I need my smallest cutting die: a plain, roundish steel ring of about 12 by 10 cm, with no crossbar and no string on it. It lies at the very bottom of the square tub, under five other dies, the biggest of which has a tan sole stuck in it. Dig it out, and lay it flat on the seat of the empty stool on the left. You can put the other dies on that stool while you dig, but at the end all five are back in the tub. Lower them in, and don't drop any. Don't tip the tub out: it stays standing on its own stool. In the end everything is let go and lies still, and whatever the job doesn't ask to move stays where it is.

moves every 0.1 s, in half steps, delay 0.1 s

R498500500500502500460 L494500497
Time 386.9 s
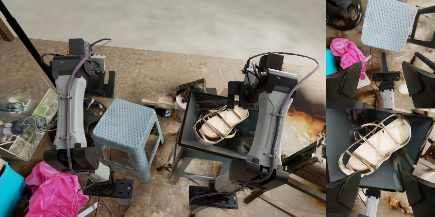C555 R580642350505589546600499492087 L444644364505588546600499492087

R496500503502506500460 L487500494502498500500
R493500505504514499460 L466502485504494501500
R489500508506524501476 L448502477506492501500
R481498511510534501483 L426496464512490500500
R478494513516544500495 L417490455518492501500
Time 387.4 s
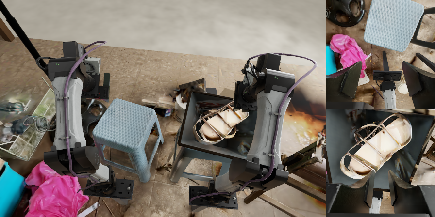C555 R578643351507589546599500485025 L435646361501589546600499500087

R474490516520554499500 L400492447522492501500
R474488518524562499500 L391494445523494503500
R476488519524568499500 L392496450523496503500
R481492521524570499500 L403496459523500503500
R485496520526572498500 L423496470523504503500
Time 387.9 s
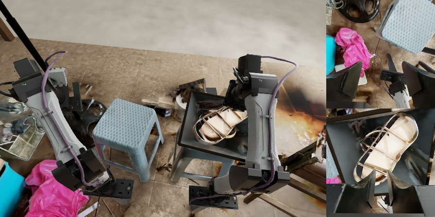C555 R570644355521585548590502457025 L409647348491585552598500517087

R485498520526574498500 L436494477521506503500
R486502518526574498500 L452494487519508503500
R487504520528574496500 L460496491516508502500
R489520520524572497500 L474500500512510500500
R489532522522570497500 L482502504510510499500
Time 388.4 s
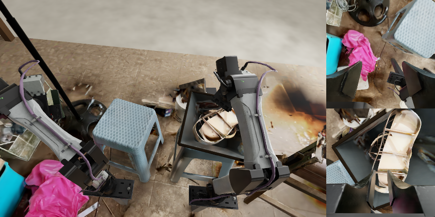C555 R564646359538579547569510428025 L397647342486580559598501521087

R495546519518562496500 L495500509508510497500
R498552512516554496500 L501498508508508497500
R505544507513540494500 L505498507506506497500
R509532507511528494500 L505496507506506497500
R509514509509518495500 L505498507506506497500
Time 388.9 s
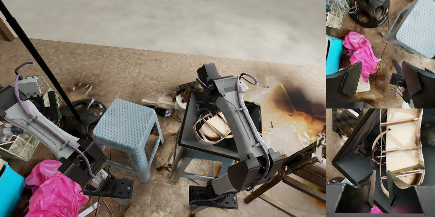C555 R561656361550577539547514413025 L396647342487579560598501519087

R509504507507512495500 L505496507506506497500
R508498503505508493500 L505498505504504497500
R508500501503506494500 L503498504
R508500499501504492500
R508500497501504492500
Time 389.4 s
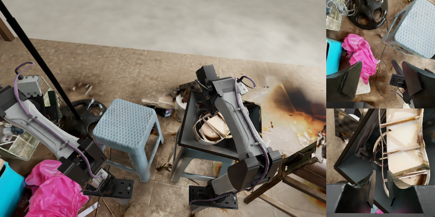C555 R562656362551576540543517412025 L396647343490578562599500517087

R506500497499502494500
R506502497
R504502497
R504502497
R501504496
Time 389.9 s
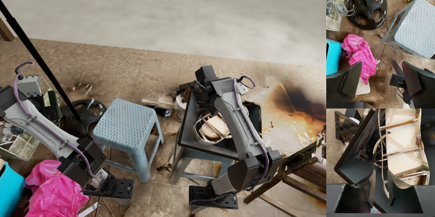C555 R562656362554574540543517411025 L396647343490578562599499517087

R501504496
R499502496
hold
hold
hold
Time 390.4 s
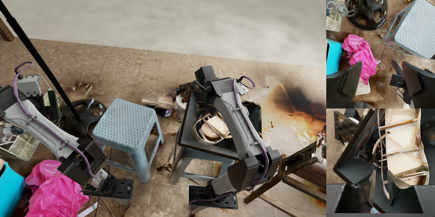C555 R562657362554574539543516411025 L396647343490578562599499517087

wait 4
R500504500
R500508500502498500500
R498524502
R498536502504498497500
R497532508508498499500
R496522515512498500500
R496506517516498502500
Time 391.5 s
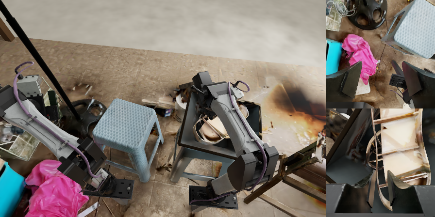C555 R562666360555576535543510411025 L396647343490578562599499517087

R498496516516498502500
R500488512514498500500
R499484510514498500500
R501484508512498500500
R501484504510498501500
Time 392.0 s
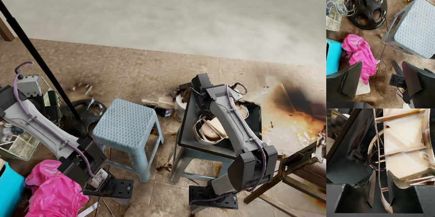C555 R562667362555575537543513411025 L396647343490578562599499517087

R501482504510498501500
R501484504510498501500
R500486502508498499500
R500492502
hold
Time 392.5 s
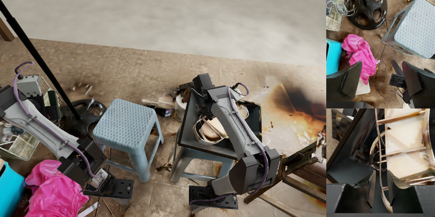C555 R562665362554573541544517412025 L396647343490578562599499517087

hold
hold
hold
hold
R500502500500500500485
R500502500500500500485
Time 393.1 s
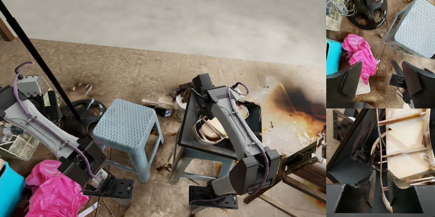C555 R562665362555573541544517412019 L396647343490578562599499517087

R500502500500500500491
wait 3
R498502500
R496504501
R494512501
R494518503
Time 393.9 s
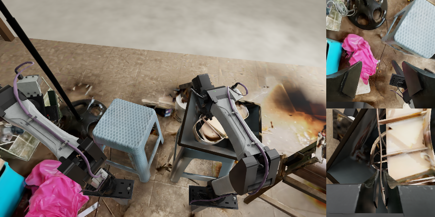C555 R562666362554573541545516412010 L396647343490578562599499517087

R497520505
R497518506
R497512506
R499510506
R499506506
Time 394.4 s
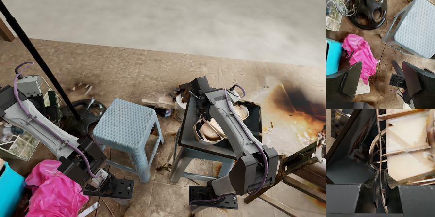C555 R561669362554573541546516412010 L396647343490578562599499517087

R499504504
R501502504
hold
hold
hold
hold
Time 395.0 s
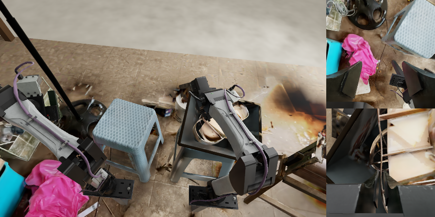C555 R561669363554573542545517412010 L396647343490578562599499517087

hold
hold
hold
hold
hold
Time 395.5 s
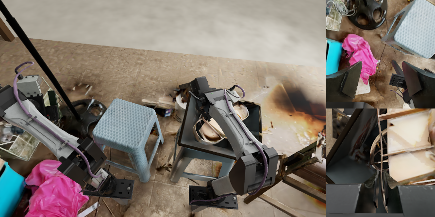C555 R561669363554573542545517412010 L396647343490578562599499517087

hold
R500502500500500500491
R500502500500500500491
hold
hold
hold
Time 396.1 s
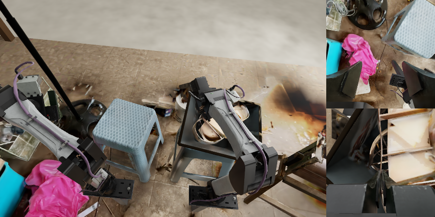C555 R561669363555572541545516412004 L396647343490578562599499517087

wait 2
R506486503505500495497
R515470508511502490497
R515468506509502491497
R513466506509500493497
R508456501501500492497
R508448497495500491497
R503448490482502490497
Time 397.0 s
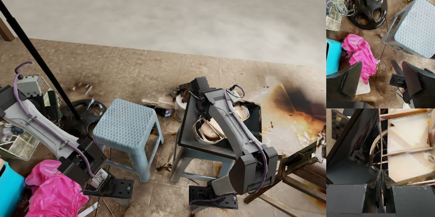C555 R561669363555573540544515412004 L396647343490578562599499517087

R499450480474500489497
R500446472474500487497
R501444464474498487497
R503444465480494489497
R503448467486492490497
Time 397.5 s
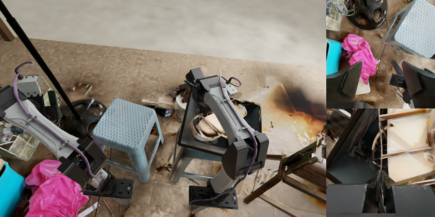C555 R557665364555578530543505410004 L396647343490578562599499517087

R508454471490492489497
R513460474492492489497
R515462478494494489497
R515464480496494488497
R518462481496494486497
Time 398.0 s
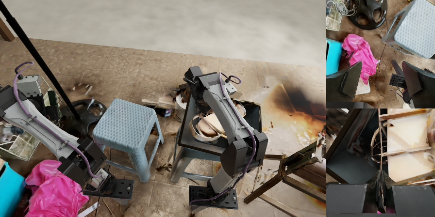C555 R556664363554579529544503410004 L396647343490578562599499517087

R518462481496494486497
R518466481496494486497
R518476483496496486497
R518486485496498488497
R513490490499500492497
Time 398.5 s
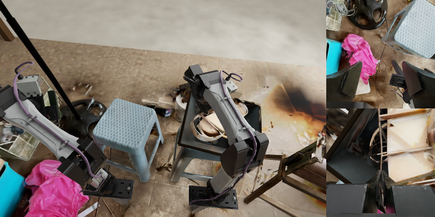C555 R557661361556578529546499411004 L396647343490578562599499517087

R508490497
R504492499
R502494502
hold
hold
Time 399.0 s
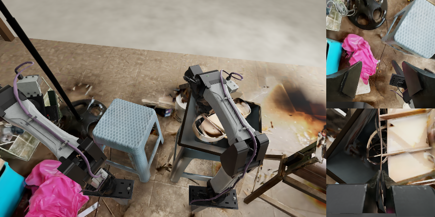C555 R558660361558576528546498411004 L396647343490578562599499517087

hold
R496490501502498502497
R494482501
R482474504502488502497
R469472506500480500497
R451480509498468500497
R439484513498460500497
R424492519498452500497
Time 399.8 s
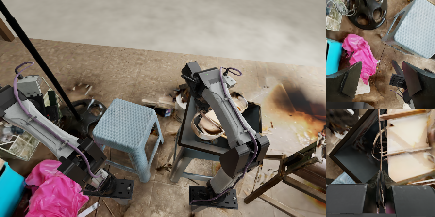C555 R552654362554576537558499419004 L396647343490578562599499517087

R411494529500444502497
R398496538503440506497
R389498544505436507497
R383500547506434511497
R380500549506434511497
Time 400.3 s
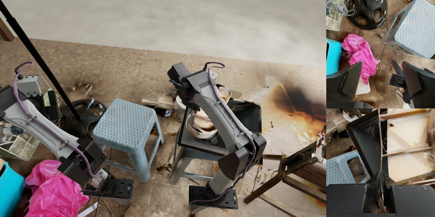C555 R537653362540575552583493445004 L396647343490578562599499517087

R376500552506432513497
R372502554506432513497
R365502557506430513497
R359502560506428515497
R353502561506428517497
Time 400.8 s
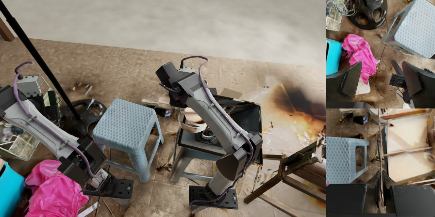C555 R521653365518577561598492481004 L396647343490578562599499517087

R351498559507426519497
R349494560509426521497
R345490558509424521497
R342488556511424523497
R340486555512422525497
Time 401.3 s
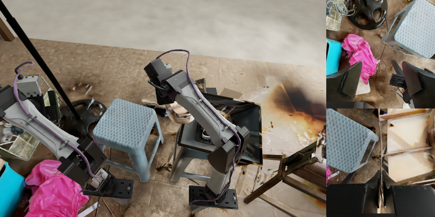C555 R506655369497580560598491518004 L396647343490578562599499517087

R338486553510422527497
R337486551510422527497
R335492549510422529497
R340502541508420527497
R341522534506418525497
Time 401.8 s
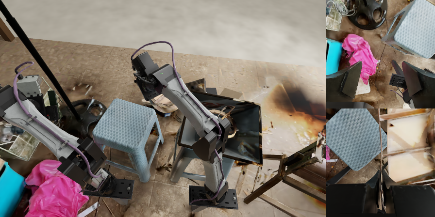C555 R485656375471581551581493558004 L396647343490578562599499517087

R341538530506418525497
R352574525504424526497
R360598522504430528497
R382614523506446531497
R393622531509462535497
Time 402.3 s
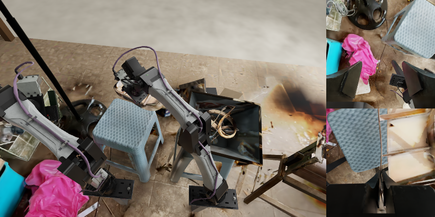C555 R472674376459585532555495583004 L396647343490578562599499517087

R406614533511474539497
R410586537516480542497
R407558545521484548497
R405546546523486547497
R411540543521488546497
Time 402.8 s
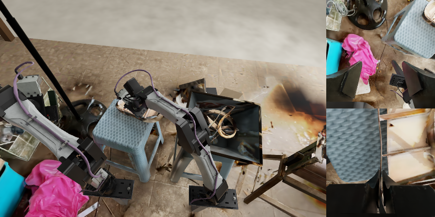C555 R472701375460587528551496586004 L396647343490578562599499517087

R418544538516488542497
R426544531513488537497
R433548524509488533497
R438546517504488530497
R445544512502488526497
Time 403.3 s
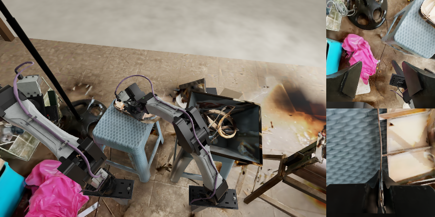C555 R468707379454582534551493586004 L396647343490578562599499517087

R449538507499488524497
R452534503499488524497
R454532502499488522497
R454532500499488522497
R454530500497488523497
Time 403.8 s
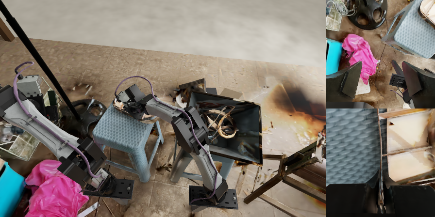C555 R468708380454582534551493586004 L396647343490578562599499517087

R454530500497488523497
R456526500499488522497
R462516499499490520497
R465512497499490518497
R471512496496492515497
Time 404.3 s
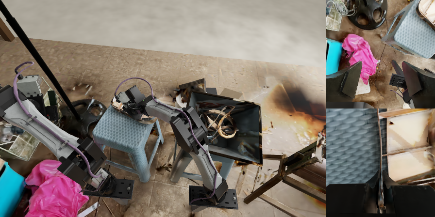C555 R465710381450579535550493586004 L396647343490578562599499517087

R475512493496492513497
R477512493495494511497
R479512493495494511497
R485512492495496507497
R489512493495496505497
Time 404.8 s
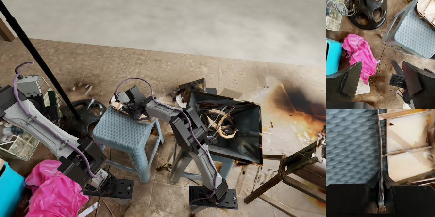C555 R463710381446577535549495587004 L396647343490578562599499517087

R491512493494496503497
R493512493494498503497
R493512493494498503497
R495486505499500506514
R496458517503504510512
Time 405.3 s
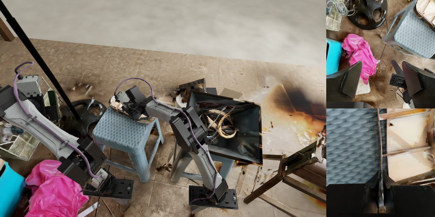C555 R462710381444576534548496588006 L396647343490578562599499517087

R500462514503506506509
R504466512503506504500
R503460508
R505454507
R507428505502504500500
R509402505
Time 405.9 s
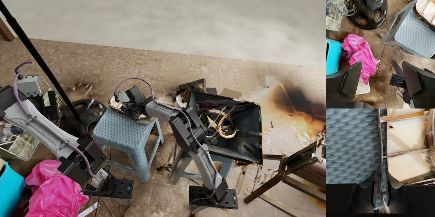C555 R462710382443575534548496588015 L396647343490578562599499517087

R524364501502510500500
R543338492500518500500
R592330477500536498500
R629322470502552500500
R659332466504566501500
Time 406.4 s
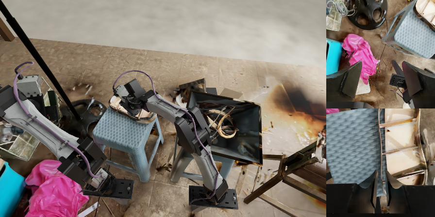C555 R465691379444574538553497585015 L396647343490578562599499517087

R679360467500574500500
R683388468497578496500
R683404464495580497500
R684412458495580495500
R685412454497580496500
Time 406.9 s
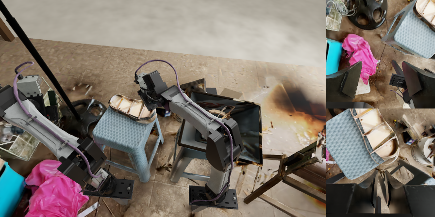C555 R492671375461572557581498558015 L396647343490578562599499517087

R687418452497580496500
R689428447497580496500
R688442445497580496500
R688452441495580497500
R687464437495578497500
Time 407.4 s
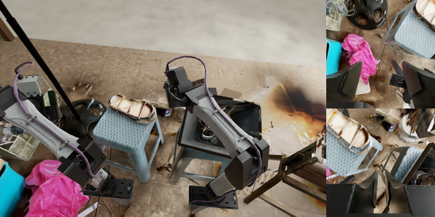C555 R520659371486572569598500520015 L396647343490578562599499517087

R685470434497578496500
R682480430497576496500
R678484429497576496500
R672494430499574496500
R664502429499572496500
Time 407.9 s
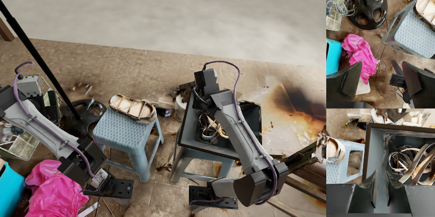C555 R547657366511572568598501482015 L396647343490578562599499517087

R638514432497562494500
R616518437499554494500
R580518448499538494500
R555512458503528495500
R535492473509520495500
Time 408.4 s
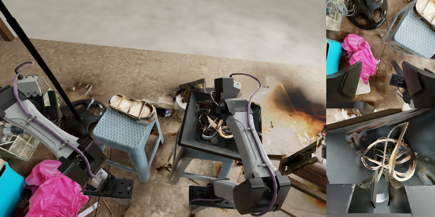C555 R568666360531576558589499454015 L396647343490578562599499517087

R529478478511516494500
R527470478511516494500
R527468478509516495500
R527470476509516495500
R527472474507514495500
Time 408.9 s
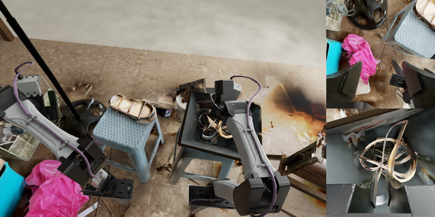C555 R568666360531575559588500453015 L396647343490578562599499517087

R525476476505512495500
R517488479501508496500
R508500485495504497500
R503506490494502499500
R501506492
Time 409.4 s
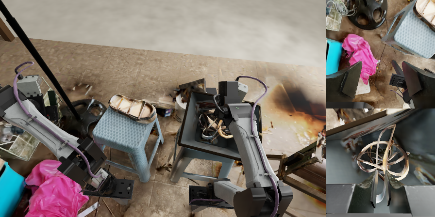C555 R572662357536571560585500448015 L396647343490578562599499517087

R497504496
hold
hold
hold
R498500502
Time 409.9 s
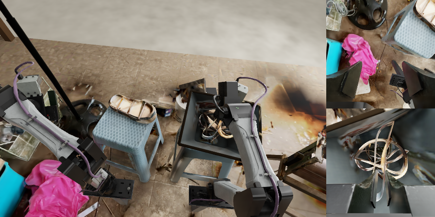C555 R572663356537572558585499448015 L396647343490578562599499517087

hold
R499500504
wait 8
R498498502
R498496502
R498498502502498500540
R498498502502498500540
R498498502502500500532
R498498502502500500508
hold
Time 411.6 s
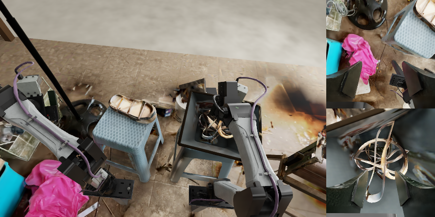C555 R572663356537572558585499448062 L396647343490578562599499517087

hold
hold
hold
R500502502
R503506504
R505516507500506500500
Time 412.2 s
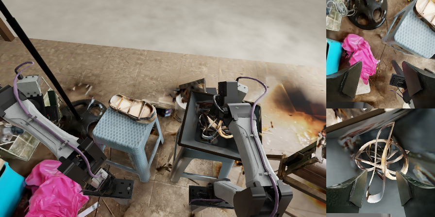C555 R572663357537572559585500448062 L396647343490578562599499517087

R506528511498510500500
R506550513496512501500
R510566513496514501500
R511568507498514498500
R509560505500510498500
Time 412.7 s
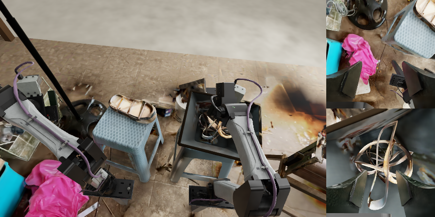C555 R572671359537573557584500445062 L396647343490578562599499517087

R509546505502508498500
R509540505502508498500
R508530503502506498500
R508524501501506496500
R508518499499506496500
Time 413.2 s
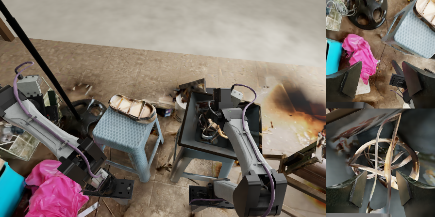C555 R572676360538573557583501444062 L396647343490578562599499517087

R508514497499506496500
R509512495497506496500
R509514493497506496500
R509514491495506497500
R507512493496506499500
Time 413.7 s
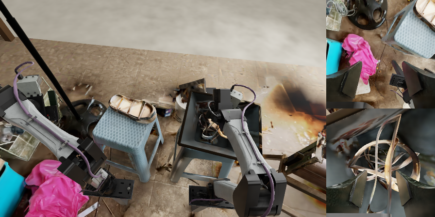C555 R572677360539572557582500443062 L396647343490578562599499517087

R505508495
R503506495
R501504496
R499502496
R499504496
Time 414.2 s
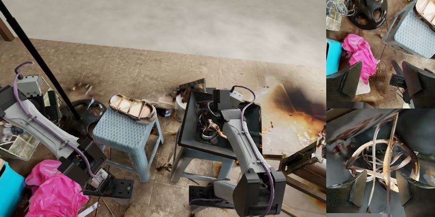C555 R573678360541572556581500441062 L396647343490578562599499517087

R499504496
R499504496
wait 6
R500500498500498500460
R500500498500498500460
R500500500500498500460
R500498500500498500467
R498498500500498500467
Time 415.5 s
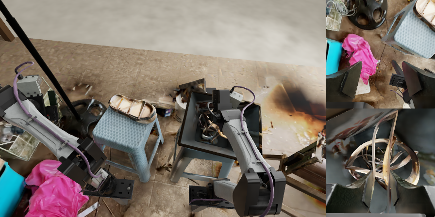C555 R573679360541572556581500441034 L396647343490578562599499517087

R498498500500498500467
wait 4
R501488504504500499490
R503478508508500497490
R503472508508500497490
R503466506506500497490
R500446502
R498426498504500499490
R485398496
R472376500510500501490
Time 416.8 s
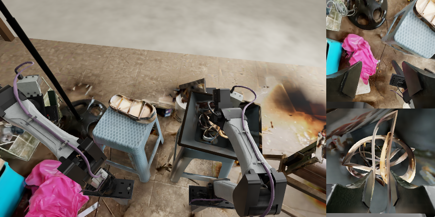C555 R573676357541575552581496442034 L396647343490578562599499517087

R464392505512500500490
R471418506510504501490
R488454504508508499490
R501468506508510497490
R506464513514510498490
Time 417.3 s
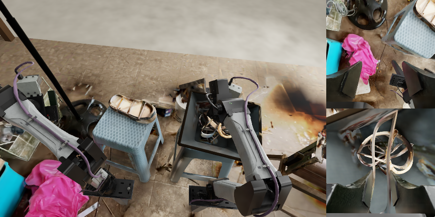C555 R567665355537576553584496446034 L396647343490578562599499517087

R505460522518508498490
R503458524520508497490
R504458526520508497490
R503462524518506499490
R503472520514504500490
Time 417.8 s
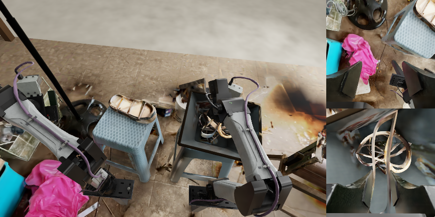C555 R567662356540575554582497443034 L396647343490578562599499517087

R500484514510502501490
R499492510506502501490
R499492510506500501490
R497494508
R499496506
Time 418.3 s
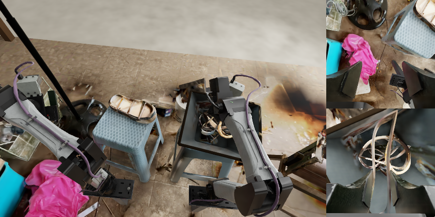C555 R567661357541573555582498442034 L396647343490578562599499517087

R499496504
hold
hold
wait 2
R498492498
R498484498
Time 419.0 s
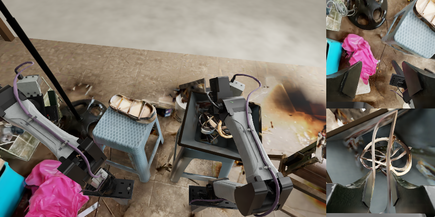C555 R567660358540572556582499442034 L396647343490578562599499517087

R482470504500496500490
R469464506496494499490
R437470513492488497490
R418480518490486497490
R390498523487482496490
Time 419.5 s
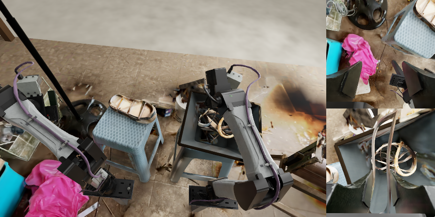C555 R557650364535569564586503449034 L396647343490578562599499517087

R377510529489480495490
R370522534489478493490
R370528536491480493490
R372536540493480493490
R372542540495480493490
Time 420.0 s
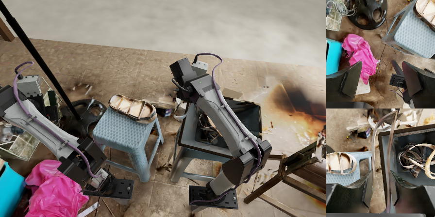C555 R530650373523569568594502465034 L396647343490578562599499517087

R373550544497478494490
R370552551499478496490
R367554557502478498490
R365558557504476497490
R364568555504474497490
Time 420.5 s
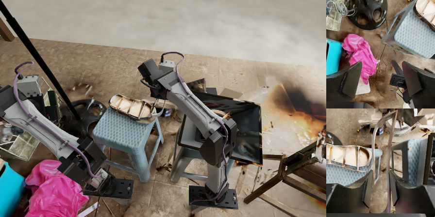C555 R502659383513570570598501481034 L396647343490578562599499517087

R368574551501472496490
R377584547501474496490
R385592544500474498490
R409602531500478498490
R425606525498480500490
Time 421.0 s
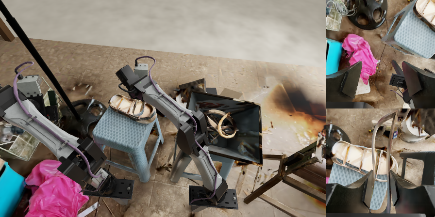C555 R476677394503568573600499496034 L396647343490578562599499517087

R448604515498484500490
R463610509498488500490
R480614499495490497490
R485614496494492497490
R487598494494492497490
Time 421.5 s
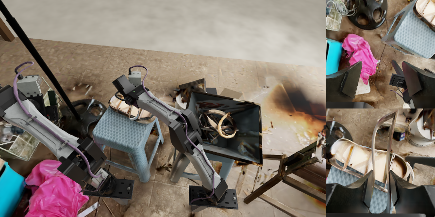C555 R471692396500567574600499501034 L396647343490578562599499517087

R489584493494494499490
R491568491494494499490
R494560489494494499490
R496552488494494497490
R498548486492494497490
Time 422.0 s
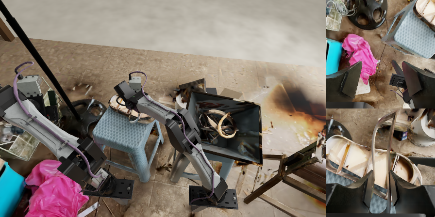C555 R470698397499566575600500501034 L396647343490578562599499517087

R498542484491494495490
R500544484491494495490
R500544484491494495490
R500544484491494495490
R500540484491494495490
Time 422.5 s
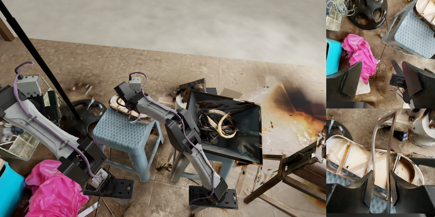C555 R470700397499566575600500502034 L396647343490578562599499517087

R500528488494496497490
R499514494
R501512494
R501510494
R503510494
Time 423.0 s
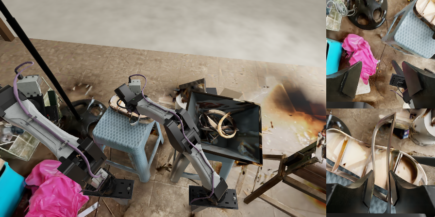C555 R469703396498567574600499504034 L396647343490578562599499517087

R503508494
R503508494
R503508494
R503508494
R503508494
R503506494
R503508494
R503508494
R503506495
R503506495
R503506495
R503506495
R503506495
R508494503500502498529
R514484510502504498529
R511484509502504498527
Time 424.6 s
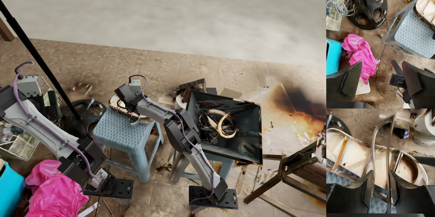C555 R470703396498568573600499503061 L396647343490578562599499517087

R508484511
R504474512
R502464512
R502436512504502501500
R498406514506502503500
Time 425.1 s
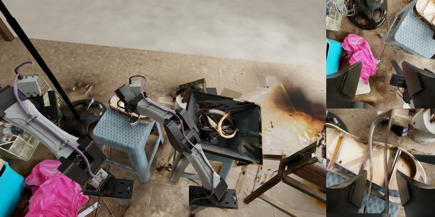C555 R471704394500570571600496503062 L396647343490578562599499517087

R512368510507506505500
R530348500505508505500
R580352477501518504500
R622344461499526506500
R651338451501532510500
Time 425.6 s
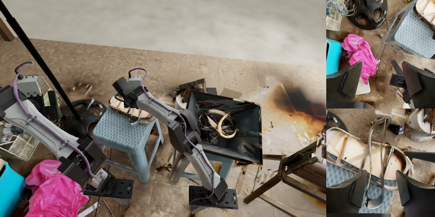C555 R475688390503572569600496500062 L396647343490578562599499517087

R669348450501538510500
R677374451499540508500
R674394447495540507500
R675412439493540505500
R677418435493538505500
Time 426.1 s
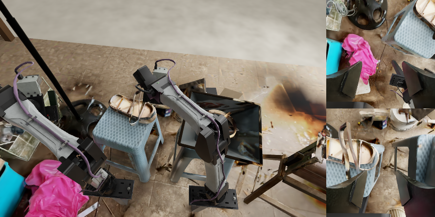C555 R505667380514575564598500479062 L396647343490578562599499517087

R680428428493538505500
R680434426493538505500
R679446422493538505500
R677456421493538505500
R674470419493536505500
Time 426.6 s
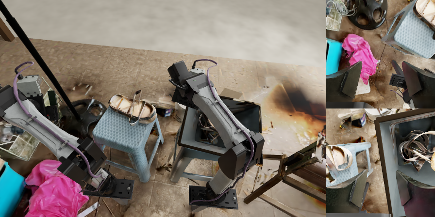C555 R539658367527580553589500455062 L396647343490578562599499517087

R672478419493534505500
R669496422492530503500
R663510425492526503500
R646534433494518503500
R630550449500510502500
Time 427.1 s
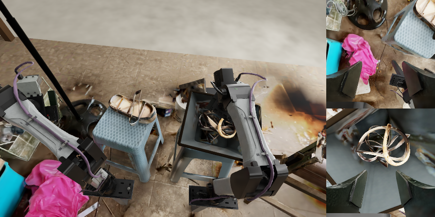C555 R574663351536586535573497432062 L396647343490578562599499517087

R597552474508500499500
R576546497514494496500
R551522517519490493500
R540504525521490493500
R530482526523494493500
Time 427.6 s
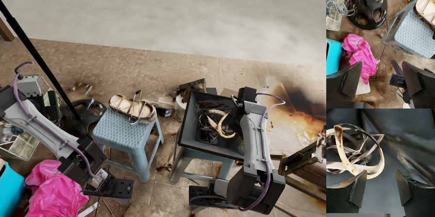C555 R587678344534589529572495430062 L396647343490578562599499517087

R524472525521496491500
R519468520519498491500
R518468516517498492500
R516470514515500494500
R516470512515500494500
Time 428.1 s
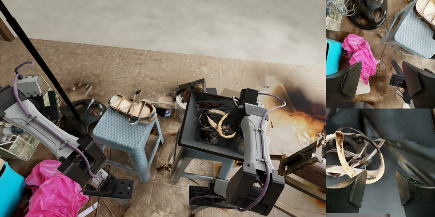C555 R588678345534588533573497432062 L396647343490578562599499517087

R514474510513500494500
R511480509509500495500
R507488507506500497500
R505494505
R503494504
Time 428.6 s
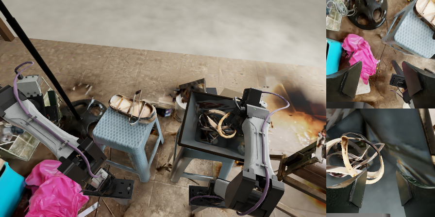C555 R589675346536585538573499431062 L396647343490578562599499517087

R501496504
R500496502
R500496502
R500496502
R500496502
R500496502
R500496502
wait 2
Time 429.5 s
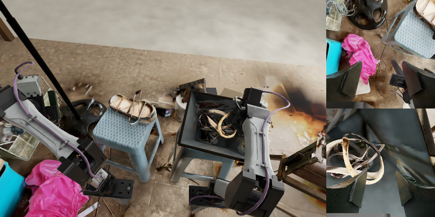C555 R590675346537585538573499431062 L396647343490578562599499517087

hold
hold
R500502500500500500468
R500502498498500500468
R500502500500500500480
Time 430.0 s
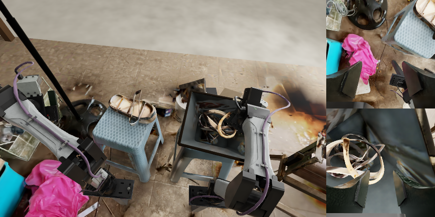C555 R590674347537585538573499431031 L396647343490578562599499517087

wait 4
R500506500
R502510500498498498500
R504524501
R506538501498496498500
R504556499
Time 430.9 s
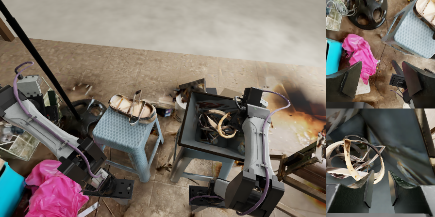C555 R590675347537584539573500432031 L396647343490578562599499517087

R503568495
R502560498
R502550500
R502536502
R500530500
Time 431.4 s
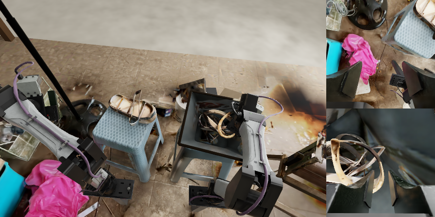C555 R591684347537584539574499432031 L396647343490578562599499517087

R499524496
R499522494
R499520492
R499520490
R499520490
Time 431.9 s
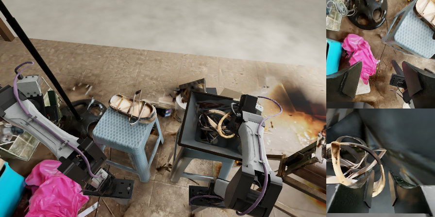C555 R591684348538584540574499432031 L396647343490578562599499517087

R496520488
R497516490
R499510494
R500504498
hold
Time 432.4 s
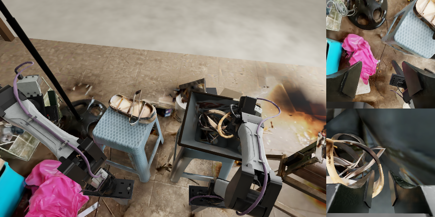C555 R591687347537585538574498433031 L396647343490578562599499517087

hold
hold
R500500500500500500470
R500500500500500500470
R500500500500500500485
hold
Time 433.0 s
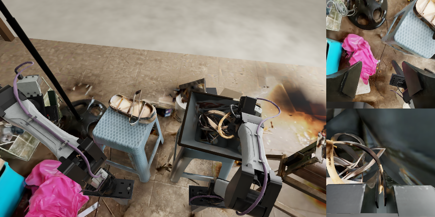C555 R591687347537585539574498433005 L396647343490578562599499517087

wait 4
R499494504504502499496
R499488510508502499496
R499482508506502499496
R499476508506502501496
R497454508
R497434506
R493402507504502499496
R492380513506502499496
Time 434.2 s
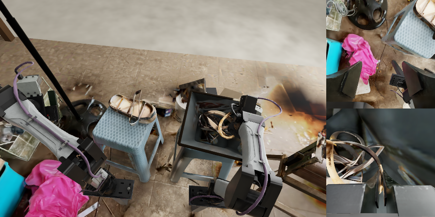C555 R590682346536585537574497433005 L396647343490578562599499517087

R486374512
R479384507502500500496
R475416497
R481440493
R491464491
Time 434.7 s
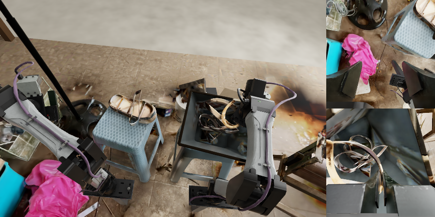C555 R588664348535585540575499434005 L396647343490578562599499517087

R497474496
R501476504
R501472510505504495496
R502472512507504495496
R502470514507502495496
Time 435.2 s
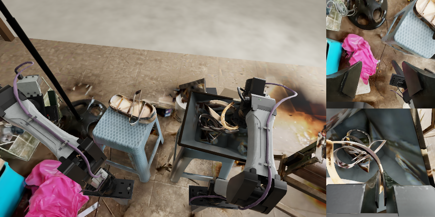C555 R587664346535587536575497434005 L396647343490578562599499517087

R502476512507502495496
R503484508
R502496502
hold
hold
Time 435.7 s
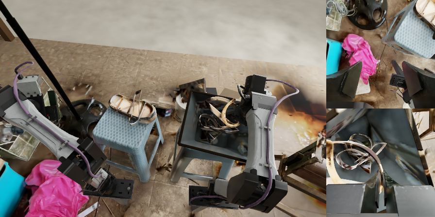C555 R587661348537585538574498433005 L396647343490578562599499517087

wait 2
R500492500
R500486500
R498464498
R497448494
R477436481500494500496
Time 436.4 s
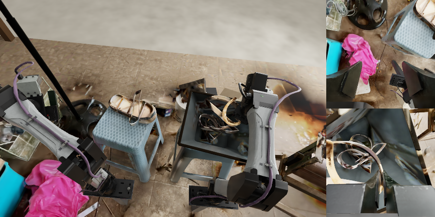C555 R587656348537584539574498433005 L396647343490578562599499517087

R459434467498490500496
R411456470494474503496
R378474479492464503496
R357492490492456503496
R356498496494456501496
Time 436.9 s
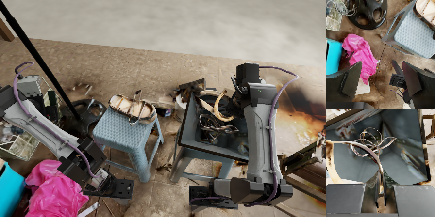C555 R572646347530584546585499447005 L396647343490578562599499517087

R366502507496460501496
R367504515496460499496
R367512519498460498496
R365516519500460500496
R368528521500460500496
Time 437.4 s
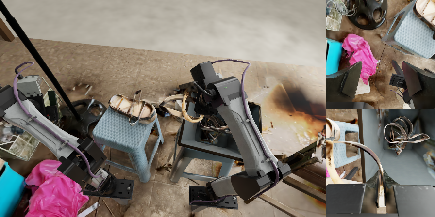C555 R538647348511586550599497484005 L396647343490578562599499517087

R367536529505460503496
R366552537507460505496
R368566537507460507496
R375592534505460505496
R381612531503460504496
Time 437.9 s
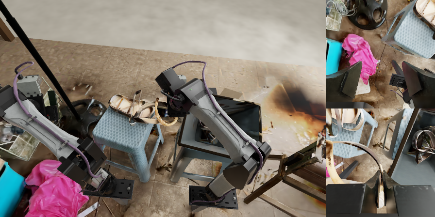C555 R516655351499586552600496507005 L396647343490578562599499517087

R389626528503462506496
R393630527503464510496
R401626526504466512496
R405622525504468512496
R412612522506470511496
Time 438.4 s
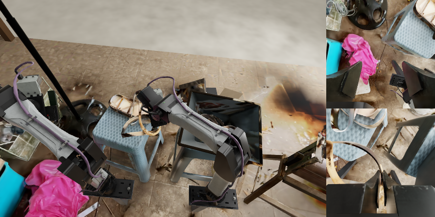C555 R497683354491587549596494528005 L396647343490578562599499517087

R420606517506472511496
R433596513504476512496
R445590512504478512496
R463582507503484510496
R474576504501488508496
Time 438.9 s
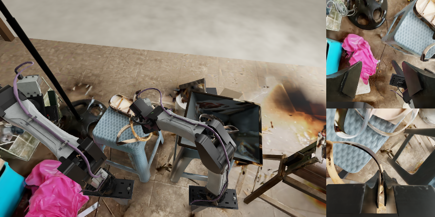C555 R489699356485586549593495537005 L396647343490578562599499517087

R480564501501490508496
R484556500501490508496
R488544498501492506496
R489536495499492506496
R489528495499492506496
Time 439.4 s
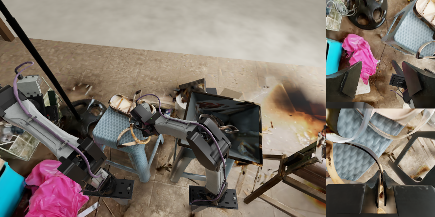C555 R487709358483585550592496538005 L396647343490578562599499517087

R493522493499492504496
R495522491496492503496
R496522488496492503496
R496522488496492503496
R497520490496492503496
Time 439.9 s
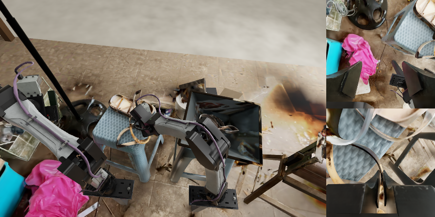C555 R486709358482585550592497539005 L396647343490578562599499517087

R497518490496492503496
R497510494
R497506496
hold
R504502499
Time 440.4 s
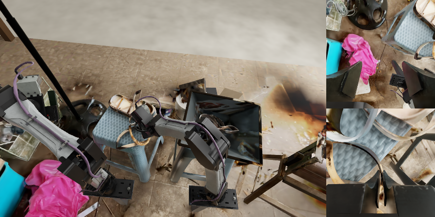C555 R486711357479585548591499542005 L396647343490578562599499517087

R504502499
R504502499
R504502499
R504502499
R504502499
R504502499
R504502499
R504502499
R504502497
R504502497
R504502497
R504502497
R504502497
R504502497
R504498501500504498540
R505494505502506498540
R505496505502504498540
R505496503502502498519
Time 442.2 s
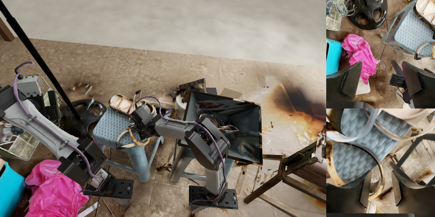C555 R485711357479585548591499542048 L396647343490578562599499517087

R505488503502502498514
R504478501502502498505
R504450501
R504422501
R505376503502500498500
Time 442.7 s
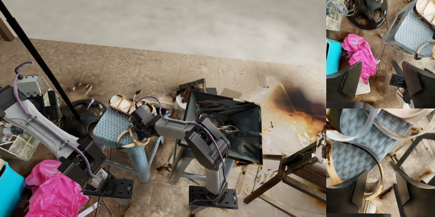C555 R486711356480586547591498541062 L396647343490578562599499517087

R503336506
R522310501504496501500
R545308492500490498500
R587328484497478494500
R619346485497470492500
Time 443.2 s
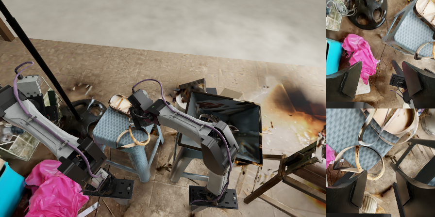C555 R484682359474582551590502543062 L396647343490578562599499517087

R651376481497458492500
R658392478499448494500
R662412475502438498500
R660428474504432499500
R657448470506426501500
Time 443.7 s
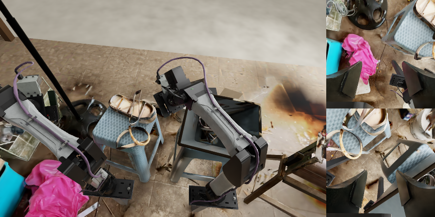C555 R518660362464582546580501560062 L396647343490578562599499517087

R653462468506420503500
R645476468509418507500
R639482466513416508500
R627516466511418509500
R616546466507422507500
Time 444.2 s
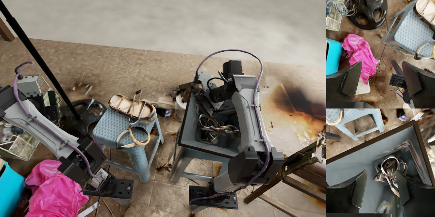C555 R555658363451579536556497583062 L396647343490578562599499517087

R594576463503434510500
R576588463502446512500
R545586461500458512500
R525584464496470513500
R506558473498478512500
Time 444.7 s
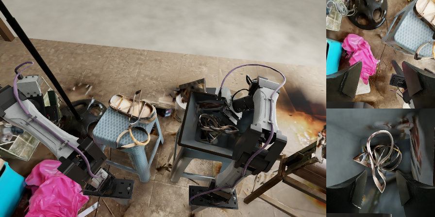C555 R575675359443579523534498594062 L396647343490578562599499517087

R502536484499486510500
R497514490501492508500
R491504491499494508500
R488500490497496510500
R488498488495496511500
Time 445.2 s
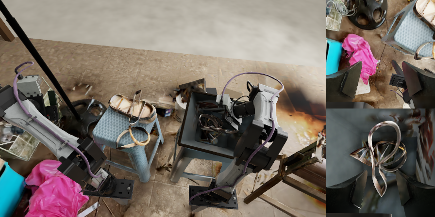C555 R577682358441578520528497596062 L396647343490578562599499517087

R488498488495498511500
R488498488493498511500
R488498486493500509500
R488496486493500507500
R490494485495500505500
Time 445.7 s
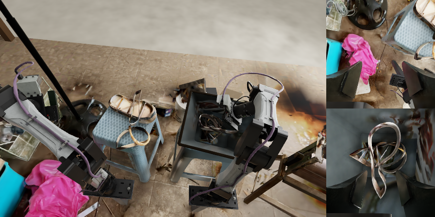C555 R576682358439577519527497596062 L396647343490578562599499517087

R492496489
R497496492
R499498496
hold
hold
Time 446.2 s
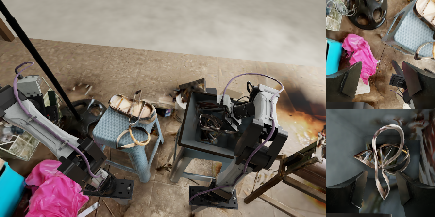C555 R575682356437576517527501596062 L396647343490578562599499517087

hold
R502504500
R502508498
R503524494502504500500
R503536492504506499500
R506546501506506497500
R508546515513504494500
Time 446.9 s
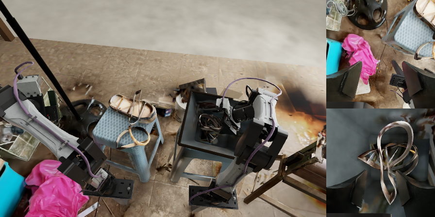C555 R574688352435575514529507596062 L396647343490578562599499517087

R511540523515502492500
R511536523515502492500
R512524525513502492500
R511518523511502492500
R511510521511502494500
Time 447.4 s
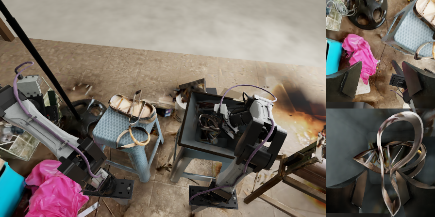C555 R575694353436575516529504596062 L396647343490578562599499517087

R508508517509502495500
R506506515507502495500
R506504513507502495500
R506502513506502497500
R506502513506502497500
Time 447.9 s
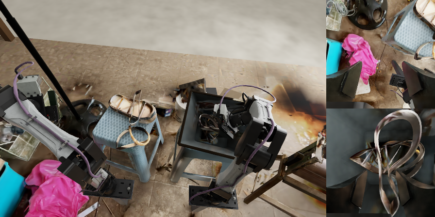C555 R575695353437575517529502596062 L396647343490578562599499517087

R506500511506502497500
R503500508
R503498504
hold
R500496500
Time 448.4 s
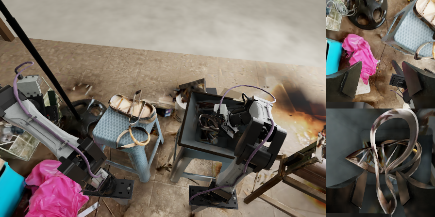C555 R576696355438576519529500596062 L396647343490578562599499517087

R500496500
R500496500
hold
hold
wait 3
R500500500500500500460
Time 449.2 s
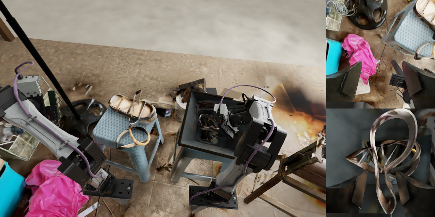C555 R576696355438576520530499596062 L396647343490578562599499517087

R500500500500500500460
R500500500500500500460
R499500496496500501474
R499500496498500500474
R499500496498500500474
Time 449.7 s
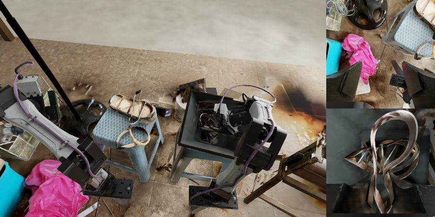C555 R576695355438576521530498595027 L396647343490578562599499517087

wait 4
R496492503500500502490
R493486507505500503490
R493480505
R495474505
R493454505
R493434505506500501490
R487402510512500498490
R482380515517500494490
R474364514519500493490
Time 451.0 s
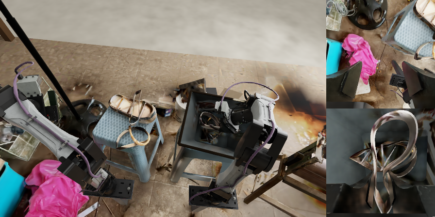C555 R576687355439576522531497595027 L396647343490578562599499517087

R465358511519498493490
R459370510514498496490
R459384508512500498490
R464414505506502499490
R470436504
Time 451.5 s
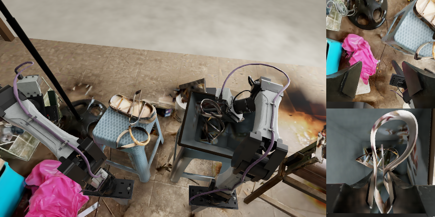C555 R570665357442576528531489594027 L396647343490578562599499517087

R480458505
R489468508508500499490
R493474511510500499490
R494474515512498496490
R496474517514498496490
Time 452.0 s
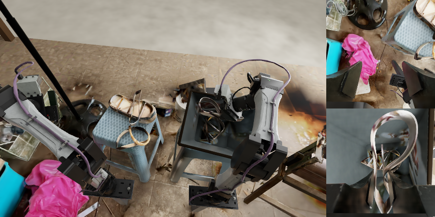C555 R569663356441576527533493594027 L396647343490578562599499517087

R496474517514496496490
R496476515514496496490
R496482513512498496490
R497490508508498499490
R501496508
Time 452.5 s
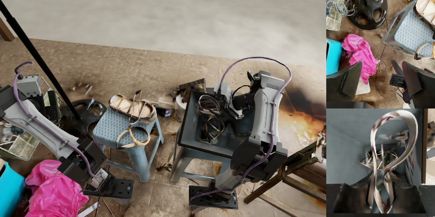C555 R568660356442576529532488594027 L396647343490578562599499517087

R503500510
R503502510
R503502510
R503502508
R501502506
R501502504
hold
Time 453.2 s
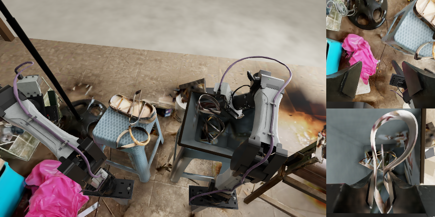C555 R568660357442576530532487594027 L396647343490578562599499517087

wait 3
R496494503
R496486503
R485472506502502500490
R473464510504502499490
R437466515498504502490
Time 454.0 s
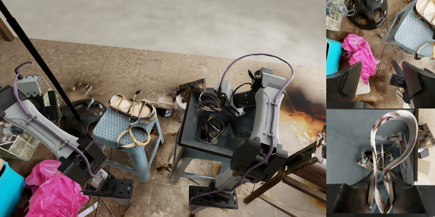C555 R567656359443575533531482593027 L396647343490578562599499517087

R412464522496508503490
R385472532492512503490
R375476544492520501490
R372488554492526499490
R376498564494530497490
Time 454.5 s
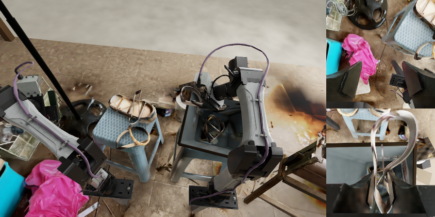C555 R541651362439574528529488595027 L396647343490578562599499517087

R377512576494534497490
R378520584495534495490
R377524588499536496490
R375522590506534497490
R373526590508534497490
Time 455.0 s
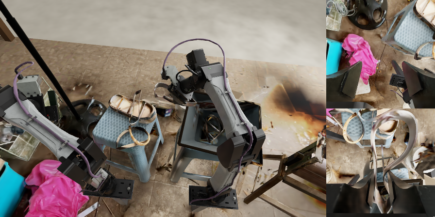C555 R512656371441577524535497594027 L396647343490578562599499517087

R371528591510534499490
R371536591510534499490
R373542588510532501490
R385554585512530500490
R392562582514530500490
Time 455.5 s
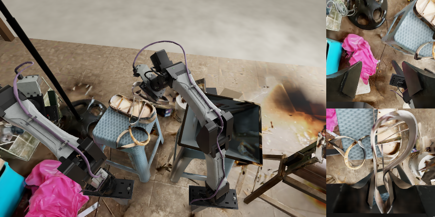C555 R488665379443578526542500591026 L396647343490578562599499517087

R415572572514526500490
R431576568516524502490
R456574561516522502490
R471576555518520501490
R484580547516516500490
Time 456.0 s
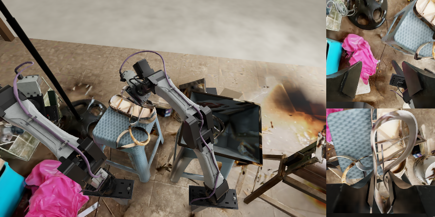C555 R473682385445579528548502588026 L396647343490578562599499517087

R489582540514514498490
R489568538516512500490
R489556538516512500490
R489540536516512500490
R491530534516512500490
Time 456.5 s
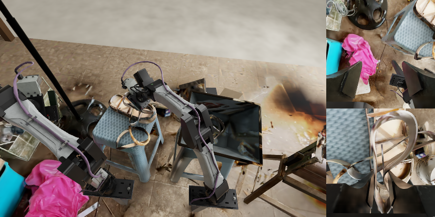C555 R472694386445579528549503587026 L396647343490578562599499517087

R492522531514512498490
R496518527514512498490
R496516527514512496490
R498516527514510496490
R497514525512510496490
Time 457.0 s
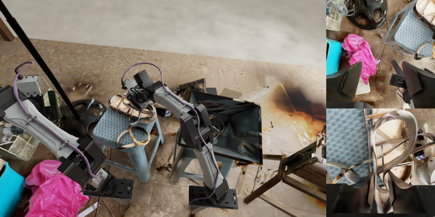C555 R472695386444578529549502587027 L396647343490578562599499517087

R497514525512510496490
R499514522512510496490
R501512520508508497490
R502506516506506497490
R506504511504504497490
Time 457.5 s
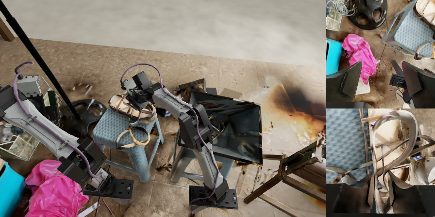C555 R471696389446577535552498586027 L396647343490578562599499517087

R505502505
R504500501
hold
hold
R503510495496500499540
R505518491494500497540
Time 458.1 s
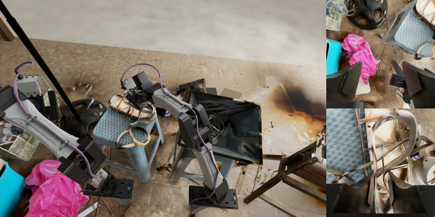C555 R471696390447577536552497585031 L396647343490578562599499517087

R505518491494500497540
R507518489494500497524
R509508489494500497520
R509496489493500495510
R510468488491502495500
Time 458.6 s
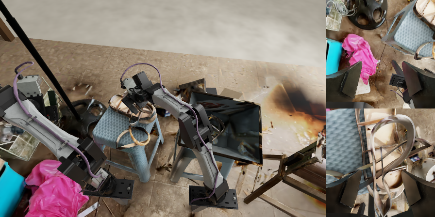C555 R470696391446575537553496585087 L396647343490578562599499517087

R510436488493500495500
R530406482493506495500
R554400470489512493500
R610410448487528492500
R649396437491540495500
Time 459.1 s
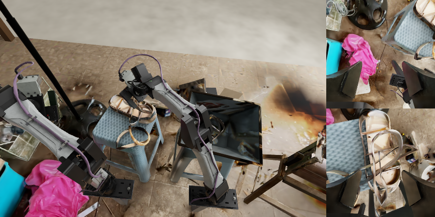C555 R471683391446574539555496583087 L396647343490578562599499517087

R685388436496552501500
R694394443500556502500
R692422443498558502500
R686448442496558501500
R685464438494558501500
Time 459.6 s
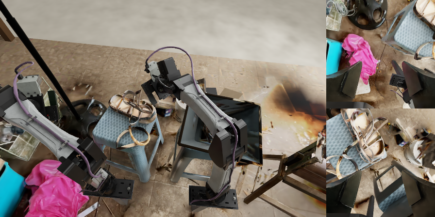C555 R501662383457570557577495563087 L396647343490578562599499517087

R687470436494560501500
R690478429494560501500
R689488425494560503500
R687514423492558503500
R681534422492556503500
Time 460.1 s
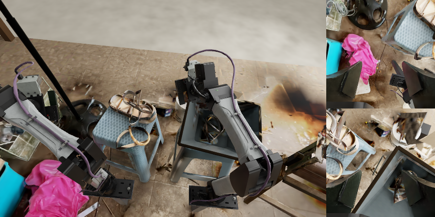C555 R541654374483565574597497525087 L396647343490578562599499517087

R659578427490548503500
R637606436494540503500
R595630456499524504500
R563634473503512504500
R529612492508500503500
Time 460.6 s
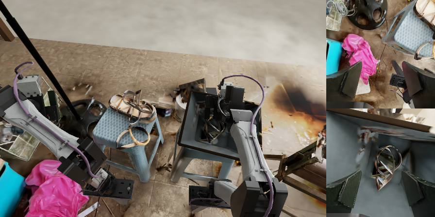C555 R568674363504570571600499496087 L396647343490578562599499517087

R514588502512494500500
R505548509514492500500
R504528512512492500500
R501512508508492501500
R498512500502494502500
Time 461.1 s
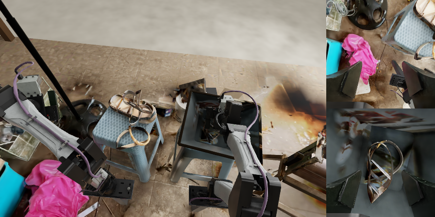C555 R572689363505567574600499494087 L396647343490578562599499517087

R497514492498494502500
R494518487494494503500
R494520485494494503500
R496520482492494503500
R496518484494496503500
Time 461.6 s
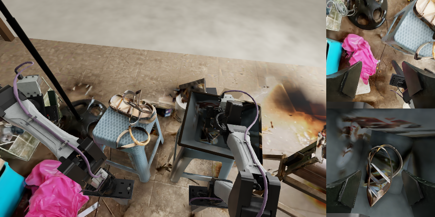C555 R572689364504566575600499495087 L396647343490578562599499517087

R497510490
R497506492
R497502494
R499500496
R499500496
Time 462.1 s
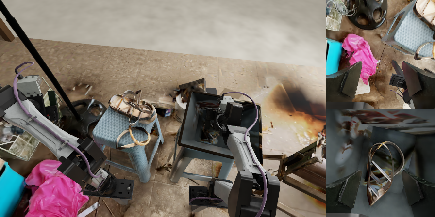C555 R571691363502566575600500497087 L396647343490578562599499517087

R499500496
R499500496
R499500496
hold
hold
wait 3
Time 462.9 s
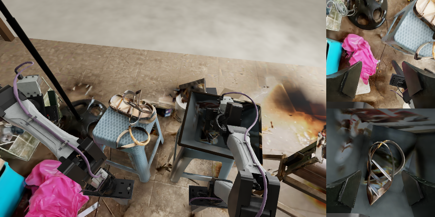C555 R571691362502567574600500497087 L396647343490578562599499517087

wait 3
R502504500
R502508500500504500500
R502520500
R504532501500508500500
R505540505502508500500
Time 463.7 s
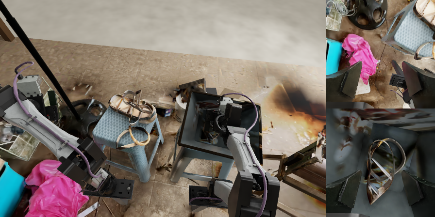C555 R571694361502569573600501497087 L396647343490578562599499517087

R506542513504506499500
R506540517506506499500
R507534519506504499500
R507520519508504497500
R507510521508504497500
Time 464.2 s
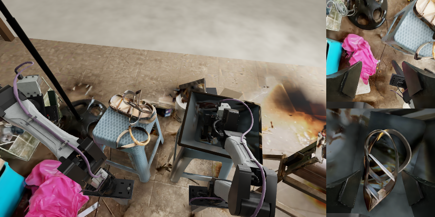C555 R571702360502570572600501495087 L396647343490578562599499517087

R507504519508504497500
R506504517506504499500
R506504513504504499500
R506506511
R504506512
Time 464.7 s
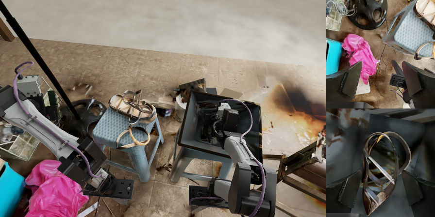C555 R571701361503568573600501495087 L396647343490578562599499517087

R506506511
R505504509
R503500506
R503498504
hold
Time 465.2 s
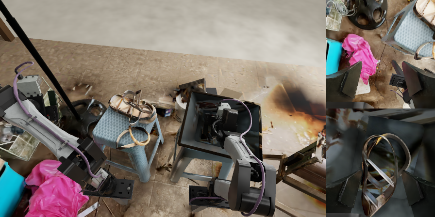C555 R572702362504567574600501494087 L396647343490578562599499517087

hold
hold
hold
R498502498500500500460
R498502498500500500460
R498502498500500500460
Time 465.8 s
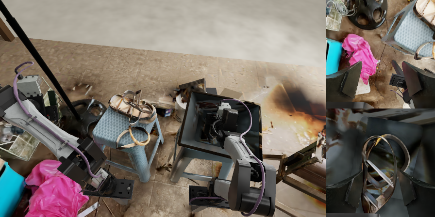C555 R572702362505567574600501493070 L396647343490578562599499517087

R500502498500498498460
R500502498500498498460
R500500498500498498460
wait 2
R501492504502498498490
R500482512506498497490
R501476510506498499490
R501470508
R501446508
R501422506504498499490
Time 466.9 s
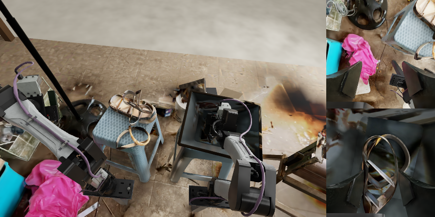C555 R572702362505567574600501493068 L396647343490578562599499517087

R499384508
R500348516508500499490
R499320520512498498490
R496312513510498499490
R485332506506496499490
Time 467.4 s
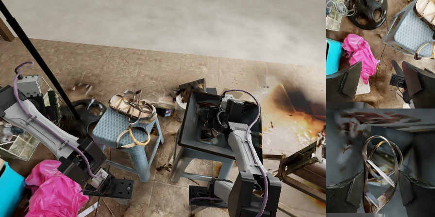C555 R572685363505568573600500493068 L396647343490578562599499517087

R472354500502494500490
R471392496500494502490
R479420495
R491452495
R496462499
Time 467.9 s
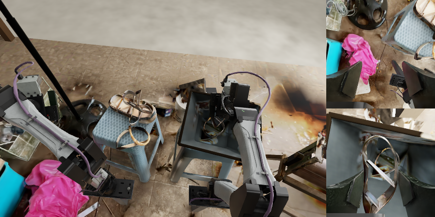C555 R568665364502569573600499498068 L396647343490578562599499517087

R499460504506502503490
R500454512510502503490
R500452516512502502490
R500450516512502502490
R500454516512502502490
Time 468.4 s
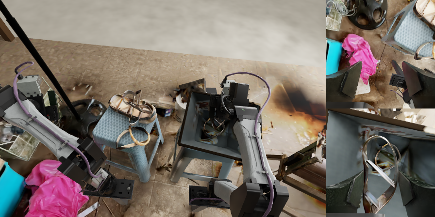C555 R568664363502571571600499498068 L396647343490578562599499517087

R499468510510502503490
R499488504
hold
hold
hold
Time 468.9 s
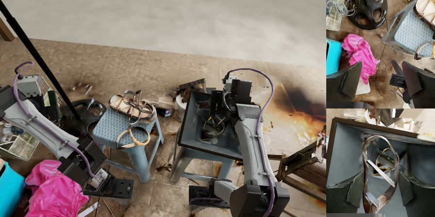C555 R568661364502568573600500497068 L396647343490578562599499517087

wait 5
R498490502
R498482502
R485466506502498500490
R473450510502496500490
R440450518500492498490
R419466525496490499490
R393494531490488499490
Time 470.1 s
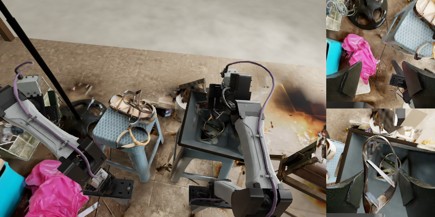C555 R559650367497563578600500503068 L396647343490578562599499517087

R384506534488490498490
R378514539490490497490
R377514543494492497490
R379522545495492497490
R378524551499492496490
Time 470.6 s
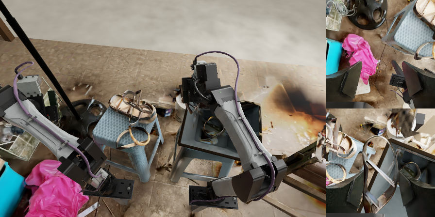C555 R532652374487567573599501517068 L396647343490578562599499517087

R377528556502492498490
R373528560506492497490
R371532562506492499490
R369534563508490499490
R369540563508490501490
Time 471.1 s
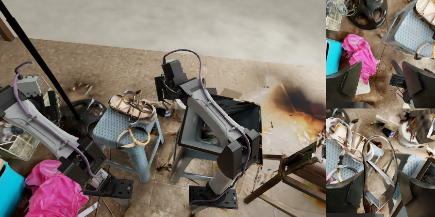C555 R505660383479569570596500528068 L396647343490578562599499517087

R371546560508488501490
R375548558506490501490
R378548555506490499490
R390548550506490499490
R399550544506490499490
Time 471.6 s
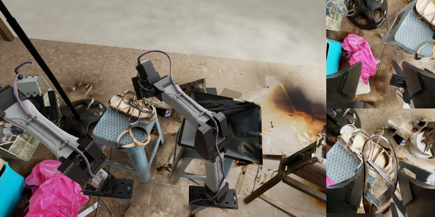C555 R480670392472568568593501538068 L396647343490578562599499517087

R422556535506494499490
R437562529506494497490
R462566519
R476568515
R486562512
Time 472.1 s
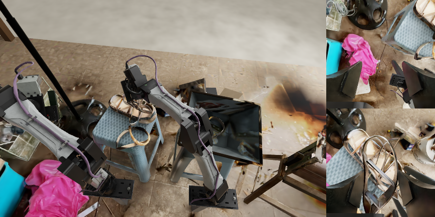C555 R470679396468566568591501541068 L396647343490578562599499517087

R493568507
R495560505
R495550505
R495542505
R496540503499500494490
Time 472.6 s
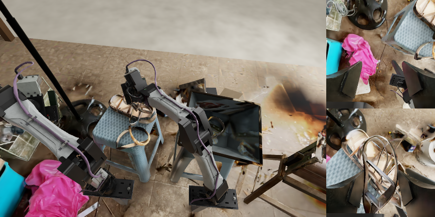C555 R469684397467565569591502541068 L396647343490578562599499517087

R498540500499500492490
R500540500497500492490
R500540500497500492490
R500540500497500492490
R500538498497500492490
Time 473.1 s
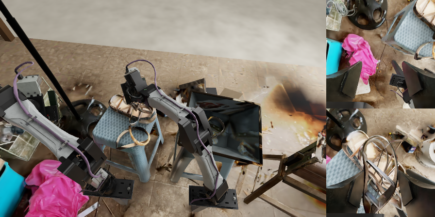C555 R469686397468565569591502541068 L396647343490578562599499517087

R502526498499500494490
R502512498
R503512495
R505512495
R505512495
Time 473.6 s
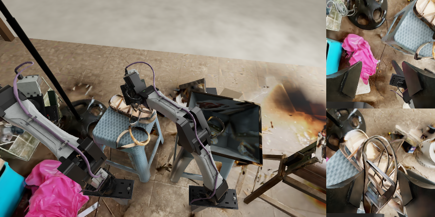C555 R468687398468565569591500541068 L396647343490578562599499517087

R507512493495500495490
R507512493495500495490
R503506494495498497520
R501500492498498498520
R501500494498498498519
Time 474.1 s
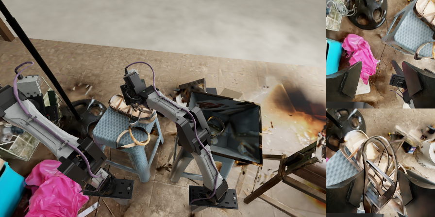C555 R468687398468565569591500541085 L396647343490578562599499517087

R501500494
R499488496
R499480496
R499452496
R499424496
R515390492
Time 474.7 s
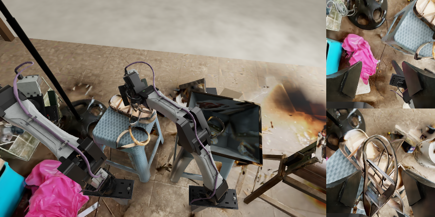C555 R468685398468565569591500542087 L396647343490578562599499517087

R534382481496496499500
R586408454487492492500
R630414433485488492500
R663412421485484494500
R672414419488480498500
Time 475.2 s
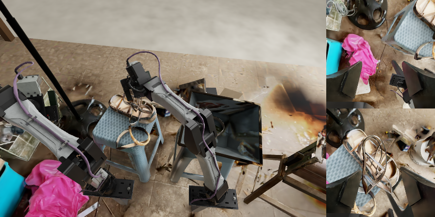C555 R478671394469567567590497544087 L396647343490578562599499517087

R662428419488476498500
R651450412483472496500
R647464407481470495500
R646470403479470495500
R645474399479470497500
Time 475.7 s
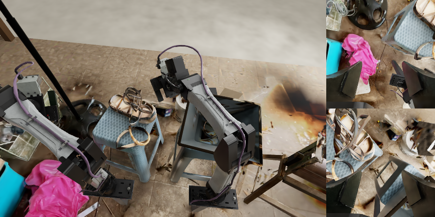C555 R515659382468572562586495551087 L396647343490578562599499517087

R643476395479468497500
R642490389480466499500
R638500386478464499500
R624536388478466501500
R606562394480466503500
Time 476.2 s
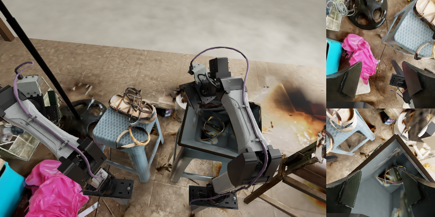C555 R546657371468577554581494558087 L396647343490578562599499517087

R572604407483468506500
R547620429489472510500
R518626453497476510500
R506618483510482511500
R501590504516488510500
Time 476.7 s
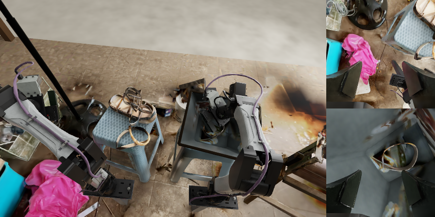C555 R563688355464586536574503567087 L396647343490578562599499517087

R500568514519492509500
R499536522520496511500
R494524517514496512500
R492508513508498513500
R487498506504498514500
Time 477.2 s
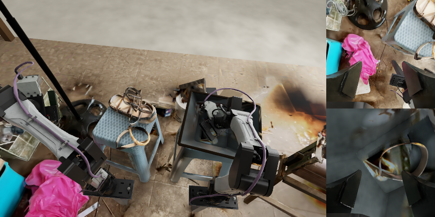C555 R565699356464583542572496569087 L396647343490578562599499517087

R486494500502498514500
R485494494500498514500
R484496490498498514500
R484496488496498515500
R484496488496498513500
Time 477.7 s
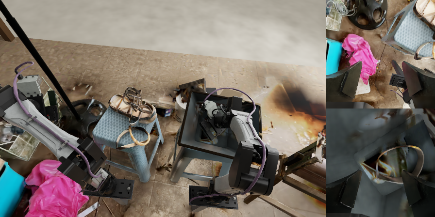C555 R565699358463582544572496569087 L396647343490578562599499517087

R486498488495498511500
R488498488495498507500
R494500489495500505500
R497500492
hold
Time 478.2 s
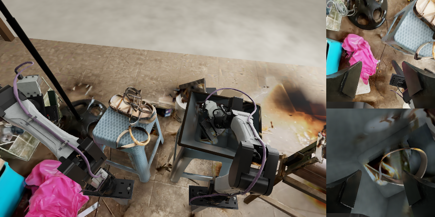C555 R563699357458580543572500570087 L396647343490578562599499517087

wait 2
R503498504
R503498504
R503498504
R503498504
R503498504
R503498504
R503498504
R503498504
R503498504
R503498504
R503498504
R502498502502500500460
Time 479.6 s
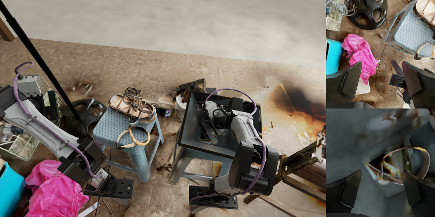C555 R563699356458581542571501570087 L396647343490578562599499517087

R502498502502500500460
R502498502502500500460
R500498500500500500482
R500498500500500500489
hold
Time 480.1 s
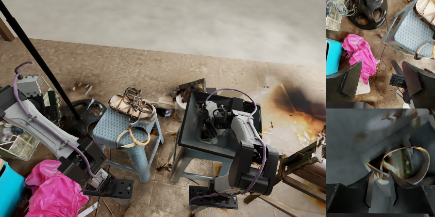C555 R564699356458581542572501570031 L396647343490578562599499517087

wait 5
R500504498
R501508496500498498500
R503520494
R503534490497498496500
R503550490
R503566490
R503566492
R504556497
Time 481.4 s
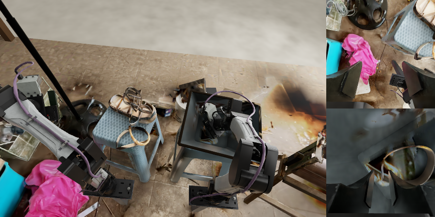C555 R563705355458581540571503570031 L396647343490578562599499517087

R504540501505498495500
R504532501505498495500
R504528497
R503524495
R503522494
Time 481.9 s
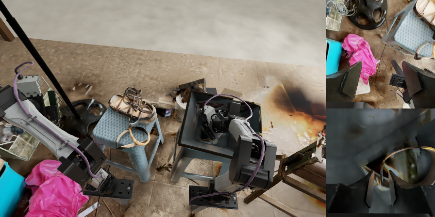C555 R564707356458581542571500570031 L396647343490578562599499517087

R503522492
R503522492
R503522490
R501518492
R501510496
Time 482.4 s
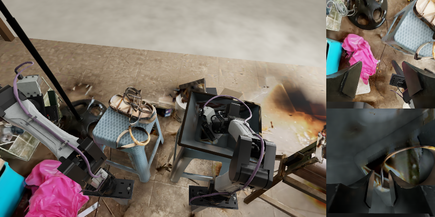C555 R564710355458581541571500571031 L396647343490578562599499517087

R502504502
hold
hold
hold
hold
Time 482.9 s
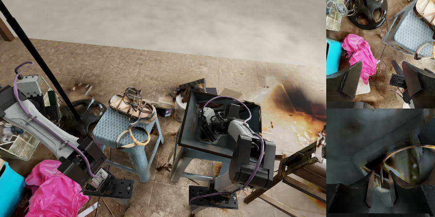C555 R564710355459581542571499571031 L396647343490578562599499517087

R500500498498500500470
R498500498498500500470
R498500498498500500485
R499502494
R499502494
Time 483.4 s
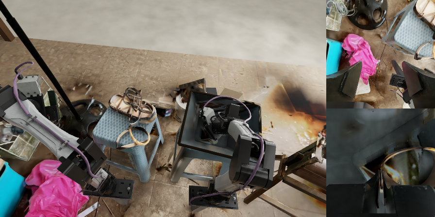C555 R564710356459581542570498571004 L396647343490578562599499517087

R499502496
R499502496
R497502494
R498496500500500502497
R499490506502500502497
R499484504
R498478502
R498456502
R498432500
R498396498502500502497
R495368495
R495342497
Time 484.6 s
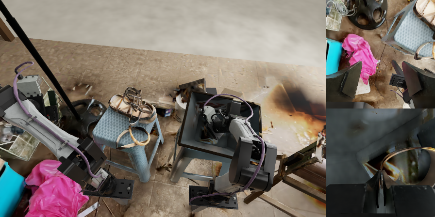C555 R564703354459582540570501571004 L396647343490578562599499517087

R495328493506502501497
R492328483
R488332473
R479350467496500503497
R473362463
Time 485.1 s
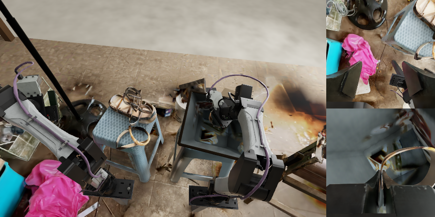C555 R565674356460581543570497571004 L396647343490578562599499517087

R473394465
R472422470
R478452475
R485466482
R491468491
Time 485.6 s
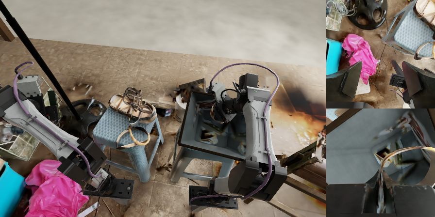C555 R562664352459583539571501571004 L396647343490578562599499517087

R492466497
R492466501506500501497
R492466501508500501497
R492470503508498501497
R494482499
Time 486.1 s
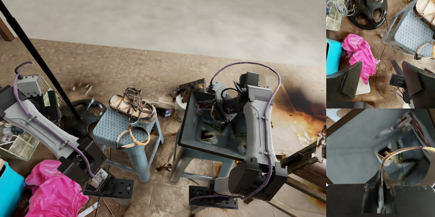C555 R562661352460582540571500571004 L396647343490578562599499517087

R494488497
R496492499
R496492499
R496492501
R496494501
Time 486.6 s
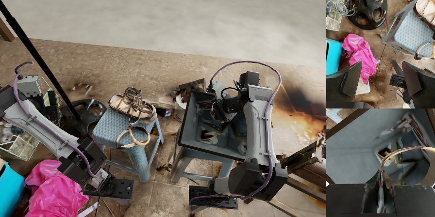C555 R561660352460582540571500571004 L396647343490578562599499517087

R498496500
hold
hold
hold
hold
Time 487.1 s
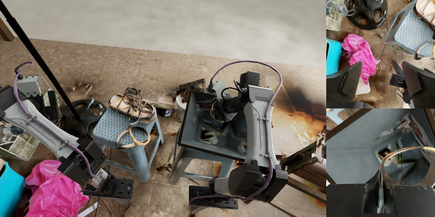C555 R561659352459582541570500571004 L396647343490578562599499517087

hold
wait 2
R500494502
R500486502
R492466501
R484450500
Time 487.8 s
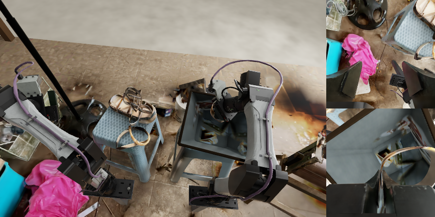C555 R561657352459581543570498571004 L396647343490578562599499517087

R452446501496494501497
R425454500490492501497
R391478501486488500497
R375498503486490498497
R368516506487494494497
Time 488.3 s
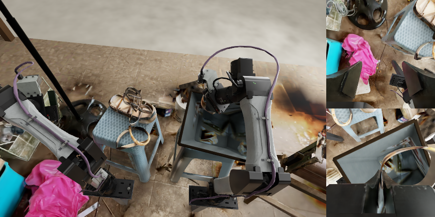C555 R542644351451578539560497580004 L396647343490578562599499517087

R367522517491498493497
R368526535499500494497
R365528547505500495497
R362534552510500497497
R356536554512500496497
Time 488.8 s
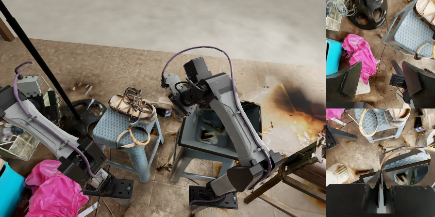C555 R512648348448581525548503588004 L396647343490578562599499517087

R352540555514500498497
R348540556514498500497
R348544554516498500497
R346546554516496502497
R345550550517496504497
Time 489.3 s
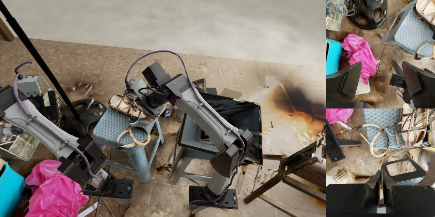C555 R483657350445581520537502593004 L396647343490578562599499517087

R343552548517494504497
R343554546517494506497
R343558544517492506497
R350574541517494506497
R358590540515494504497
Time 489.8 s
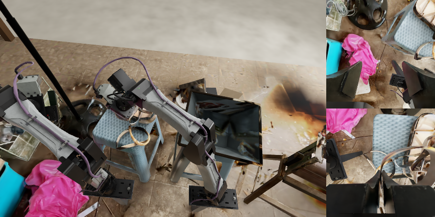C555 R453666353440579515526501597004 L396647343490578562599499517087

R382612537514496502497
R400624536512498502497
R428628532512502500497
R442628532512504500497
R460630530510504499497
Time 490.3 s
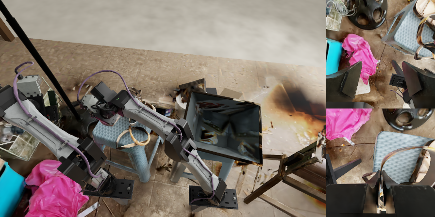C555 R438683354439578512520500598004 L396647343490578562599499517087

R469632526510506497497
R477622525508506497497
R481612525510506497497
R483596523510506499497
R487586520510506499497
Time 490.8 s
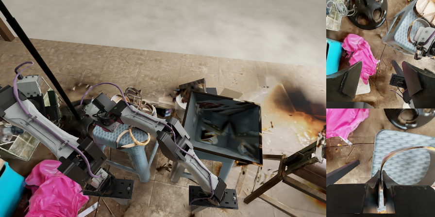C555 R435702355440579511520501598004 L396647343490578562599499517087

R490574518510506497497
R490566518510506497497
R492558517508506497497
R496554515507506495497
R498554512507506493497
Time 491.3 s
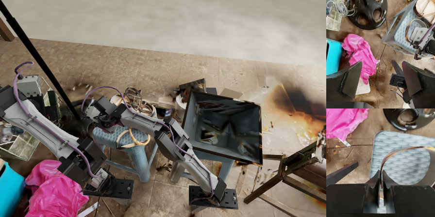C555 R434705356438578512520500598004 L396647343490578562599499517087

R500554512507506493497
R500554512507506493497
R500552512507506493497
R501548510505506493497
R503532508503504495497
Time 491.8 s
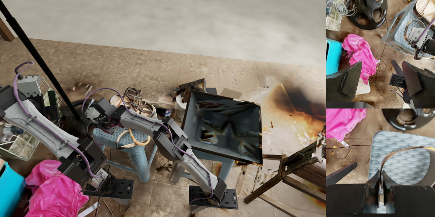C555 R433709356440579514521498598004 L396647343490578562599499517087

R503514506
R505512505
R506510501
R508510499
R506510499
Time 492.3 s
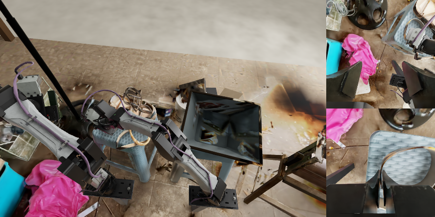C555 R433710357440578517522496598004 L396647343490578562599499517087

R506510497
R506510497
R505510495
R505510495
R505510495
R505510495
R503508495
R503508495
R505508495
R505508495
R503508495
R494480497503498504540
R482452501507498509540
R484454502507498509540
R485454506507498509540
R487450506507500509540
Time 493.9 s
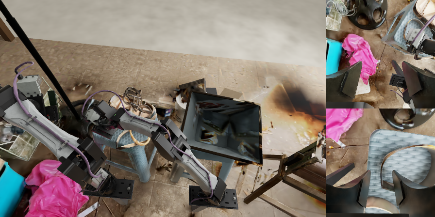C555 R433711357441579517522496598064 L396647343490578562599499517087

R489444506505500507523
R491420505507500509500
R491396505508500511500
R491352507510500515500
R490310512513500520500
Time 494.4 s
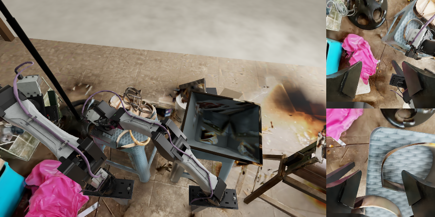C555 R434710356442580516522497598087 L396647343490578562599499517087

R501272524515508524500
R519250532518516528500
R543258548516532528500
R567276571516548528500
R583320591511560523500
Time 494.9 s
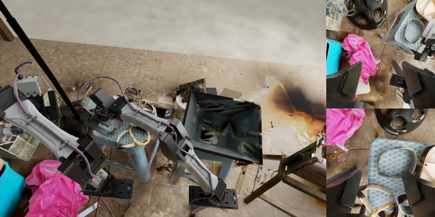C555 R435685361437574524530495595087 L396647343490578562599499517087

R588354597509564519500
R588382595508566517500
R587392589510564517500
R587394587513564518500
R587398589513566518500
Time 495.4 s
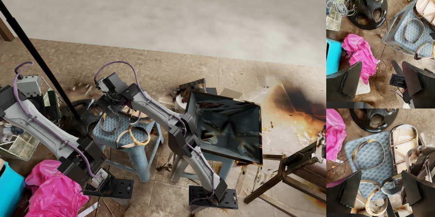C555 R450681379449574545563497577087 L396647343490578562599499517087

R587410589513566518500
R583418587514564516500
R571434577514556514500
R560448566514548514500
R539458547514534512500
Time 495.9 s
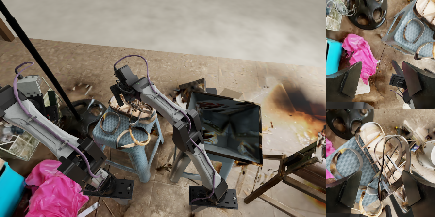C555 R463680392465573559584498554087 L396647343490578562599499517087

R525470535514524510500
R512458525516516510500
R504446518516510510500
R502440512514508510500
R502436512514506510500
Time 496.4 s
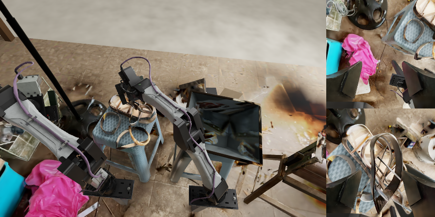C555 R467685396471572563590497544087 L396647343490578562599499517087

R502434512514506510500
R504436512514506510500
R503436510514506510500
R503438510511504509500
R503444508511502509500
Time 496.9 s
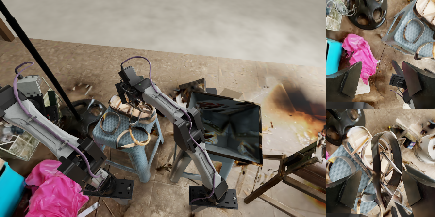C555 R467682397471570565591498542087 L396647343490578562599499517087

R501462506507502505500
R499480506
R501496504
hold
R500504502
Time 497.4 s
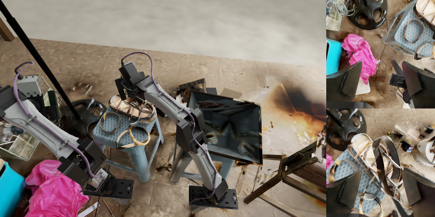C555 R467676397469567568591499542087 L396647343490578562599499517087

R500508500
R500512500
R500514498
R502516498
R502520498
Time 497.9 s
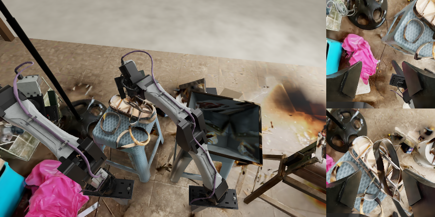C555 R466674398469566569591500541087 L396647343490578562599499517087

R501522496
R502520498
R500518498
R500516500
R500510500
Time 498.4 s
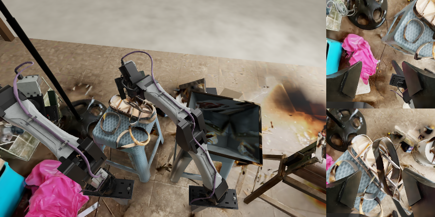C555 R467675398470567568591499541087 L396647343490578562599499517087

hold
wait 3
R500498502501498504500
R503500504499498506500
R507504509496498515500
R510508513493496521500
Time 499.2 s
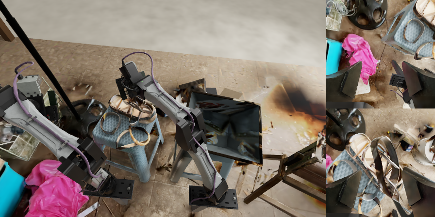C555 R468677399471568567591500540087 L396647343490578562599499517087

R512510516489494534500
R511494521488492546500
R505478523488490556500
R499460522490490560500
R493448519496488557500
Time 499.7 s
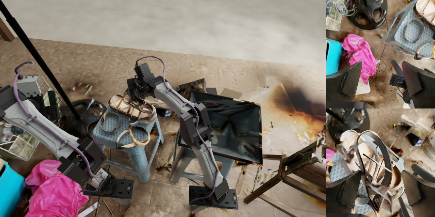C555 R476688404459571557590522537087 L396647343490578562599499517087

R490448514497488551500
R487446506502490540500
R484446502505490534500
R484448498507492523500
R485448494509492519500
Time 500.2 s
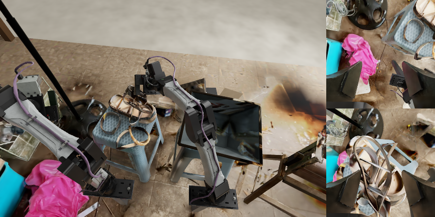C555 R477688407446566553584540536087 L396647343490578562599499517087

R485448494510494515500
R487452492510494513500
R486452490508494511500
R489456493508494511500
R489466495507496507500
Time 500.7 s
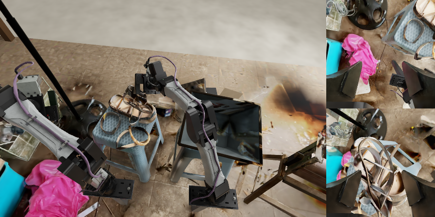C555 R476684407442562553582543539087 L396647343490578562599499517087

R494486497
R498504498
R499514496
R499512496
R500512498
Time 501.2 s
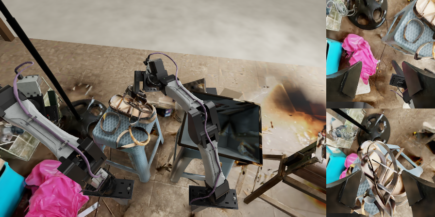C555 R476681407440559554580544541087 L396647343490578562599499517087

R500508500
R502508500
R502508500
R502508500
R502508500
R502508500
R502508500
R502508500
R502508500
R502508500
R500508500
R502506500
R502508500
R502508502500496498500
R503510504502494498500
R503516508506484497500
R506520511512474498500
R501532508510476499500
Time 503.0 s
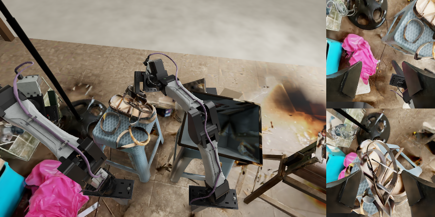C555 R476682407439559553579542545087 L396647343490578562599499517087

R497538505510480501500
R488540498508486501500
R481542493506488503500
R479530497508492503500
R482522499509494505500
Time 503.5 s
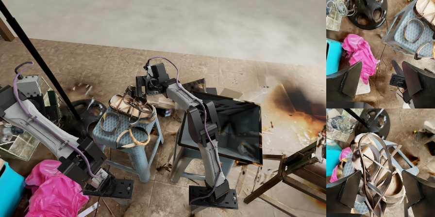C555 R477689406437560550577541549087 L396647343490578562599499517087

R480512501509494505500
R482508501506494503500
R484504500506494503500
R484502502506494503500
R484502502506494503500
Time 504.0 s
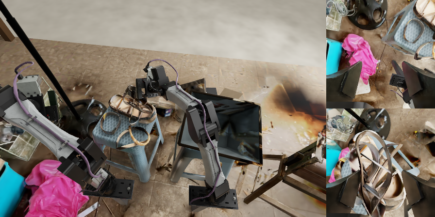C555 R477691406436558550576541550087 L396647343490578562599499517087

R486502500504494501500
R486504500504494501500
R486504500504496501500
R488504500
R494502499
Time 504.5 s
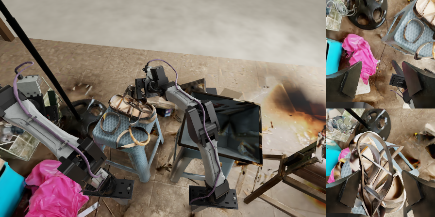C555 R475691406435557551576540552087 L396647343490578562599499517087

hold
hold
hold
hold
R502502500498500500460
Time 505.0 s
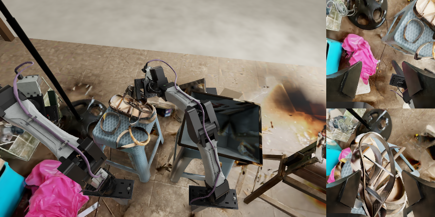C555 R475691406435556550575540553087 L396647343490578562599499517087

R502502500498500500460
R502502500500500500460
R504502501500502498460
R504502501500502498460
R504502501500502498460
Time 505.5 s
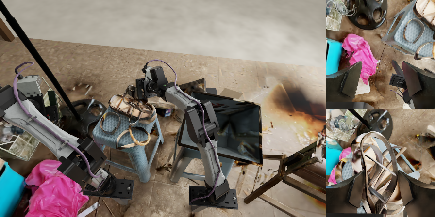C555 R474691406434556550574541553068 L396647343490578562599499517087

R504502501
R504502501
R501484504502500502490
R497464506507500505490
R497460506507500505490
R497456505506500503490
R497450505512500496490
R496442503519500489490
R498438502531502479490
R496434501541502472490
R498428498550502465490
R502424498555502460490
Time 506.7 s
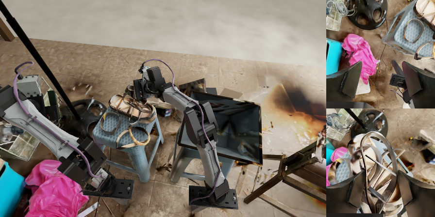C555 R473690406440557556578525558068 L396647343490578562599499517087

R504422497559502459490
R504422499561502459490
R529394490546514469490
R554366482531526479490
R591352469521544489490
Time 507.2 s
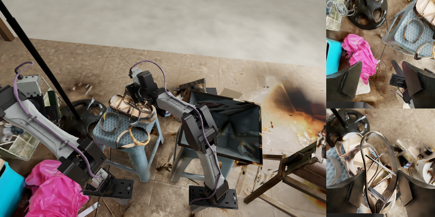C555 R474687403454556569580492560068 L396647343490578562599499517087

R620338461516556496490
R631338455516566502490
R631342453517570508490
R633358453518574510490
R634374449515576508490
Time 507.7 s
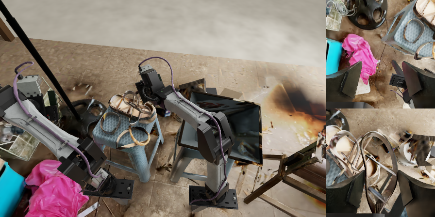C555 R495671394483558579593484532068 L396647343490578562599499517087

R638388446513576508490
R641394442513576508490
R647400439513578506490
R651402437515578504490
R657408438515580504490
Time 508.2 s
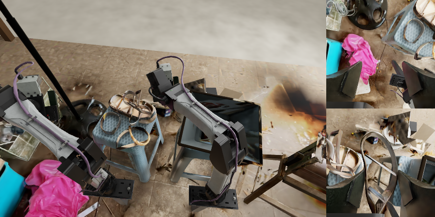C555 R513664385512560579598482499068 L396647343490578562599499517087

R659408437516580502490
R656408434520580501490
R654406432522578501490
R654418430522576501490
R659432425520576497490
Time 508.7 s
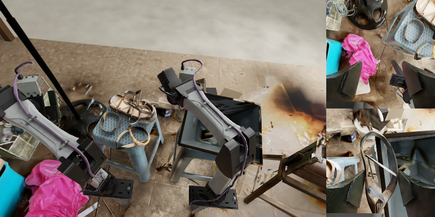C555 R539661374546563563587480456068 L396647343490578562599499517087

R646458429520568497490
R634480431518560496490
R605488441515546494490
R580484454515534492490
R553466472517522492490
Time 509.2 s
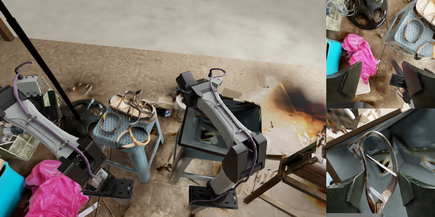C555 R558665365563564545569480431068 L396647343490578562599499517087

R538454481519516491490
R532446485521512491490
R532446485519512489490
R532446485517510490490
R532446485517510490490
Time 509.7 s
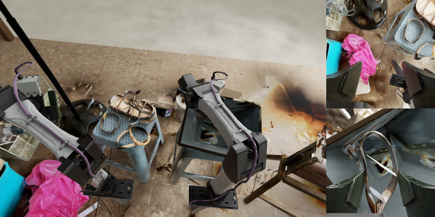C555 R559666365564564544567482428068 L396647343490578562599499517087

R531450488517508490490
R525462490511506490490
R518478496505504491490
R508492501501502494490
R503498504
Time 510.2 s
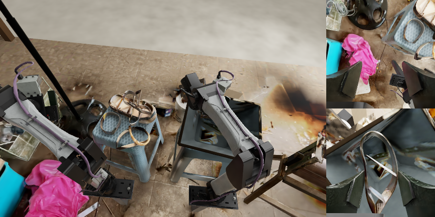C555 R563660363568558545564485425068 L396647343490578562599499517087

R499498506
R497500506
R497500505
R497502505
R497502505
R497502505
R497502505
R498504502
R498506500
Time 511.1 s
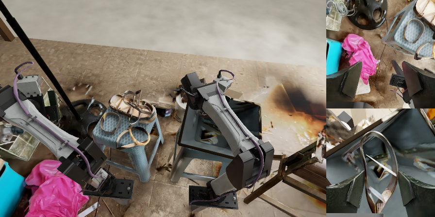C555 R563659363568557546564485424068 L396647343490578562599499517087

R498506500
R500504500
R500504500
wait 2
R500494498
R500486498
R500464500
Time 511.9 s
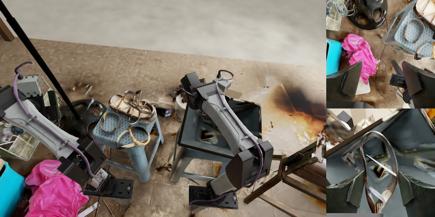C555 R563659363568557546563485424068 L396647343490578562599499517087

R502444500
R511418494498498500490
R523404489494496499490
R554446480491488495490
R578498477487480494490
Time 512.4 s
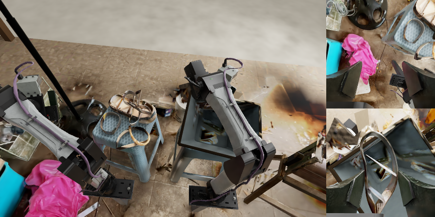C555 R566643365568555548563488424068 L396647343490578562599499517087

R567578476485480496490
R535614493496480501490
R499634518507480505490
R483644535513482508490
R480632541522488511490
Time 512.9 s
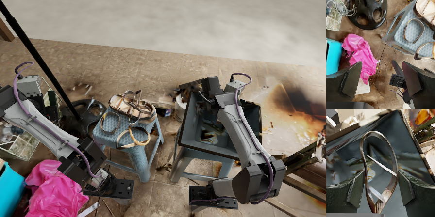C555 R578664357570558542566472430068 L396647343490578562599499517087

R481622539526492511490
R481604539528494510490
R483598539528494510490
R483590539523494509490
R485590534519494509490
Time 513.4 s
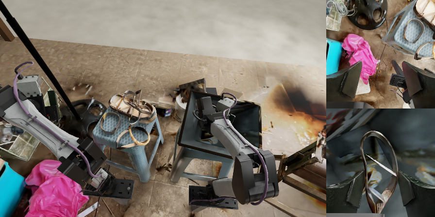C555 R578692357568558545568474431068 L396647343490578562599499517087

R484578532517496508490
R486568528517496508490
R485554526517496508490
R487544522515496508490
R487532520515496508490
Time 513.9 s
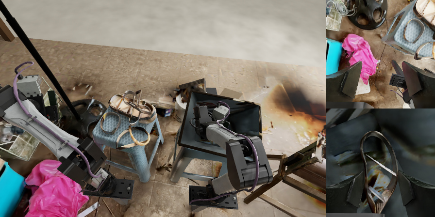C555 R577706359568557546568476431068 L396647343490578562599499517087

R488522518513496508490
R490516514511496507490
R489512510509496507490
R489512508507496505490
R490512503505496505490
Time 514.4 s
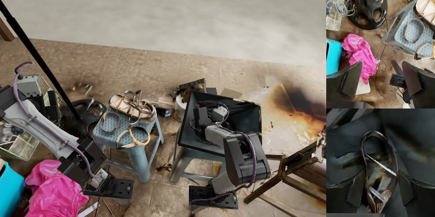C555 R577707360567556548568479430068 L396647343490578562599499517087

R490512503505496505490
R490512503505496505490
R490510503505496505490
R491506505505496505490
R492504503
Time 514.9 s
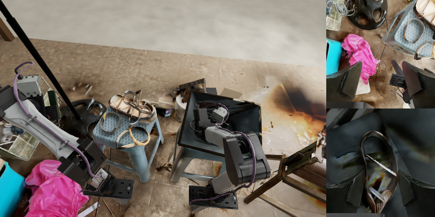C555 R577708361567556550568480430068 L396647343490578562599499517087

R494502501
R496502501
hold
hold
hold
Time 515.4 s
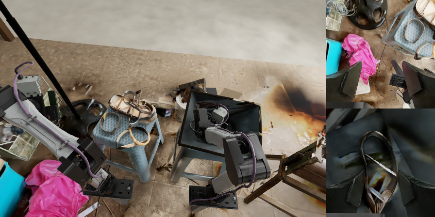C555 R576708361566556551569482430068 L396647343490578562599499517087

hold
R499502496
hold
hold
hold
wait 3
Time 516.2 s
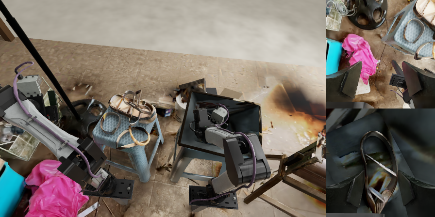C555 R576708361565556551570483430068 L396647343490578562599499517087

hold
hold
R502498498498502498514
R502494500500502498513
R502496500500502500512
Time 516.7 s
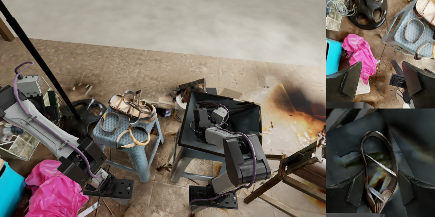C555 R576708361565556551570483431080 L396647343490578562599499517087

R504494499
R504486499
R504476497
R504448497
R504424501
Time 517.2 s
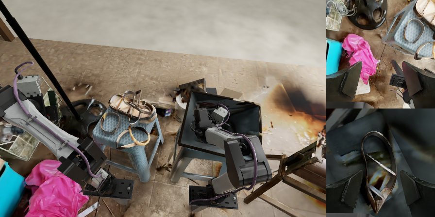C555 R576707360564557552571483431080 L396647343490578562599499517087

R503382506
R505358505
R500338498495500497500
R498334488489498495500
R470344490483486494500
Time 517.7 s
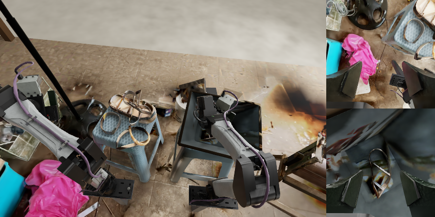C555 R575678365563554556571489431080 L396647343490578562599499517087

R444356492477472495500
R409396501475456495500
R392434507471448496500
R381484515469444496500
R376504523471440496500
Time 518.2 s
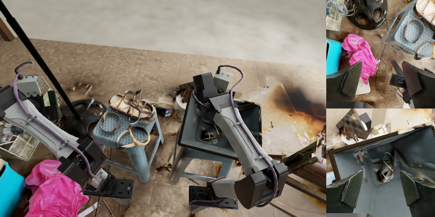C555 R557654368545558567587486453080 L396647343490578562599499517087

R375510530476440499500
R372506536482440501500
R368508541484438502500
R362512541486436504500
R359516546489436506500
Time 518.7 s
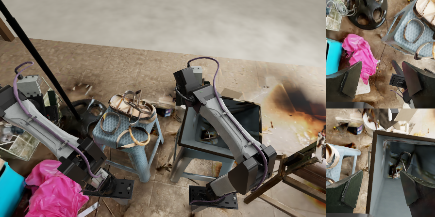C555 R534657372517569570598482493080 L396647343490578562599499517087

R354516551493436509500
R350518555493436511500
R346520556496436513500
R344524556496434513500
R344530552496434513500
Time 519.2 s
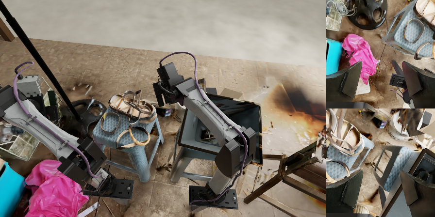C555 R509663378488576564593487533080 L396647343490578562599499517087

R341536550496432513500
R341542550496432515500
R345550546494434515500
R350558541494436513500
R371564534496444513500
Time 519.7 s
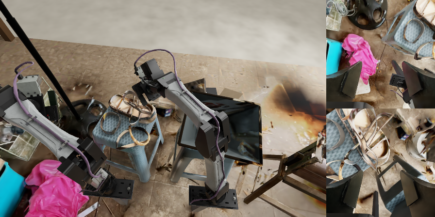C555 R484673387461578549574495567080 L396647343490578562599499517087

R394570523495452511500
R427560512497468508500
R445544514501480508500
R457520512503488508500
R465512513505492507500
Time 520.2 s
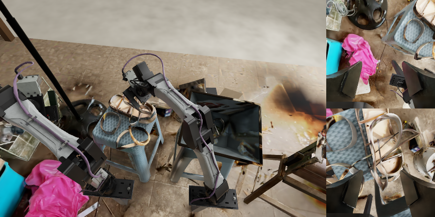C555 R474683388451579537560499580080 L396647343490578562599499517087

R469514510503496506500
R471514512503496506500
R473516510
R473516510
R477514509
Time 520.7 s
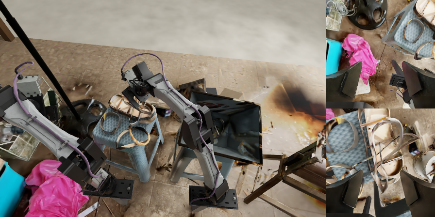C555 R473683389449578537558499581080 L396647343490578562599499517087

R483508506
R491496505
R497488505
R499490504
R500492502
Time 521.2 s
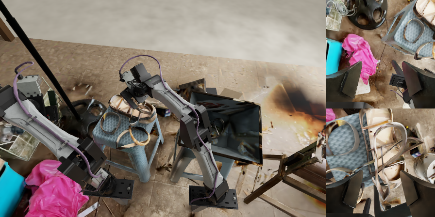C555 R470685390448577537557500582080 L396647343490578562599499517087

R502496500
hold
R504502497
R504502497
hold
R504502497
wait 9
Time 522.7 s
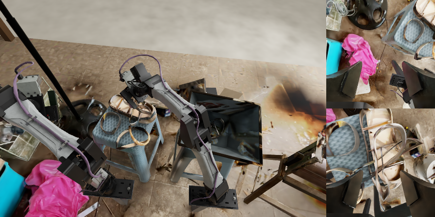C555 R470685390448577537557500582080 L396647343490578562599499517087

R502496500
R500496502
R500496500
R502500500500502500482
R502504500500502500482
R502518498500504500489
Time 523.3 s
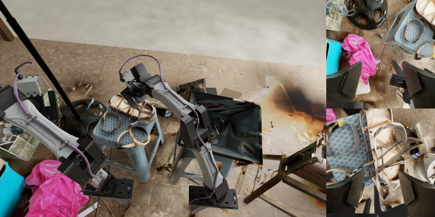C555 R470686389448578536558500582063 L396647343490578562599499517087

R500526500
R500532502
R495528507506502503500
R493516511509502505500
R492506513509502507500
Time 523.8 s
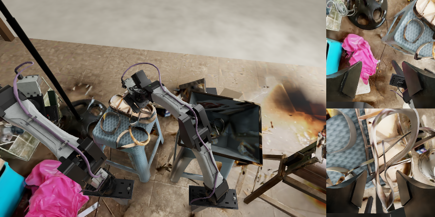C555 R472697387450580533559503581062 L396647343490578562599499517087

R492498513509502507500
R492492513509502505500
R493486511509502505500
R493482511508500503500
R497484506506500501500
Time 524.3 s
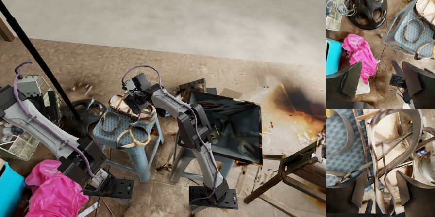C555 R471699388449579535559502581062 L396647343490578562599499517087

R497482506506500501500
R497482506506500501500
R497482506506500501500
R497482506
R499484506
R499488504
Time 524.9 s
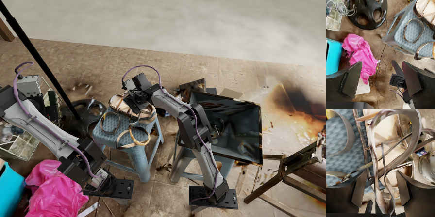C555 R471698388449578536559502581062 L396647343490578562599499517087

R499492504
R498496502
hold
hold
hold
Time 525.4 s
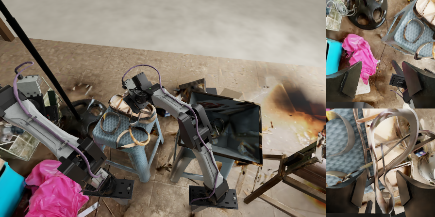C555 R471697389449578536559501581062 L396647343490578562599499517087

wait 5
R498498502500500502460
R498500502500500502460
R500500500500500500460
R500502500498502500474
R500502500498502500474
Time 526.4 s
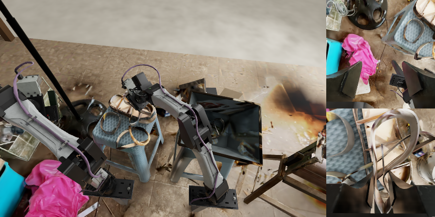C555 R471697389449577537559500581027 L396647343490578562599499517087

R500502500498502500474
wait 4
R497482505503500504490
R491464509507500507490
R491458509507500507490
R493454507507500507490
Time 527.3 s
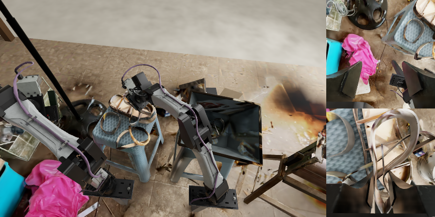C555 R471696389449577537559501581027 L396647343490578562599499517087

R497436505505500505490
R502418502
R527394494505516503490
R553386487505532503490
R587392476502550502490
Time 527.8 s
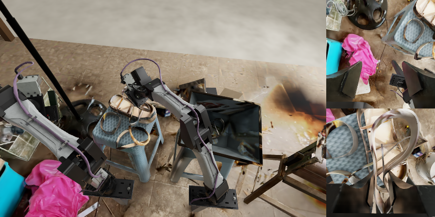C555 R472686389450577539563501578027 L396647343490578562599499517087

R607396473504562501490
R617414470502568500490
R623434473500572498490
R628450478497574496490
R634456477497576494490
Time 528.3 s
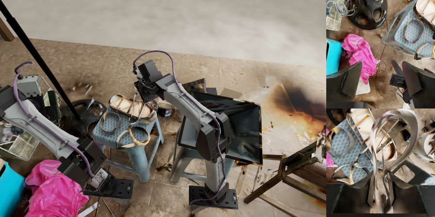C555 R488667382466575556586501551027 L396647343490578562599499517087

R634458475497578494490
R633456471499578494490
R635460467499578494490
R638464464499578494490
R640470464499578492490
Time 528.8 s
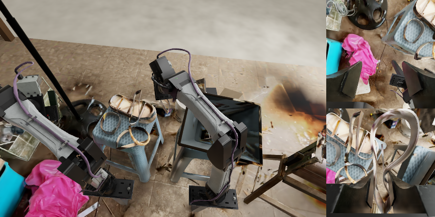C555 R506658378490576564599502514027 L396647343490578562599499517087

R640474464499578492490
R640478462499578490490
R638478461501576492490
R638480461503576492490
R638478459503576492490
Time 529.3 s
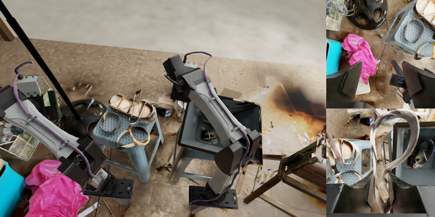C555 R527654372518578559596501471027 L396647343490578562599499517087

R637492455503576490490
R637506453500576488490
R627524452498570488490
R620542451496564488490
R595550458494546487490
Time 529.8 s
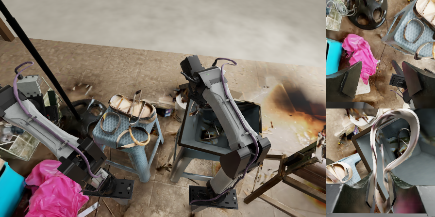C555 R549653367541578547572504430027 L396647343490578562599499517087

R570548466494532487490
R547530477496520488490
R535514487500512488490
R531504494502510488490
R529504494500508488490
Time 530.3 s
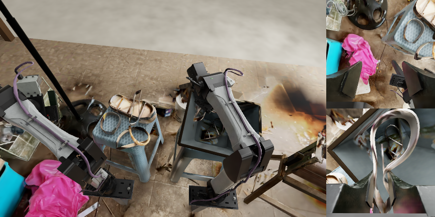C555 R554659363546579540564502423027 L396647343490578562599499517087

R531506492498508486490
R531506492498506486490
R529506492498506488490
R521504493499504490490
R512498496499502494490
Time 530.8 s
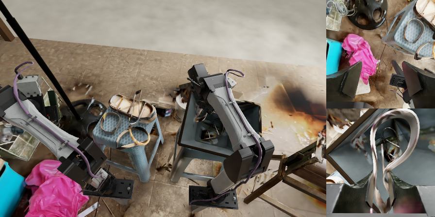C555 R557660363550578538561499421027 L396647343490578562599499517087

R504498499
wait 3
R498492498500498500490
R498486498502498502490
R500462498506500503490
R502440498511500505490
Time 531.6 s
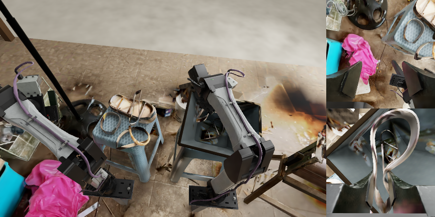C555 R558659363552576538561499420027 L396647343490578562599499517087

R517414494513506506490
R534402485513514506490
R549474475501518504490
R552554468490520501490
R535628473478514499490
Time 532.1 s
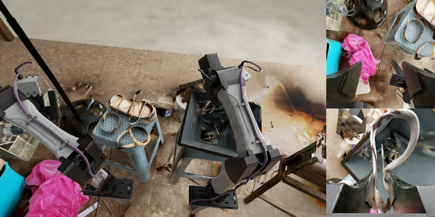C555 R565648361554574540553507416027 L396647343490578562599499517087

R515654492480510499490
R496644517490504501490
R491632525500502502490
R492618527505500503490
R492614527506500503490
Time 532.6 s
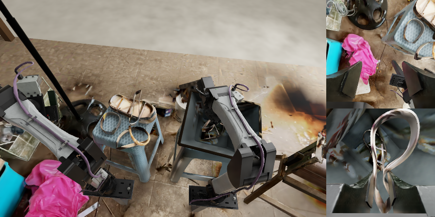C555 R568676356557578526550492414027 L396647343490578562599499517087

R491604525506500503490
R491598525506500503490
R493588523505500503490
R493584521
R494570517
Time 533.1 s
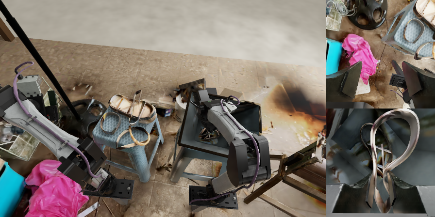C555 R568695357557577527550494414027 L396647343490578562599499517087

R494562513
R495548511
R495540507
R497530505
R498526500
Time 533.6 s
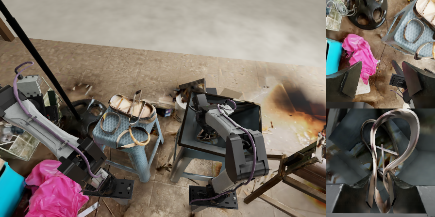C555 R568700359557577530550497413027 L396647343490578562599499517087

R498524498
R497526496494500501490
R499526494492500501490
R499526494492500501490
R499520494492500501490
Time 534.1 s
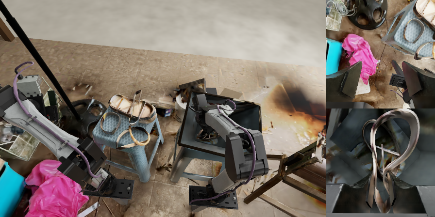C555 R568702360557577529550496413027 L396647343490578562599499517087

R497512496
R496504499
R496502499
R496502499
R496502499
R496502499
hold
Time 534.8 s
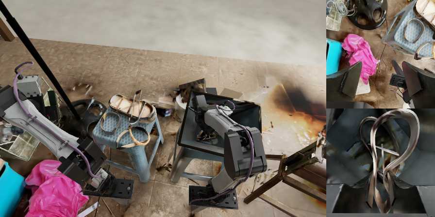C555 R568703359557578528550495413027 L396647343490578562599499517087

hold
R498502498
R500504498
R500506498
R500508500
R500506500
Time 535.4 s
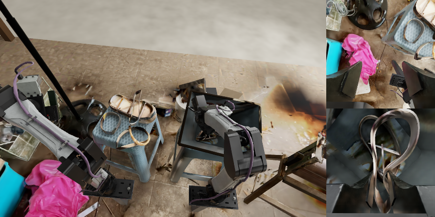C555 R568704359556578527550495413027 L396647343490578562599499517087

R500504500
R500504500
R500504500
R500504500
R500504500
R500504500
R500504500
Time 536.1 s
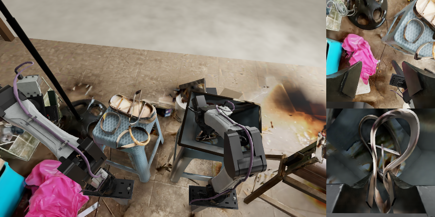C555 R568704359556578528550495413027 L396647343490578562599499517087

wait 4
R498498502504500499536
R497494505506498499536
R497494505504498499532
R498490502
R502480500
R502472498
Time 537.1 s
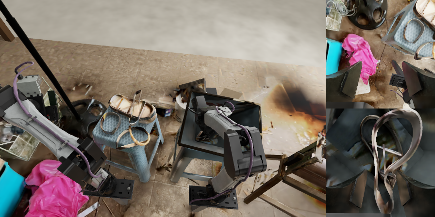C555 R567705360556578529550497413062 L396647343490578562599499517087

R501446496
R500418498
R494374501
R490344499
R473326492
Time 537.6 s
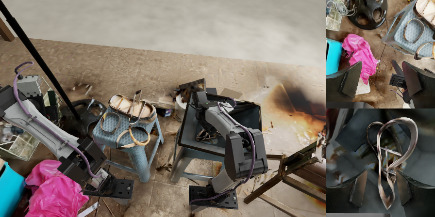C555 R567692364555577532550500413062 L396647343490578562599499517087

R459324481492498497500
R436334479487492496500
R426356478483486494500
R403400483481474491500
R388428491482466488500
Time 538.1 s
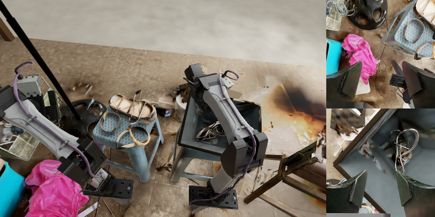C555 R550660371550576542557507418062 L396647343490578562599499517087

R377462501488456486500
R373486514492452485500
R372504522496446484500
R366510535500442488500
R359516546505440489500
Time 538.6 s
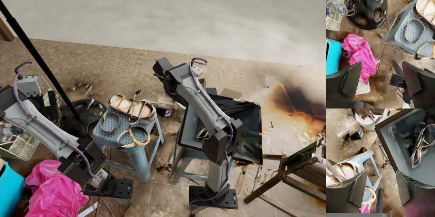C555 R522660376539575553580500441062 L396647343490578562599499517087

R350516557511438494500
R343522562514438496500
R337526565514436498500
R333534566512436502500
R331544562511434505500
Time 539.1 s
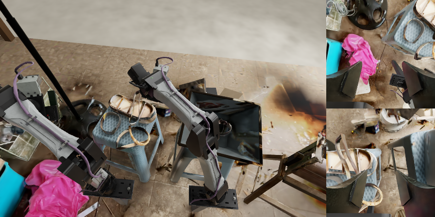C555 R494670387522571567596496473062 L396647343490578562599499517087

R346562554511440505500
R357572546511444505500
R390572534509456507500
R416578522507466507500
R445562512503478506500
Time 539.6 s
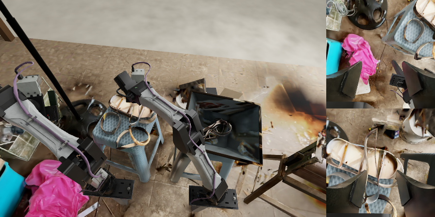C555 R475687395503568573600496500062 L396647343490578562599499517087

R455542508503484508500
R462516505503488508500
R467504498501488508500
R471500496501490506500
R475502493499490504500
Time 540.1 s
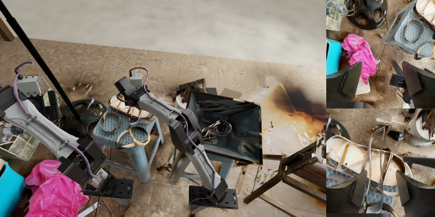C555 R472692396500567575600497503062 L396647343490578562599499517087

R477502491498490502500
R479502491498490502500
R481502493498492502500
R485502494
R492502497
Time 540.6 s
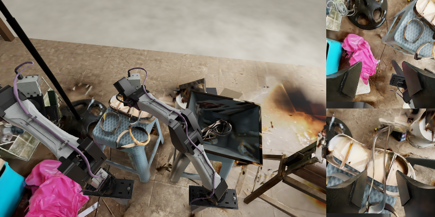C555 R470692395496567574600498506062 L396647343490578562599499517087

hold
hold
hold
hold
R500494502
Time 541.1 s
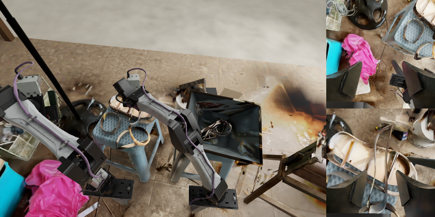C555 R470693395496568574600498507062 L396647343490578562599499517087

R500494502
R500494502
R500494502
R500494502
R500494502
R500494502
R500496502
R500496502
R500496502
R500494502
R500494502
R500500502
R500506500
R500522500498502502500
R500536500
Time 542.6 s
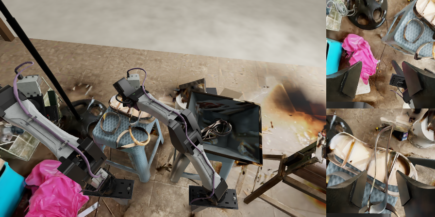C555 R469692396495567574600499507062 L396647343490578562599499517087

R502554498
R503574495
R505578493
R503570494
R503554494
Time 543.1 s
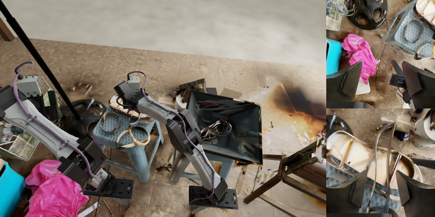C555 R469699396495567574600499507062 L396647343490578562599499517087

R503542495
R503534494
R507534491
R509536491
R509534489
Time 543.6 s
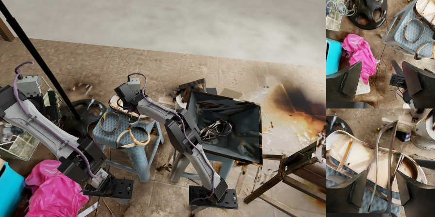C555 R468700396494566575600500507062 L396647343490578562599499517087

R509532491
R509532491
R509528491
R505520493
R502510498
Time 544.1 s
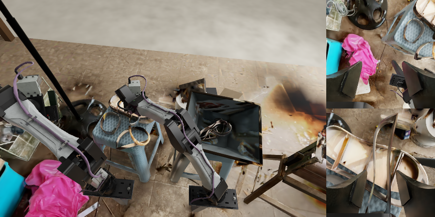C555 R469704395496568574600499506062 L396647343490578562599499517087

hold
hold
hold
R500500500500498500460
R500500500500500500460
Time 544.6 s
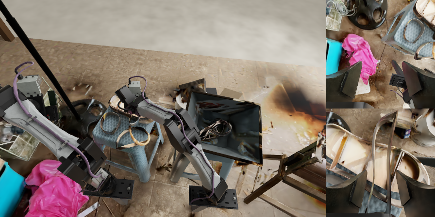C555 R469705395496568574600500506047 L396647343490578562599499517087

R502500500500500500460
R504498499500500500465
R504500499500500500465
R504500499500500500466
hold
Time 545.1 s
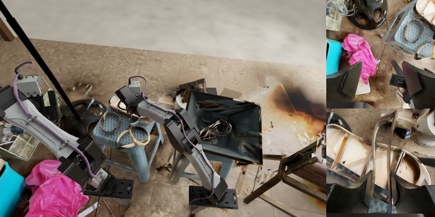C555 R469705395495567574600500506036 L396647343490578562599499517087

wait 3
R501480504504500501490
R497460510509502505490
R497454508509502505490
R499450508506502503490
R501428506506502503490
R505404505506502503490
R528372496506508503490
R545340492509514505490
R576314483511522507490
R600286478516530510490
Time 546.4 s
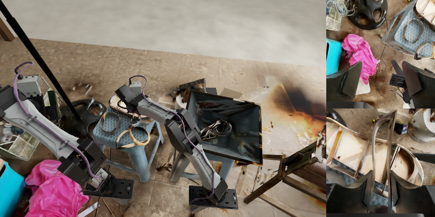C555 R473701391500573569600495505036 L396647343490578562599499517087

R622274479520538511490
R642286476521542507490
R653314468516544502490
R658340462512544496490
R661356455509544495490
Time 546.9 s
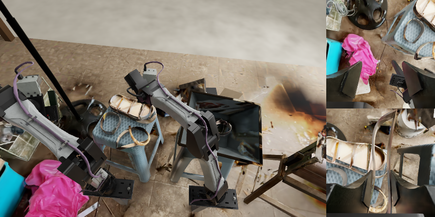C555 R493673386511571570599500486035 L396647343490578562599499517087

R665356451512546496490
R668352448514546498490
R674352443518548498490
R680366441518548496490
R683380436515550494490
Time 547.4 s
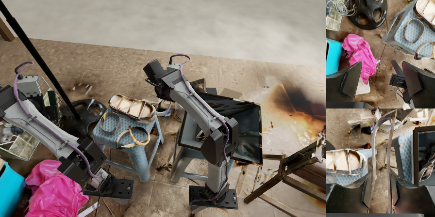C555 R519658379528572564592498462035 L396647343490578562599499517087

R686408432513550494490
R690432427511550492490
R685466426511548490490
R676484429513544490490
R644508444515534492490
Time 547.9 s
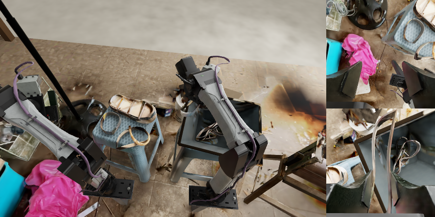C555 R549654369545573552579495439036 L396647343490578562599499517087

R610520466521526493490
R571508488523514495490
R549492503525508494490
R530464514528504496490
R520450513526502496490
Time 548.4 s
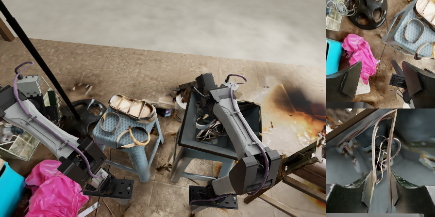C555 R566667361553573543569492428036 L396647343490578562599499517087

R516444510524502497490
R515446504522502497490
R516448502520502495490
R516448500520502495490
R516454500516502496490
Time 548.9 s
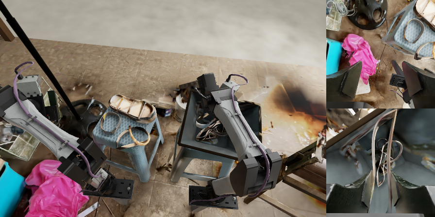C555 R566664362552571547570496428036 L396647343490578562599499517087

R514466502511504494490
R511480505507504495490
R505486507505502495490
R503488508
R499490506
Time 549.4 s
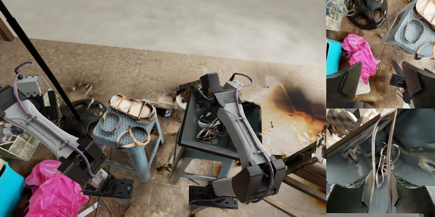C555 R568661362555568550569497428036 L396647343490578562599499517087

R499492504
R496496503
hold
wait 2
R500492500
R500484500
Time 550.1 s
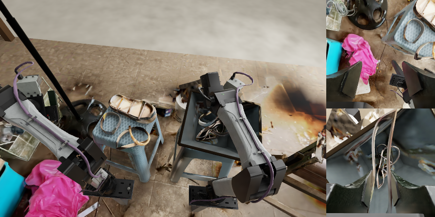C555 R568660362555567550569498427035 L396647343490578562599499517087

R502464500
R503452494
R520444483490500499490
R537450475484502498490
R543534472480502499490
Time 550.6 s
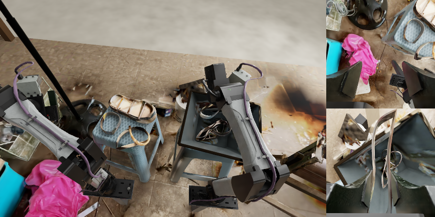C555 R570644364555562556567506426035 L396647343490578562599499517087

R534616471478498499490
R513676476476494501490
R499678490484492504490
R490644512501492508490
R489624522509494509490
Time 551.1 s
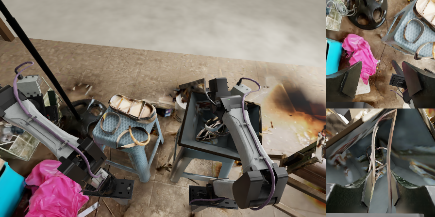C555 R576670358558567545566493425035 L396647343490578562599499517087

R491608519511496509490
R490600518509496507490
R490590514507496507490
R491586509505496507490
R491578507501496506490
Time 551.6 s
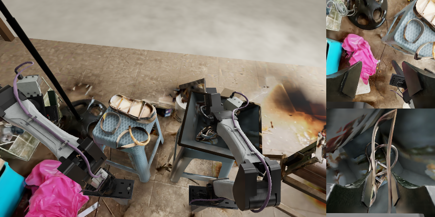C555 R576686360558565549566498425035 L396647343490578562599499517087

R492574503497496506490
R492564501495496507490
R494556497495496505490
R493548493493496505490
R492544489493496505490
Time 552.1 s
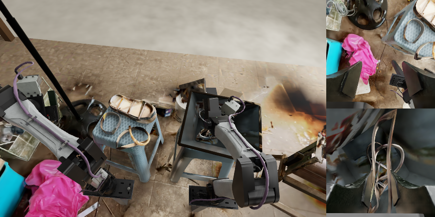C555 R576691362558564551566500425035 L396647343490578562599499517087

R494542487491496505490
R494542485489496506490
R494540485489496506490
R494540485489496506490
R494536485488496504490
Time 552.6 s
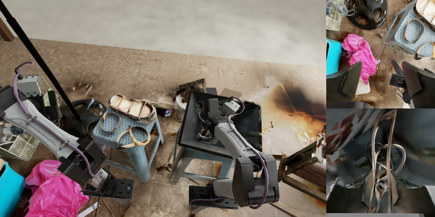C555 R576693361557564551567501425035 L396647343490578562599499517087

R495526491492496503490
R497512496
R497510494
R497510494
R497510492
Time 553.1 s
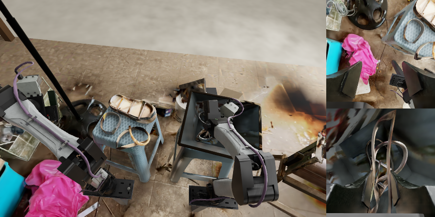C555 R575695361556566551568500426036 L396647343490578562599499517087

R499510492
R499510492
R499510492
R496500499500500502528
R493490505503498504528
R494490503502500502525
R497490505
R498480502
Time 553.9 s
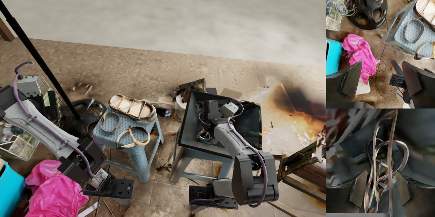C555 R575695361555566551568500427062 L396647343490578562599499517087

R500470502
R498440502
R500412502
R489368506
R476344501502498500500
R445338498496490499500
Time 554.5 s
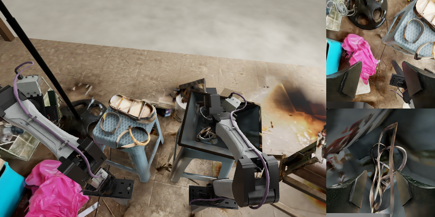C555 R575684364555565553568502427062 L396647343490578562599499517087

R416344492492482497500
R391378489485468494500
R385414488479460491500
R389456483476452487500
R393474489480448487500
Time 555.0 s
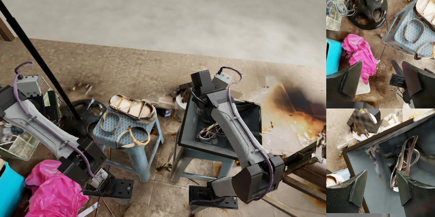C555 R553657370541564565582505443062 L396647343490578562599499517087

R394490493482442488500
R391494499485438492500
R384502506489434493500
R377502513494432497500
R372506522496430501500
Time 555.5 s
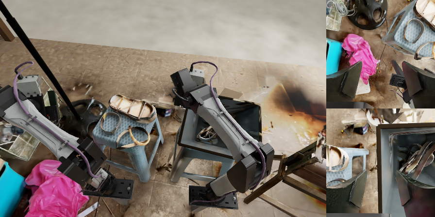C555 R530660370517571569598495481062 L396647343490578562599499517087

R368508526498430502500
R365512529499430504500
R358514528501428506500
R356518526501426506500
R354522526503426508500
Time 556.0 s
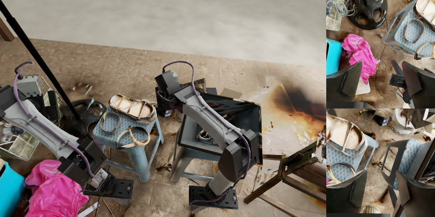C555 R508670373490576565597494522062 L396647343490578562599499517087

R354526526503426508500
R352528527503426508500
R350532525501426510500
R350534523501426510500
R355542518501428510500
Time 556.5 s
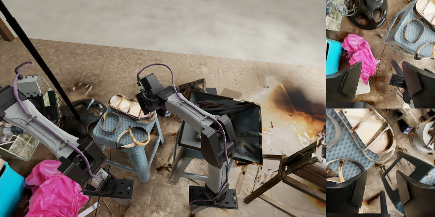C555 R486684378465579551580496560062 L396647343490578562599499517087

R359548514501428510500
R378550509501438510500
R396550506501446510500
R425532500503462510500
R443514500503474510500
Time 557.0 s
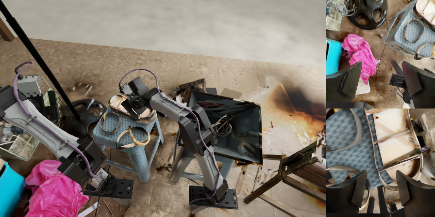C555 R469700381451580534557500582062 L396647343490578562599499517087

R458492500505484509500
R464482499505488509500
R467484497503490508500
R469484496503492506500
R471486494501492506500
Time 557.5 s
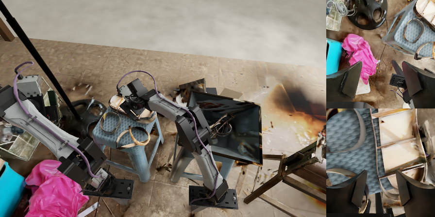C555 R467701382448578534553499585062 L396647343490578562599499517087

R471486494501492506500
R477488495501494506500
R486492498
R494496499
R498498502
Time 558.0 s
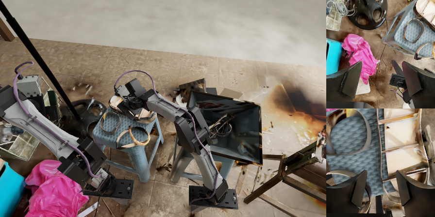C555 R463699381445577532551500586062 L396647343490578562599499517087

hold
hold
hold
R500500502500500500462
R500500502500500500462
R500500502500500500477
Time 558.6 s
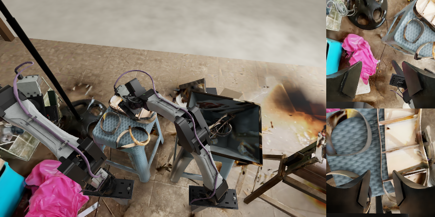C555 R463699381445577532550500586025 L396647343490578562599499517087

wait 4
R500504500
R498508500
R496522501
R492534501
R494540501
R497544496
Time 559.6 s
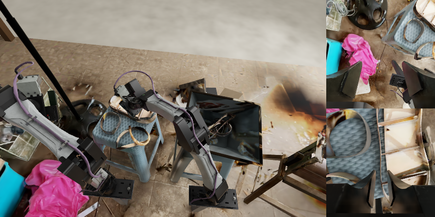C555 R462701382444576533550500586025 L396647343490578562599499517087

R501538492
R505536489
R505532489
R506528487
R506528485495502497500
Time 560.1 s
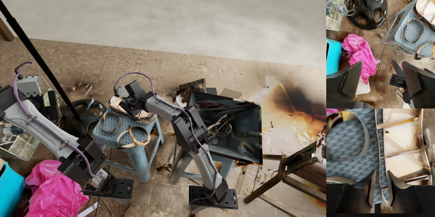C555 R461703383443575534550499586025 L396647343490578562599499517087

R508526485495502497500
R508526485495502497500
R506520487495502497500
R503506494
hold
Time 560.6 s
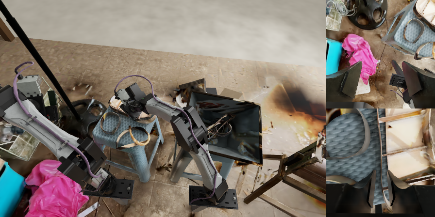C555 R462707381444576532550500587025 L396647343490578562599499517087

hold
hold
hold
R500496502
R502496502
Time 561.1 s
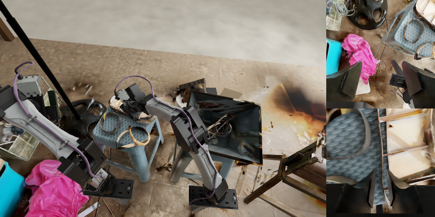C555 R462707381444577532551501586025 L396647343490578562599499517087

R502496502502500500485
R502498502502500500485
R500496502502500500491
R500494502
R500494502
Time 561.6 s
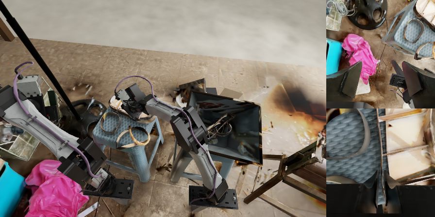C555 R462707381445577532551501586009 L396647343490578562599499517087

R500496500
R500498500
R500500500
R502508500
R502516500
R502518500
R500518502
R498516502
R498514502
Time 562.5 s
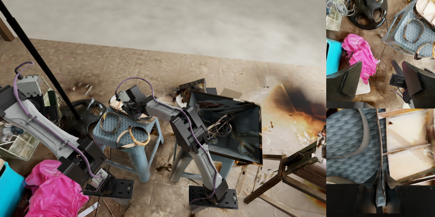C555 R463709381445576533551500586009 L396647343490578562599499517087

R500514502
R500514500
R500512500
R500512500
R500512500
R502512500
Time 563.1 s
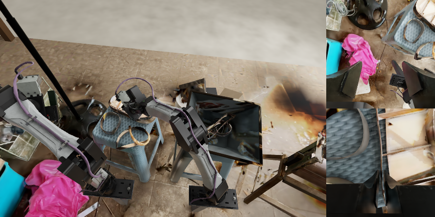C555 R462710381444576533551500586009 L396647343490578562599499517087

R502512500
R502512500
R502510500
R500508500
hold
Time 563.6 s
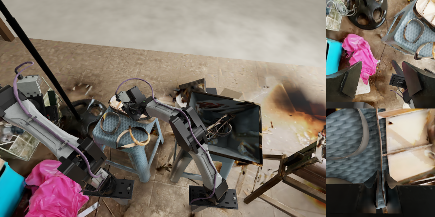C555 R463711381445576533551500586009 L396647343490578562599499517087

hold
hold
hold
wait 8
R500498500500500502491
R500498500500502502491
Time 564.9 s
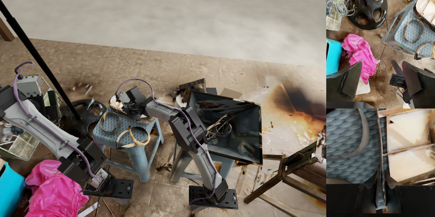C555 R463711381444576533551500586004 L396647343490578562599499517087

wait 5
R490464514509500507497
R480428527518498512497
R481428525518498510497
R485428522516500510497
R487412520513500508497
R488396518513500508497
R492372513511500507497
R493350509509500507497
R493336511511500509497
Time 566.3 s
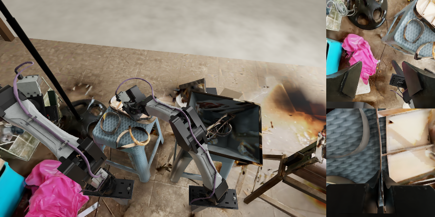C555 R463710380446579530551502586004 L396647343490578562599499517087

R490328514514500512497
R484336518518500516497
R481344523521500519497
R479356525525500521497
R479362525525500521497
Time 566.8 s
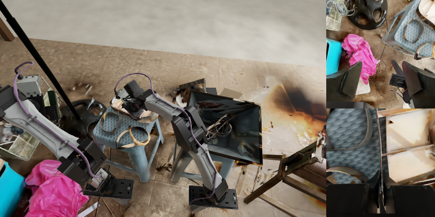C555 R466705377451583525552505585004 L396647343490578562599499517087

R476360530527498522497
R474360532527498522497
R472358532529498522497
R472358534530498524497
R472364532530498524497
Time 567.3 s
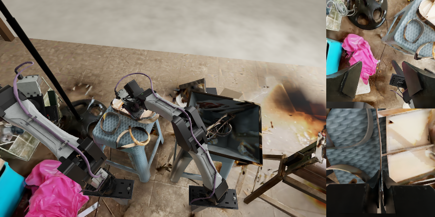C555 R466703377451584525552506585004 L396647343490578562599499517087

R478382527525498521497
R483412523520498515497
R490452516513498508497
R497494506
R498520502
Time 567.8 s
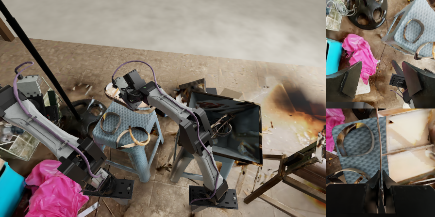C555 R463685381443574534552501586004 L396647343490578562599499517087

R498522502
R498522502
R498514502
R498506502
R498482502
R498460502500500500497
R504426499502502502497
R510408497
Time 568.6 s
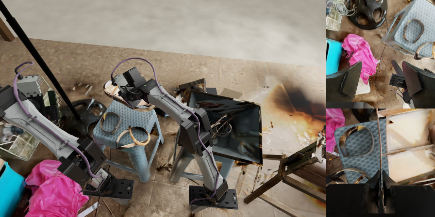C555 R462679381441573535551499586004 L396647343490578562599499517087

R538396481497506496497
R561384471495508495497
R601412454491514491497
R636426435486518486497
R665446426484524488497
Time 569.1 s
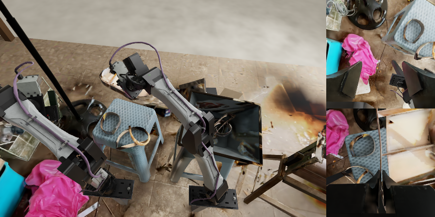C555 R468658377441571538552498585004 L396647343490578562599499517087

R678464427486528488497
R674492427486528488497
R666514428486528488497
R658526431486528490497
R656530432486526490497
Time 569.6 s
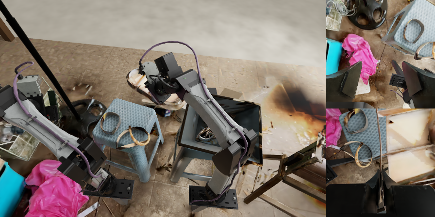C555 R501650364449574544565500576004 L396647343490578562599499517087

R654526434489526491497
R652524432489522493497
R651528426489520493497
R646534421485516494497
R634538419483512494497
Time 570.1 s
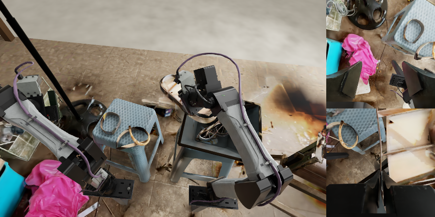C555 R530650354459574553577497563004 L396647343490578562599499517087

R622542420479510497497
R601542425480506499497
R585542430480502501497
R562538437480496503497
R547536445482494504497
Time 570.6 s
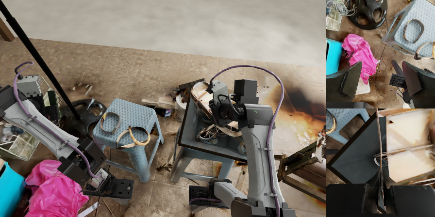C555 R558651343472576559586493550004 L396647343490578562599499517087

R524534456483492506497
R507532463483492508497
R492530469484490512497
R482528474484490512497
R481528476484492514497
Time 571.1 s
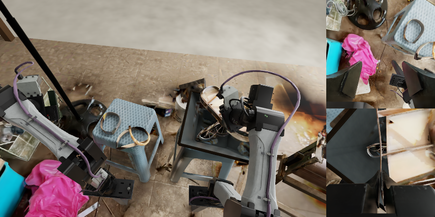C555 R565652340474577559586490550004 L396647343490578562599499517087

R479528479484494514497
R479528479484496514497
R481528480482496515497
R483524482484498512497
R488518488487498510497
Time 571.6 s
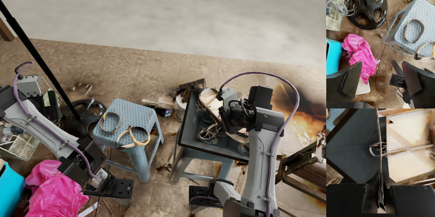C555 R563654338470578556585495552004 L396647343490578562599499517087

R493514495491500505497
R498510500494500503497
R500506502
hold
hold
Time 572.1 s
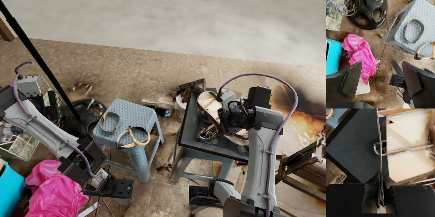C555 R562655337468579553585499553004 L396647343490578562599499517087

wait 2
R500508502
R500514502
R502534502
R503544508
R505560522510506497497
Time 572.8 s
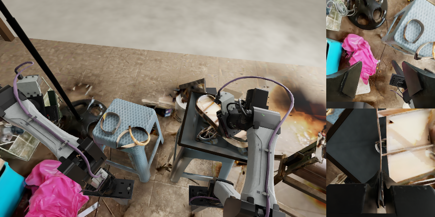C555 R562660336467581549585503553004 L396647343490578562599499517087

R507564535514510496497
R509562549517514494497
R512556559519518491497
R513544561521518489497
R517536560521518489497
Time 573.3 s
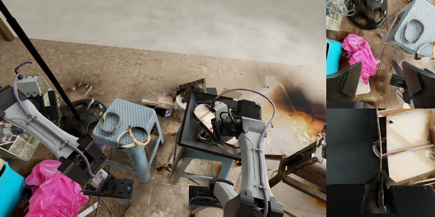C555 R561680338468582548587506548004 L396647343490578562599499517087

R518528556519518489497
R517526550515516492497
R514522542513514492497
R511522537509512493497
R512516529507512493497
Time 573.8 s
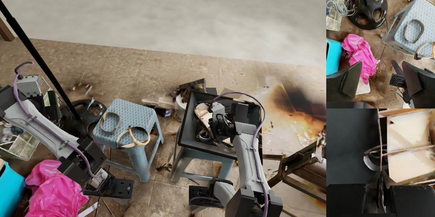C555 R561686345472579555590502543004 L396647343490578562599499517087

R511516521503510494497
R512516514501508492497
R514514510501506490497
R513514506499506490497
R513514504499504490497
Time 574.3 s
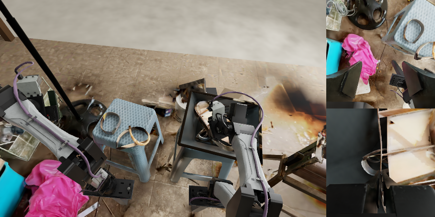C555 R561686347472577557591503541004 L396647343490578562599499517087

R515514504499504490497
R515514504499504490497
R513514504499504490497
R513512504499504490497
R504508501497504496514
R496502499498504502512
R497502496498504502510
R498510482490504503500
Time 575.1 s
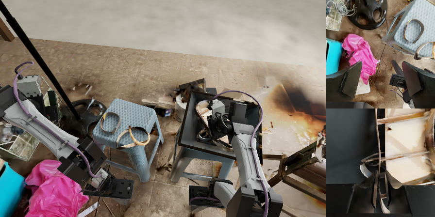C555 R561685350474575561591499541015 L396647343490578562599499517087

R497504476488502504500
R497496476488502504500
R497468476488502504500
R497440476488502504500
R489402477486502504500
R482386474484502504500
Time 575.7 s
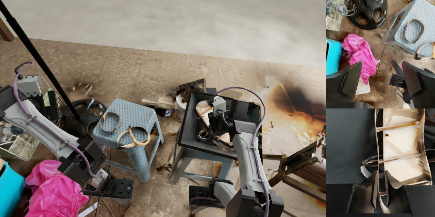C555 R561678351474573563591497541016 L396647343490578562599499517087

R443396468476502503500
R410418462468504504500
R377456459462506501500
R374484463459514498500
R375518469461520493500
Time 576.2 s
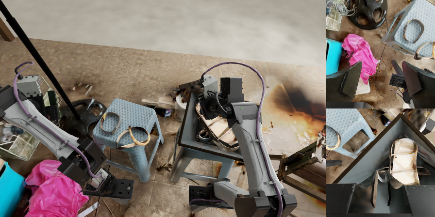C555 R538652355465570561585497552016 L396647343490578562599499517087

R382534480464524491500
R391552487470526488500
R393558497474526485500
R398574504480524487500
R397580512486522488500
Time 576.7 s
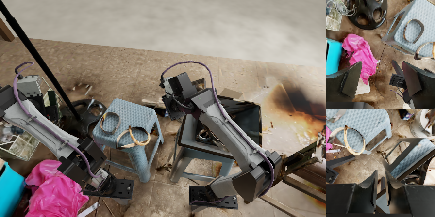C555 R510660354467580550585502553016 L396647343490578562599499517087

R407596515490522489500
R412606518495518491500
R430616518497518492500
R448628515497516492500
R477628507495514491500
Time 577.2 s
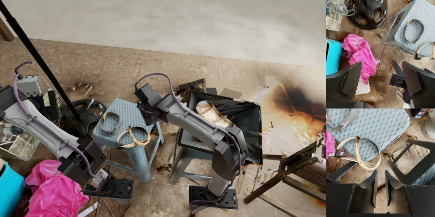C555 R486682357470583547586502551016 L396647343490578562599499517087

R493620505495514491500
R506588503497512492500
R512564500499512492500
R518542498497510490500
R521532493496510488500
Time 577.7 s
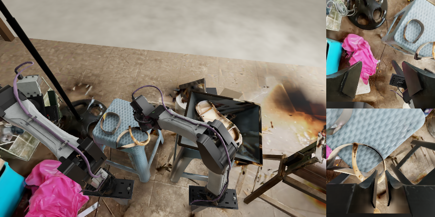C555 R482695358470582548587503549016 L396647343490578562599499517087

R525532490494510487500
R529534488492508485500
R532534485490508483500
R534536483490508483500
R532534483490508483500
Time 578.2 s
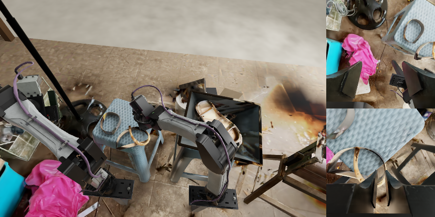C555 R482696360470581550588503548016 L396647343490578562599499517087

R530526482490506485500
R522516485492504489500
R514508488495502493500
R509504493
R503502495
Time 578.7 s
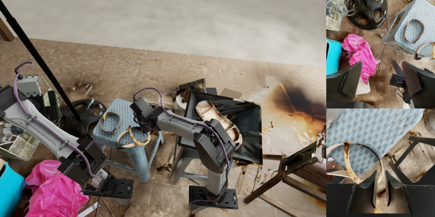C555 R485699358476585548589499545016 L396647343490578562599499517087

hold
hold
hold
hold
R498502500500500502515
R500506500500500502515
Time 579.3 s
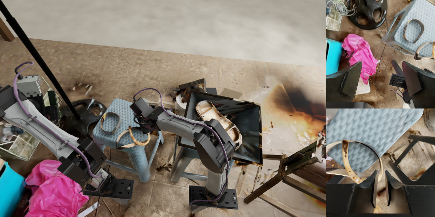C555 R485699357477585547589499545018 L396647343490578562599499517087

R500520498500502502509
R498528500
R493536507505502505500
R486542512505502507500
R482536517507502507500
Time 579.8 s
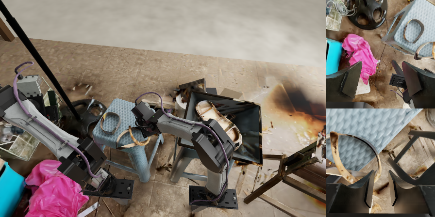C555 R488707355480587545589498545030 L396647343490578562599499517087

R480530519507502509500
R480514519509500509500
R482508517507500509500
R484502516507500507500
R486498514507500507500
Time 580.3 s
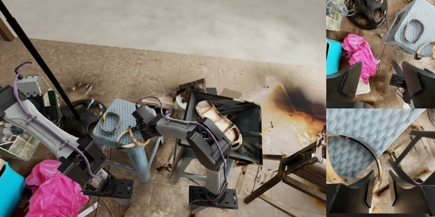C555 R487712355479587545590498545030 L396647343490578562599499517087

R488496514507500507500
R488496512505500505500
R488494514505500505500
R490494512505500505500
R491494509505500503500
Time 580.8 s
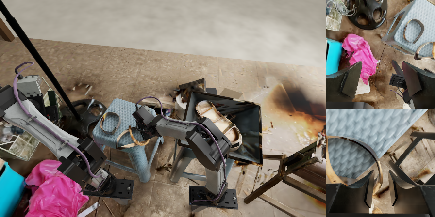C555 R487712356478586547590499545030 L396647343490578562599499517087

R493496507
R497498505
hold
hold
hold
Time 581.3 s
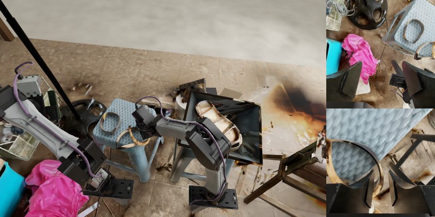C555 R486712357477585548590499544030 L396647343490578562599499517087

R498496502
R498496502500500500470
R498496502500500502470
R498496502500500502486
R496496499
R496496499
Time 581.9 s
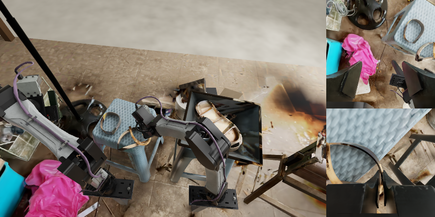C555 R486712357478585548590498544005 L396647343490578562599499517087

R496496499
R496496499
R496496499
R490486503501500506496
R485478506501500510496
R487470506501500508496
R488462504501500508496
R488436504501500508496
R491412505503500508496
R497372506503502508496
R505340505505502509496
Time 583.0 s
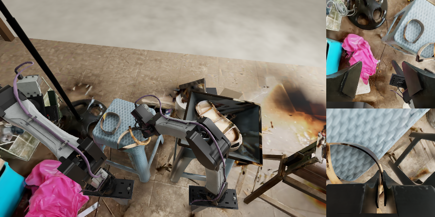C555 R486709357479586546590497544005 L396647343490578562599499517087

R529314504505504509496
R550308497505504507496
R586320494501506504496
R610338491
R629358486498506498496
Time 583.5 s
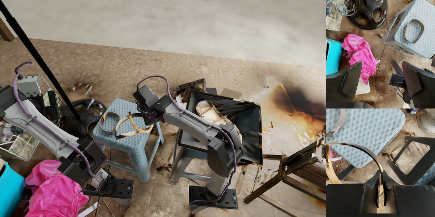C555 R493676360478584550591500541005 L396647343490578562599499517087

R639372483498504498496
R647388480498504498496
R651398481498502500496
R655416480500502502496
R656430478500500502496
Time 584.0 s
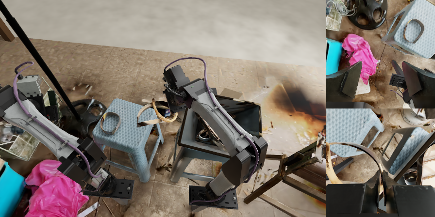C555 R523659361485585550595499531005 L396647343490578562599499517087

R654446478501498504496
R651458479503496504496
R647466481505496505496
R641472482505494505496
R639480483505492505496
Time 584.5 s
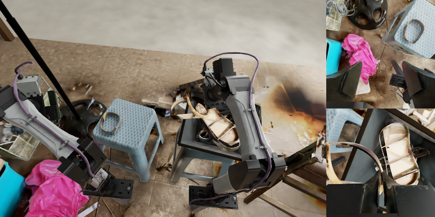C555 R555655361490586549598499521005 L396647343490578562599499517087

R635488485506490503496
R616504492506490503496
R597526499505488503496
R561530504505486505496
R535528505505486505496
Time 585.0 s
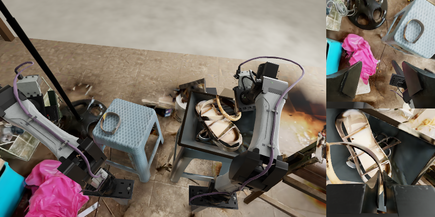C555 R586657359494587550599498516005 L396647343490578562599499517087

R511516507507486505496
R497508508507488505496
R491504507507492507496
R491504505505494507496
R490504503503494508496
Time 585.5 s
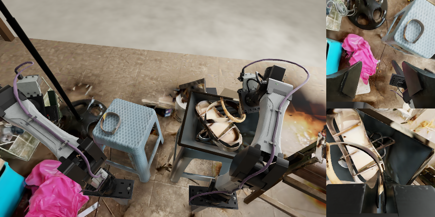C555 R589659359492586551598497519005 L396647343490578562599499517087

R490504503503496508496
R492504503503496506496
R494502501
hold
hold
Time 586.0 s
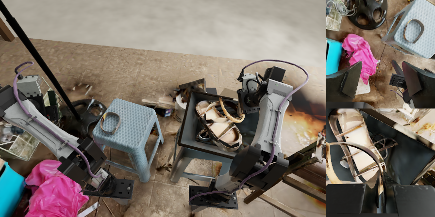C555 R588659360489585551598500522005 L396647343490578562599499517087

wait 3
R500492500
R500484500
R502462500
R502440500
R510418503
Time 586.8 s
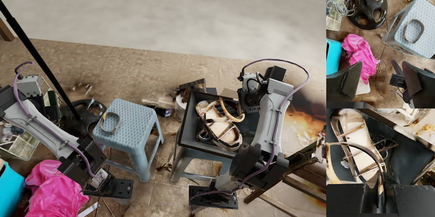C555 R588655361489584553598499522005 L396647343490578562599499517087

R514416500498498498496
R513490494494498499496
R506566487490496501496
R497618480486498504496
R503610494
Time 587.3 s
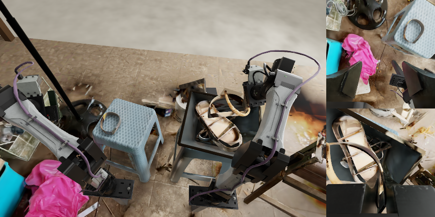C555 R590659360487587548597502523005 L396647343490578562599499517087

R510574511511500492496
R513552518519500489496
R513540518519500489496
R510538517515500490496
R508528515513500492496
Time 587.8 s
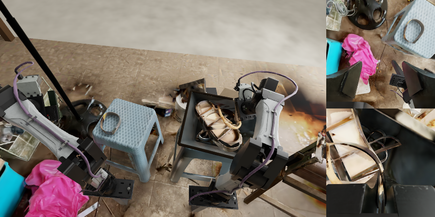C555 R590676360487587548597502523005 L396647343490578562599499517087

R508520513511500492496
R505506509511500492496
R505506505507500495496
R504506501
R504504499
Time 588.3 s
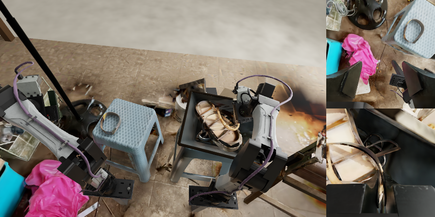C555 R591680361489584552597499523005 L396647343490578562599499517087

R502506500
R502506498
R502506498
R502504498
R502504498
R502506498
R502504498
R502504498
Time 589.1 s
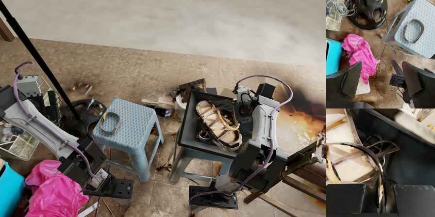C555 R591680361489584553597498523005 L396647343490578562599499517087

R502504498
R502504498
R502504498
R502504498
R502504498
R502504498
R502504498
R502498500499500496526
R504490499499500494526
R504490499499502494520
R506490499
R506484497
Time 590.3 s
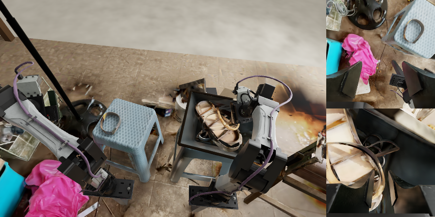C555 R591680361489584553597498523030 L396647343490578562599499517087

R504478497499502496500
R504460497
R504440497
R501410496
R501394492
R489388479492502501500
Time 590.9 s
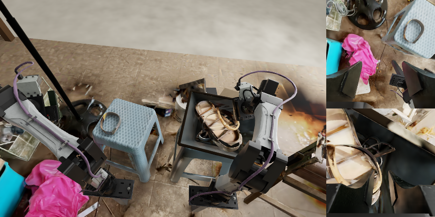C555 R592670364491582557597494522030 L396647343490578562599499517087

R477390469488500504500
R468410462485500506500
R464428459483500506500
R466456460481502509500
R473472465481504507500
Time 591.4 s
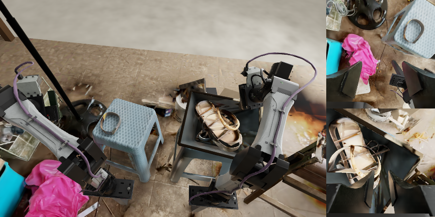C555 R590651363491581558597494524030 L396647343490578562599499517087

R480488471483504506500
R485492476486504504500
R489494479490504503500
R492492483492504501500
R492490487492502501500
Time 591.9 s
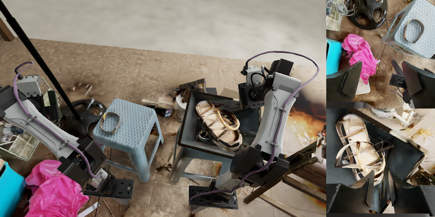C555 R588650361489583555597497523030 L396647343490578562599499517087

R492492487492502501500
R494492489494502501500
R495498491
R497500494
hold
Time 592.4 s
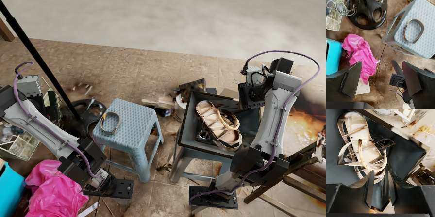C555 R587649359490585552597498522030 L396647343490578562599499517087

hold
hold
hold
hold
hold
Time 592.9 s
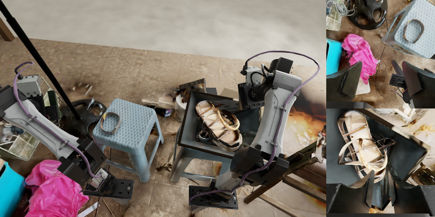C555 R587649359490585552597498522030 L396647343490578562599499517087

hold
hold
hold
hold
hold
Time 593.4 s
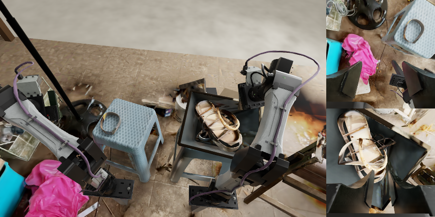C555 R587649359490585552597498522030 L396647343490578562599499517087

hold
hold
hold
hold
hold
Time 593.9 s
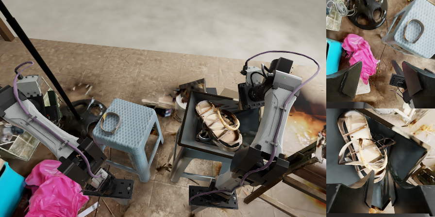C555 R587649359490585552597498522030 L396647343490578562599499517087

done
